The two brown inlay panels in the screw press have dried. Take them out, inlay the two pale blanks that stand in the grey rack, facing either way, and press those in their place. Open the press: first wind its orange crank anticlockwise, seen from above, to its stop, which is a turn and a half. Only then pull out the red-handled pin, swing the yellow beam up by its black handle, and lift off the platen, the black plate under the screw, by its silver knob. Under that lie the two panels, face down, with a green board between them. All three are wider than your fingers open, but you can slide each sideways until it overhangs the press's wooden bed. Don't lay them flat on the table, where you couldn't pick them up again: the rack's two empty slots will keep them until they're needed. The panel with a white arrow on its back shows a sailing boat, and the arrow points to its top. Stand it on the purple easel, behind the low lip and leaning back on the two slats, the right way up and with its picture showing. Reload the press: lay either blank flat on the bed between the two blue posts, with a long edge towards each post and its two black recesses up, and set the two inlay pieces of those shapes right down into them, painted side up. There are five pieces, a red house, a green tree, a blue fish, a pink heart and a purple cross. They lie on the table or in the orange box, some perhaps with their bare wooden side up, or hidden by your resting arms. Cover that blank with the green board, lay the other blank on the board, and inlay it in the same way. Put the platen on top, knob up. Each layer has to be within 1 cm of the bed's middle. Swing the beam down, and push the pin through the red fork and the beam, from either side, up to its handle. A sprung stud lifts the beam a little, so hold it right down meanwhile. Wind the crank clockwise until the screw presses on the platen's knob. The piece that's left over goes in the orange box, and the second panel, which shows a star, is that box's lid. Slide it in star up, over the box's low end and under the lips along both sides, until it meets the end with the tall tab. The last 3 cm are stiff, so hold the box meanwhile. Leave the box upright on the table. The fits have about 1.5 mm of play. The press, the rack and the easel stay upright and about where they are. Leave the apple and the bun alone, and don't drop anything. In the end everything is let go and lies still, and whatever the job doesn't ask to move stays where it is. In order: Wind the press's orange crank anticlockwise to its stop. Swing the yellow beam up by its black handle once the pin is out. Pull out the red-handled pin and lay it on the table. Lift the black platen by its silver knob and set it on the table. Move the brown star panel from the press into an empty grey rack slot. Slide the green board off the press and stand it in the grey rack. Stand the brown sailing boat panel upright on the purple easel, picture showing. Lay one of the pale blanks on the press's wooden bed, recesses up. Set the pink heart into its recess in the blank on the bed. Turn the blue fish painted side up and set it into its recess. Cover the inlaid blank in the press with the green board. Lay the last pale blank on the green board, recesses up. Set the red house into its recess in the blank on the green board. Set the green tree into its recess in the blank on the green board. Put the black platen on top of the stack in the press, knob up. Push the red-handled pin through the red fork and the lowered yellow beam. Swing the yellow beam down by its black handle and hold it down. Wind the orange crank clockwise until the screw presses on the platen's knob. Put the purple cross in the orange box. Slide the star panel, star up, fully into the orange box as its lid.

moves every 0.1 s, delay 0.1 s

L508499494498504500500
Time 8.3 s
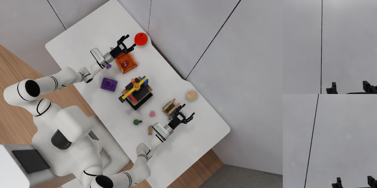C577 R569798298572490569567483428063e497762216 L490785395579477557558498419062e407759328

L517499488495508500500
L525496480493513503488
L529493473491517505488
L528489466492520511492
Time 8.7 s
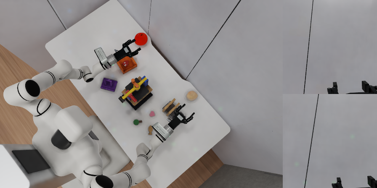C577 R569798298572490569567483428063e497762216 L499785386587483546545490411055e401753337

L528487460494521515500e470457542
L523481452499523520500e472448539
L516484443504525526500
L509481445510525526500
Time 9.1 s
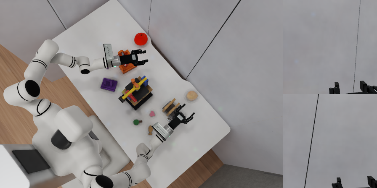C577 R569798298572490569567483428063e497762216 L511781365598510515516491402050e392735354

L505477450515525523500
L499482454519524521500
L494484458523525518500e513445504
R494499510500496504500 L488490462524525516500e512454499
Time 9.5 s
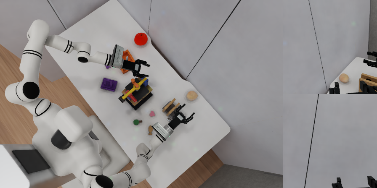C577 R569798298572490569567483428063e498762215 L512774342589543487479513403050e395708362

R489497519501492507500 L485494467527525514500
R477492530499485513472 L482497470526526513500
R466490538496480517472 L481496472524526512500e513478495
R453482539492475518483 L476502475522524512500
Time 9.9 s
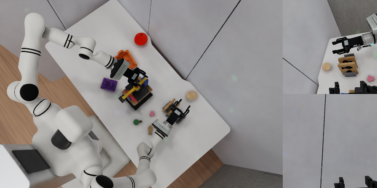C577 R562797308561501579579493439045e506757208 L505773329571567478441538428050e400693361

R445479537487472516500 L476502477524527511500
R439471531485470512500 L477501479524528510500
R437469525484468508500 L477501478523528509500
R437468516484468503500 L476503479522530510500
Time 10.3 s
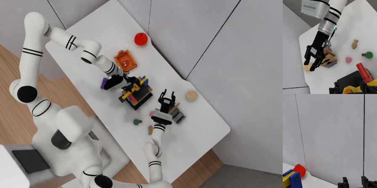C577 R538790322522528593597505476036e521739200 L494775320549585481415543471050e408685357

R441468510485469498500 L476503481521531510500
R440471505486468496500 L477504481519530510500
R435474501486467498500 L477505481519530510500
R444482501489471496500 L479505483518530510500
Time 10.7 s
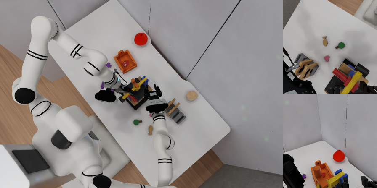C577 R511779326480549585598503522036e527727203 L484776313529595491408531524050e419680351

R458487503492476494500 L481505485518531510500
R474497501493483495500 L485504489516527509500
R486496503496489496500 L490503491513523507500
R495500502498495498500 L495502495509515505500
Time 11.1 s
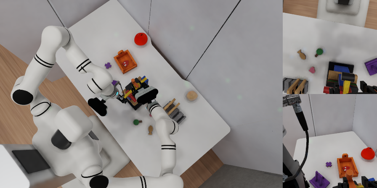C577 R496775326459561568586501551036e529721215 L477778308516599506424508565050e431677341

R498499502 L498502498506510503500
L499501499503505501500
hold
hold
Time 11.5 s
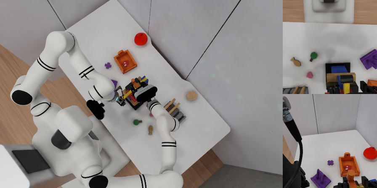C577 R495775326458562567585500553036e529720218 L476779307513598511432501574050e435677337

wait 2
R496506507 L501512502
R492513515 L502523504
R490516516 L502527503
R490514515 L503525501
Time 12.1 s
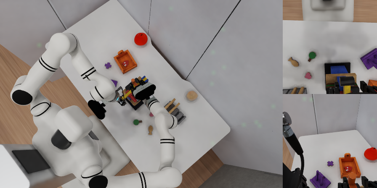C577 R493778330458562567585501553036e528722221 L476784309513598512433500574050e437680337

R493510510 L502518500
R495507507 L501512500e504517503
R499504503500501499475 L501506500500500501479e502513503
R500502501500501499475 L499504501500499501479
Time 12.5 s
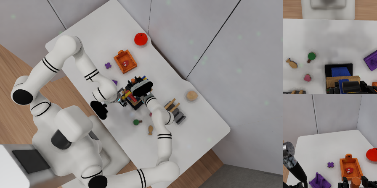C577 R491781334458562567585501553031e527724225 L477791309513598512433500574046e439685338

R500500500500500499485 L500501499500500500488
R500500500500500500492 L500500499500500500495
R500500500500500500492 L500500499500500500495
R501500500501500500492 L500500499500500500495
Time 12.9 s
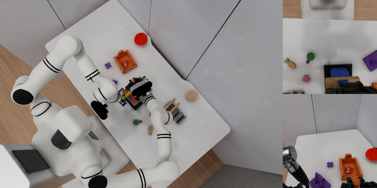C577 R491781334459562567585500552019e527724225 L477791309513598512433500574034e439687338

L500500499500500500505
hold
hold
hold
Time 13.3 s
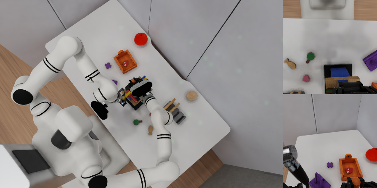C577 R491781334459561567585500552019e527724225 L477791309513598512433499574034e439687338

R496500495
R492500491
R492500487
R494499485
R497500484
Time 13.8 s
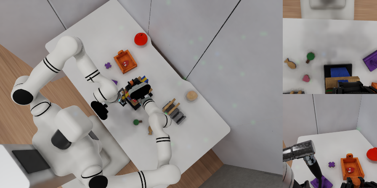C577 R489781331459561568585500552019e528723221 L477791309513598513433499574034e439687338

R500500484
R503500485
R505500486
R508500488
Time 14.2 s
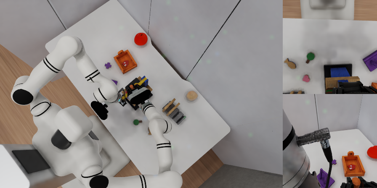C577 R489781325459561568585500552019e529723216 L477791309513598513433499574034e439687338

R510500489
R512500491
R514500493
R515500497
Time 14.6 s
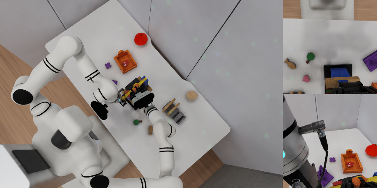C577 R494780322459561568585499553019e529723212 L477791309513598512433499574034e439687338

R515500499
R514500502
R514500505
R513500508
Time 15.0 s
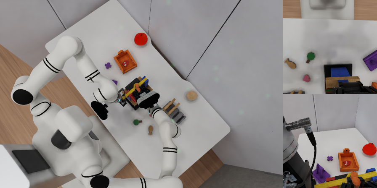C577 R499780322458561567585500553019e528724213 L477791309513598513433499574034e439687338

R512500511
R509500513
R507500514
R503500515
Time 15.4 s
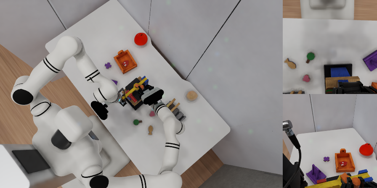C577 R503780326458561567585500552019e528724217 L477791309513598513433499574034e439687338

R501500515
R498499514
R495500514
R492500513
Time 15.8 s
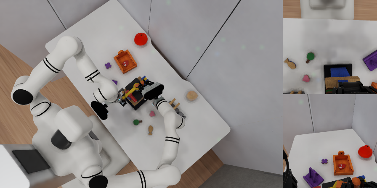C577 R503780332459561567585500552019e527724223 L477791309513598513433499574034e439687338

R490499512
R488499509
R486500508
R485499505
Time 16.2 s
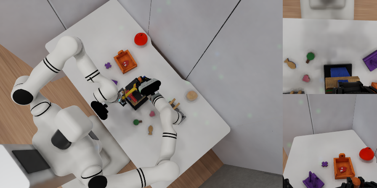C577 R499779336459561567585500552019e526723226 L477791309513598513433499574034e439687338

R484499502
R485499499
R485499496
R486499493
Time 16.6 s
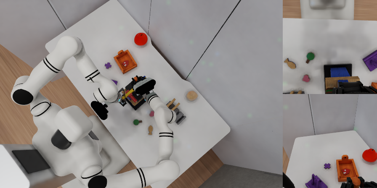C577 R494779336459561568586500551019e527723226 L477791309513598513433499574034e439687338

R486499491
R488500488
R490500486
R494500485
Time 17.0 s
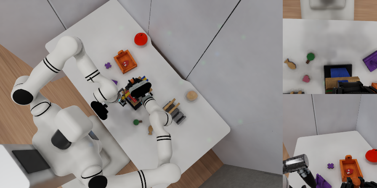C577 R489779332459561568586500552019e528721223 L477791309513598512433499574034e439687338

R497499484
R500500484
R503500485
R506500486
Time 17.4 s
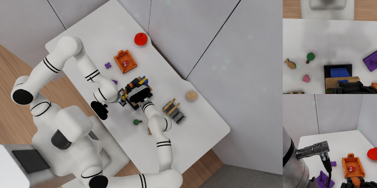C577 R489778327459561568585500552019e529720217 L477791309513598512433499574034e439687338

R508500487
R511500489
R512500491
R514500494
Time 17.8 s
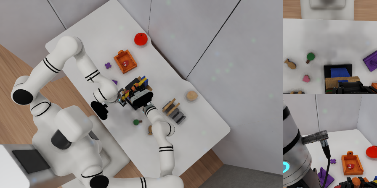C577 R492778322459561568585500552019e529721213 L477791309513598512433499574034e439687338

R515500496
R515500499
R515500502
R513500506
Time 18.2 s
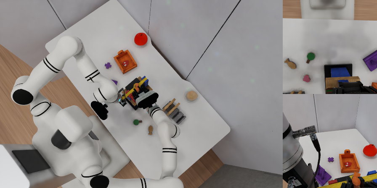C577 R498778321458561567585500553019e529721212 L477791309513598512433500574034e439687338

R512500508
R509500508
R506500507
R504500506
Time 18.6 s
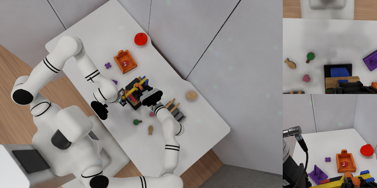C577 R502778324459561567585500552019e529722215 L477791309513598513433499574034e439687338

R504500506
R502500504
R501500502
hold
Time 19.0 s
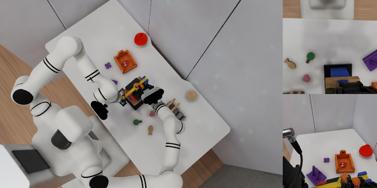C577 R503777325459561567585500552019e529722217 L477791309513598513433499574034e439687338

hold
R500500501500500500517
R500500501500500500517
R500500501500499500511
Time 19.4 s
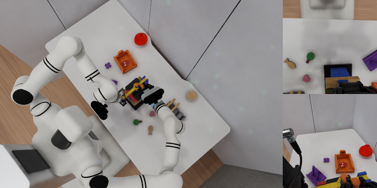C577 R503777326459561567585500552027e529722217 L477791309513598513433499574034e439687338

hold
hold
hold
hold
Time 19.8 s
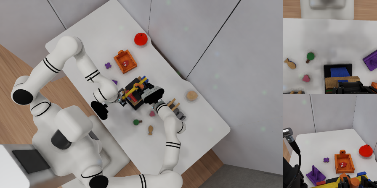C577 R503778326458561567585500553034e529722217 L477791309513598513433499574034e439687338

R504492491
R510484482
R510492466495498497506
R505502454491495495506
R491512460492491494496
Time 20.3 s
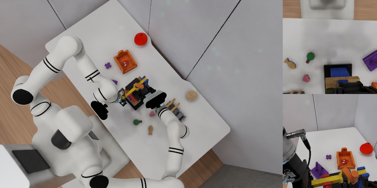C577 R505774316457565563583501555037e530718212 L477791309513598513433499574034e439687338

R479518470493489495494
R479515480495490496500
R486509489498493496500
R495504495499496498500
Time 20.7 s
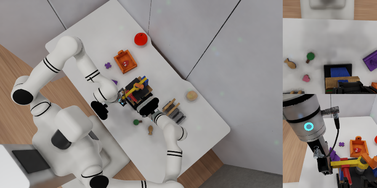C577 R498779305454572552575500566033e530714209 L477791309513598513433499574034e439687338

R499502498
hold
hold
hold
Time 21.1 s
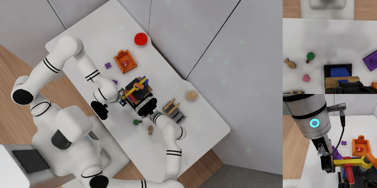C577 R497780305454573550574500568033e530715210 L477791309513598513433499574034e439687338

hold
R495509505
R491518511
R489520513
R489518513
R491513509
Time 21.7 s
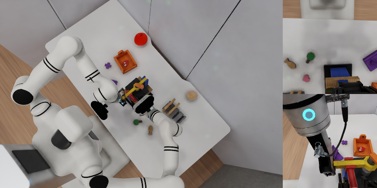C577 R494786308454573550574500568033e530718214 L477791309513598513433499574034e439687338

R494509506
R498504503500500500475
R500502501500500500475
R501501500500500499486
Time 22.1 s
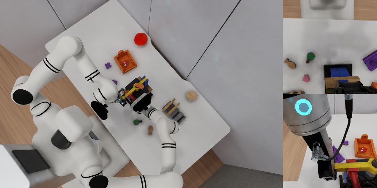C577 R492789311453573550573500568020e529720216 L477791309513598513433499574034e439687338

R501500500500501499492
R501500500500500500492
R501500500500500500492
hold
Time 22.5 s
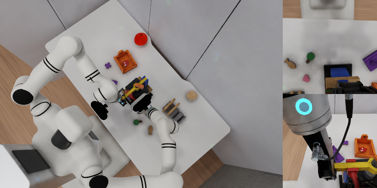C577 R492789311454573550574500568017e529720216 L477791309513598513433499574034e439687338

hold
hold
hold
R500501500
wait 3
R507501493
R513501486
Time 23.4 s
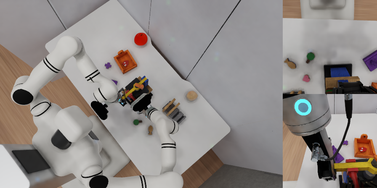C577 R492789310454573550574500568017e529720215 L477791309513598513433499574034e439687338

R517502481 L500501501e499507504
R517501480 L500503501e499509504
R518505478499500499490 L498504503
R516507480499499498490 L500501502
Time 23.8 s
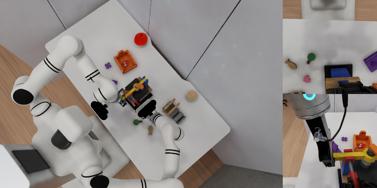C577 R498790303454573550573499568017e529720210 L477792309513598512433500574034e439688339

R500523477497498499490 L500501502
R486537475496496500490 L500501502
R464544490498504510490 L500501502
R451540511501514520490 L500501502
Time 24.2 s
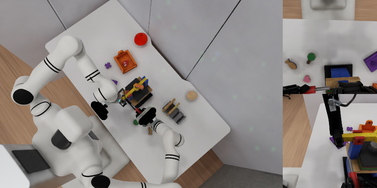C577 R497801295454575547572502569017e528725206 L477792309513598512433500574034e439688339

R454550510499512515490 L500501502
R465561503496507507490 L500501502
R475553508499499497490 L500501502
R480542514503493490490 L500501502
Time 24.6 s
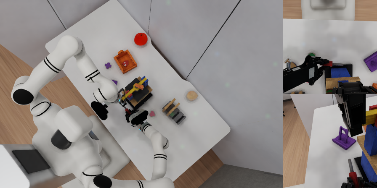C577 R482823298450570551579513559017e521741207 L477792309513598512433500574034e439688339

R487521515505492490490 L501488503502500499500
R493510510504493493490 L503474503503500497500
R498502506502496497490 L507462506505500495500
R499500503 L510457509505500494500
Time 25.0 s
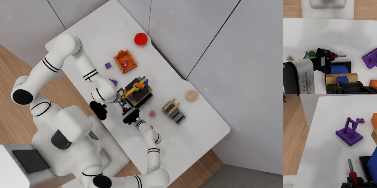C577 R479832302454573550574500567017e517746213 L478785309515598514433500574034e438684338

L515455513506500494500
R499499501 L518456516506500493500
R498498501 L522459520506500493500
R498498501 L525462523506500493500
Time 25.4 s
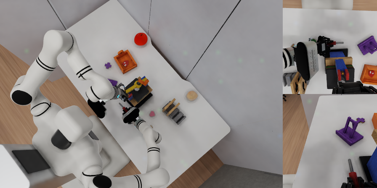C577 R479832302454573550574500568017e517746213 L482769314522595521433499574034e434675337

L529465526506499493500
L532468529506499493500
L535473532506499492500
L536477533506499492500
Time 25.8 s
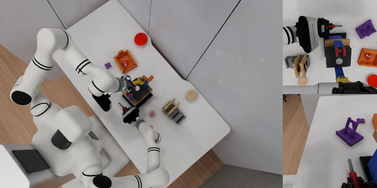C577 R478832302454573550574500568017e517746213 L493756323529592527433499574034e432671336

L536483533506499493500
L536489532505499493500
L531497527504499495500
L527500525504499496500
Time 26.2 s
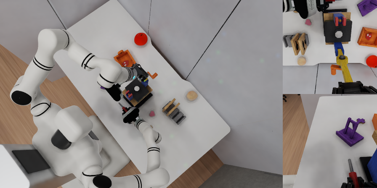C577 R478832302454573550574500568017e517746213 L507750336537586535433500574034e432672336

L520502518503500497500
L514503514502500497500
L512503512502500498500
L511503510502500498500
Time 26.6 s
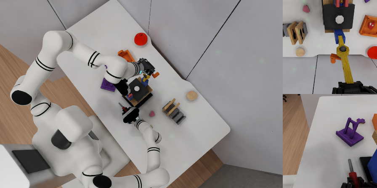C577 R478832302454573550574500568017e517746213 L514750343541583538433500574034e434675336

L507502506
L502501503
hold
hold
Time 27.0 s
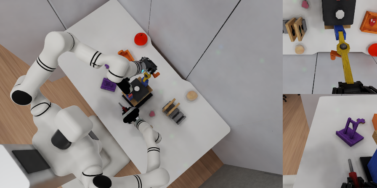C577 R478832302454573550574500568016e517746213 L516751344542582539433500574034e435676336

hold
hold
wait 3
R500511500
R500521500
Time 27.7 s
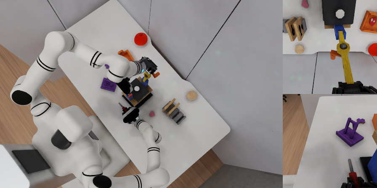C577 R478832303454573550573500568016e517746214 L517751345542582539433500574034e435676336

R500523498
R500518499
R500513499
R499510499
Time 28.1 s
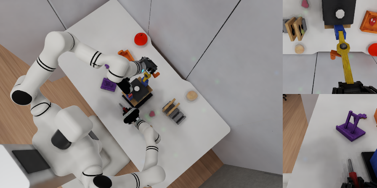C577 R478840303454573550573500568016e513751216 L517751345542582539433500574034e435676336

R500505499500501500517 L500500500500500500516
R500502499500501500517 L500500500500500500516
R501502499500500500513 L501500500500500500511
R501502498 L500500503
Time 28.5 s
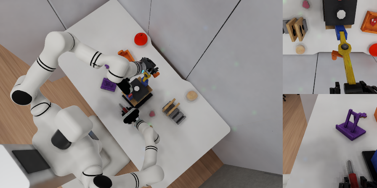C577 R478841303454573551574500568031e512752216 L517751344543582538433500574048e435676336

R501502498 L499499503
R500501498 L499499502
R501501498 L499499502
hold
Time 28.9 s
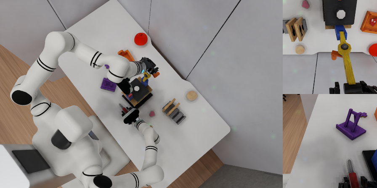C577 R478841303454573551574500567032e512752216 L517751344542582539433500574049e435676336

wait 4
R506490493 L494489495
R513480486 L489478489
R523471482498500499513 L485465491
R528465482495500500513 L481460498
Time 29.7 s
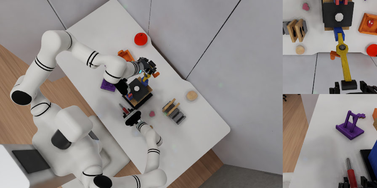C577 R482836299454573550574501567034e515748212 L513745342542582539433499574049e433673336

R539456494494500499507 L481461513
R547450506493502498500 L481465522
R544444519496502496500 L485475521
R537442526499500495500 L490484515
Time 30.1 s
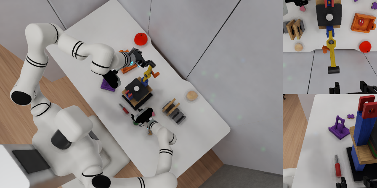C577 R497819297455578544576507565044e525733213 L505731347542582539433499575049e425666338

R524443536502499496500 L495493506
R515446543503499496500 L499497502
R500459543504498497500
R490470541504498499500
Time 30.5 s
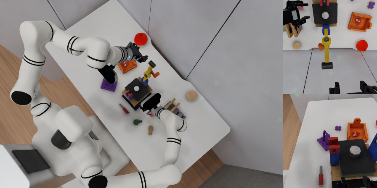C577 R506797311459580545576502566044e528721223 L503728349542582539433499574049e421665340

R485485529
R485493521501498500500
R491499509
R496500504
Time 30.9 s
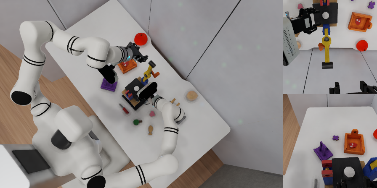C577 R501791322459579546574500567044e526718232 L503728349542582539433500574049e421665340

hold
hold
hold
hold
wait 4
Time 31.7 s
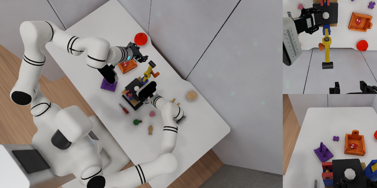C577 R501791322459579546574499568044e525718233 L504728349542582539433500574049e421665340

R495509504
R490518508
R487521509
R489519510
R492514508
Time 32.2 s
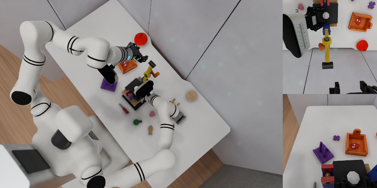C577 R498798325459579546574499567044e524721236 L504728349542582539433500574049e421665340

R494509506
R497504503500499500473
R499501501500499500473
R499500500500500501483
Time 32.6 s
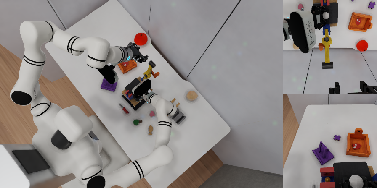C577 R496801327459579545573499568031e522724238 L504728349542582539433500574049e421665340

R499499500500500501490
R499499500500500500490
R499500500500500500490
hold
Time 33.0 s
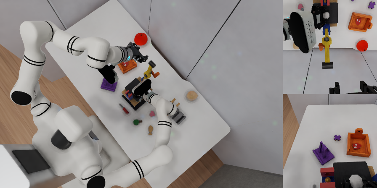C577 R496801327458579545573500568028e522724238 L503728349542582539433500574049e421665340

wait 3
R505494494
R510489489
R516489483
R518491480
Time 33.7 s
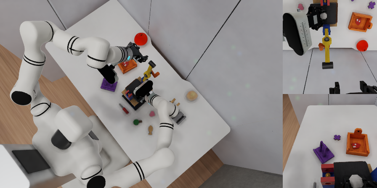C577 R498799325458579545573499568028e523722235 L503728349542582539433500574049e421665340

R520492478
R520492478
R520493478
R520493479
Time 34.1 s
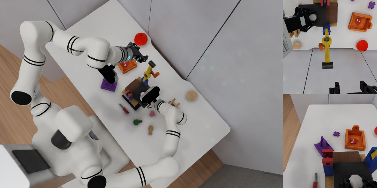C577 R506795316458579546573499568028e527720227 L503728349542582539433500574049e421665340

R520500469501502502490
R520508459502503504490
R521522444500503504490
R519528439499503503490
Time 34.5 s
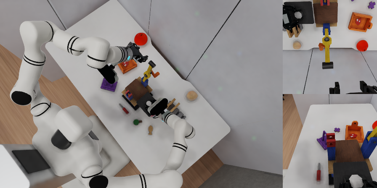C577 R513797302456576548574500567028e528722215 L503728349542582539433500574049e421665340

R517533436498504502490
R516533437498505502490
R515533438498507501490
R516534437497508500490
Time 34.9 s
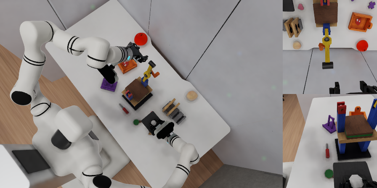C577 R520809277457576549577503564028e526727198 L503728349542582539433500574049e421665340

R516533437497509499490
R516532438497510498490
R513528447498509498490
R511524455499509498490
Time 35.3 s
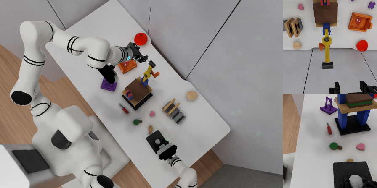C577 R526823253464578551583502555028e520731183 L503728349542582539433500574049e421665340

R508518471500508498490
R504515481501507499490
R501507493502503499490
R500503497
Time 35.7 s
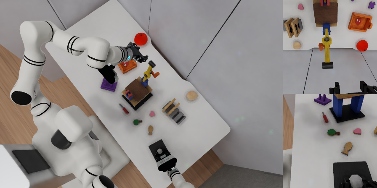C577 R529829242471579555588500547028e515733177 L503728349542582539433500574049e421665340

hold
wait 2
R501510500
R501520499
R499521500
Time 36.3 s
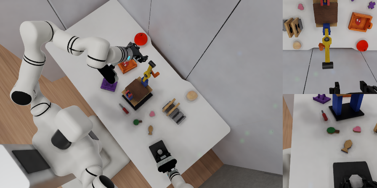C577 R530832241472579555588499547028e514735178 L503728349542582539433500574049e421665340

R498517501
R499512501
R499509500
R499505500499500500518
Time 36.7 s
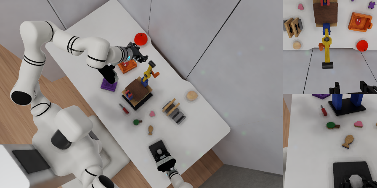C577 R530839241472579555589499546028e514740182 L503728349542582539433500574049e421665340

R499501500500500500518
R500500499500500500513
R500501498
hold
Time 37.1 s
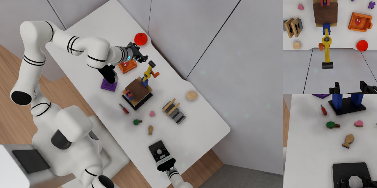C577 R530839242472579555589499546044e514741183 L503728349542582539433500574049e422665340

hold
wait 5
R504489492 L499506500503506504500
R508478484 L497512500506512507500
R511474483500504503500 L495521500509520512460
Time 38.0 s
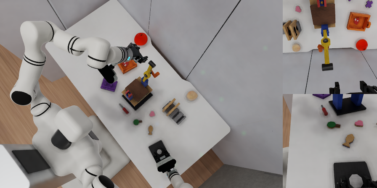C577 R530837239472579555589500546044e514739181 L503730349542582539438495578049e422665340

R510475487499509506500 L494527500511527516460
R505482499498519512500 L493531500512529516464
R499488509499527518500 L493532499512529516483
R494491517500528521479 L493531499511530516500
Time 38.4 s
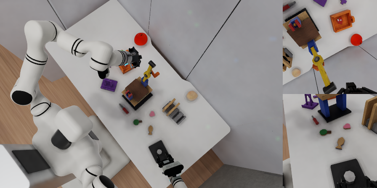C577 R533828236473576559596514525044e514734177 L501740349538585537477470593001e423669342

R493491519501527523479 L493531498511530516500
R492490522502526524487 L492532499511530516500
R491492521501526525500 L492532497510532516500
R489493522501524526500 L492531498509531515500
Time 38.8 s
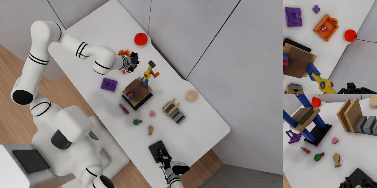C577 R530824244475567570587548486024e511736175 L498753348534588534530456585000e424673344

R488494522501523527500 L492531499509531514500
R488494521501522528500 L491532498509532514500
R488495520501522528500 L491532498509532514500
R488495520501521529500 L491532497508532513500
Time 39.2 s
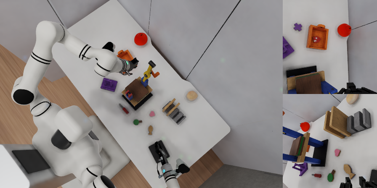C577 R526822253476556579550577461024e509740174 L495766347530590531574457552000e425678346

R488495520501520530500 L491532497508532513500
R489494520501519530500 L490532497508532513500
R489494519501519530500 L491532496507533512500
R489494520501518531500 L491533496507534512500
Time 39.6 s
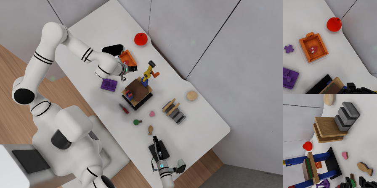C577 R522820261478545586497588453024e506743175 L491778346527592528595471504000e426683348

R489494519501517532500 L491533496507533511500
R490493519502516532500 L492532495506533510500
R490493519502515532500 L492531496506533510500
R490494518502515533500 L493527497506528508500e499523506
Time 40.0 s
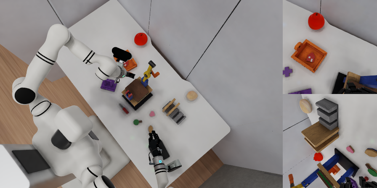C577 R518817268482535592445574461024e503747175 L488792345525593525588489453000e427689350

R490494518502514533500 L495523497505523506500e498524507
R489494518502513533500 L494518499503516505500
R490493518503513533500 L497512499502511503500
R490494517503512534500 L501505500501505501500
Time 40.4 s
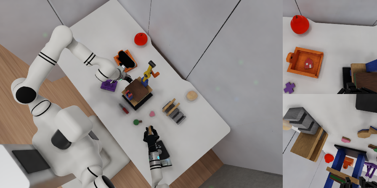C577 R514814276487525596410537478024e500750177 L486800344525594523570499428000e426696352

R490494517503511535500 Le497511503
R490493517504510534500 Le496512504
R490494517504510534500 L497502502
R491494516504509535500 L498501501
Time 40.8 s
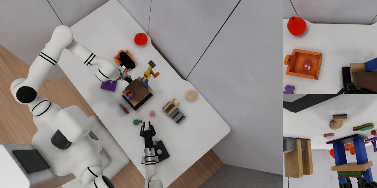C577 R510812282493516599401486495024e497754179 L486800344525594523568500427000e426699353

R491494516504509535500
R491494516504508534500
R491494516505507535500
R492494516505507535500 Le498507502
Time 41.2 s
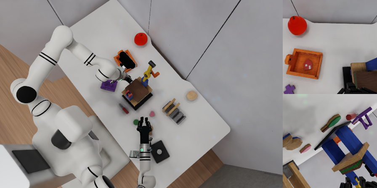C577 R507810288499508600422437505024e493757181 L486801344525594523568500427000e426700353

R492494516505507535500 Le497507502
R493494515506507535500 L497503500
R494495514506506534500
R496497512505505528500
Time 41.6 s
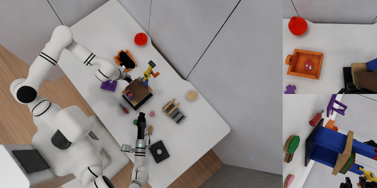C577 R504808294507502600466406505024e490760184 L486801344525594523568500427000e425701353

R498498510504505523500
R499498507503504517500
R499499505503502511500
R500499502501501506500
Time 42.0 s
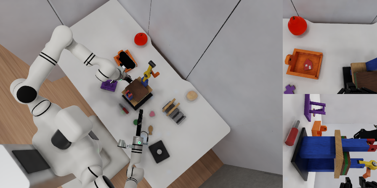C577 R503807298512500599497400501024e487762186 L486801344525594523568500427000e425701353

hold
hold
hold
hold
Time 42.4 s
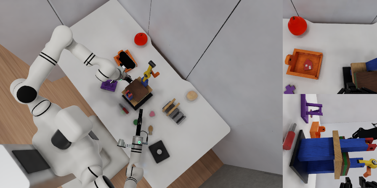C577 R503807298513500599500400500024e487762186 L486801344525594523568500427000e425702353

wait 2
L503509498
L505518495
L506519492
L508516490
L510509489
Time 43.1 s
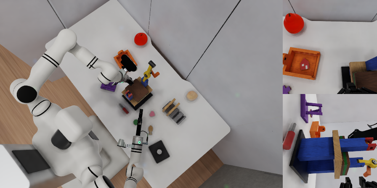C577 R503807298513500599500400500024e487762186 L488806342525594523568500427000e428705351

L512502486
L513499486
L513499485
L511500487
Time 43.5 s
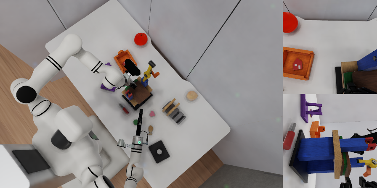C577 R503807298513500599500400500024e487762186 L492808338525594523568500426000e433708348

L511500488
L506500493
L502499497
hold
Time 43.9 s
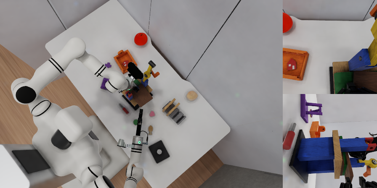C577 R503807298513500599500400500024e486763186 L496808334525594523568500426000e436708345

hold
R499502508500506500500 L496495505
R497503515501513499500 L492490510
R495500523501509501500 L490482514
R500499527501502503500 L490476514
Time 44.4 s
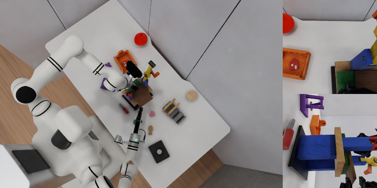C577 R503808302523500597498400501024e481765189 L493805335525594523567500426000e434706347

R504497521 L493479512
R501498515 L495485510
R500500507500500500477 L498492505
R500500503500500499477 L500496503
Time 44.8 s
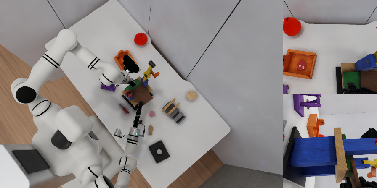C577 R503807309523500597500400500018e480767193 L490799339525594523568500426000e430701350

R501500501500500500489
R500501501500500500494
R500501501500500500494
R500501501499500500494
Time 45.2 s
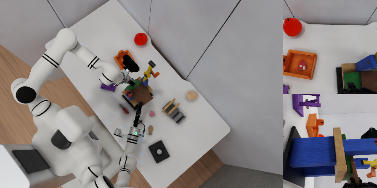C577 R503807309524499597500400499008e480767194 L490798339525594523568500426000e430701350

hold
hold
hold
hold
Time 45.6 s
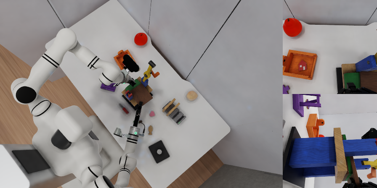C577 R503807310523500597500400500008e480767193 L491798339525594523568500426000e430701350

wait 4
R507497493
R513494486
R518492480
R519491479501501500494
R526486471496501500494
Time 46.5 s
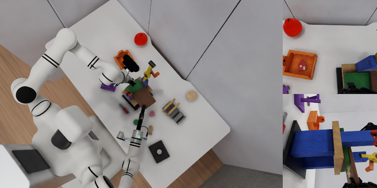C577 R509806304524501597501400501008e483764187 L491798339525594523568500426000e430701350

R532481463490500500494
R530490460481495491494
R522503462473490482494
R518508466471488478494
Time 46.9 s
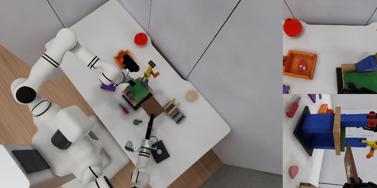C577 R520804289522521595493403523008e491752172 L491798339525594523568500426000e430701350

R517508469472488477494
R520506474473488476494
R523503476475488475494
R530499482476489473494
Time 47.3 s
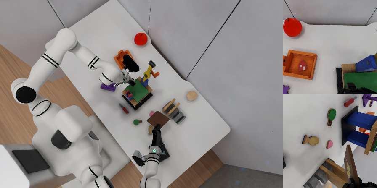C577 R529809276520552583457429555008e502736165 L491798339525594523568500426000e430701350

R535497485476490472494
R543489510482494472494
R550486531487498473494
R541491543491501480494
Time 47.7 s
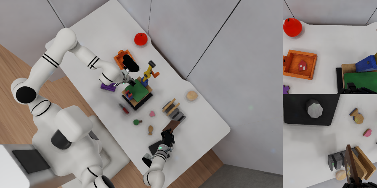C577 R547809272538566565430474567008e509732170 L491798339525594523568500426000e430701350

R532501540492503485494
R518508529492503490494
R506511519493502494494
R500506511497501497494
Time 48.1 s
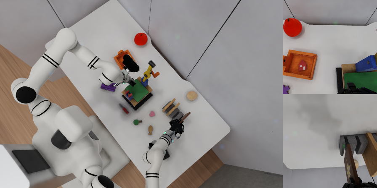C577 R560810283554565554431498572008e515742186 L491798339525594523568500426000e430701350

R498500507
R498499504
R499498504
R498498504
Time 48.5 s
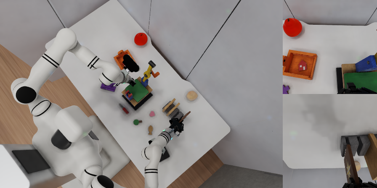C577 R560811285556565552432500573008e515744190 L491798339525594523568500426000e430701350

R498498504
R498498504
R499499503
R499499502
hold
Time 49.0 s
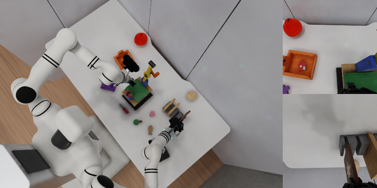C577 R560811285555564553431500573008e515744190 L491798339525594523568500426000e430701350

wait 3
R500502499
R500503498
R500510498
R500516498
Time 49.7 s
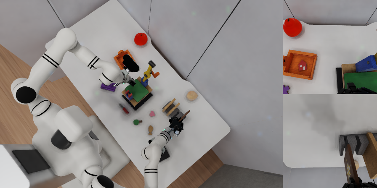C577 R560811286555564553431500572008e514745190 L491798339525594523568500426000e430701350

R499512498
R499505498
hold
hold
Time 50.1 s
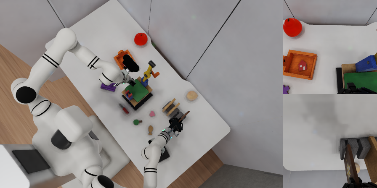C577 R560815285555564553431500572008e513747190 L491798339525594523568500426000e430701350

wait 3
R500507500
R500515500
R499516499
R498513499
R499507500500500500514
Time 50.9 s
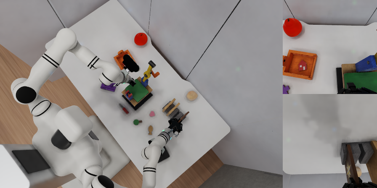C577 R560819285555564553431500572008e511749191 L491798339525594523568500426000e430701350

R499503500500500500512
R500500500500500500508
hold
hold
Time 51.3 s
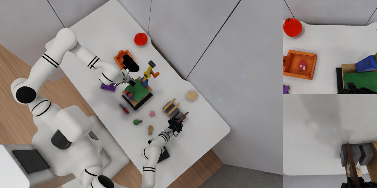C577 R560821285556564553431500572018e510749190 L491798339525594523568500426000e429701350

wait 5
R492492493 L495507506
R485483486 L489513512
R479480483503499503500 L487514513
R476479483506498505500 L491511510
R468486497516498513505 L496506505
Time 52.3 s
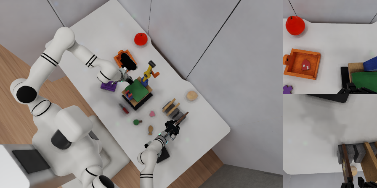C577 R553814280553564556430495572018e508747183 L487802343525594523568500426000e427702352

R460493511524497520505 L498503502
R457497515526497523500
R459497515525499523500
R459495515525501524500
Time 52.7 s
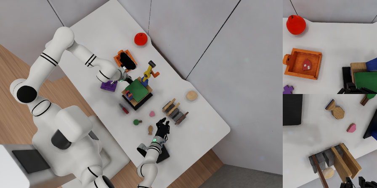C577 R536810285533554577435453560022e500746172 L487803344525594523568500427000e426703353

R459492515526502524500
R460491513526503524500
R459491511526504524500
R460490512526505523500
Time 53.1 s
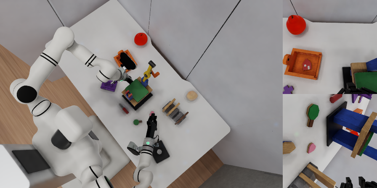C577 R519806291520530593460415536022e488753171 L487803344525594523568500427000e426703353

R460490514525506523500
R468495518520507520500
R475500521516508516500
R486502517511508511500
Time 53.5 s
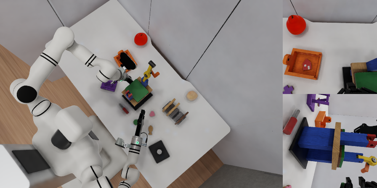C577 R505803297524505597490401508022e475762178 L487803344525594523568500427000e426703353

R492504513506507508500
R498503506503504504500
hold
hold
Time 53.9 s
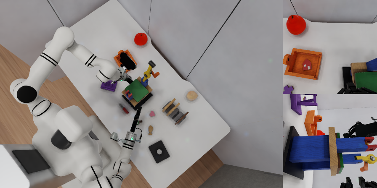C577 R502804301530500595500400500022e467766186 L487803344525594523568500427000e426703353

hold
hold
L502509498
L504518496
L505518492
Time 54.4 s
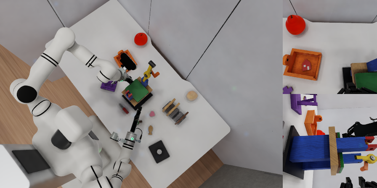C577 R502804301531500595500400500022e467766186 L487805344525594523568500426000e427705352

L507514490
L510507488
L512501486
L513499485
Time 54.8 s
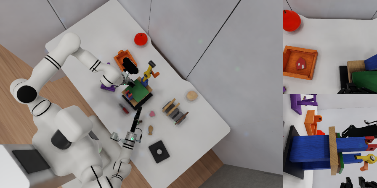C577 R502804301531500595500400500022e467766186 L490810340525594523568500427000e430709349

L513499485
L511499486
L510499487
L506499492
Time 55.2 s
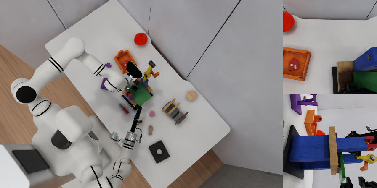C577 R502804301531500595500400500022e467766186 L494810335525594523568500426000e435710346

L503499496
hold
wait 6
R511496490500500498500 L496495505
R523492481501500496500 L491490510
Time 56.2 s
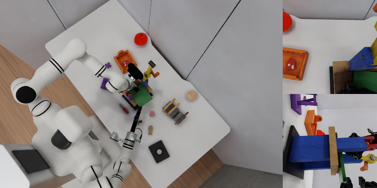C577 R503803301531499595500400500022e468766186 L495810334525594523568500426000e436709345

R509508480499493496500 L489482515
R488526485495486498500 L489476515
R481524494497492501500 L492480512
R485510500501501503500 L495486510
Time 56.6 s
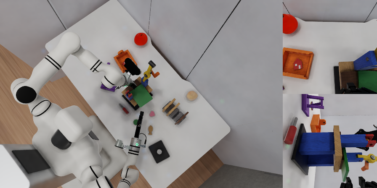C577 R504808294521501598497400501022e476764184 L492803338525594522568500426000e432705349

R488502503502502503500 L497492505
R496501500 L499497503
hold
hold
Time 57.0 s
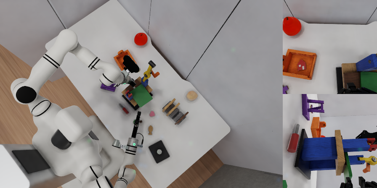C577 R501809295522499598500400499022e473766186 L491800339525594523568500427000e430702350

R503501510500501500500
R505501521500502500500
R505500526
R504500525
R504500518
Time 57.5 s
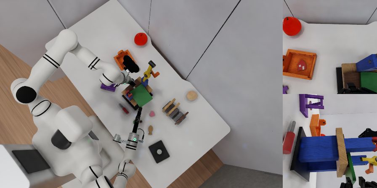C577 R503809303524499597500400499022e474767191 L491800339525594523568500427000e430702350

R502499512
R501500505499500500478
R500500502499500500478
R500500500500500500490
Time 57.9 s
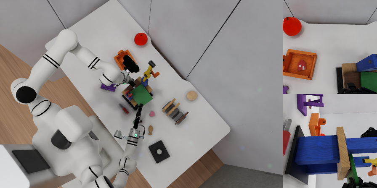C577 R504809307524500597500400500009e474768194 L491800339525594523568500427000e430702350

R500501499500500500494
R500501499500500500494
R500501500500500500494
hold
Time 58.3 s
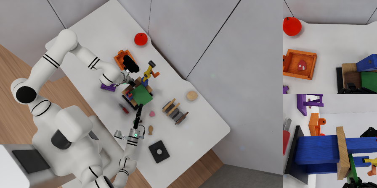C577 R504809307524500597500400500008e474768194 L491800339525594523568500427000e430702350

hold
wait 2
R505497493
R511494485
R515493479
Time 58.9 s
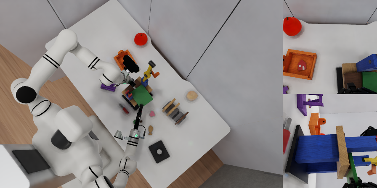C577 R505809305524500597500400500008e475767192 L491800339525594523568500427000e430702350

R516493478500501500494
R522486474495503501494
R528480470491504501494
R525484469482500492494
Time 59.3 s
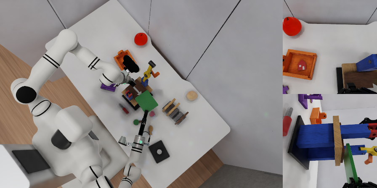C577 R513805296526506596502400506008e478762181 L491800339525594523568500426000e430702350

R520495471473495484494
R515501474472492479494
R511504477473489477494
R511506480473489477494
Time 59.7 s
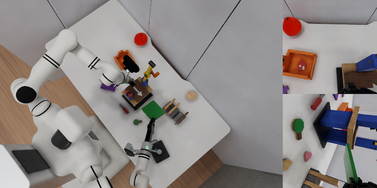C577 R521806284525535590477411541008e485749166 L491800339525594523568500426000e430702350

R513503482474488475494
R515501482475488475494
R518500481474489475494
R524496485475490474494
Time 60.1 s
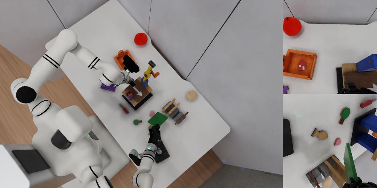C577 R528809275529559575443447563008e497740165 L491800339525594523568500426000e430702350

R529492490476491473494
R537488517483496477494
R540485542492501481494
R533492550498503489494e515529555
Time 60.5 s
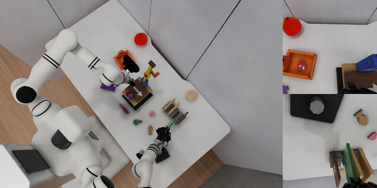C577 R542806275547567558427492568008e510738176 L491800339525594523568500426000e430702350

R527505542499505495494
R517511528499504498494
R508511518
R503507509
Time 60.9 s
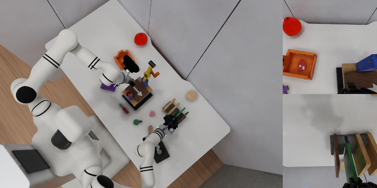C577 R553808289555564553431499572008e514746193 L491800339525594523568500426000e430702350

R500501504
R498499503
R499499502
R499499502
R499499502
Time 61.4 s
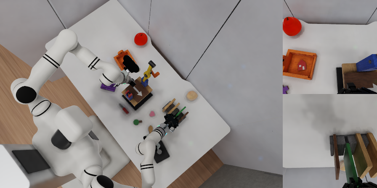C577 R553810291555564553431499572008e514747195 L491800339525594523568500426000e430702350

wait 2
R499501501499500501494
R499504500498500502494
R500510499
R501514499
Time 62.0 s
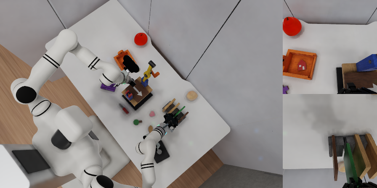C577 R553811291554565553431500572008e514747195 L491800339525594523568500426000e430702350

R499511499
R499505499
R499502499
hold
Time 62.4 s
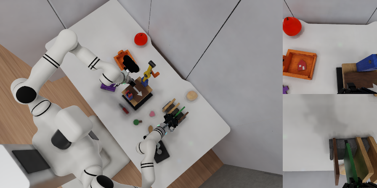C577 R553813291554565553431500572008e513748196 L491800339525594523568500426000e430702350

R499502499
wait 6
R500507500
R500514500
R500515500
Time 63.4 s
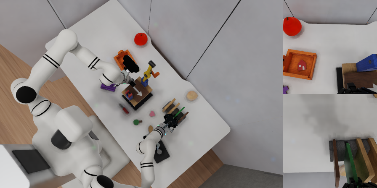C577 R553816291554566552431500572008e513749196 L491800339525594523568500426000e430702350

R500512500
R500505500500500499514
R499502500500500500512
R499502499500500500508
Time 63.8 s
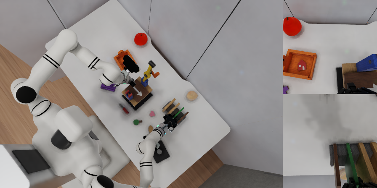C577 R553819291555565552431500572014e511751196 L491800339525594523568500426000e430702350

R500500500
hold
hold
hold
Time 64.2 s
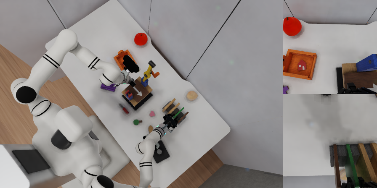C577 R553820291555565552431500572018e511751196 L491800339525594523568500426000e430703350

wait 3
R493491493 L495506506
R486483487 L489512512
R482481484503500503500 L488513513
R481482485506499505500 L491510510
R475493496515498513505 L496506505
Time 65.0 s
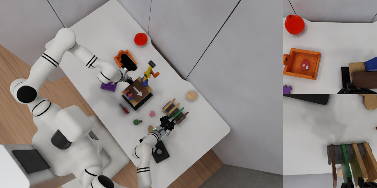C577 R546813287552565555430496572018e509750189 L487804343525594523568500426000e427704352

R468504508523498521505 L498502502
R466508509524499523500
R466507508524501524500
R465505507525503525500
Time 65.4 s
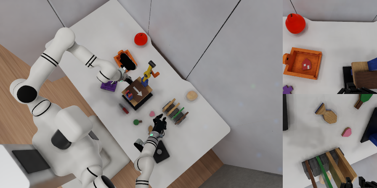C577 R532813290532556576436454562022e501749177 L486805344525594523568500426000e426705353

R466503506525504525500
R467501505525505525500
R467498504526506524500
R466497503526507522500
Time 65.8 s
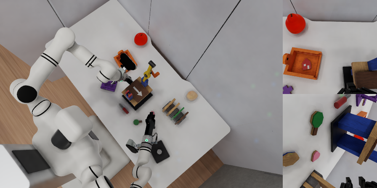C577 R518813294520534592463416539022e487756175 L486805344525594523568500426000e426705353

R464497502526507522500 Le498505501
R469498506522508518500 Le498505501
R475500509517508514500 L498502499
R486500510512507510500 L499501499
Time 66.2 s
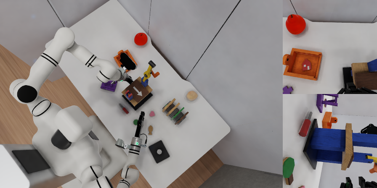C577 R505811296524507597491401509022e473764183 L487805344525594523568500427000e425706353

R494501509508507507500
R499501505503504503500
R499500502
hold
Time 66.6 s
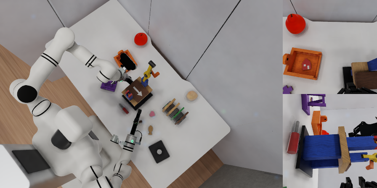C577 R502811299530500595500400500022e467767190 L486805344525594523568500427000e425706353

hold
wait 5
L502509498
L504518495
L505519491
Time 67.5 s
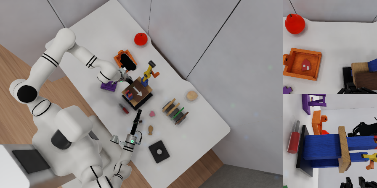C577 R502811298530500595500400500022e467767190 L487807344525594523568500427000e426707352

L507515490
L510508488
L512502486
L513499486
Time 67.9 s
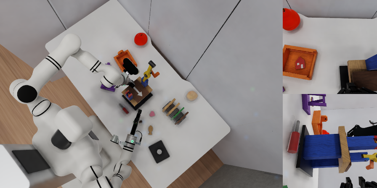C577 R502811298530500595500400500022e467767190 L490812340525594523568500427000e430712349

L512499486
L511500486
L510500487
L506500492
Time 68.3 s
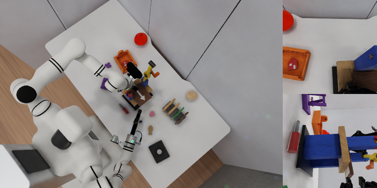C577 R502811298530500595500400500022e467767190 L495812335525594523568500427000e434713346

L502499497
hold
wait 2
R509500492500498498500 L497495505
R518499483499495497500 L492490510
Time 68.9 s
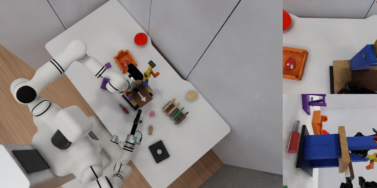C577 R502811298530500596500400500022e468767190 L495812334525594523568500426000e435712345

R505500490498492497500 L490482514
R486500501499489498500 L489476514
R483499510501495501500 L493480512
R494500511502503503500 L495486510
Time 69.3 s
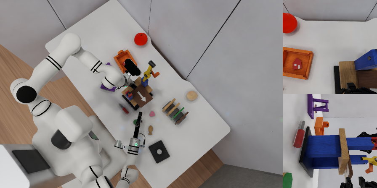C577 R502811295520501598497400501022e475766187 L492805338525594523568500426000e431708349

R496500507502504504500 L497493504
R499499502 L499497502
hold
hold
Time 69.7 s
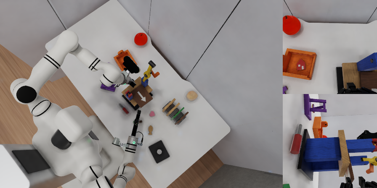C577 R501811297523500597500400500022e472767189 L491802339525594523568500426000e430705350

hold
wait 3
R503500511
R505500522
R505498527
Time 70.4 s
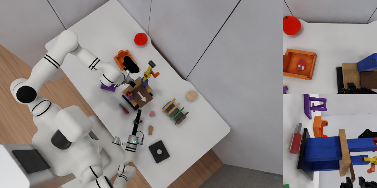C577 R502812300523500597500400500022e473767191 L491802339525594523568500426000e430705350

R505499526
R504499519
R502498514
R501500507500500499478
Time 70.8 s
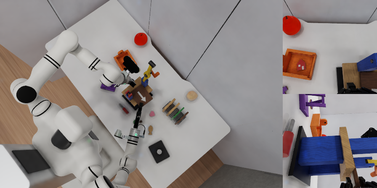C577 R504811308523500597500400500022e474769197 L491802339525594523568500426000e430705350

R500499503500500499478
R499499501500500500490
R499501500500500500494
R499501500500500500494e505499500
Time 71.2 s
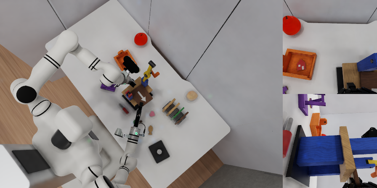C577 R504811309523500597500400500008e475769198 L491802339525594523568500426000e430705350

R499501501500500500494e505499499
hold
hold
hold
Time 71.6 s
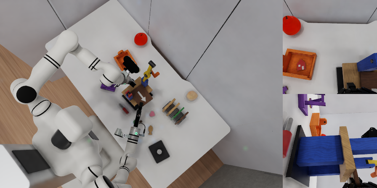C577 R504811310524499597500400499008e476769198 L491802339525594523568500426000e430705350

hold
R505497493 L502494510500493498500
R511494485 L504489520500485495500
R517492477 L508482530499474492523
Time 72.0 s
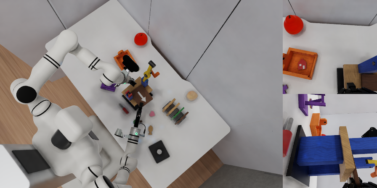C577 R505811308523500597500400500008e477768196 L491800341525594524573498432000e429705350

R517491475 L510478535498468489523
R511472473505500502494 L511477531497466488517
R505453471510499503494 L512478525495466487500
R490440475511494498494 L512479515493466487500e504489497
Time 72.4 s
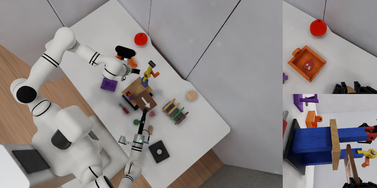C577 R509803298522496597502400496008e480764186 L495792353527591532595481474023e428702351

R478436480510489493494 L510479510492466488500e506487495
R461450494504482483494 L509479502491467488500
R451468505498479474494 L505480498491467488500
R450486512495479469494 L500483495491467490500
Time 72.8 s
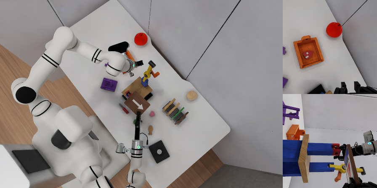C577 R497783293501487599486402487008e485757175 L499783356526590535589464527023e430699349

R454495514495481468494 L499483494491466490500
R458503516496482468494 L496484493491466491500
R460505517498482467494 L494484492491466492500
R465506521500484466494 L492483492491466492500e504486494
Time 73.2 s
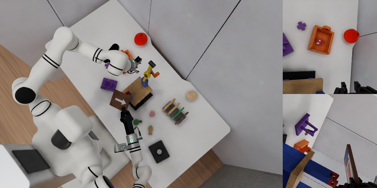C577 R478783299471502596445418485008e497751176 L498776354522591535556459572023e432696347

R468504524502485465494 L491483491492466492500e503485494
R475499533504488465494 L492481494493465491500
R481495540506491465494 L492481493493465491500
R495483551506498468494 L491482493494466492500
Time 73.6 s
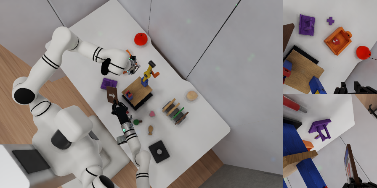C577 R468787311459520589415457471008e508749188 L494769350516593533504466594023e434692345

R508474558507505472494 L491482492495465492500
R517470548506508481494 L491482492495465492500
R519473535504509490494 L491482492495465492500
R516480522503507495494 L489484493496465492500
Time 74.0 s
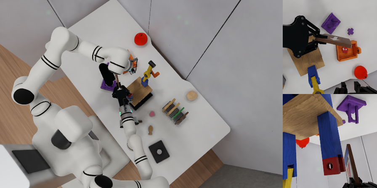C577 R474779331476526594403492477008e517746205 L489761347510594532451476584023e435688343

R510484513502505497494 L488486492496465493500
R504492505 L486489493496464494500e500487494
R498496501 L485492494497464495500e500488495
R497499500 L486495496498465495500
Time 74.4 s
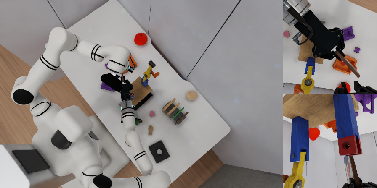C577 R479774336484524596401497484008e518745210 L484757344502595530412487545023e436684341

R497499500 L485500497499465496500
R497499500 L488503499499469497500
R497499500 L492505499499475497500
R498499500 L496505500500482498500
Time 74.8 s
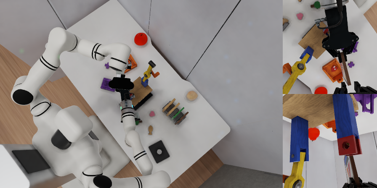C577 R478774336483524596401497484008e518745210 L479756343494596527400495498023e436683340

L497505501500489499500
L498503500500495500500
L499502500e499496499
Le499496499
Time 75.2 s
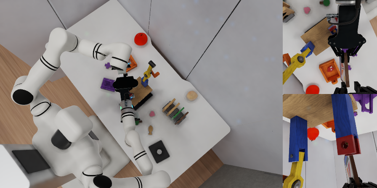C577 R478774336483524595401496483008e518745210 L477757343492596526401496484023e436683340

L502499499
hold
hold
hold
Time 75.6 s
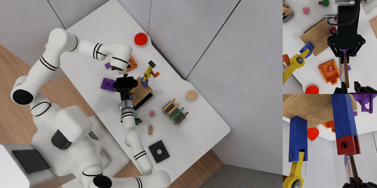C577 R478774336483524595401496483008e518745210 L477757343492596526401496484023e436683340

hold
L499511505500499499500
L497522509499499499500
L495526511
L496526509
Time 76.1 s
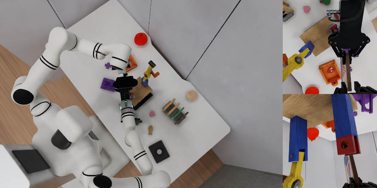C577 R478774336483524595401496483008e518745210 L477763345493596526401497483023e435685342

L497520505
L497514502
L499507500500501500477
L499503499500501500477
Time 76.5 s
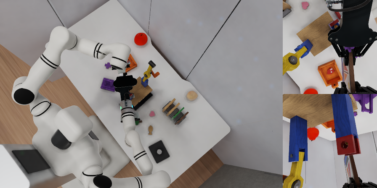C577 R478774336483524595401496483008e518745210 L476769347493596525402497483017e434688345

L499501499500500500489
L500501499500500500493
L500501500500500500493
L500501500499500500493
hold
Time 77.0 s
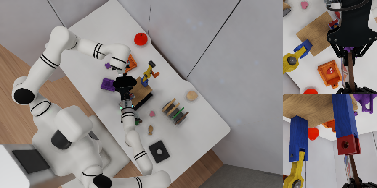C577 R478774336483524595401496483008e518745210 L476770347493596526401497483008e433689345

hold
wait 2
R499500500500500500517
R499500500500500500517
R500500500500500500513
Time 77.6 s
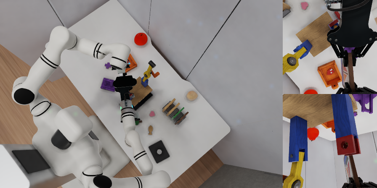C577 R478773336483524595401496483016e518745210 L476770347493597525401497483008e433689345

hold
hold
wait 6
R503497485
R505493470
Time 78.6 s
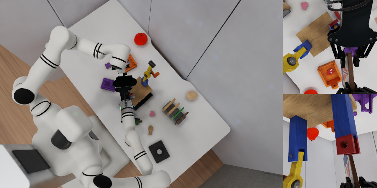C577 R478773335483524595401496483023e518744209 L476770347493597525401497483008e433689345

R505493469
R504495474
R502497486 L497506501499508503493
R501499495 L494512502497515506493
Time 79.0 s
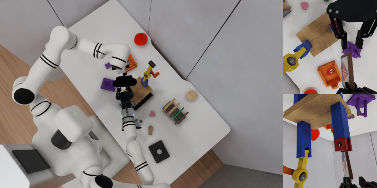C577 R480771325483524595401496483023e519742199 L476770347493597525401496486008e433689345

L489520499492523509493
L487526496488530511493
L486528492486531510493
L487529489485532509493
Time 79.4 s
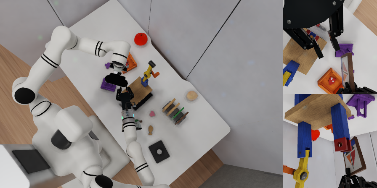C577 R480771324483524595401496483023e519741198 L472778347488598516405484526008e432694347

L486528487484532507493
L486528486483531506493
L486528487482532504493
L486528487482531502493
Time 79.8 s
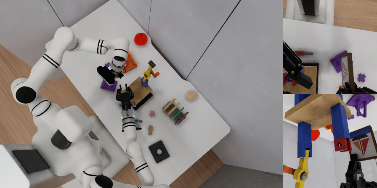C577 R480771324483524595401496483023e519742198 L467789342482598500433488573008e430702350

L486528487482531500493
L486528486481531499493
L486529489483531498493
L486529493484532496493
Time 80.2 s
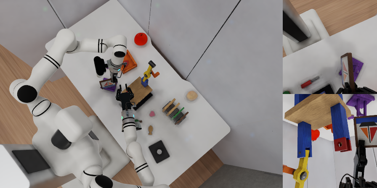C577 R480770324483524595401496483023e519742198 L461799338479596484477511597008e427710351

L488527501489528496493
L490524508494523497493
L494518508497517498493
L496513506499511498493
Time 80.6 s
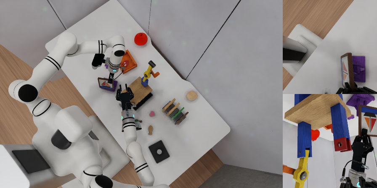C577 R480770324483524595401496483023e519742198 L457809339477595479518526595008e426717351

L498507502500505499493
L498503500
hold
hold
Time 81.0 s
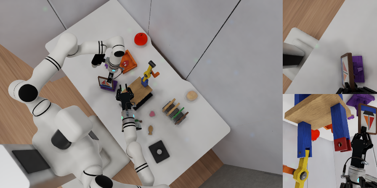C577 R480770324483524595401496483023e519742198 L457811340477595480524526594008e426718351

L501509504
L502517509
L503521507
L502521503
L501516500
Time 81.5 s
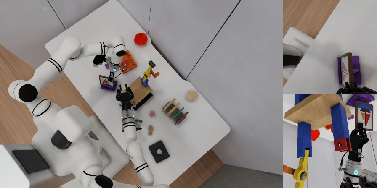C577 R480770324483524595401496483023e519742198 L457818344477595480524526594008e428721348

L501511499
L501505499
hold
hold
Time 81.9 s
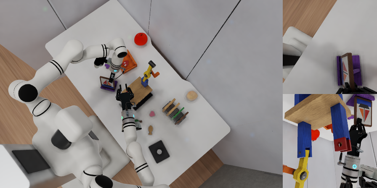C577 R480770324483524595401496483023e519742198 L457821344477595480524526594008e430724346

hold
R512506499498505502500 L500500500500501500514
R525512497496511505500 L500501500500501500511
R541520492493519508509 L500501500500500500508
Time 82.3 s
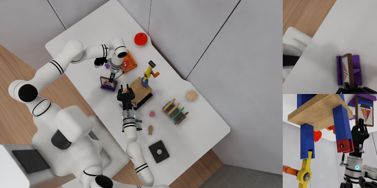C577 R483772323487526596401494488023e518742197 L457821344477595480525526593014e430724346

R551525488492524509509
R552532482490526508506
R548538478488525508500
R543541474488523506496 L503485503
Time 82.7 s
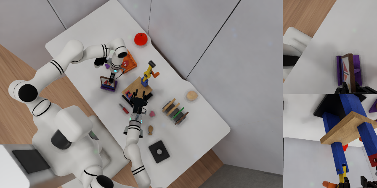C577 R504784318516539591404484524031e514746195 L457821344477595480525526593018e430723346

R542543471487522503500 L507470506
R539544469486521502500 L509468507
R537540469486521501500 L508474506
R530533472488518500500 L504486504
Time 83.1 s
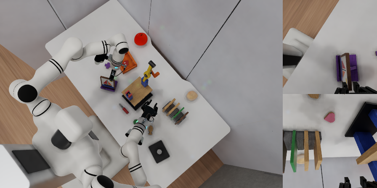C577 R522801305541555572418489555028e510752197 L459812345476595480525526593018e431719347

R524527477490514499500 L502495502
R517519485492510499500
R511513492494507499500
R504506499497503499500
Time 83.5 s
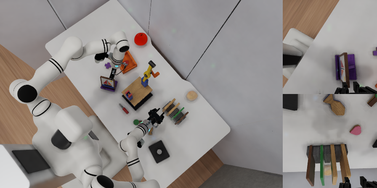C577 R532811296554564555430499571028e507756201 L460810346477595480525526593018e432717347

R500502500
hold
hold
hold
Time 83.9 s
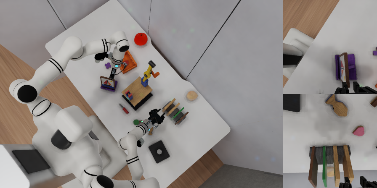C577 R533812296556564553431500572028e506757204 L460809346477595480525526593018e432717347

R505508507
R511515512
R514516513
R514516513
R510511510
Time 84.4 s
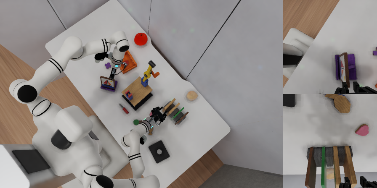C577 R537817300556564553431501572028e506757206 L460809346477595480525526593018e432717347

R506508506
R502504503500501501472
R501501501500501501472
R500500501501500500485
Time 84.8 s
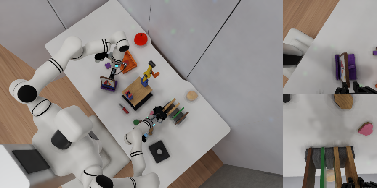C577 R539820302556564553431501572014e506757208 L460809346477595480525526593018e432717347

R501500500500500500490
R500501499500500500490
R501500500500500500490
hold
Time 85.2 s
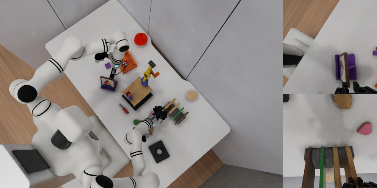C577 R539820303555564553431500572012e507756208 L460809346477595480525526593018e432717347

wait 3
R500486500
R500473500
R502470501
R501476501
R497484504507501505490
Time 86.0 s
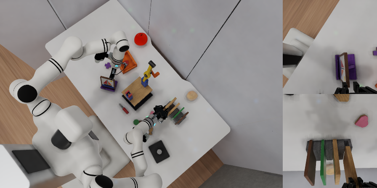C577 R539812302555565553431500572012e509754207 L460809346477595480525526593018e432717347

R494489508514501510490
R492496503520502517490
R491499499525502523490
R492504491527504525490
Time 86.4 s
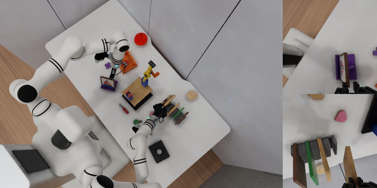C577 R536807306544560567435470570012e507754198 L460809346477595480525526593018e432717347

R493507485527505525490e467504453
R492507481527506526490
R493504479527507526490
R492501479528507525490
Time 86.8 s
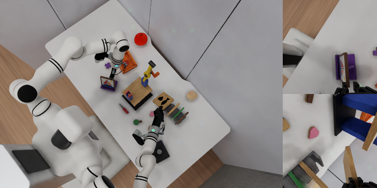C577 R532808301529542586460424551012e496756181 L460809346477595480525526593018e432717347

R491498480529508524490
R481495486529505523490
R471492493529502522490
R461501505519495513490
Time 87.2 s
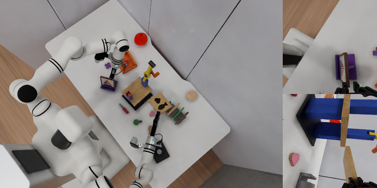C577 R526805295527512596494401514012e485760180 L460809346477595480525526593018e432717347

R456510515510490505490
R466508517505491500490
R478506514502493498490
R490503508501496499490
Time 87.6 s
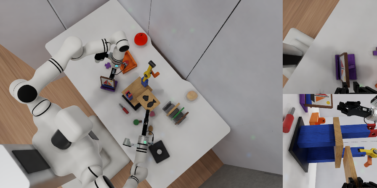C577 R512808299516500599500400500012e483765189 L460809346477595480525526593018e432717347

R496500503
hold
hold
hold
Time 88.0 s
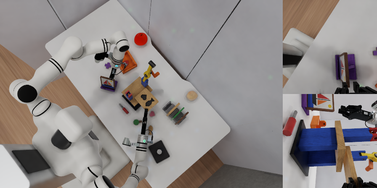C577 R510809300514500599499400500012e484765192 L460809346477595480525526593018e432717347

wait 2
R491501509
R483503516500499501490
R482504517
R487504515
R493503508
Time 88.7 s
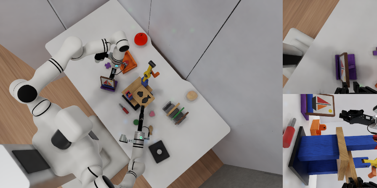C577 R505810305513500599500400500012e482767194 L460809346477595480525526593018e432717347

R498501503
hold
hold
hold
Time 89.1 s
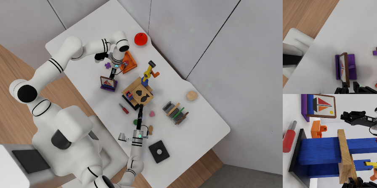C577 R504810307512500599501400500012e481767196 L460809346477595480525526593018e432717347

R500499500500500499514
R500499500500500499512
R500500500500500500509
hold
hold
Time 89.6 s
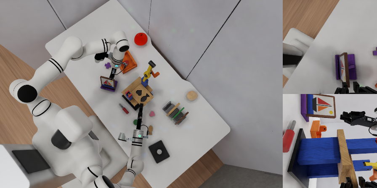C577 R504810307512499599500400499022e481767196 L460809346477595480525526593018e432717347

hold
R507500492
R514500485
R516502484
R513501487
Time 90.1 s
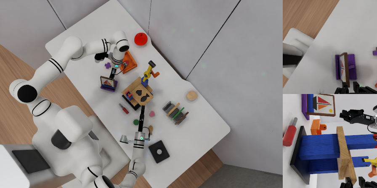C577 R507810303512500599500400500022e483767194 L460809346477595480525526593018e432717347

R506500493
R503500498
R509499510500500500488
R517499519500500500488
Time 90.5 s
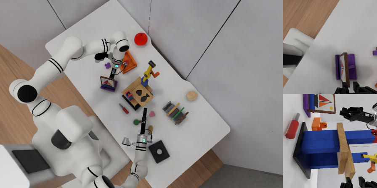C577 R510811301512500599500400500020e485766195 L460809346477595480525526593018e432717347

R517498520501500500483
R513499517500500500489
R501500516
R491499515
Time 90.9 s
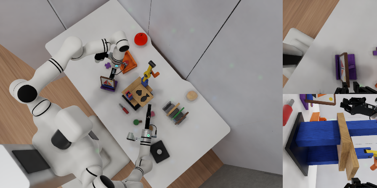C577 R515810308513500599500400500000e488766201 L460809346477595480525526593018e432717347

R485499516
R485500516
R486500514
R487500513
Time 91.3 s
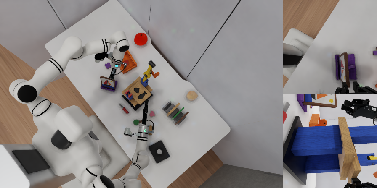C577 R511810314513500599500400500000e486767204 L460809346477595480525526593018e432717347

R492500507e501500506
R497500502e504499503
hold
hold
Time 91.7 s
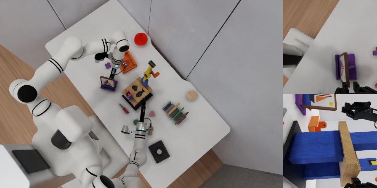C577 R508810317513500599501400500000e486767204 L460809346477595480525526593018e432717347

hold
R506495488
R512490475
R513494474496495492500
R509499481493490485500
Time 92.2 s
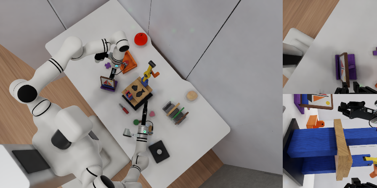C577 R511808311511500599498400500000e489765199 L460809346477595480525526593018e432717347

R505505490490485477540
R501511496487482471540
R501514498486480469535
R501514497487480469515
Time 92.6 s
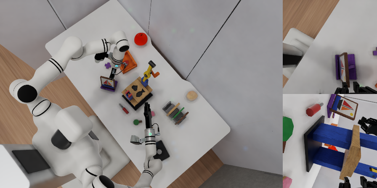C577 R511811307491516598463408511035e502758195 L460809346477595480525526593018e432717347

R502514497489479468500
R501514497490478469500
R501513498491477470500
R500512497491476470500
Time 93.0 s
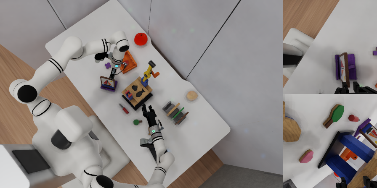C577 R511818306474539588423436505044e514748199 L460809346477595480525526593018e432717347

R500511498492476470500
R500510498493475470500
R500510498494474472500
R500509497494473472500
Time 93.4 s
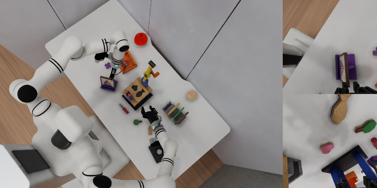C577 R510823304467562571406474479044e523736208 L460809346477595480525526593018e432717347

R501508497494472473500
R502507497494471474500
R503507497493471474500
R503506497492471475500
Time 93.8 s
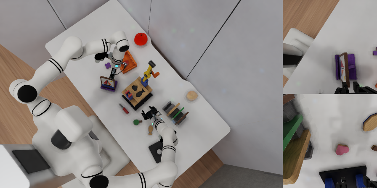C577 R511828301470581550419505442044e527725221 L460809346477595480525526593018e432717347

R504504497492470476500e495480534
R503504496491470476500e491484533
R501504496490471477500
R501503496489470477500
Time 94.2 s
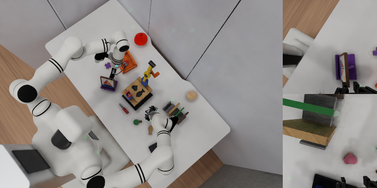C577 R514831299486595528455519413044e524716236 L460809346477595480525526593018e432717347

R504502495488470476500
R503501495488471477500
R500500496489476480500
R499499496490481483500
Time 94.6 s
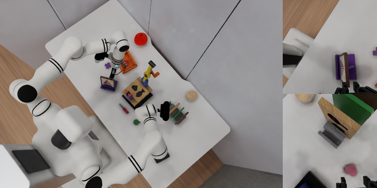C577 R518831297512599511500511401044e517714249 L460809346477595480525526593018e432717347

R497500498493486488500
R498500499495491492500
R498500499497495496500e496509502
Re501507498
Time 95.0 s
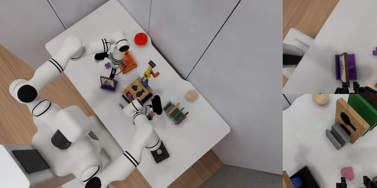C577 R518830296527596505518500402044e511715255 L460809346477595480525526593018e432717347

R499502498
R499502499
hold
hold
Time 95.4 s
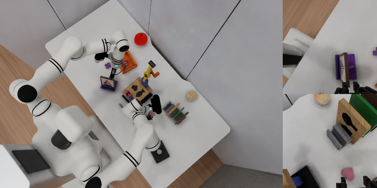C577 R518831296527596505519500402044e511717254 L460809346477595480525526593018e432717347

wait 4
R504510503500495500500
R508521506500490500500
R508525503500494500500
R506525501e497530491
R504518500e498528490
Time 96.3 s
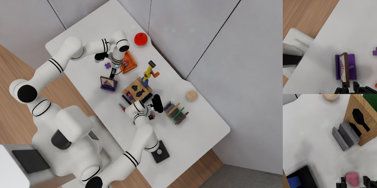C577 R521838298527596508529500404044e511723254 L460809346477595480525526593018e432717347

R501514497
R500507499
R499502501
R500500501500500500476
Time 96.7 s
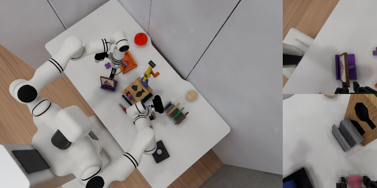C577 R521843298527596507528500404044e510730251 L460809346477595480525526593018e432717347

R500500501500500500476
R499500500501500500485
R499500500501500500491
R501500500500500500491
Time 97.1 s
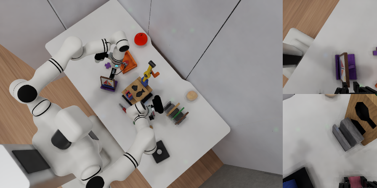C577 R521843298527596508528500404030e510730251 L460809346477595480525526593018e432717347

R501500500500500500491
hold
hold
hold
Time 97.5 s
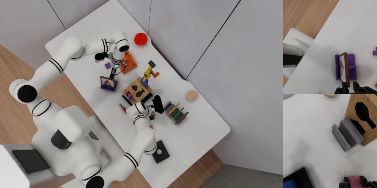C577 R521843298527596508528500404030e510729251 L460809346477595480525526593018e431717347

hold
R501488500 L494494508
R501477500 L488487516
R499464505499496500490 L477481528
R496458508497492502490e510483496 L471478535
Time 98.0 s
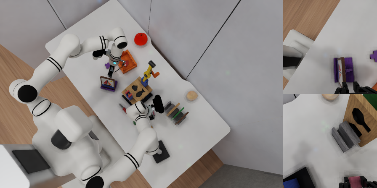C577 R521837298526596507529500404030e512725251 L457806350477595480526526593018e429715350

R492448517498487503490e510479496 L471480536
R488443521499485504490 L476483529
R482441528501481504490 L484488520
R479443532503480504490 L489492514
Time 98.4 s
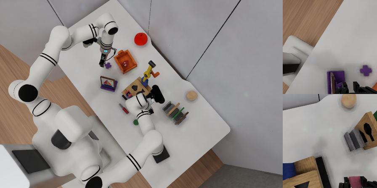C577 R516816304519598509549499413030e516716250 L446798363477595480526526593018e421710355

R471453537505479506490 L495496506
R465462542508478508490 L498499502
R463474543508475505490
R463481543509471502490
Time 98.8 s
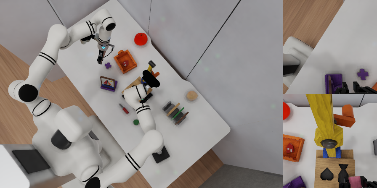C577 R503798320505598521575510435030e515707252 L444797365477595480525526593018e420709356

R471494531506469497490
R484504518503470492490
R493510508500475491490
R496511503499480492490
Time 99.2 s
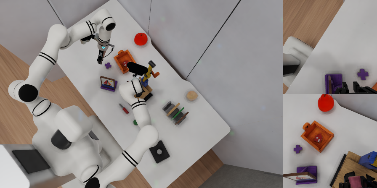C577 R493797331500596529596508475030e511708257 L444797365477595480525526593018e419709356

R499509500499485494490
R499506499499490496490
R501503500500496498490
hold
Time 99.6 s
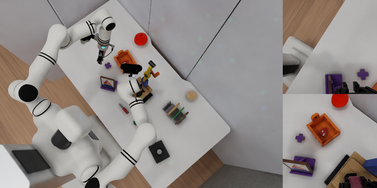C577 R493800331502596528600500494030e509710258 L444797365477595480525526593018e419709356

hold
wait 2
R501508501
R502515502502500500490
R500518501
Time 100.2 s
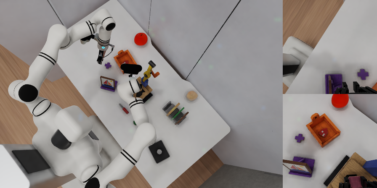C577 R494802332502596529600500494030e509711258 L444797365477595480525526593018e419709356

R499517499
R498513500
R500510499
R499505500
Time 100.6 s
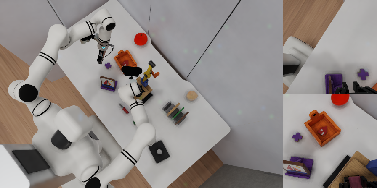C577 R494808332502595530600500494030e509714258 L444797365477595480525526593018e419709356

R500502500
hold
hold
R500501500500500500514
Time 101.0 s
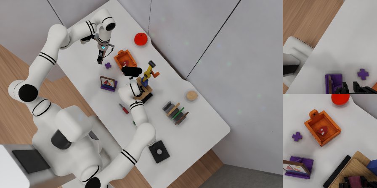C577 R494808332502595530600500494030e509715258 L444797365477595480525526593018e419709356

R500501500500500500509
R499501499500500500505
R497502499
R497502499
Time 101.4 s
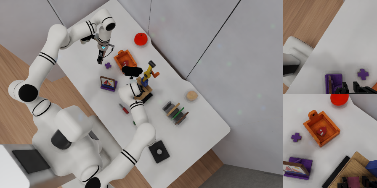C577 R494808332503595530600499494038e509715258 L444797365477595480525526593018e419709356

R497502498
R497501498
R498501499
R498492497
R498482495
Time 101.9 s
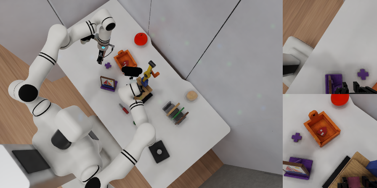C577 R494808331502595530600500494038e509714257 L444797365477595480525526593018e419709356

R500472497
R501468497
R502474498
R502481500
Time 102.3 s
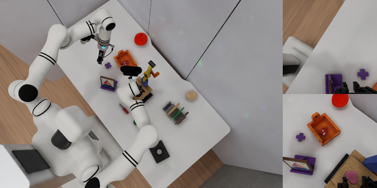C577 R493799329501596529600500494038e511709256 L444797365477595480525526593018e419709356

R501490501
R500495502
R501497501
R501497501
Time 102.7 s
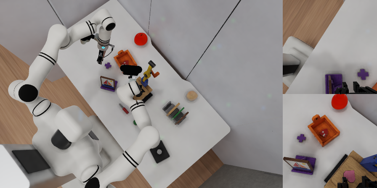C577 R493796329502596530600500494038e512707255 L444797365477595480525526593018e419709356

R501498501
R500498501
R501498501
R501498501
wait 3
R502500500500507504500
R504501499501514509500
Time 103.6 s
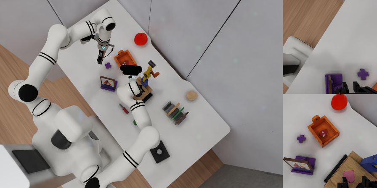C577 R493795329501595530600501492038e512707255 L444797365477595480525526593018e419709356

R512503494501524515507
R518504490501531518507
R529511473500528515500
R535517457500523512500
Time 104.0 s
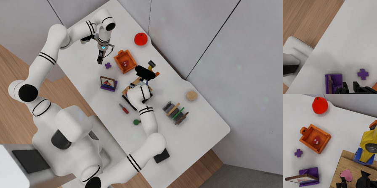C577 R498796326493594533589521459043e518710247 L444797365477595480525526593018e419709356

R532526443499508503500
R526531437499493495500
R516537436499487493496
R514541437499485491500
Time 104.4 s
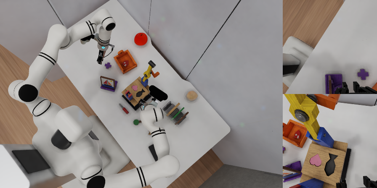C577 R510807304493594533586522455043e528714227 L444797365477595480525526593018e419709356

R509543438499484491500
R507543439500484491500
R505537446501486492500
R503532452500488493500
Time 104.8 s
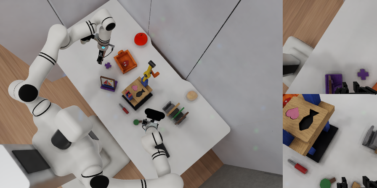C577 R516823280500595533597508477041e529719209 L444797365477595480525526593018e419709356

R502521470502490495500
R499514482503492496500
R499506493502496498500
R496503495
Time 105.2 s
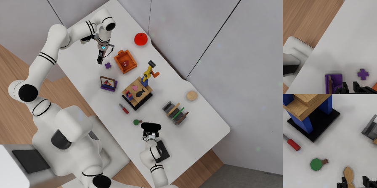C577 R517831270504593536600500491041e528723198 L444797365477595480525526593018e419709356

Re498504495
Re498505496
R498502498
R498501499
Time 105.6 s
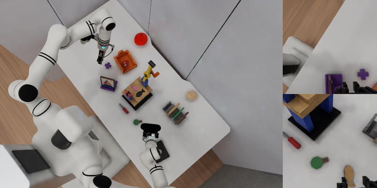C577 R517831269503593536600500492041e527724197 L444797365477595480525526593018e419709356

hold
hold
hold
hold
hold
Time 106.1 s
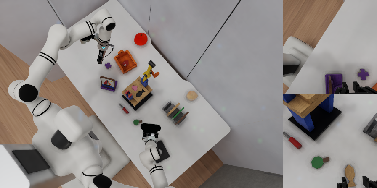C577 R517831269503593536600500492041e527724197 L444797365477595480525526593018e419709356

R501511505500499500500
R502521510500497500500
R501524511
R501523511e492523508
R500517508e492520503
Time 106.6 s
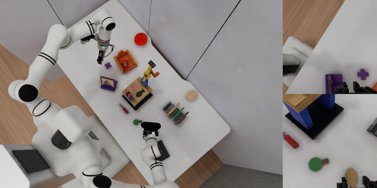C577 R518839273502593536600500495041e526729201 L444797365477595480525526593018e419709356

R499512504
R500505502
hold
R500500500500500500474
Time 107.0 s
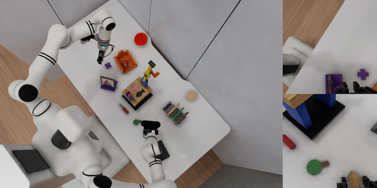C577 R518843274502593536600500494041e524734202 L444797365477595480525526593018e419709356

R500500500500500500474
R500500500500500500485
R500500500500500500491
R500500500500500500491
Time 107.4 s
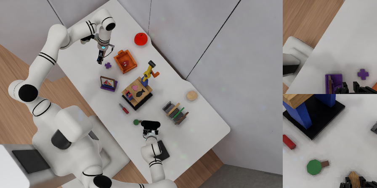C577 R517843274502593536600500494025e524733202 L444797365477595480525526593018e419710356

R500500500500500500491
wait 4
R500488500 L504501487495496497500
R500475500 L508502475490491494500
R498472504502507506490 L511501462483485492521
R495476505504514512490 L515500452478481490521
R488475508506520519490 L516498448475480491512
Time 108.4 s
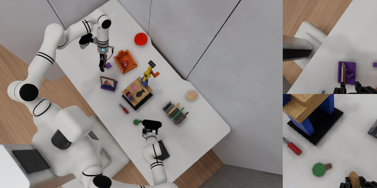C577 R515835275498593537599508487025e526729199 L450797352491591459514541590032e414713358

R479472510508524525490 L515496448473479492500
R477469512508523527490 L516493448472479493500
R475468511508521528490 L515492450471479494500
R476465512508520529490 L515489453470480496500
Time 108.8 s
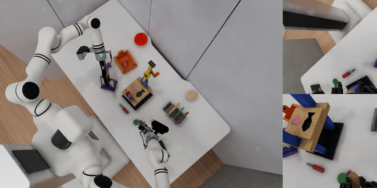C577 R505822280478583550580545460025e525726192 L458794331519568429496573569038e403724358

R474464510508519531490 L514488455470480498500
R473460509508516533490 L514486458470481499500
R470458509509514534490 L513485460469482500500
R472454509511512533490 L513484463469483501500
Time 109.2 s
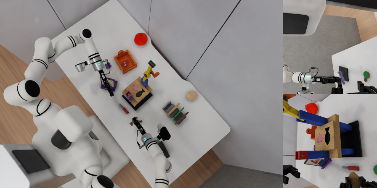C577 R493805285458561568538579453025e518732181 L465788313543533416484595529038e393739352

R471451506512509533490 L512484466469484501500
R477456505512506529490 L510488474473486502500
R481461503511504524490 L509491480478488502500
R488472502508503517490 L508493487485492501500
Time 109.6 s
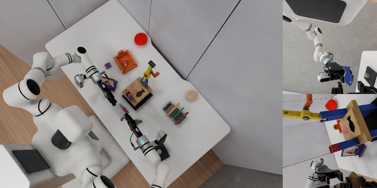C577 R482786287447527580494594465025e508741176 L469782301561500421480597485038e386752340

R492480501506502511490 L505496492490495501500
R497490501503501505490 L503498497495497501500
R499497500
hold
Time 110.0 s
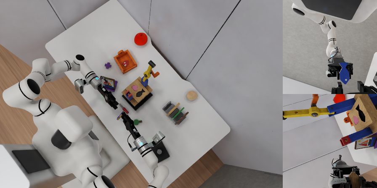C577 R479779288446514583481594472025e504745175 L471781298566492425481594472038e383756335

hold
hold
L506498491
L512497483
L513498480
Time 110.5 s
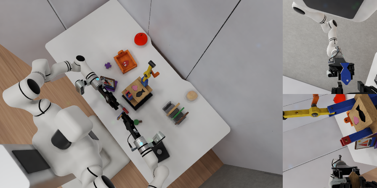C577 R479779288446514583481594472025e504745175 L473780296567491426481594472038e383756334

L514499482
L510499487
L506499491
L503501496500500501476
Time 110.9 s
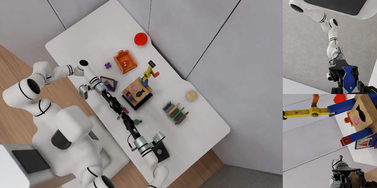C577 R480779288446514583481594472025e504745175 L478779290567491426481594472038e383758332

L500501498500500501476
L499501499501500501485
L499501499501500500490
L499501499500500500490
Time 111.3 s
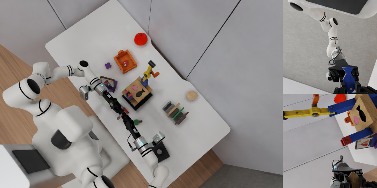C577 R480779288446513583480594472025e504745175 L479779289567492426480594472025e383758331

L499501499500501500490
hold
hold
hold
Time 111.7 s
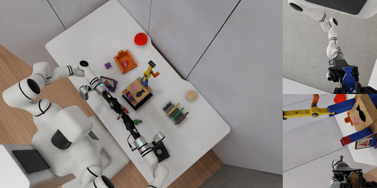C577 R479779288446514583481594472025e504745175 L479779289567492426480594472025e383758332

hold
R500500500500500500516
R500500500500500500516
R500500500500500500511
hold
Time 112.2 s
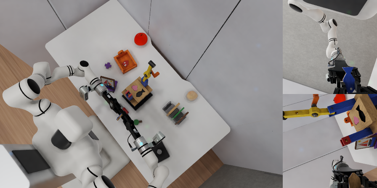C577 R480779288446514583481594472038e504745175 L478779289566492425480594472025e383758332

hold
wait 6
R508498487
R517496474
R519497473 L503505498508501497490
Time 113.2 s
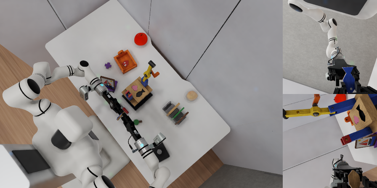C577 R481778284445513583481594472039e504744174 L478779289566492426480594472025e384758332

R515498478 L505509496515503494490
R508499488 L507514494524507490490
R504500497 L510518493531510486490
L511517493533512484490
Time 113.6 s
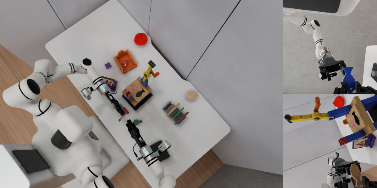C577 R486778277446514583481594472039e504741170 L481784287561505421491600499025e386756335

L510516494533513483490
L510513494532515481490
L510511493530516480490
L510508493529517480490
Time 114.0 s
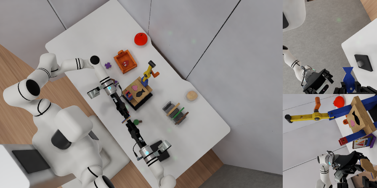C577 R486777277446514583481594472039e504741170 L486790285550529419521587544025e394752341

L510507494528518480490
L511504498527519479490
L511503500527520479490
L511501504527521479490
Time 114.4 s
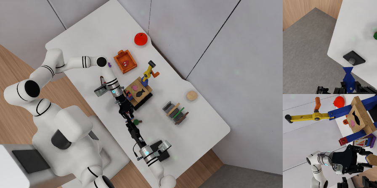C577 R486777277446514583481594472039e504741170 L490793283541548422557553563025e403746345

L512499507526521479490
L513498510526522480490
L513498512527522481490
L514497514527523482490
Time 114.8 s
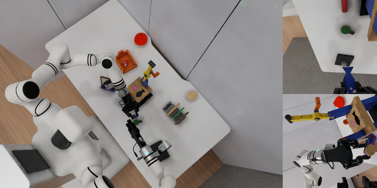C577 R486777277446514583481594472039e504741170 L495793287536564432585507552025e413739348

L514497516527523482490
L515497519527523484490
L515497520527524485490e523469502
L516496523528524487490e524467499
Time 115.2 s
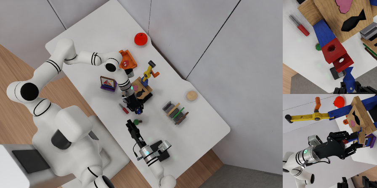C577 R486777277446514583481594472039e504741170 L501792294533579449594471515025e422729349

L517495526529524488490
L514497526529525491490
L512499527529525493490
L506502530530524497490
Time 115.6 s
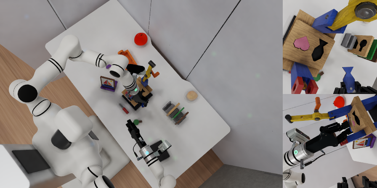C577 R486777277446514583481594472039e504741170 L507791304531591473585460466025e431717347

L499506533531523501490
L489512529526519506490
L482518523522514510490
L482518514515509509490
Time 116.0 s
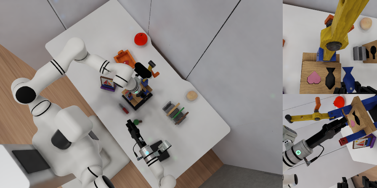C577 R486777277446514583481594472039e504741170 L504796317523597503570486430025e439711342

L487514505510505506490
L493508503505502504490
L498503500
hold
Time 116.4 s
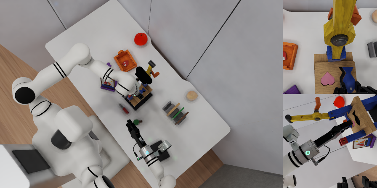C577 R486777277446514583481594472039e504741170 L500800320516598514566500425025e442711337

L499501499
L499501499
L499501499
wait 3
L498507500
L497514501500499499490
L498517501
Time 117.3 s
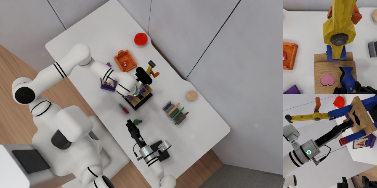C577 R486777277446514583481594472039e504741170 L499802320516598514566500425025e442712337

L499515500
L500512500
L499510501
L500506501
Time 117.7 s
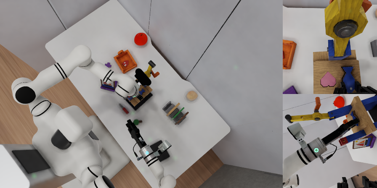C577 R486777277446514583481594472039e504741170 L499807320516598514567500426025e442715337

L500502500
hold
hold
R509508504500504493500 L500501501500500500514
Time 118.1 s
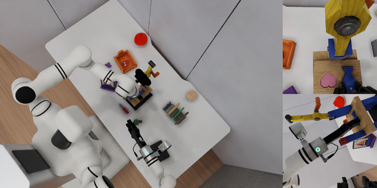C577 R486777277446514583481594472039e503741170 L499808320516598514567500426025e442715337

R518515509500508486500 L500501501500500500508
R532524513498512477485
R541530516497515470485
R547530515495515467490
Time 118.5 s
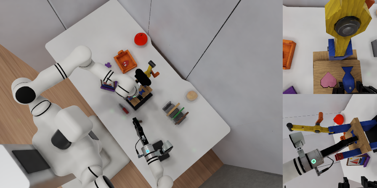C577 R497785282463527589503596471030e501741168 L499808321516598514567500426033e442715337

R546529512494514467500
R544525509492512469500
R540523506491511472500
R532515505492507476500 L497485498
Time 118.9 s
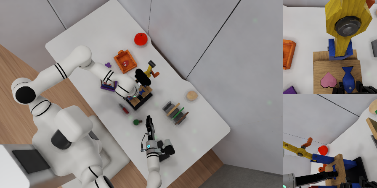C577 R516799286498547588538582457024e503737168 L499808321516598514567500426033e442715337

R524510502492504481500 L495469496
R532511499488503476500 L497466497
R540514498485505472500e535481551 L498473499
R539513498482505472500e521498548 L499485499
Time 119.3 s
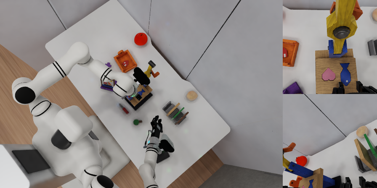C577 R530805286523557579558557442024e522723183 L497799319516598513567500426033e441710339

R532514497479504474500 L501493500
R524509499481502478500 L500498500
R516506500483500482500e501514532 L500498499
R508504501488499488500e497516516 L500498499
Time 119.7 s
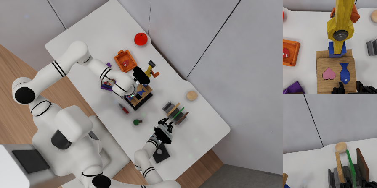C577 R544811283550564559568513428024e528724201 L497796319516598514567500426033e441708339

R503503501493501494500 L500498499
R501501501496500497500
R499499503e498504500
Re498504496
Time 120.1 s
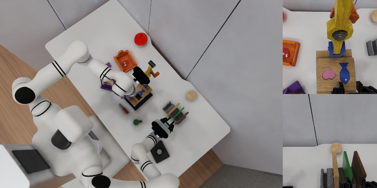C577 R546811284555564553569500428024e527728206 L497796319516598514567500426033e441708339

R499502498
R499502499
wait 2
R506508506
R512515512
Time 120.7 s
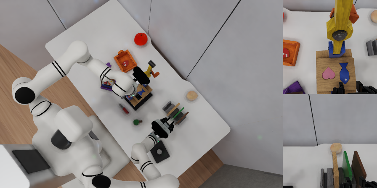C577 R546812284555564553569500428024e527729206 L497796319516598514567500426033e441708339

R514516515e493516499
R513515515e492519497
R509513508
R506508505
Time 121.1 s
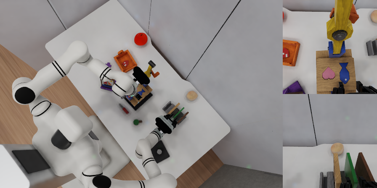C577 R551818290555564553569500428024e525734206 L497796319516598514567500426033e441708339

R503504503500499500477e496507495
R501501502500499500477e497506494
R500501499501501501489
R500501499500501500494
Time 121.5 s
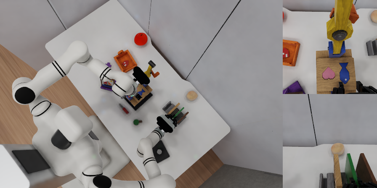C577 R553819291555564554570500428008e523736206 L497796319516598514567500426033e441708339

R499501499500500500494
R499501500500500500494
hold
hold
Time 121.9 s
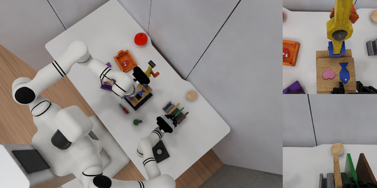C577 R553819291555564554570500428008e523736205 L497796319516598514567500426033e441708340

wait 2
R500488499 L500495512500501498500
R500475499 L501491523501501497500
R503469503 L485495540
R503471504e504490492 L471500547
R495477493501498501494e501490480 L459504550500498502500
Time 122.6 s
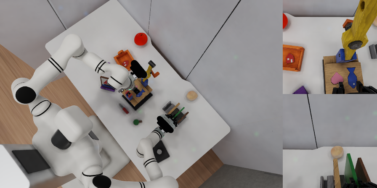C577 R552812290555565553570500428008e526731203 L493794328519597514565498424033e434706346

R487482482501497504494 L455505546
R477486464499495507494 L460505537499498501500e458489523
R469485455499492509494 L465505532e464488517
R466501461505497519494 L477502522
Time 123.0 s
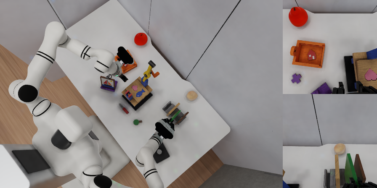C577 R544805281545569557574506433008e525724192 L477795344517598513565499424033e417704357

R467514474511503527494 L483502516
R471513492516506527494 L491502507
R475507506519508526494 L496501503
R478502515521510526494
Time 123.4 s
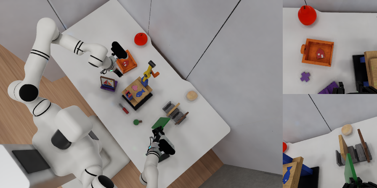C577 R529809274521569569562545436008e517721174 L471796350517598514566499425033e410702360

R483499516522511525494
R489496517523513523494
R493495517524514523494
R495490519526513522494
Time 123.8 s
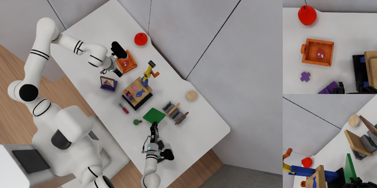C577 R523807281512549586529581449008e502737167 L471796350517598514566499425033e410702360

R497487520527513521494
R494489525528511517494
R489492529528508513494
R481500530520502506494
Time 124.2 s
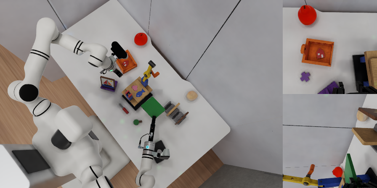C577 R520803290517517597499599483008e486755173 L471796350517598513566499425033e410702360

R476507530512497499494
R480506524507495497494
R486506517503496497494
R494502509501498498494
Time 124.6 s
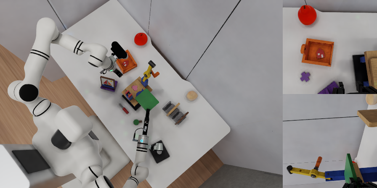C577 R512805300514501599499600499008e481764187 L471796350517598513566499425033e410702360

R498500504
R500499502
R500499501
R500498501
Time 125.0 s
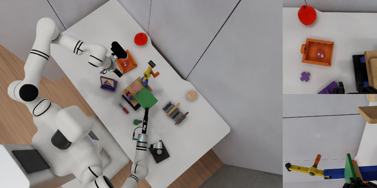C577 R511806301513501599499600500008e481765189 L471796350517598513566499425033e410702360

R500498501
hold
hold
hold
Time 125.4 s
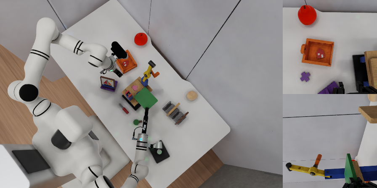C577 R511805301513500599500600500008e481765190 L471796350517598513566499425033e410702360

R493503508
R486506515
R483506516
R486505514
R492503508
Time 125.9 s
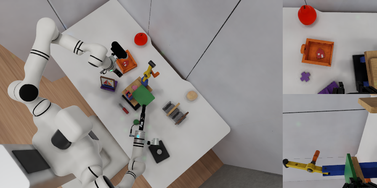C577 R507807306513500599500600500008e479767193 L471796350517598513566499425033e410702360

R496501503
hold
hold
R499501500500500500514
R499501500500500500512
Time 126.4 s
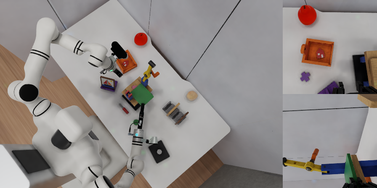C577 R506808307513500599500600500009e478767194 L471796350517598513566499425033e410702360

R499500500500500500508
hold
hold
hold
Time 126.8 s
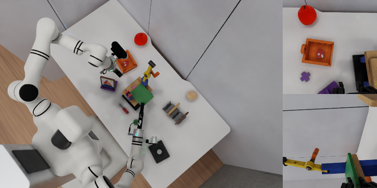C577 R505807308513500599500600500018e478767194 L471796350517598513566499425033e410702360

R507501493
R513501486
R514501486
R511499489
R506499495
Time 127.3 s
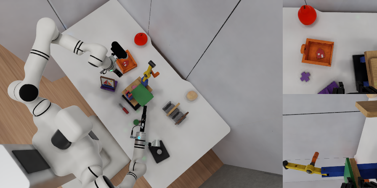C577 R509808303513500599499600500018e480767192 L471796350517598513566499425033e410702360

R503499499
R508498509500500500491
R515498517500500500491
R516498518500500499486
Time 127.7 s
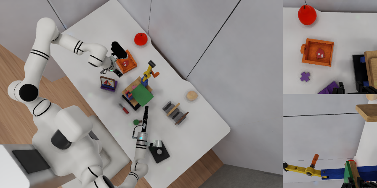C577 R512808304513501599500600499012e482766193 L471796350517598513566499425033e410702360

R512499515500500500491
R501499514
R491499515
R485498516
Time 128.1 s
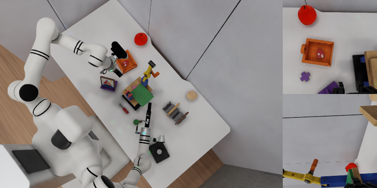C577 R515808310514501599500600499000e485767198 L471796350517598513566499425033e410702360

R484499516
R485499515
R487500513
R492500507e502500505
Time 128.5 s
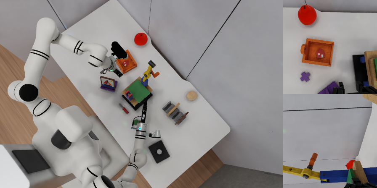C577 R510808316513501599500600499000e482768201 L471796350517598513566499425033e410702360

R497500503e504499502
hold
hold
hold
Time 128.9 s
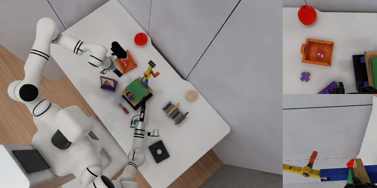C577 R508807317513500599499600500000e483768201 L471796350517598513566499425033e410702360

R506495488
R512490475
R518494472494501493527
R518500476488502486527
R521506481481503479520
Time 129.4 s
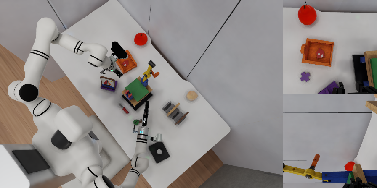C577 R513806309514506599506600493015e484765192 L471796350517598513566499425033e410702360

R524513484475504474500
R525512483474504473500
R524510482474504473500
R525507480475504473500
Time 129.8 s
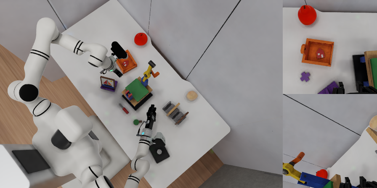C577 R523812302526533591541581459027e484762182 L471796350517598513566499425033e410702360

R524504479475504473500
R523504478475504473500
R522501479476503474500
R519501486480502478500e502506513
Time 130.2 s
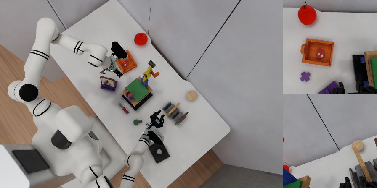C577 R533814293548549573565536433027e481762182 L471796350517598513566499425033e410702360

R516501495483501480500
R510501502488499486500
R505503505493499492500
R503501503496499496500
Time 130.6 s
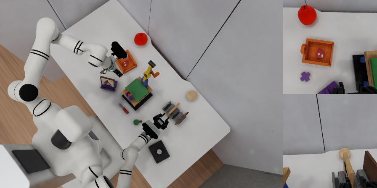C577 R540815290561550561569503428027e481764187 L471796350517598513566499425033e410702360

R499501502e506499502
hold
hold
hold
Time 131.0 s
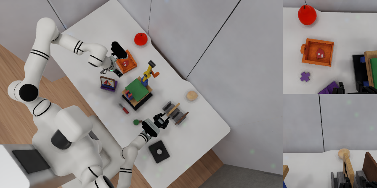C577 R540815291562550560570500428027e483765189 L471796350517598513566499425033e410702360

hold
R507505507
R514510514
R516513516
R515513516
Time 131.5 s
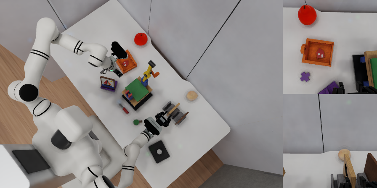C577 R544818294562550560570500428027e485765192 L471796350517598513566499425033e410702360

R511509511
R507505508e512498509
R503503504500500500474e510498504
R502501501499499499474
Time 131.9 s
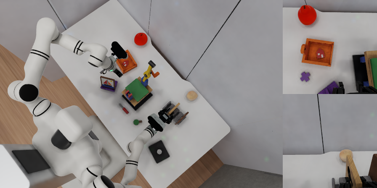C577 R547821299562550560570501428021e488765197 L471796350517598513566499425033e410702360

R501501499500500499486
R500501500500500500490
R499501500500500501490
R499501499500500501490
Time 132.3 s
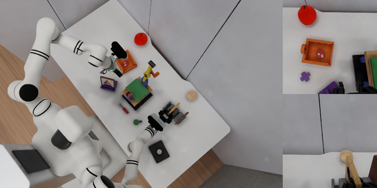C577 R548821299562550561570500428012e489765197 L471796350517598513566499425033e410702360

hold
hold
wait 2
R500487500
R500474500
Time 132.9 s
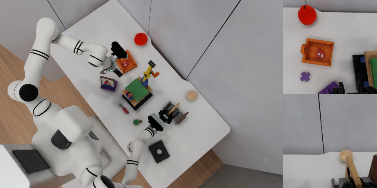C577 R547821298562551560570500428012e490765197 L471796350517598513566499425033e410702360

R502469502
R501474503
R498482504507500504490
R495486507513501509490
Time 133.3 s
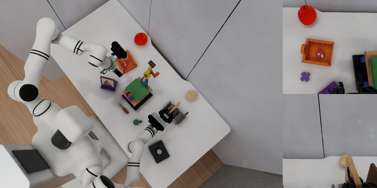C577 R547811299561550561570503429012e493763194 L471796350517598513566499425033e410702360

R491489505520502517490
R486488506525502523490e494495478
R486489502526503524490e489496478
R485489501526503524490
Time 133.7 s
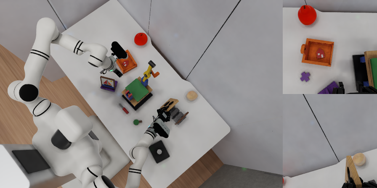C577 R541807302549545575561544434012e490762188 L471796350517598513566499425033e410702360

R485491499526504525490
R485489499527505526490
R484488498527505526490
R485488497527506526490
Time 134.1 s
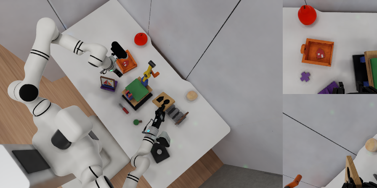C577 R534802302539529587533584457012e480763183 L471796350517598513566499425033e410702360

R478490499528504525490
R470492501529502524490
R464503503520498515490
R459513505512495506490
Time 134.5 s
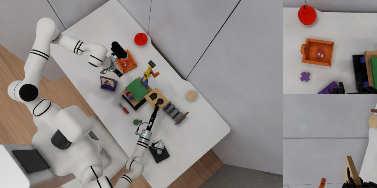C577 R524798302536507593499600493012e470766185 L471796350517598513566499425033e410702360

R469513506505494500490
R480512506501495496490
R492503505501497496490
R498500503
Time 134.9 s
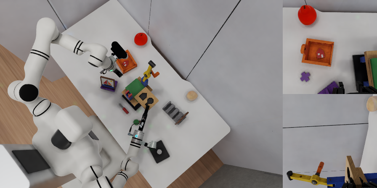C577 R512804304529500596499600500012e467767190 L471796350517598513566499425033e410702360

R501498501
R501498501
R501498501
R501498501
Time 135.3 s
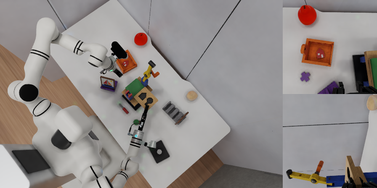C577 R512804304529500596500600500012e468768191 L471796350517598513566499425033e410702360

R500499501
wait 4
R492502507
R484504514499501500490
R483506516
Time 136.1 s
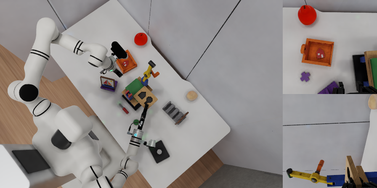C577 R510804306529500596501600500012e467768192 L471796350517598513566499425033e410702360

R487505513
R493504507e502501505
R497501503e505500500
hold
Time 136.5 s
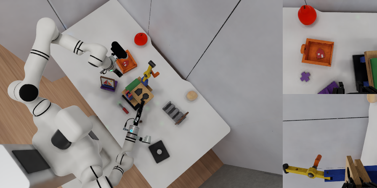C577 R506805310530500595500600500012e464769196 L471796350517598513566499425033e410702360

hold
hold
R500501499500500500514
R500500499500500500512
R500500500500500500509
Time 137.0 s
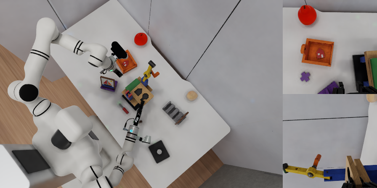C577 R506805310529500596500600500017e465769195 L471796350517598513566499425033e410702360

hold
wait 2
R508500491
R516500483
R518500481
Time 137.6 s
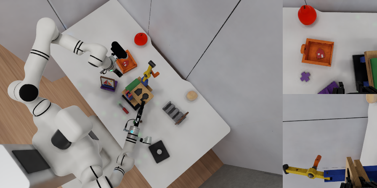C577 R508805308529500596499600500022e466768194 L471796350517598513566499425033e410702360

R514499485
R508499492
R503499498e507499497
R505499507500499500487e511500503
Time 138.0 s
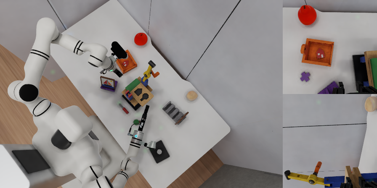C577 R513805303530500595500600500022e470768191 L471796350517598513566499425033e410702360

R509500513500499500487
R511499512500500500484
R508499511500500500491
R499499512
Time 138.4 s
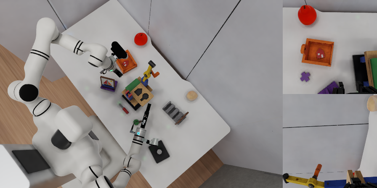C577 R516805307529500596500600500001e473768194 L471796350517598513566499425033e410702360

R490500514
R486500515
R485500515e497502508
R486500513e499501507
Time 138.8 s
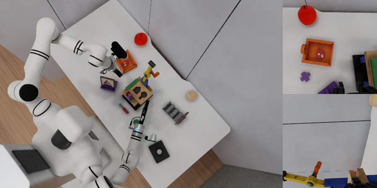C577 R513805313529500596500600500000e472769197 L471796350517598513566499425033e410702360

R487500513
R492500508
R497500503
hold
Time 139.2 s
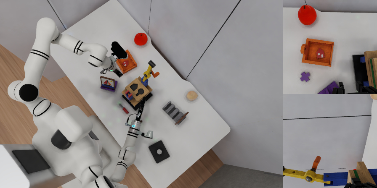C577 R509805317529500596500600500000e471769199 L471796350517598513566499425033e410703360

hold
R505495489 L502510508500497501514
R510490478 L503520516500495501514
R511492475 L503535525500494501509
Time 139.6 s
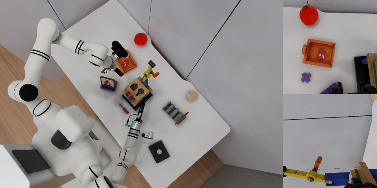C577 R510803314529500596500600500000e471769197 L472798352516598514568500427041e411704360

R509494479 L504545533501492500500
R505497489 L503549536502491499500
R502500496 L503549534502492499500
L502542529502493499500
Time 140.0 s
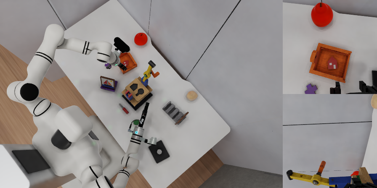C577 R513801308529500596500600500000e473767190 L474815368515597519576501435046e412714358

L502536522501495498500
Re507499498 L503526512501497498500
Re507499498 L500520506500497499500e505508495
L502510500e504502498
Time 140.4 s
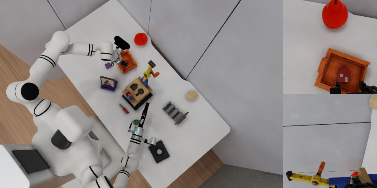C577 R513802308529500596500600500000e474767190 L474828377516596523581501441046e414723356

L502502499
L503500498
L501500498
L501500498
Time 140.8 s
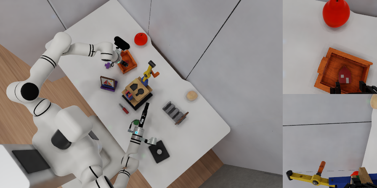C577 R513801308529500596500600500000e474767190 L474830377516596522581500441046e414723355

L501500499
hold
hold
L503511504500503500500
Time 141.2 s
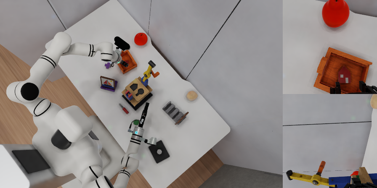C577 R513801308529500596500600500000e474767190 L475830377516596522581500441046e415724355

L505521509500505500500
L503526506
L502526502
L502520499
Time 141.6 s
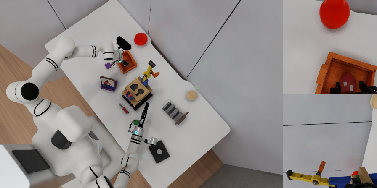C577 R513801308529500596500600500000e474767190 L476837381517596522578501437046e417729352

L502514498
L501507498
L501502498
L500500499500501500476
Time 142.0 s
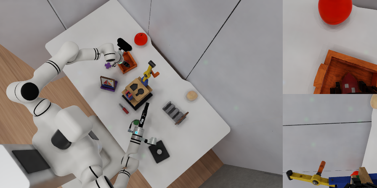C577 R513801308529500596500600500000e474767190 L477842381517596522578500438046e420733348

L500500500500501500476
L500500500500500500485
L499500501500499500490
L499500501500500500490
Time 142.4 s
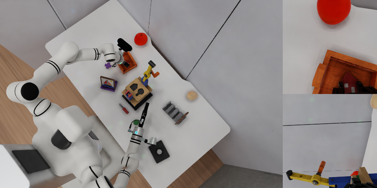C577 R513801308529500596500600500000e474767190 L477842381517596521578500438033e420733348

L499500501500500500490
hold
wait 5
L500488500
L500476500
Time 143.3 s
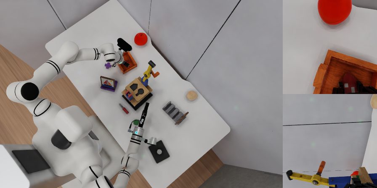C577 R513801308529500596500600500000e474767190 L477841380517596521578499438033e419732349

L499468504
L500464505
L505462488500500502490
L509460471498498503490
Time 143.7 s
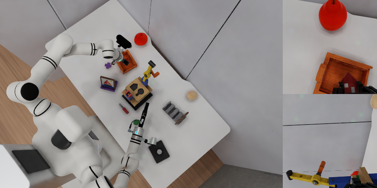C577 R513801308529500596500600500000e474767190 L477829379516597520579500439033e417724354

L515458456497500502490
L515457451496500502490
L515456449497502501490
L515456449498503500490e517467494
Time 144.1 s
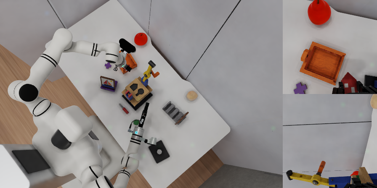C577 R513801308529500596500600500000e474767190 L482812360513598515581498441033e421713354

L513461447499505500490e519469491
L512465446500506499490
L516476453503510498490
L521485463506514496490
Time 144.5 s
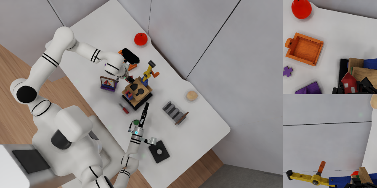C577 R513801308529500596500600500000e474767190 L487798338514598513577497437033e428703351

L516493477507512497490
L508498488506510498490
L503500496504505499490
L501500498
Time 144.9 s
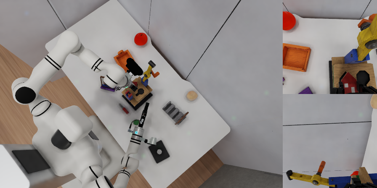C577 R513801308529500596500600500000e474767190 L492795330520596518568499426033e434701347

hold
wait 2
L500508501
L500515502500502500490
L499517501
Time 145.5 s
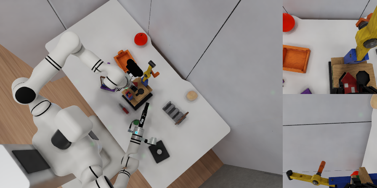C577 R513801308529500596500600500000e474767190 L492796330521596518566500425033e434702346

L499515501
L500513499
L500510500
L500506500
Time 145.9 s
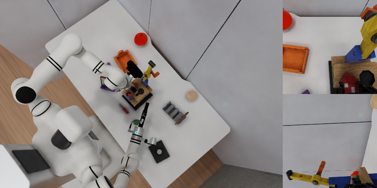C577 R513801308529500596500600500000e474767190 L492802331521596518566500425033e434705346

L500502500
hold
hold
R499502499497496493500 L500501500500500500514
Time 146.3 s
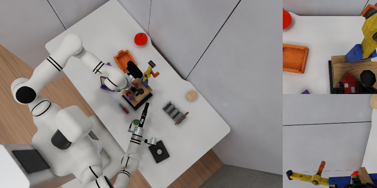C577 R513801308529500596500600500000e475767190 L492803331521596518566500425033e434706346

R498504498494493486500 L500501500500500500508
R497508496490488478516
R496511494488484472516
R497513493488483468540
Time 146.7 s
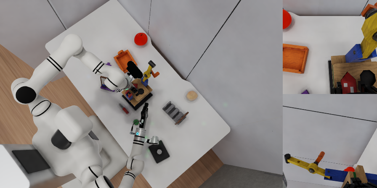C577 R511803307516504599525596492009e482764188 L492803331521596518566500425041e434706346

R496513492489482468533
R495512492490480468521
R496512492491480468505
R496513493492479469500 L497485498
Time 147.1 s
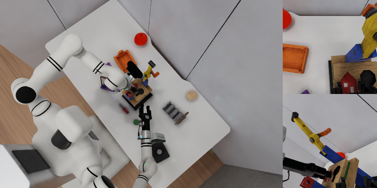C577 R508808304494517598569572492046e496758187 L492803331521596518566500425041e434705346

R495513493492478469500 L493470495
R495513493494477469500 L495467496
R494512493495476470500 L496473498
R494513493495475471500 L498485499
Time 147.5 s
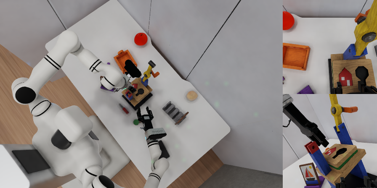C577 R505814301474533591593534515047e508751191 L490793329521596517566499425041e433700347

R494512494496474472500 L500494500
R493512495497473473500
R493512495498472474500
R493511495498470475500
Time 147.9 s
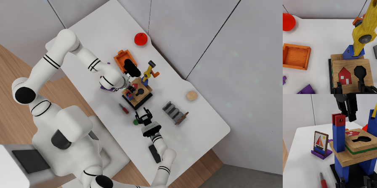C577 R501819299458552575586497550047e518743199 L489791328521596518566500425041e433698347

R493511494498470475500
R494510494499469477500e509486529
R494510494499468478500e506488531
R494509495499468479500
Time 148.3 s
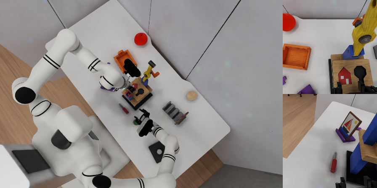C577 R498824295451570552550474583047e523736211 L489791328521596518566500425041e433698347

R493509494498467480500
R495509492497467481500
R496507493497466482500
R497506492496465483500
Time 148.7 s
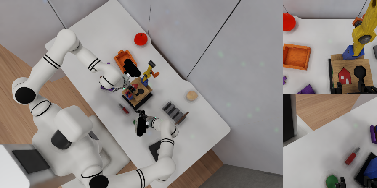C577 R496828291454585526497469595047e524730226 L490791328521596518566500425041e433698347

R498505492495466484500
R498504492493466485500
R499503492493466485500
R499501495494470487500
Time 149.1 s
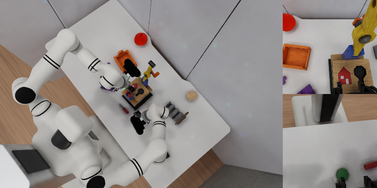C577 R496831287470595498445484582047e519725243 L490791328521596518566500425041e433698347

R499501496494475489500e479502525
R500500498496483492500e484506516
R496500499497488496500
R499500500498494498500
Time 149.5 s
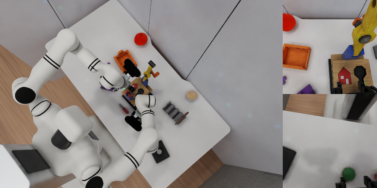C577 R497831285486598484420498560047e511724252 L490791328521596518566500425041e433698347

hold
hold
hold
hold
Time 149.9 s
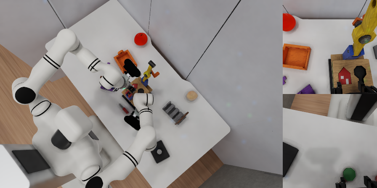C577 R496831285488598483418500558047e509725254 L490791328521596518566500425041e433698347

R499512499
R499523497
R498527494
R497525495
R497518496
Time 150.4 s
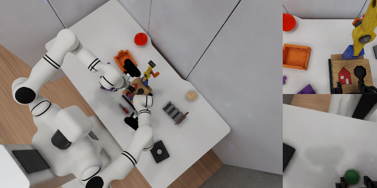C577 R496839285488598483418500557047e507730254 L490791328521596518566500425041e433698347

R498512497e496513496
R500506498e499509496
R497503498
R498501499500500500476
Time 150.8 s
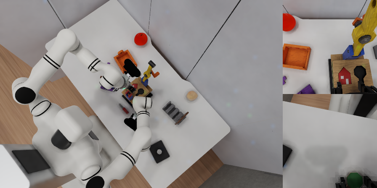C577 R496843284488598483418500557047e505734253 L490791328521596518566500425041e433698347

R499501499500500500476
R500501499500500500485
R501501499500501500491
R501501500500501500491
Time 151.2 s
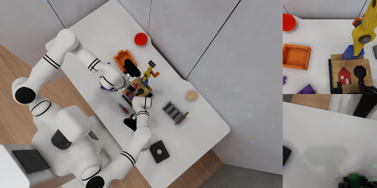C577 R495843284488598483418500557033e505734253 L490791328521596518566500425041e433698347

R501501500500500500491
hold
hold
hold
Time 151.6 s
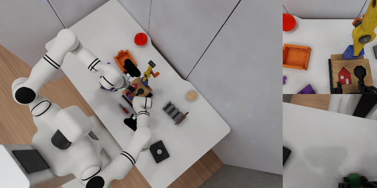C577 R495843284488598483418500558033e505733253 L490791328521596518566500425041e432698348

hold
R501488500 L500492508500497499500
R501476500 L499484517500495497500
R503472501499509498490 L483473520499496498500
R504474503498518496490 L465467518
R509474506498526494490 L458465519500500502500
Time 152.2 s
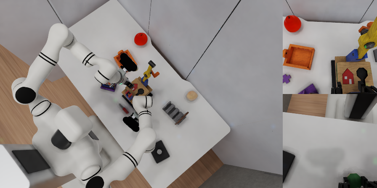C577 R496835283488598482425503566033e510728252 L485783333523596517568497427041e426693351

R512472509498532492490 L457466518501502502500
R514472513499534491490 L463471515
R513472517501534491490 L468477514501500501500
R512472520502533492490 L478484510
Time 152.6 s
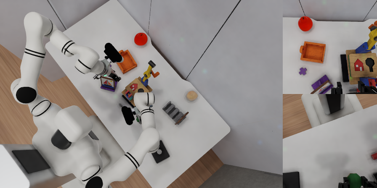C577 R501824287492599485467512594033e513721252 L469770337521596517566498425041e411683356

R511472521503533492490 L485489507501499500500
R510472522504534492490 L492495504
R509472522505534493490 L497499502
R509473523506534494490
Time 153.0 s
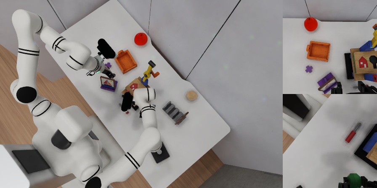C577 R505813296498600492521508597033e514713253 L464766340521596518566499425041e404679356

R509473524506534495490
R507474525507534496490
R505475526508534497490
R502478527509533499490
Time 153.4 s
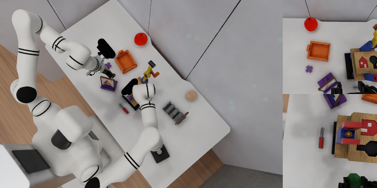C577 R509803305503600501569497572033e514706253 L464766340521596518566499425041e404679356

R499480529510533501490
R493483531511533504490
R487486532511532505490
R485492525508526506490
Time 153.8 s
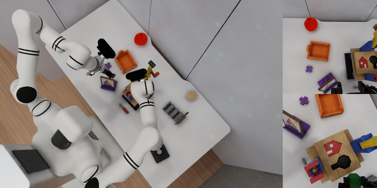C577 R508796317504599514596493526033e513702254 L464766340521596518566499425041e404679356

R484497520506521506490
R488500513504516505490
R491501508502510503490
R495501503501504501490
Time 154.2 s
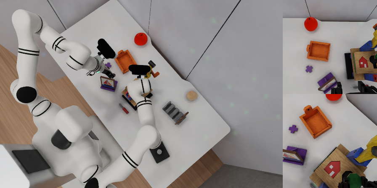C577 R503795324501598521600499496033e512702255 L464766340521596518566499425041e404679356

R497500502
hold
hold
hold
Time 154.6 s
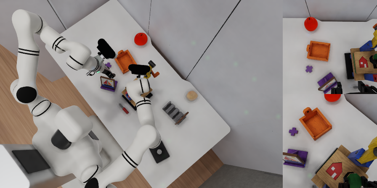C577 R502795325501598521600500494033e511702256 L464766340521596518566499425041e404679356

R500507499
R501515498499500499490
R500519497
R499517499
R500513499
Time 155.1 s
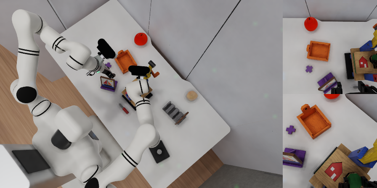C577 R503800324502598521600499494033e511704256 L464766340521596518566499425041e404679356

R500511499
R500506499
R499503499
hold
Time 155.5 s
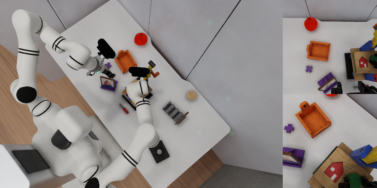C577 R503803324502598521600499494033e510707257 L464766340521596518566499425041e404679356

hold
R500501499500500501514
R500501499500500501509
R499501499500501501505
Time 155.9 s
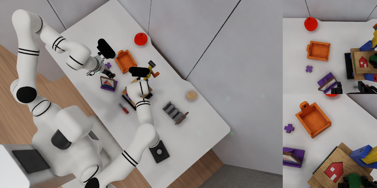C577 R503803324502598521600499495038e511707257 L464766340521596518566499425041e404679356

R497501499
R497501499
R498501499
R498501499
R498501499
R498488496
R498475494
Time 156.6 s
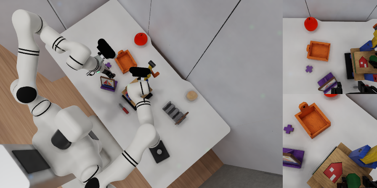C577 R503803324501598521600500494040e511706256 L464766340521596518566499425041e404679356

R506468494502503501500
R511469493505506504500
R525492474504508505509
R536514457503510504509
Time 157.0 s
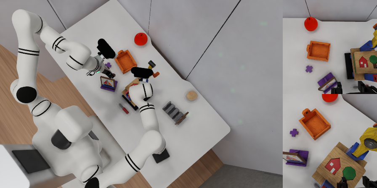C577 R504793320498597524599505489042e517701249 L464766340521596518566499425041e404679356

R532527443500506502506
R522528440499501502500
R517528439498501501500
R518528439
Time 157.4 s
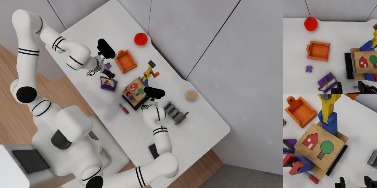C577 R515803298496597525598509483049e528703229 L464766340521596518566499425041e404679356

R516527439498502499495
R517526438498503498495
R516525438499503498500
R515525436499504498500e496510448
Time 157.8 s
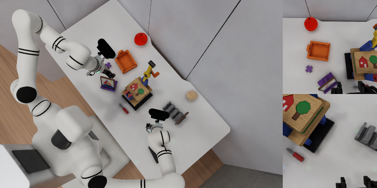C577 R521815273498597523598507480045e531705210 L464766340521596518566499425041e404679356

R515524436498505497500e492512448
R513524438498506497500
R511519448500506497500
R510516454501505497500
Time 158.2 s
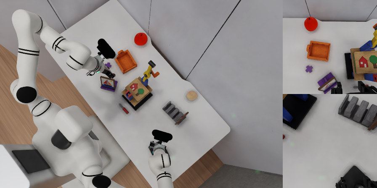C577 R527825249503598521597502474045e528709191 L464766340521596518566499425041e404679356

R507510469502503498500
R504507480503502498500e487507474
R504502492502501498500e491507483
R500501495
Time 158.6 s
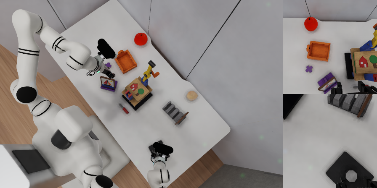C577 R529829238507597524596500470045e523710180 L464766340521596518566499425041e404679356

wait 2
R502500500
R502500500
R502500500
R502500500
hold
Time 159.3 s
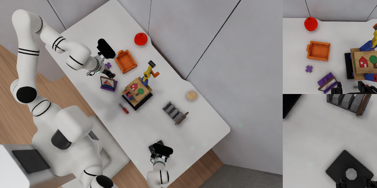C577 R529829237508597524595500470045e523711179 L464766340521596518566499425041e404679356

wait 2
R502511503
R502522507
R500525508
R499524507
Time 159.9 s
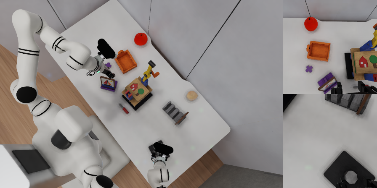C577 R530834239508597524595500470045e523716180 L464766340521596518566499425041e404679356

R500518505
R499512504e496515500
R500505502500499500472e496509498
R498503499500501501472
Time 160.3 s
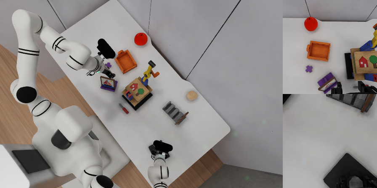C577 R531840241508597525596500471039e522722182 L464766340521596518566499425041e404679356

R499501498500501500483
R499501499500500500490
R499501499500500500490
R499501499500500500490
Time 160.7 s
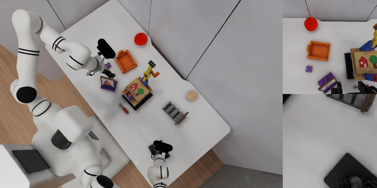C577 R531840241508597525595500470028e522723181 L464766340521596518566499425041e404679356

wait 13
R499489499
R499477499
R501470505499499500490
R500468511497498500490
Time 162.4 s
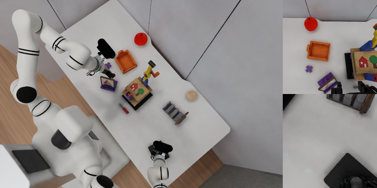C577 R530835240507597524595500470028e523719181 L464766340521596518566499425041e404679356

R496467533498494501490
R492468551500491501490
R490467562502491500490
R487467561502491500490
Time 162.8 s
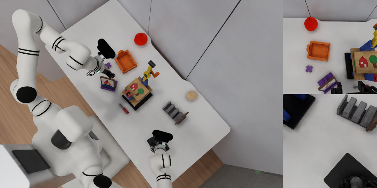C577 R527822254504598522597501477028e528712191 L464766340521596518566499425041e404679356

R487466562502491500490
R488466562502492500490
R487466562502493499490
R486465561503494498490
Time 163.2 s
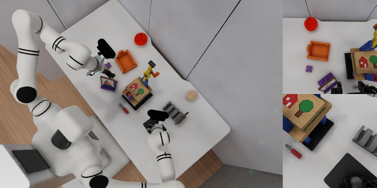C577 R522809278501597524599502488028e531709210 L464766340521596518566499425041e404679356

R485466559503495499490
R485468557502496499490
R485475550501497499490
R483482543
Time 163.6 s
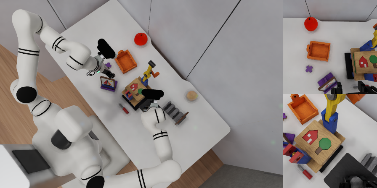C577 R516796301501596526600501495028e528705228 L464766340521596518566499425041e404679356

R486492529
R487498520500499499490
R493501509
R498500503
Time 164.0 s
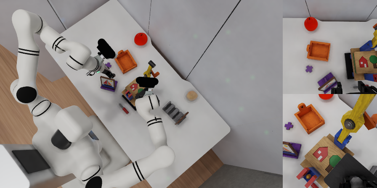C577 R511793312501596526600500496028e524704239 L464766340521596518566499425041e404679356

hold
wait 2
R495502508
R488505515500499499490
R482506519
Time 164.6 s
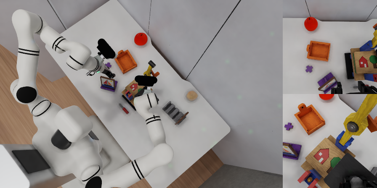C577 R510794314502597526600499496028e522705242 L464766340521596518566499425041e404679356

R481507520
R481508520
R481508520
R482507519
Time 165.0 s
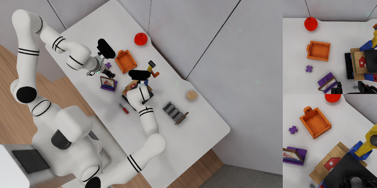C577 R502796322502597526600499497028e517707250 L464766340521596518566499425041e404679356

R483507518
R489507511
R495507505
R499504501500500500515
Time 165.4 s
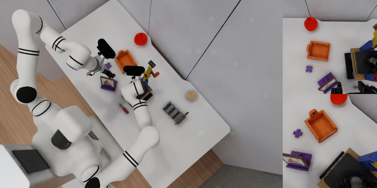C577 R497799327502597526600499497028e512709255 L464766340521596518566499425041e404679356

R499501501500500501515
R500501500500500501510
R499501500
hold
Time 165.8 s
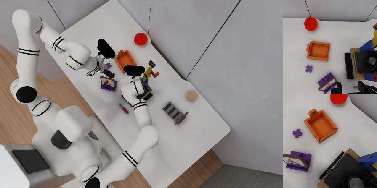C577 R497800328501597526600499497041e512709256 L464766340521596518566499425041e404679356

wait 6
R500487496
R500474493
R509463492503503497500
R516460492505508496500
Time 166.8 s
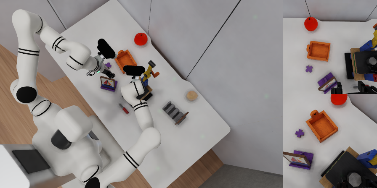C577 R497794326501596526600500495041e514706253 L464766340521596518566499425041e404679356

R521474472504502490500 L514493500502501498509
R521489453504496485500 L529486500504502496509
R503503437501489488500 L550475499506503493506
R487507434500485492500 L562469498508502491500
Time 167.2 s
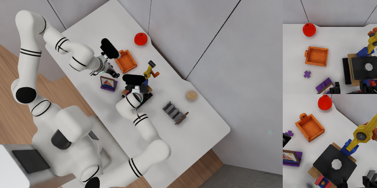C577 R503785312515593532599487493041e521698243 L472762340525595521565500424049e409679354

R482520455497479502492 L567464496509501489500
R485532475493474509492 L566464495508501490500
R490538486495480513495e511521475 L558467495507500491500
R488542487498482515500e508527478 L549472495507499492500
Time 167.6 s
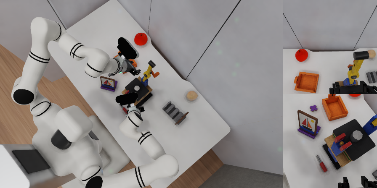C577 R496795296499595530596492528034e527701230 L498748341538587532566499424049e424676346

R488543488501484515500 L534482496505498495500
R487543489503487515500 L523490497504498497500
R487543493506489514500 L511496499503499499500
R489543496509491512500 L504499498
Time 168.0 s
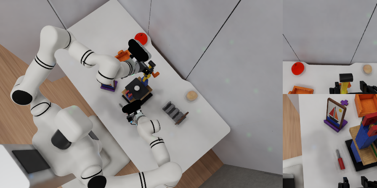C577 R490812292471591529584509553034e529715221 L511741340542582539568500426049e433675339

R490540502512493510500
R491538505514494508500
R493531508514497505500
R494525508512499504500
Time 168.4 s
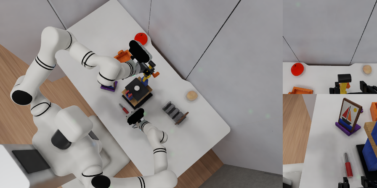C577 R486827293456580541574506567034e524735212 L511741340542582539568500426049e433675338

R494515508509500502500
R495511505505501502500
R497505503503500501500
R499502500
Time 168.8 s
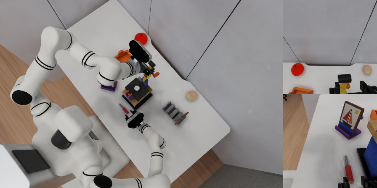C577 R484833296454573550574500568034e517746208 L511741340542582539568500426049e433676338

hold
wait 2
R495508505 L504509506
R489516511 L508517512
R486519514 L509522513
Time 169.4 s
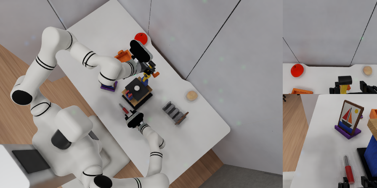C577 R483835298454573551574500567034e516748210 L513743341543581540568500426049e434677338

R486518513 L510522510
R490514510 L507517506
R493509506 L504512503
R497504504500500499474 L502505501499500500480
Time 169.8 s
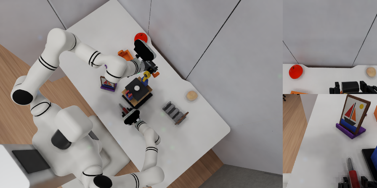C577 R478842302454573550574501567034e512752215 L516750345542582540568500427049e435681340

R500501502500500499474 L500502500499500500480
R500500500500499500486 L500501500499500500488
R500500500500499500493 L500501500499500500495
R500500500500500500493 L500501500500500500495
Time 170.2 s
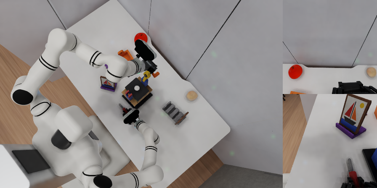C577 R478842302454573550574500567016e511752216 L516751346542582539568500427034e435682340

R500500500500500499493 L500501500500500500495
L500501500500500500505
hold
hold
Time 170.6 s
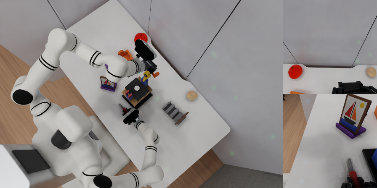C577 R478842302454573551574500567017e511752216 L516751346542582539568500427034e435682340

hold
R500489500 L490498490498500502500
R500477500 L480496481497500503500
R504473497499504505490 L470497473495500505500
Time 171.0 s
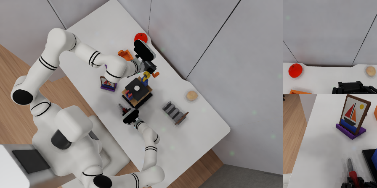C577 R478840302454573550575501566017e513751215 L514750344541582538568500427034e435681340

R507476491496509510490 L466500469495500506500
R519465485495507509490 L465506468495500507500
R527452482497501506490 L465510468495501507500
R534445486500495499490 L466516469494501506500
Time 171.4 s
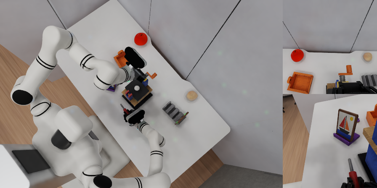C577 R482826298450570550579513560017e519743209 L501751332535588533569500427034e433678340

R532444488502491494490 L468521470495501506500
R533444497503493491490 L471525474495501506500e502501498
R536448501502495490490 L473528475495501506500e503503499
R526456510503498493490 L478531479496500505500
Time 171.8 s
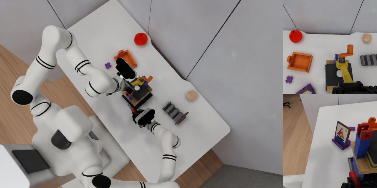C577 R495804295451573547573506568017e527728206 L488760319527593525568500427034e433678340

R517463516503500496490 L479534481496500506500
R504476515 L483538484495501506500
R498485514502500500490 L485540487495501505500
R497494507 L489537491496501505500
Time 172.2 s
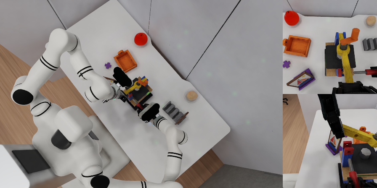C577 R501791300454574549573500568017e529720208 L480775312520596518568500427034e436684340

R498498502 L493532494497500504500
L496525496498500503500
L498519498498500503500
L498513499
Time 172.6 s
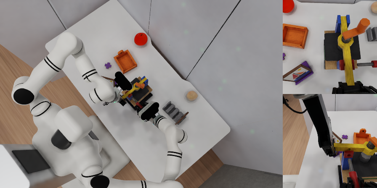C577 R500790301453574549573500569017e529720209 L477787309515598514568500427034e438692341

L499510499499500501500
L499507500
L499505500
L499504500
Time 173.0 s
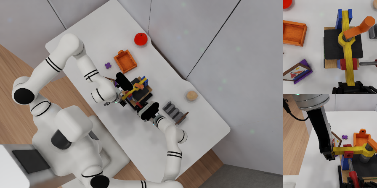C577 R500790301453573549573500568017e529720208 L477791309514598512568500427034e438695342

L499505500
L500503500
L499502500
L499502500
L499502500
L499502500
L499502500
L499502500
L499502500
L499502500
L499502500
L499502500
L499502500
L499502500
R497500503 L499502500
R494500506 L499502500
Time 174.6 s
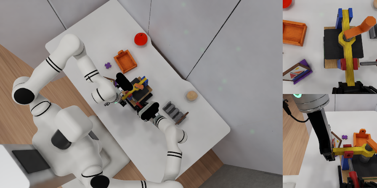C577 R500790301454573550573500568017e529720209 L477792309514598512568500427034e438695342

R492500508 L499502500
R492500508 L499502500
R491500509 L499502500
R489500510 L499502500
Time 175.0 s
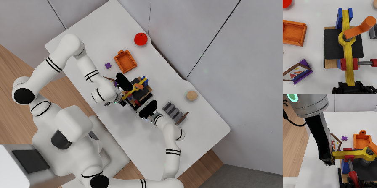C577 R498790304454573550573501568017e529720211 L477792309514598512568500427034e438695342

R488500512 L499502500
R487500513 L499502500
R489500511 L499502500
R491500509 L499502500
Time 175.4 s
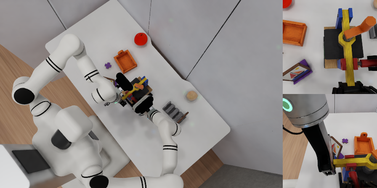C577 R493790309454573550573500568017e529720215 L477792309514598512568500427034e438695342

R495500504 L499502500
R498500501 L499502500
L499502500
L499502500
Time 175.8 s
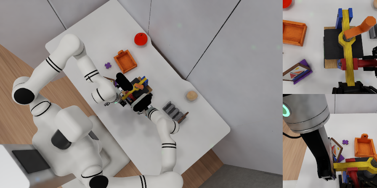C577 R492790310454573550573500568017e529720216 L477792309514598512568500427034e438695342

L499502500
L499502500
L499502500
L499502500
L499502500
L499502500
L499502500
L499502500
L499502500
R499500500501500500517 L499502500
R499500500501500500517 L499502500
R500500500500501501513 L499502500
R503501500 L499502500
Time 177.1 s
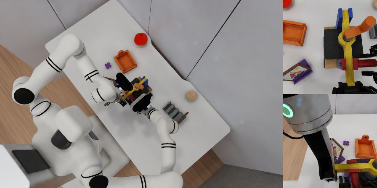C577 R491789311453573550573500569031e529721216 L477792309514598512568500427034e438695342

R502501500 L499502500
L499502500
L499502500
L499502500
L499502500
L499502500
L499502500
R507489492 L499502500
R513479485 L499502500
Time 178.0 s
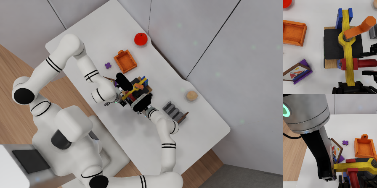C577 R492789310453573550573500568032e529720215 L477792309514598512568500427034e438695342

R524472490503503503507 L499502500
R529470496505505506507 L499502500
R533474512508508508500 L499500500
R531478526512509509496 L499498500
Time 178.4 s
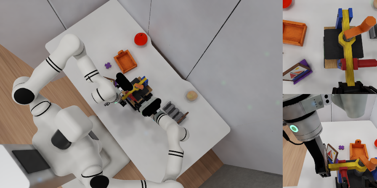C577 R501777308451567557576501565038e530718210 L477792309514598512568500427034e438695342

R519486525511507508500
R507493519508504506500
R501497510504501504500
R500499503
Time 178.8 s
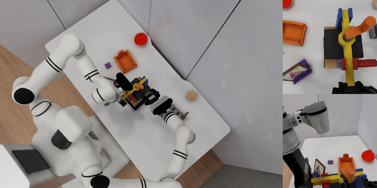C577 R508772317451554569581499559035e528724211 L477792309514598512568500427034e438695342

hold
hold
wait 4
R495505508
R490511515
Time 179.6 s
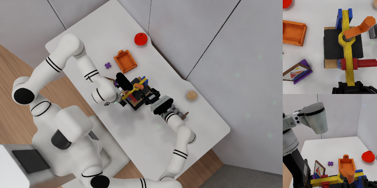C577 R508772318450553569581500559035e528725212 L477791309514598512568500427034e438695342

R488514516
R489513514
R492510511
R494507507
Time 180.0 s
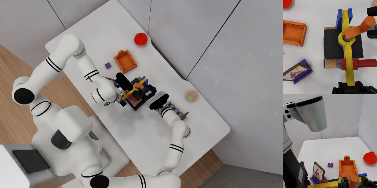C577 R503776324450552569581500559035e527728216 L477791309514598512568500427034e438695342

R498504503499500499476
R500502501499500499476
R501500500500500500486
R500500500500500500493
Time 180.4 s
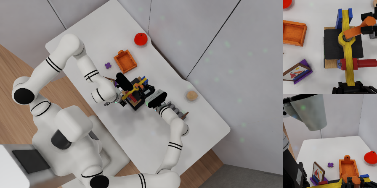C577 R502778325450553569581500559018e527728218 L477791309514598512568500427034e438695342

R500500500500500500493
R500500500500500500493
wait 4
R497501495
R494501490
R490502488
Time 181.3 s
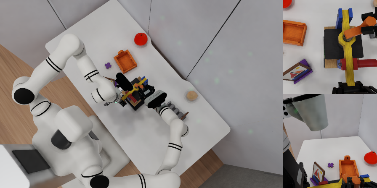C577 R502778324450553569581500559018e527728216 L477791309513598512568500427034e438695342

R488502489
R486502493
R484502495
R484501499
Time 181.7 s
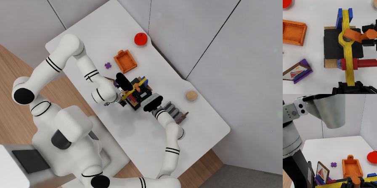C577 R497778321450553569581500558018e527729212 L477791309513598512568500427034e438695342

R484501501
R486501504
R486501507
R487501510
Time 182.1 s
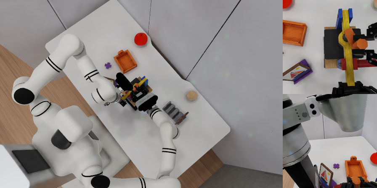C577 R492778322450553569581500558018e527729212 L477791309514598512568500427034e438695342

R489501512
R493501513
R495501514
R498501515
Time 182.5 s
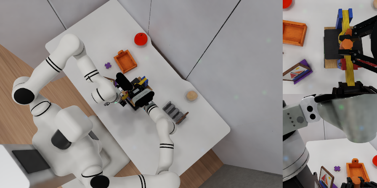C577 R488779327450553569581500559018e526729217 L477791309514598512568500427034e438695342

R501501515
R504501514
R507501513
R509501511
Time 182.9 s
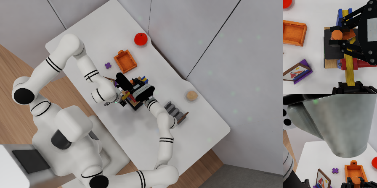C577 R489779332450553568581500559018e525730223 L477791309514598512568500427034e438695342

R511501510
R514501508
R516501506
R517501502
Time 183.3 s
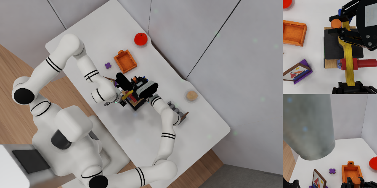C577 R493779336449553568580500560018e524730227 L477791309514598512568500427034e438695342

R517501499
R516502495
R514502493
R512502490
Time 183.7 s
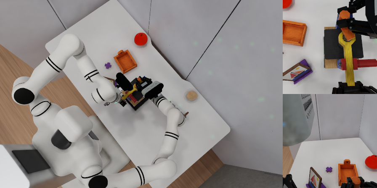C577 R499779335450553568581500559018e524730228 L477791309514598512568500427034e438695342

R511502487
R508501488
R504501490
R502501491
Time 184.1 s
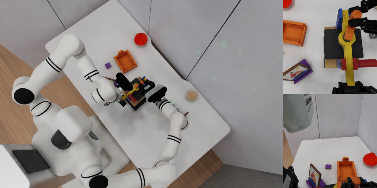C577 R502780331450553569581500559018e525730225 L477791309513598512568500427034e438695342

R502501492
R501501492
R501501491
R501502494
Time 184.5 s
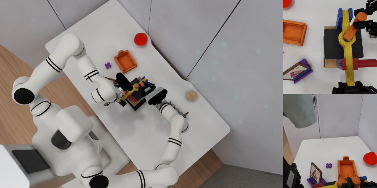C577 R503780328450553569581500559018e525730222 L477791309513598512568500427034e438695342

R501502496 L502500501
R501502497 L502500501
R501502497
R501502497
R501502497
R501502497
R501502497
R501502497
R501502497
R501502497
R501502497
R501502497
R501502497499500500517
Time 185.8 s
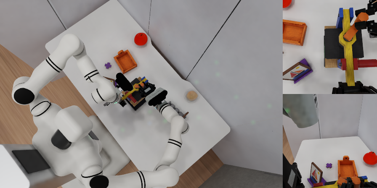C577 R503780328450552569581500559018e525730221 L477791309513598512568500426034e438695342

R501502497499500500517
R500502497499500500512
hold
hold
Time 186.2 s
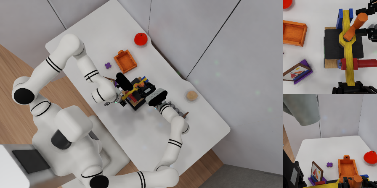C577 R503780327450553568581500559034e525730221 L477791309514598513568500427034e438695341

hold
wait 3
L500500499499500501516
L500500499499500501516
L501500500500500500511
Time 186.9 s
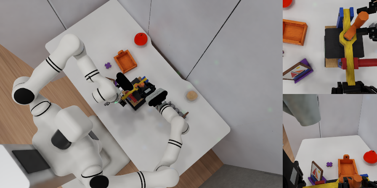C577 R503780327450553568581500559034e525730221 L477791309512598512568500427043e438695341

hold
hold
hold
hold
R507493491
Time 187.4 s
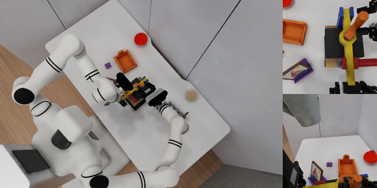C577 R503780327450553568581500559034e526729220 L477792309512599512568501427049e439695341

R513485481
R515483481
R512486484
R506493492 L498486498
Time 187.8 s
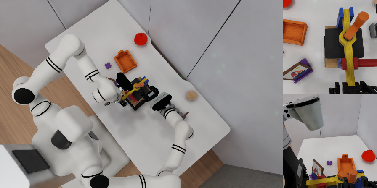C577 R507775321450554568581500559034e527727216 L477791309512598512568500427049e438695342

R502497498 L497472496
L493469506499497499500
L489472517498493499500
L481491542500487500510
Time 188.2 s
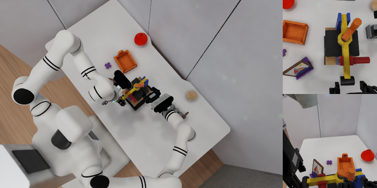C577 R509775319450554568581500559034e528726214 L475782309513599511570499428049e435690343

L475508559503483501510
L472526563504483502506
L475536557504485501500
L475544551503485501496e476517516
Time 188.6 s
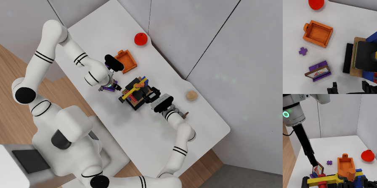C577 R508774319450553568581500559034e528726214 L466787331509598517583502445059e423691353

L477547547503487500500e479520513
L479547547504488499500
L477549547504488499500
L476549544504489498500
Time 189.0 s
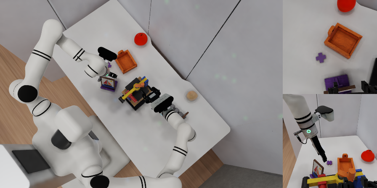C577 R508774319450553568581500559034e528726214 L457806352506597525592504461055e414700358

L476549543505490497500
L480543536505492497500e476539503
L483538528504494497500e476539500
L487530516502496498500
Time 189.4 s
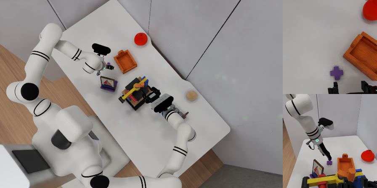C577 R508774319450553568581500559034e528726214 L450823370507594533596502474055e406713360

L491523509501498498500
L498512503
L497505499e494508499
Le495505499
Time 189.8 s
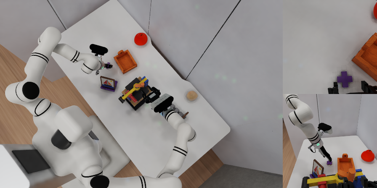C577 R508774319450553568581500559034e528726214 L448830374509593535597500476055e402720360

L497502499
L497501499
hold
hold
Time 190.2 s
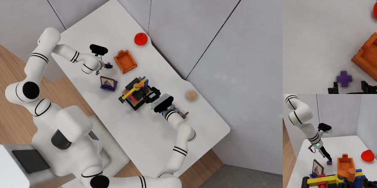C577 R508774319450553568581500559034e528726214 L447830374509593535597500476055e401721359

hold
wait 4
L501510505
L502521510
L501526508
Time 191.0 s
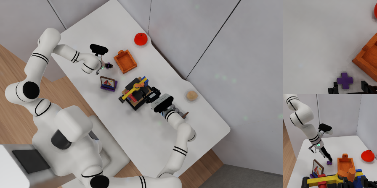C577 R508774319450553568581500559034e528726214 L447833376509593536597500476055e401722359

L502525505
L502518503e497519493
L501513501e495517494
L498509498
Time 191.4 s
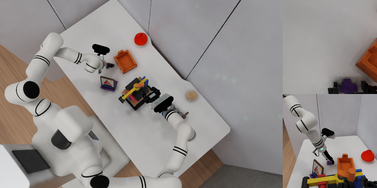C577 R508774319450553568581500559034e528726214 L448841379509593536597500476055e401728357

L499504497
L502501499499500500474
L501500499499500500474
L501500499500500500485
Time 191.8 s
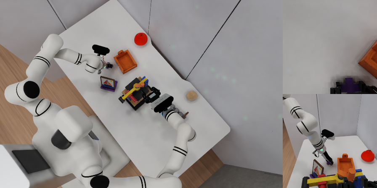C577 R508774319450553568581500559034e528726214 L448842379508593535597500476043e401730356

L501500499500500500489
L501500500500500500489
L501500499500500500489
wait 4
L500487500
L500475500
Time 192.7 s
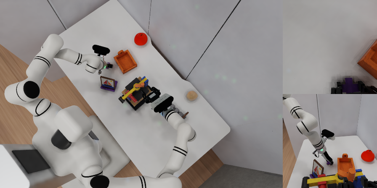C577 R508774319450553568581500559034e528726214 L448841378508593535597500476041e401729356

L511462502500505502490
L519456501499510505490
L547467503500513500490
L565482505500514496490
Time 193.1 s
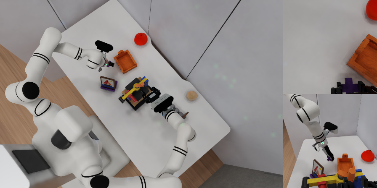C577 R508774319450553568581500559034e528726214 L454828377508594533594504466041e404721359

L563495506500512495490
L553502510501508496490
L529511508501504499490
L516515501
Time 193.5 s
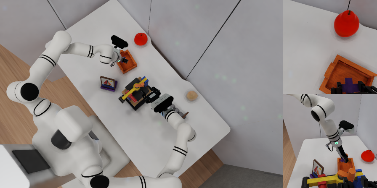C577 R508774319450553568581500559034e528726214 L476826382517593533588501452041e415721355

L504511497
L501503497
hold
hold
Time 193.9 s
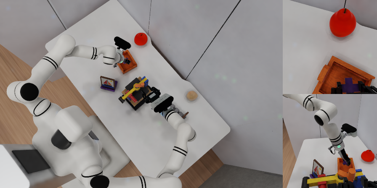C577 R508774319450553568581500559034e528726214 L478829382517593532588500452041e418724353

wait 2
L500512501499500499490
L500524502
L498527499
L499523495
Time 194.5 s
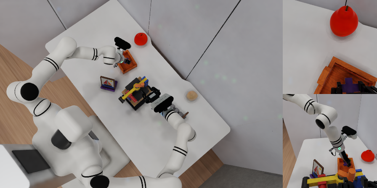C577 R508774319450553568581500559034e528726214 L479834383518593532588499452041e419727352

L499517496
L499513497
L499507498500500500514
L499503498500499500509
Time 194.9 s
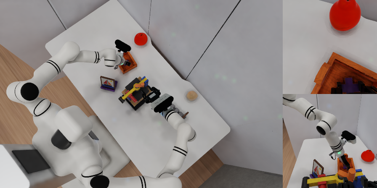C577 R508774319450553568581500559034e528726214 L479840383518593532588499452042e420732349

L499501499500500500506
hold
hold
hold
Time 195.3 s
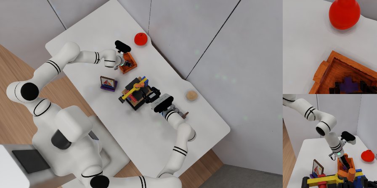C577 R508774319450553568581500559034e528726214 L479841382518593531588499452050e420732349

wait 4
R508507495494504501500 L499493498
R515514490488508502500 L497485495
R526524483481514502489 L495477495
R533529478475518502489 L494473496
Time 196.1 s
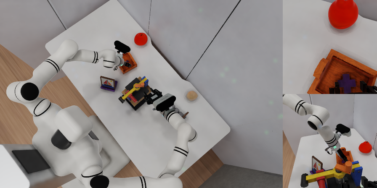C577 R513778316455560565586510550032e528723214 L478837380518593531588499452050e418729351

R538530474474521500493 L496478498
R539528473475523500500 L498484499
R540528471476524499500 L500491499
R541527471477525498500 L501496501
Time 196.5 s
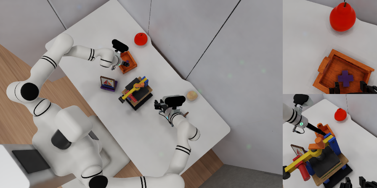C577 R528791306472582550596526512024e530714216 L476830378518593531588499452050e416724354

R540525471479527496500 L502498500
R540524470481528495500 L502499499
R538521470484527493500 L502499499
R538521471485528492500 L502499499
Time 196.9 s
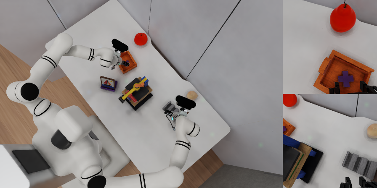C577 R545802293493595530591518463024e530709221 L476829379518593532588499452050e415723355

R529517477488523493500
R523514483492520494500
R513510491495514496500
R507508496497509497500
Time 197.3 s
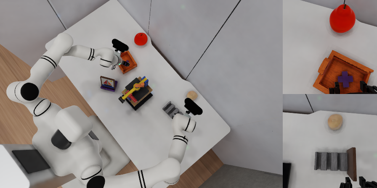C577 R556809284510598514574503432024e529707225 L476829379518593532588499452050e416723355

R502504500499504498500
hold
hold
hold
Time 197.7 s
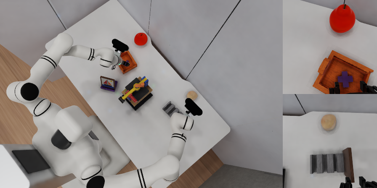C577 R557810283512598512570500428024e528708227 L476829378518593532588499452050e416723355

hold
R502511501
R503522502
R501527500
R501526500
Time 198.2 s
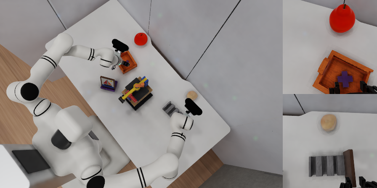C577 R558815284513598512570500429024e528711229 L476829378518593532588499452050e416723355

R501520501
R500514500e496517502
R500507500500500501476e498511500
R497504498500500502476
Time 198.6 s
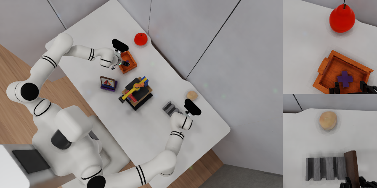C577 R559822285513598512570499429018e526717231 L476829378518593532588499452050e416723355

R499502499500500501489
R499502499500500501494
R499501499500501500494
R499501499500501500494
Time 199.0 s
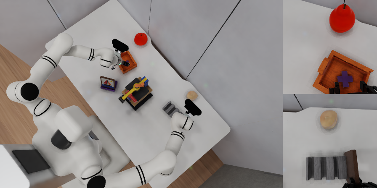C577 R559822285512598513570500429008e526718231 L476829378518593532588499452050e416723355

R499501499
R499501499
hold
hold
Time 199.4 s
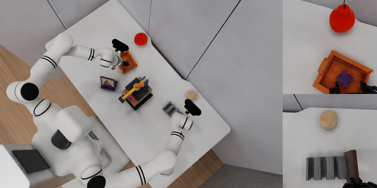C577 R559822285513598513570500429008e526718231 L476829378518593532588499452050e415723355

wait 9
R499488499 L500497501498492497500
R499475499 L500495503496485494500
R502470502 L498493506495476492500
R503473504 L496492507493469490500
R502485503 L497492506492467489478
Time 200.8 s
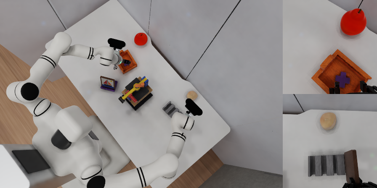C577 R558815284512599512570500428008e528713229 L477827379520593530597486479050e414724355

R502493503 L495493507492466489478
R501497503 L495494506492466489487
R501497503 L494495506492466490500e495496503
R501497503 L494496506492467490500e496495503
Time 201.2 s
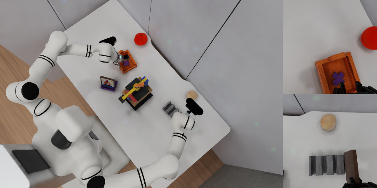C577 R559813284512599512570500428008e528711228 L477824380521594529590470533029e411724356

R501497503 L498494505492467489500
R502498502 L497495505491466489500
R501499501 L494497505491466490500
L493497505491466491500
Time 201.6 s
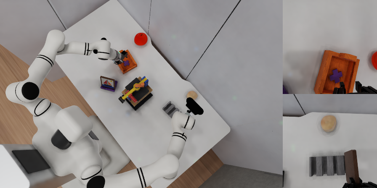C577 R559812284512598512570500428008e528711228 L476821381523594527555465576029e409724357

L494497504491467491500
L494497504491466491500e495498502
L494498504491466491500e495497502
L496495505491467491500
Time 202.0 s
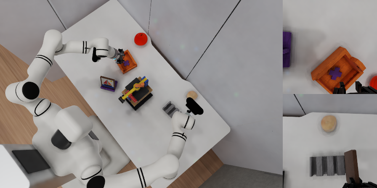C577 R559812284512598512570500428008e528711228 L475820382523594525504473596029e406725357

L496496505491466491500
L493498505491465491500
L493499505491466491500
L493500503490467492500
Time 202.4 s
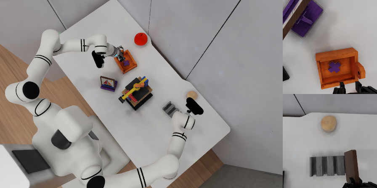C577 R559812284512598512570500429008e528711228 L474818384524594524451490587028e404726357

L494500503490466492500e496499501
L494501504490465492500e496499501
L495498507491466492500
L493499507491466492500
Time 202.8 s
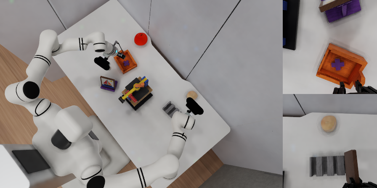C577 R559812284512598512570500428008e528711228 L473817384525594522414511550028e402727357

L492502506490466493500
L492503505490466493500
L493503504490465493500
L493503504490466493500
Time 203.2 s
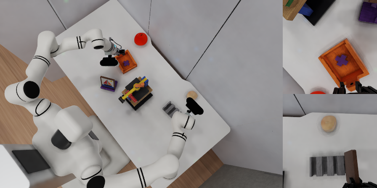C577 R559812284512598512570500428008e528711228 L472817386525594521404526497028e400729357

L493503505490466493500e494500501
L492504505490465493500e494500501
L494501508491466492500
L494501508491466492500
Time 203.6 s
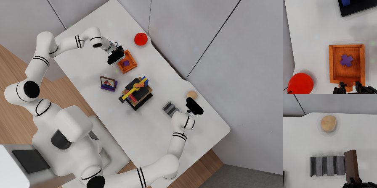C577 R559812284512598512570500429008e528711228 L470817388526595520423532445028e399730356

L493504506490466493500
L493505505489466494500
L493505505489465493500
L494505505490465493500
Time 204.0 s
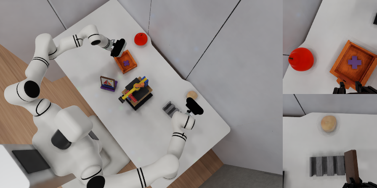C577 R559812284512598512570500429008e528711228 L469817390527594519466528410028e397733355

L494507505490466494500e497502499
L495508504490467493500e497502499
L497505506490467492500
L497506505491472494500
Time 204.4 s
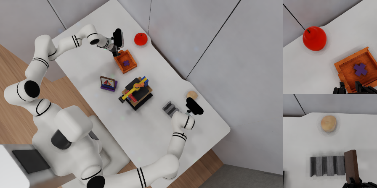C577 R559812284512598512570500429008e528711228 L468819392528594518519513403028e396735354

L497508503492477495500
L498506502495483496500
L497505502497488498500
L498503500498495499500
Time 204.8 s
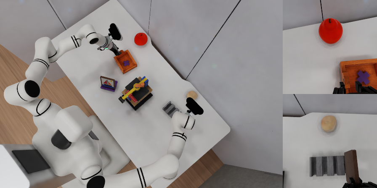C577 R559812284512598512570500429008e528711228 L467821393529594518549501413028e396737353

L498502500
L498502501
L498501501
hold
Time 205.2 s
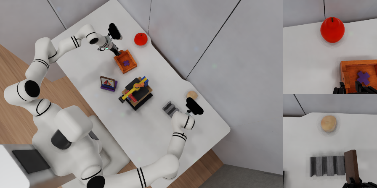C577 R559812284512598512570500429008e528711228 L467822393530594518551500414028e396737353

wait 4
L504511502
L507521504
L509525502
L510523501
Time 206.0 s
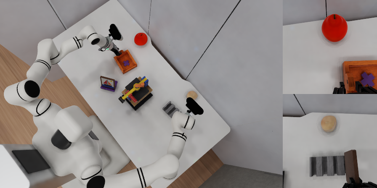C577 R559812284512598512570500429008e528711228 L468827395529594518552500414028e399739352

L509517499
L507511498
L505505499500500500472
L503501499500500500472
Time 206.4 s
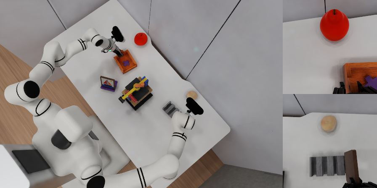C577 R559812284512598512570500429008e528711228 L470834396529594518552500414022e405740350

L502500499500500500485
L501500500500500500488
L501500500500500500488
L501500500500500500488
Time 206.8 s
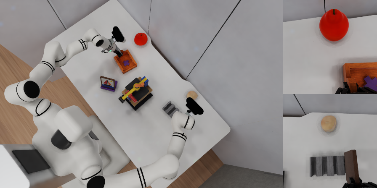C577 R559812284512598512570500429008e528711228 L470834396529594518552500415013e405740350

hold
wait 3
R494496501502506504494 L500487500
R489492501504512508494 L500474500
R481487500506521513494 L494459499498502499490
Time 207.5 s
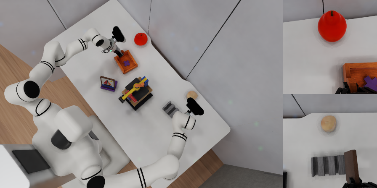C577 R557811285509599514565504425008e528710227 L472830394530594517552499415013e404739351

R475484499507527517494 L488451494495503498490
R472480499506528519494 L482441488493505497490
R472478499505529519494 L478436482492507497490
R471477500504529520494 L475434480493507498490
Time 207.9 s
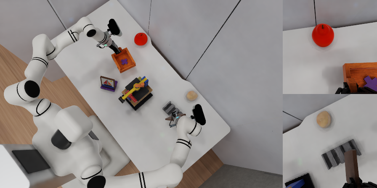C577 R546803286492597523527524407008e530708221 L468809388535594506545489412013e394732356

R471476499503528522494 L475435480495507498490e468463512
R471475499502527523494 L477444483497506498490e472465508
R471475499501527523494 L479452487498505499490
R470474498499526524494 L484467490499503500490
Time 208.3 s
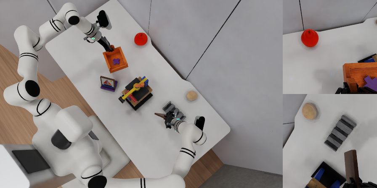C577 R533793286473590534477528407008e531706213 L461784379539592495535480409013e383720360

R470472497498525525494 L489478494500502500490
R470471499497524525494 L493490498
R470471499496523526494 L497497500
R469471501495522527494 L498500499
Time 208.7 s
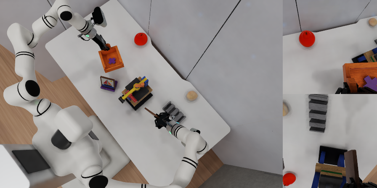C577 R520781286456578544437507423008e531704205 L458776377539592493533479408013e379715360

R470471503494522528494
R471472508495521529494
R473474512495520528494
R474478518494519529494
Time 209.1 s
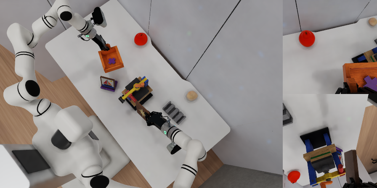C577 R508769289442561555420470449008e530705200 L457776377539592493533479408013e379715360

R475481523494519529494
R475489529493519529494
R474494532493519530494
R473501536492518530494
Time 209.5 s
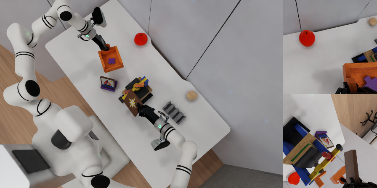C577 R498762300439541568430433477008e530710198 L457776377539592493533480408013e379715360

R472506538490518530494
R472507539490517529494
R472507537490516529494
R477507531491514525494
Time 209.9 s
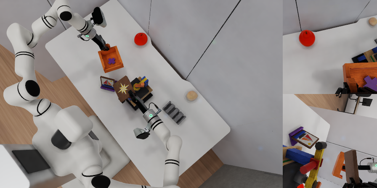C577 R488764316444526579463407504008e529719202 L457776377539592493533480408013e379715360

R481506524492511521494
R487505517494507515494
R490503511496505510494
R495501506498503505494
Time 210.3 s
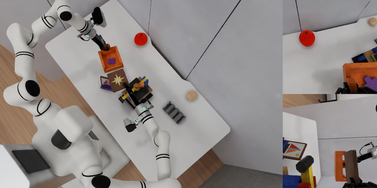C577 R481766325450521584490402519008e527727207 L457776377539592493533480408013e379715360

R497500501
hold
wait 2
R498502508
R496505516
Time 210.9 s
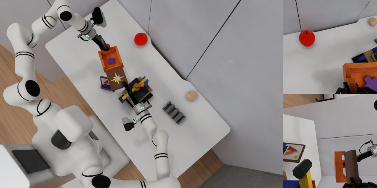C577 R480767327451521585493402520008e527728208 L457776377539592493533480408013e379715360

R494504516
R495504512
R497504507
R499504503
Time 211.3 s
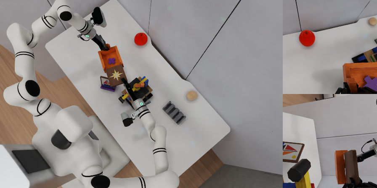C577 R479769332451521585493402520008e526730212 L457776377539592493533480408013e379715360

R499502500
hold
R499502503
R498503506
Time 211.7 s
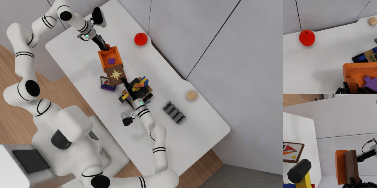C577 R478769332451520585493402520008e526731213 L457776377539592493533480408013e379715360

R497503508
R497503509
R496503512
R495504515
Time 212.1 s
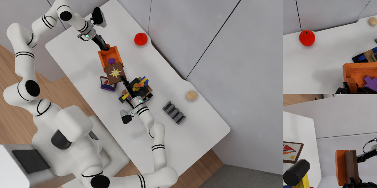C577 R477770336451520585493402520008e525732217 L457776377539592493533480408013e379715360

R494504516
R494504516
R495504514
R495504513
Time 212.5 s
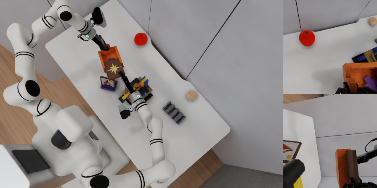C577 R475771342451520585493402520008e523734222 L457776377539592493533480408013e379715360

R497502508
R499501503
hold
hold
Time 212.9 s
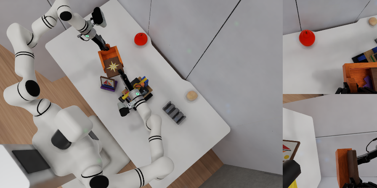C577 R474772344451520585493402520008e522735225 L457776377539592493533480408013e379715360

R500501500501500500514
R500501500501500500511
R501501500500500500507
hold
hold
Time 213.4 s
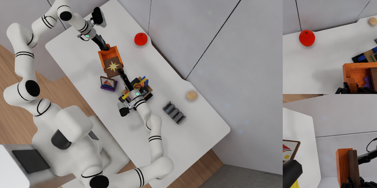C577 R474772344451520585493402519017e522735225 L457776377539592493533480408013e379715360

hold
R503498491
R506496482
R508496480
R507497483
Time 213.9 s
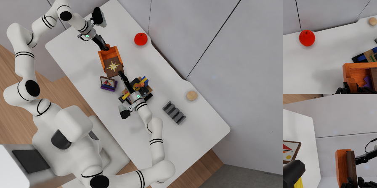C577 R475771340451520585493402519017e523734221 L457776377539592493533480408013e379715360

R504498490
R502500497
R493499499500505499492
R485498499501509499492
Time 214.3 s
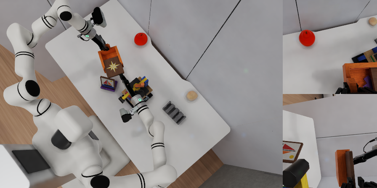C577 R477771337452521586492402519016e524734217 L457776377539592493533480408013e379715360

R480497497501508500487
R485498498500507500491
R492498500500504500500
R497498500
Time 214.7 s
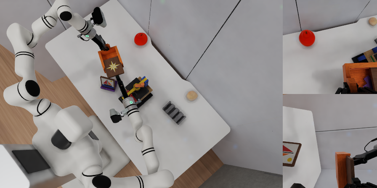C577 R471770336462521590493402519000e521740213 L457776377539592493533480408013e379715360

R498501508
R495503516
R493503519
R493503517
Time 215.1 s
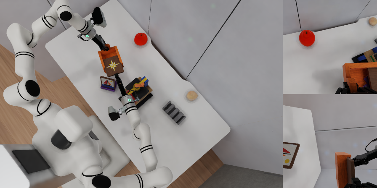C577 R470771340463521590493402519000e520742216 L457776377539592493533480408013e379715360

R494502514
R496502512
R496501511
R496501511
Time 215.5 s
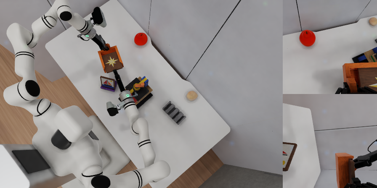C577 R468772346463521590493402519000e518743222 L457776377539592494533480408013e379715360

R496501510
R496501510
R496501510
R495501510
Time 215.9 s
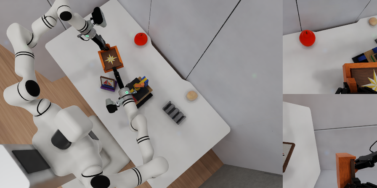C577 R466773350463521591493402519000e517744225 L457776377539592494533480408013e379715360

R497500506
R498499502 L501500497
R498498501 L502500496
R498498501 L502500496
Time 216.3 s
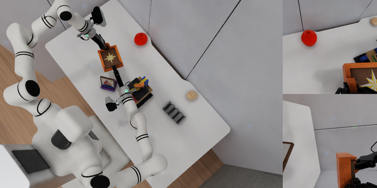C577 R466774351463521591493402520000e516744227 L456776378538592495534481408013e379715360

R498499501 L502500496
R498499501 L502500496
R498498501 L502499496
R498498500 L502499496
R499498500 L502499496
R499498500 L502499496
R498499500 L502499496
R498499501 L502500496
R498499501 L502500496
R502496490 L502499496
R505494480 L502499496
R507496479
R508499483 L498501503
R505500491 L502512507501498501490
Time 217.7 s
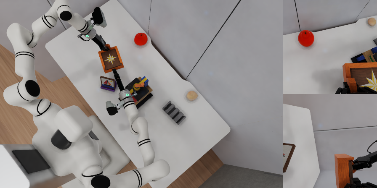C577 R467771345462520590493402519000e518743222 L457776376539592493533479408013e380715360

R503501496 L506523510500495502490
R501501499 L511539515501493503490
L516549519502492503490
L517555520504492503490
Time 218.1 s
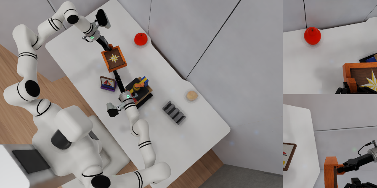C577 R468771344463520590493402519000e519742220 L460788382536593497540482410013e384720360

L519556520505493502490
L518555519506494502490
L517554518508495502490
L515546514508497502490e522515492
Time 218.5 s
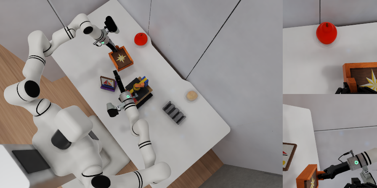C577 R468771344463520590493402519000e519743220 L466811391532594509550491414013e393729357

L512539510507499502490e520511493
L509524508505500501490
L505517504504500501490
L501509502
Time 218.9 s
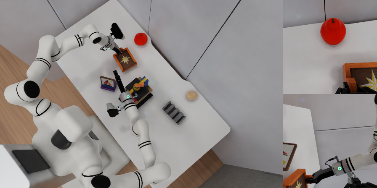C577 R468771344463520590493402519000e519743220 L470825395529594518552500415013e400734354

L500503501
L499500502
L499500502
L499500502
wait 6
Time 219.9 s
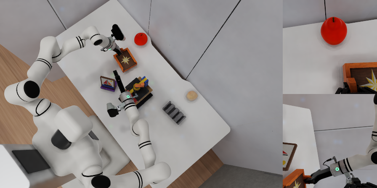C577 R468771344463520590493402519000e519743220 L470827395529594519552502415013e401736353

L500508500
L499515500499501499490
L500516497
L501512497
L502508497
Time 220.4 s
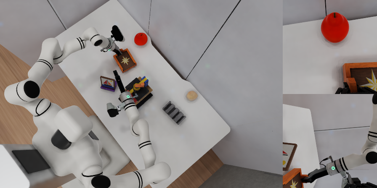C577 R468771344463520590493402519000e519743220 L469831396529594519551501414013e403737352

L502506497
L502504498499499500516
L502502498499499500516
L503500497499500500513
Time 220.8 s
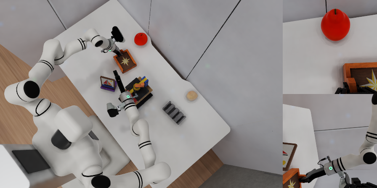C577 R468771344463520590493402519000e519743220 L470834396529594519552501415020e404738351

L501500498
L500501498
L499501498
L499501498
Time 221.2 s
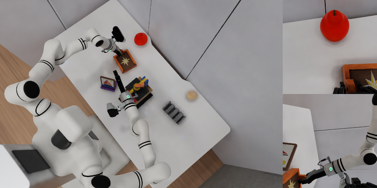C577 R468771344463520590493402519000e519743220 L470833396529594518552501414028e404738351

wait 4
L498493498
L496486497
L491478500
L488474500
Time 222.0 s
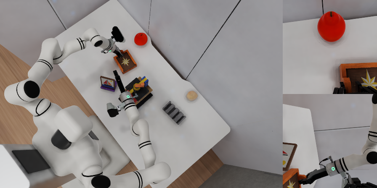C577 R468771344463520590493402519000e519743220 L470830393530594517552499415028e401737352

L489479502
L491485503
L494492503
L497497504
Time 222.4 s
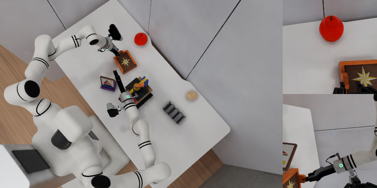C577 R468771344463520590493402519000e519743220 L467822392529594517552500414028e396734355

L498499503
L499499503
L499499503
L499499503
L499499502
hold
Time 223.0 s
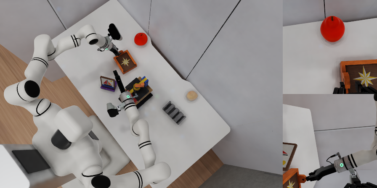C577 R468771344463520590493402519000e519743220 L467822393529594518552500414028e395734355

hold
hold
hold
hold
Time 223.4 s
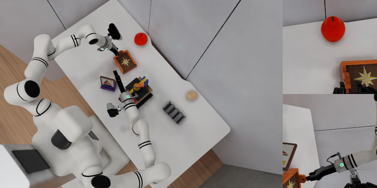C577 R468771344463520590493402519000e519743220 L466822393529594518552500415028e395734355

hold
hold
hold
hold
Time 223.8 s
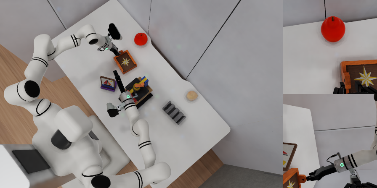C577 R468771344463520590493402519000e519743220 L467822393529594518552500414028e395734355

hold
hold
hold
hold
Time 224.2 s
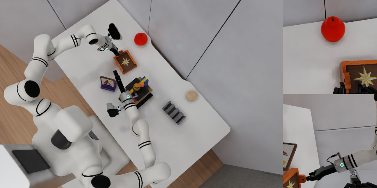C577 R468771344463520590493402519000e519743220 L467822393529594518552500414028e395734355

done
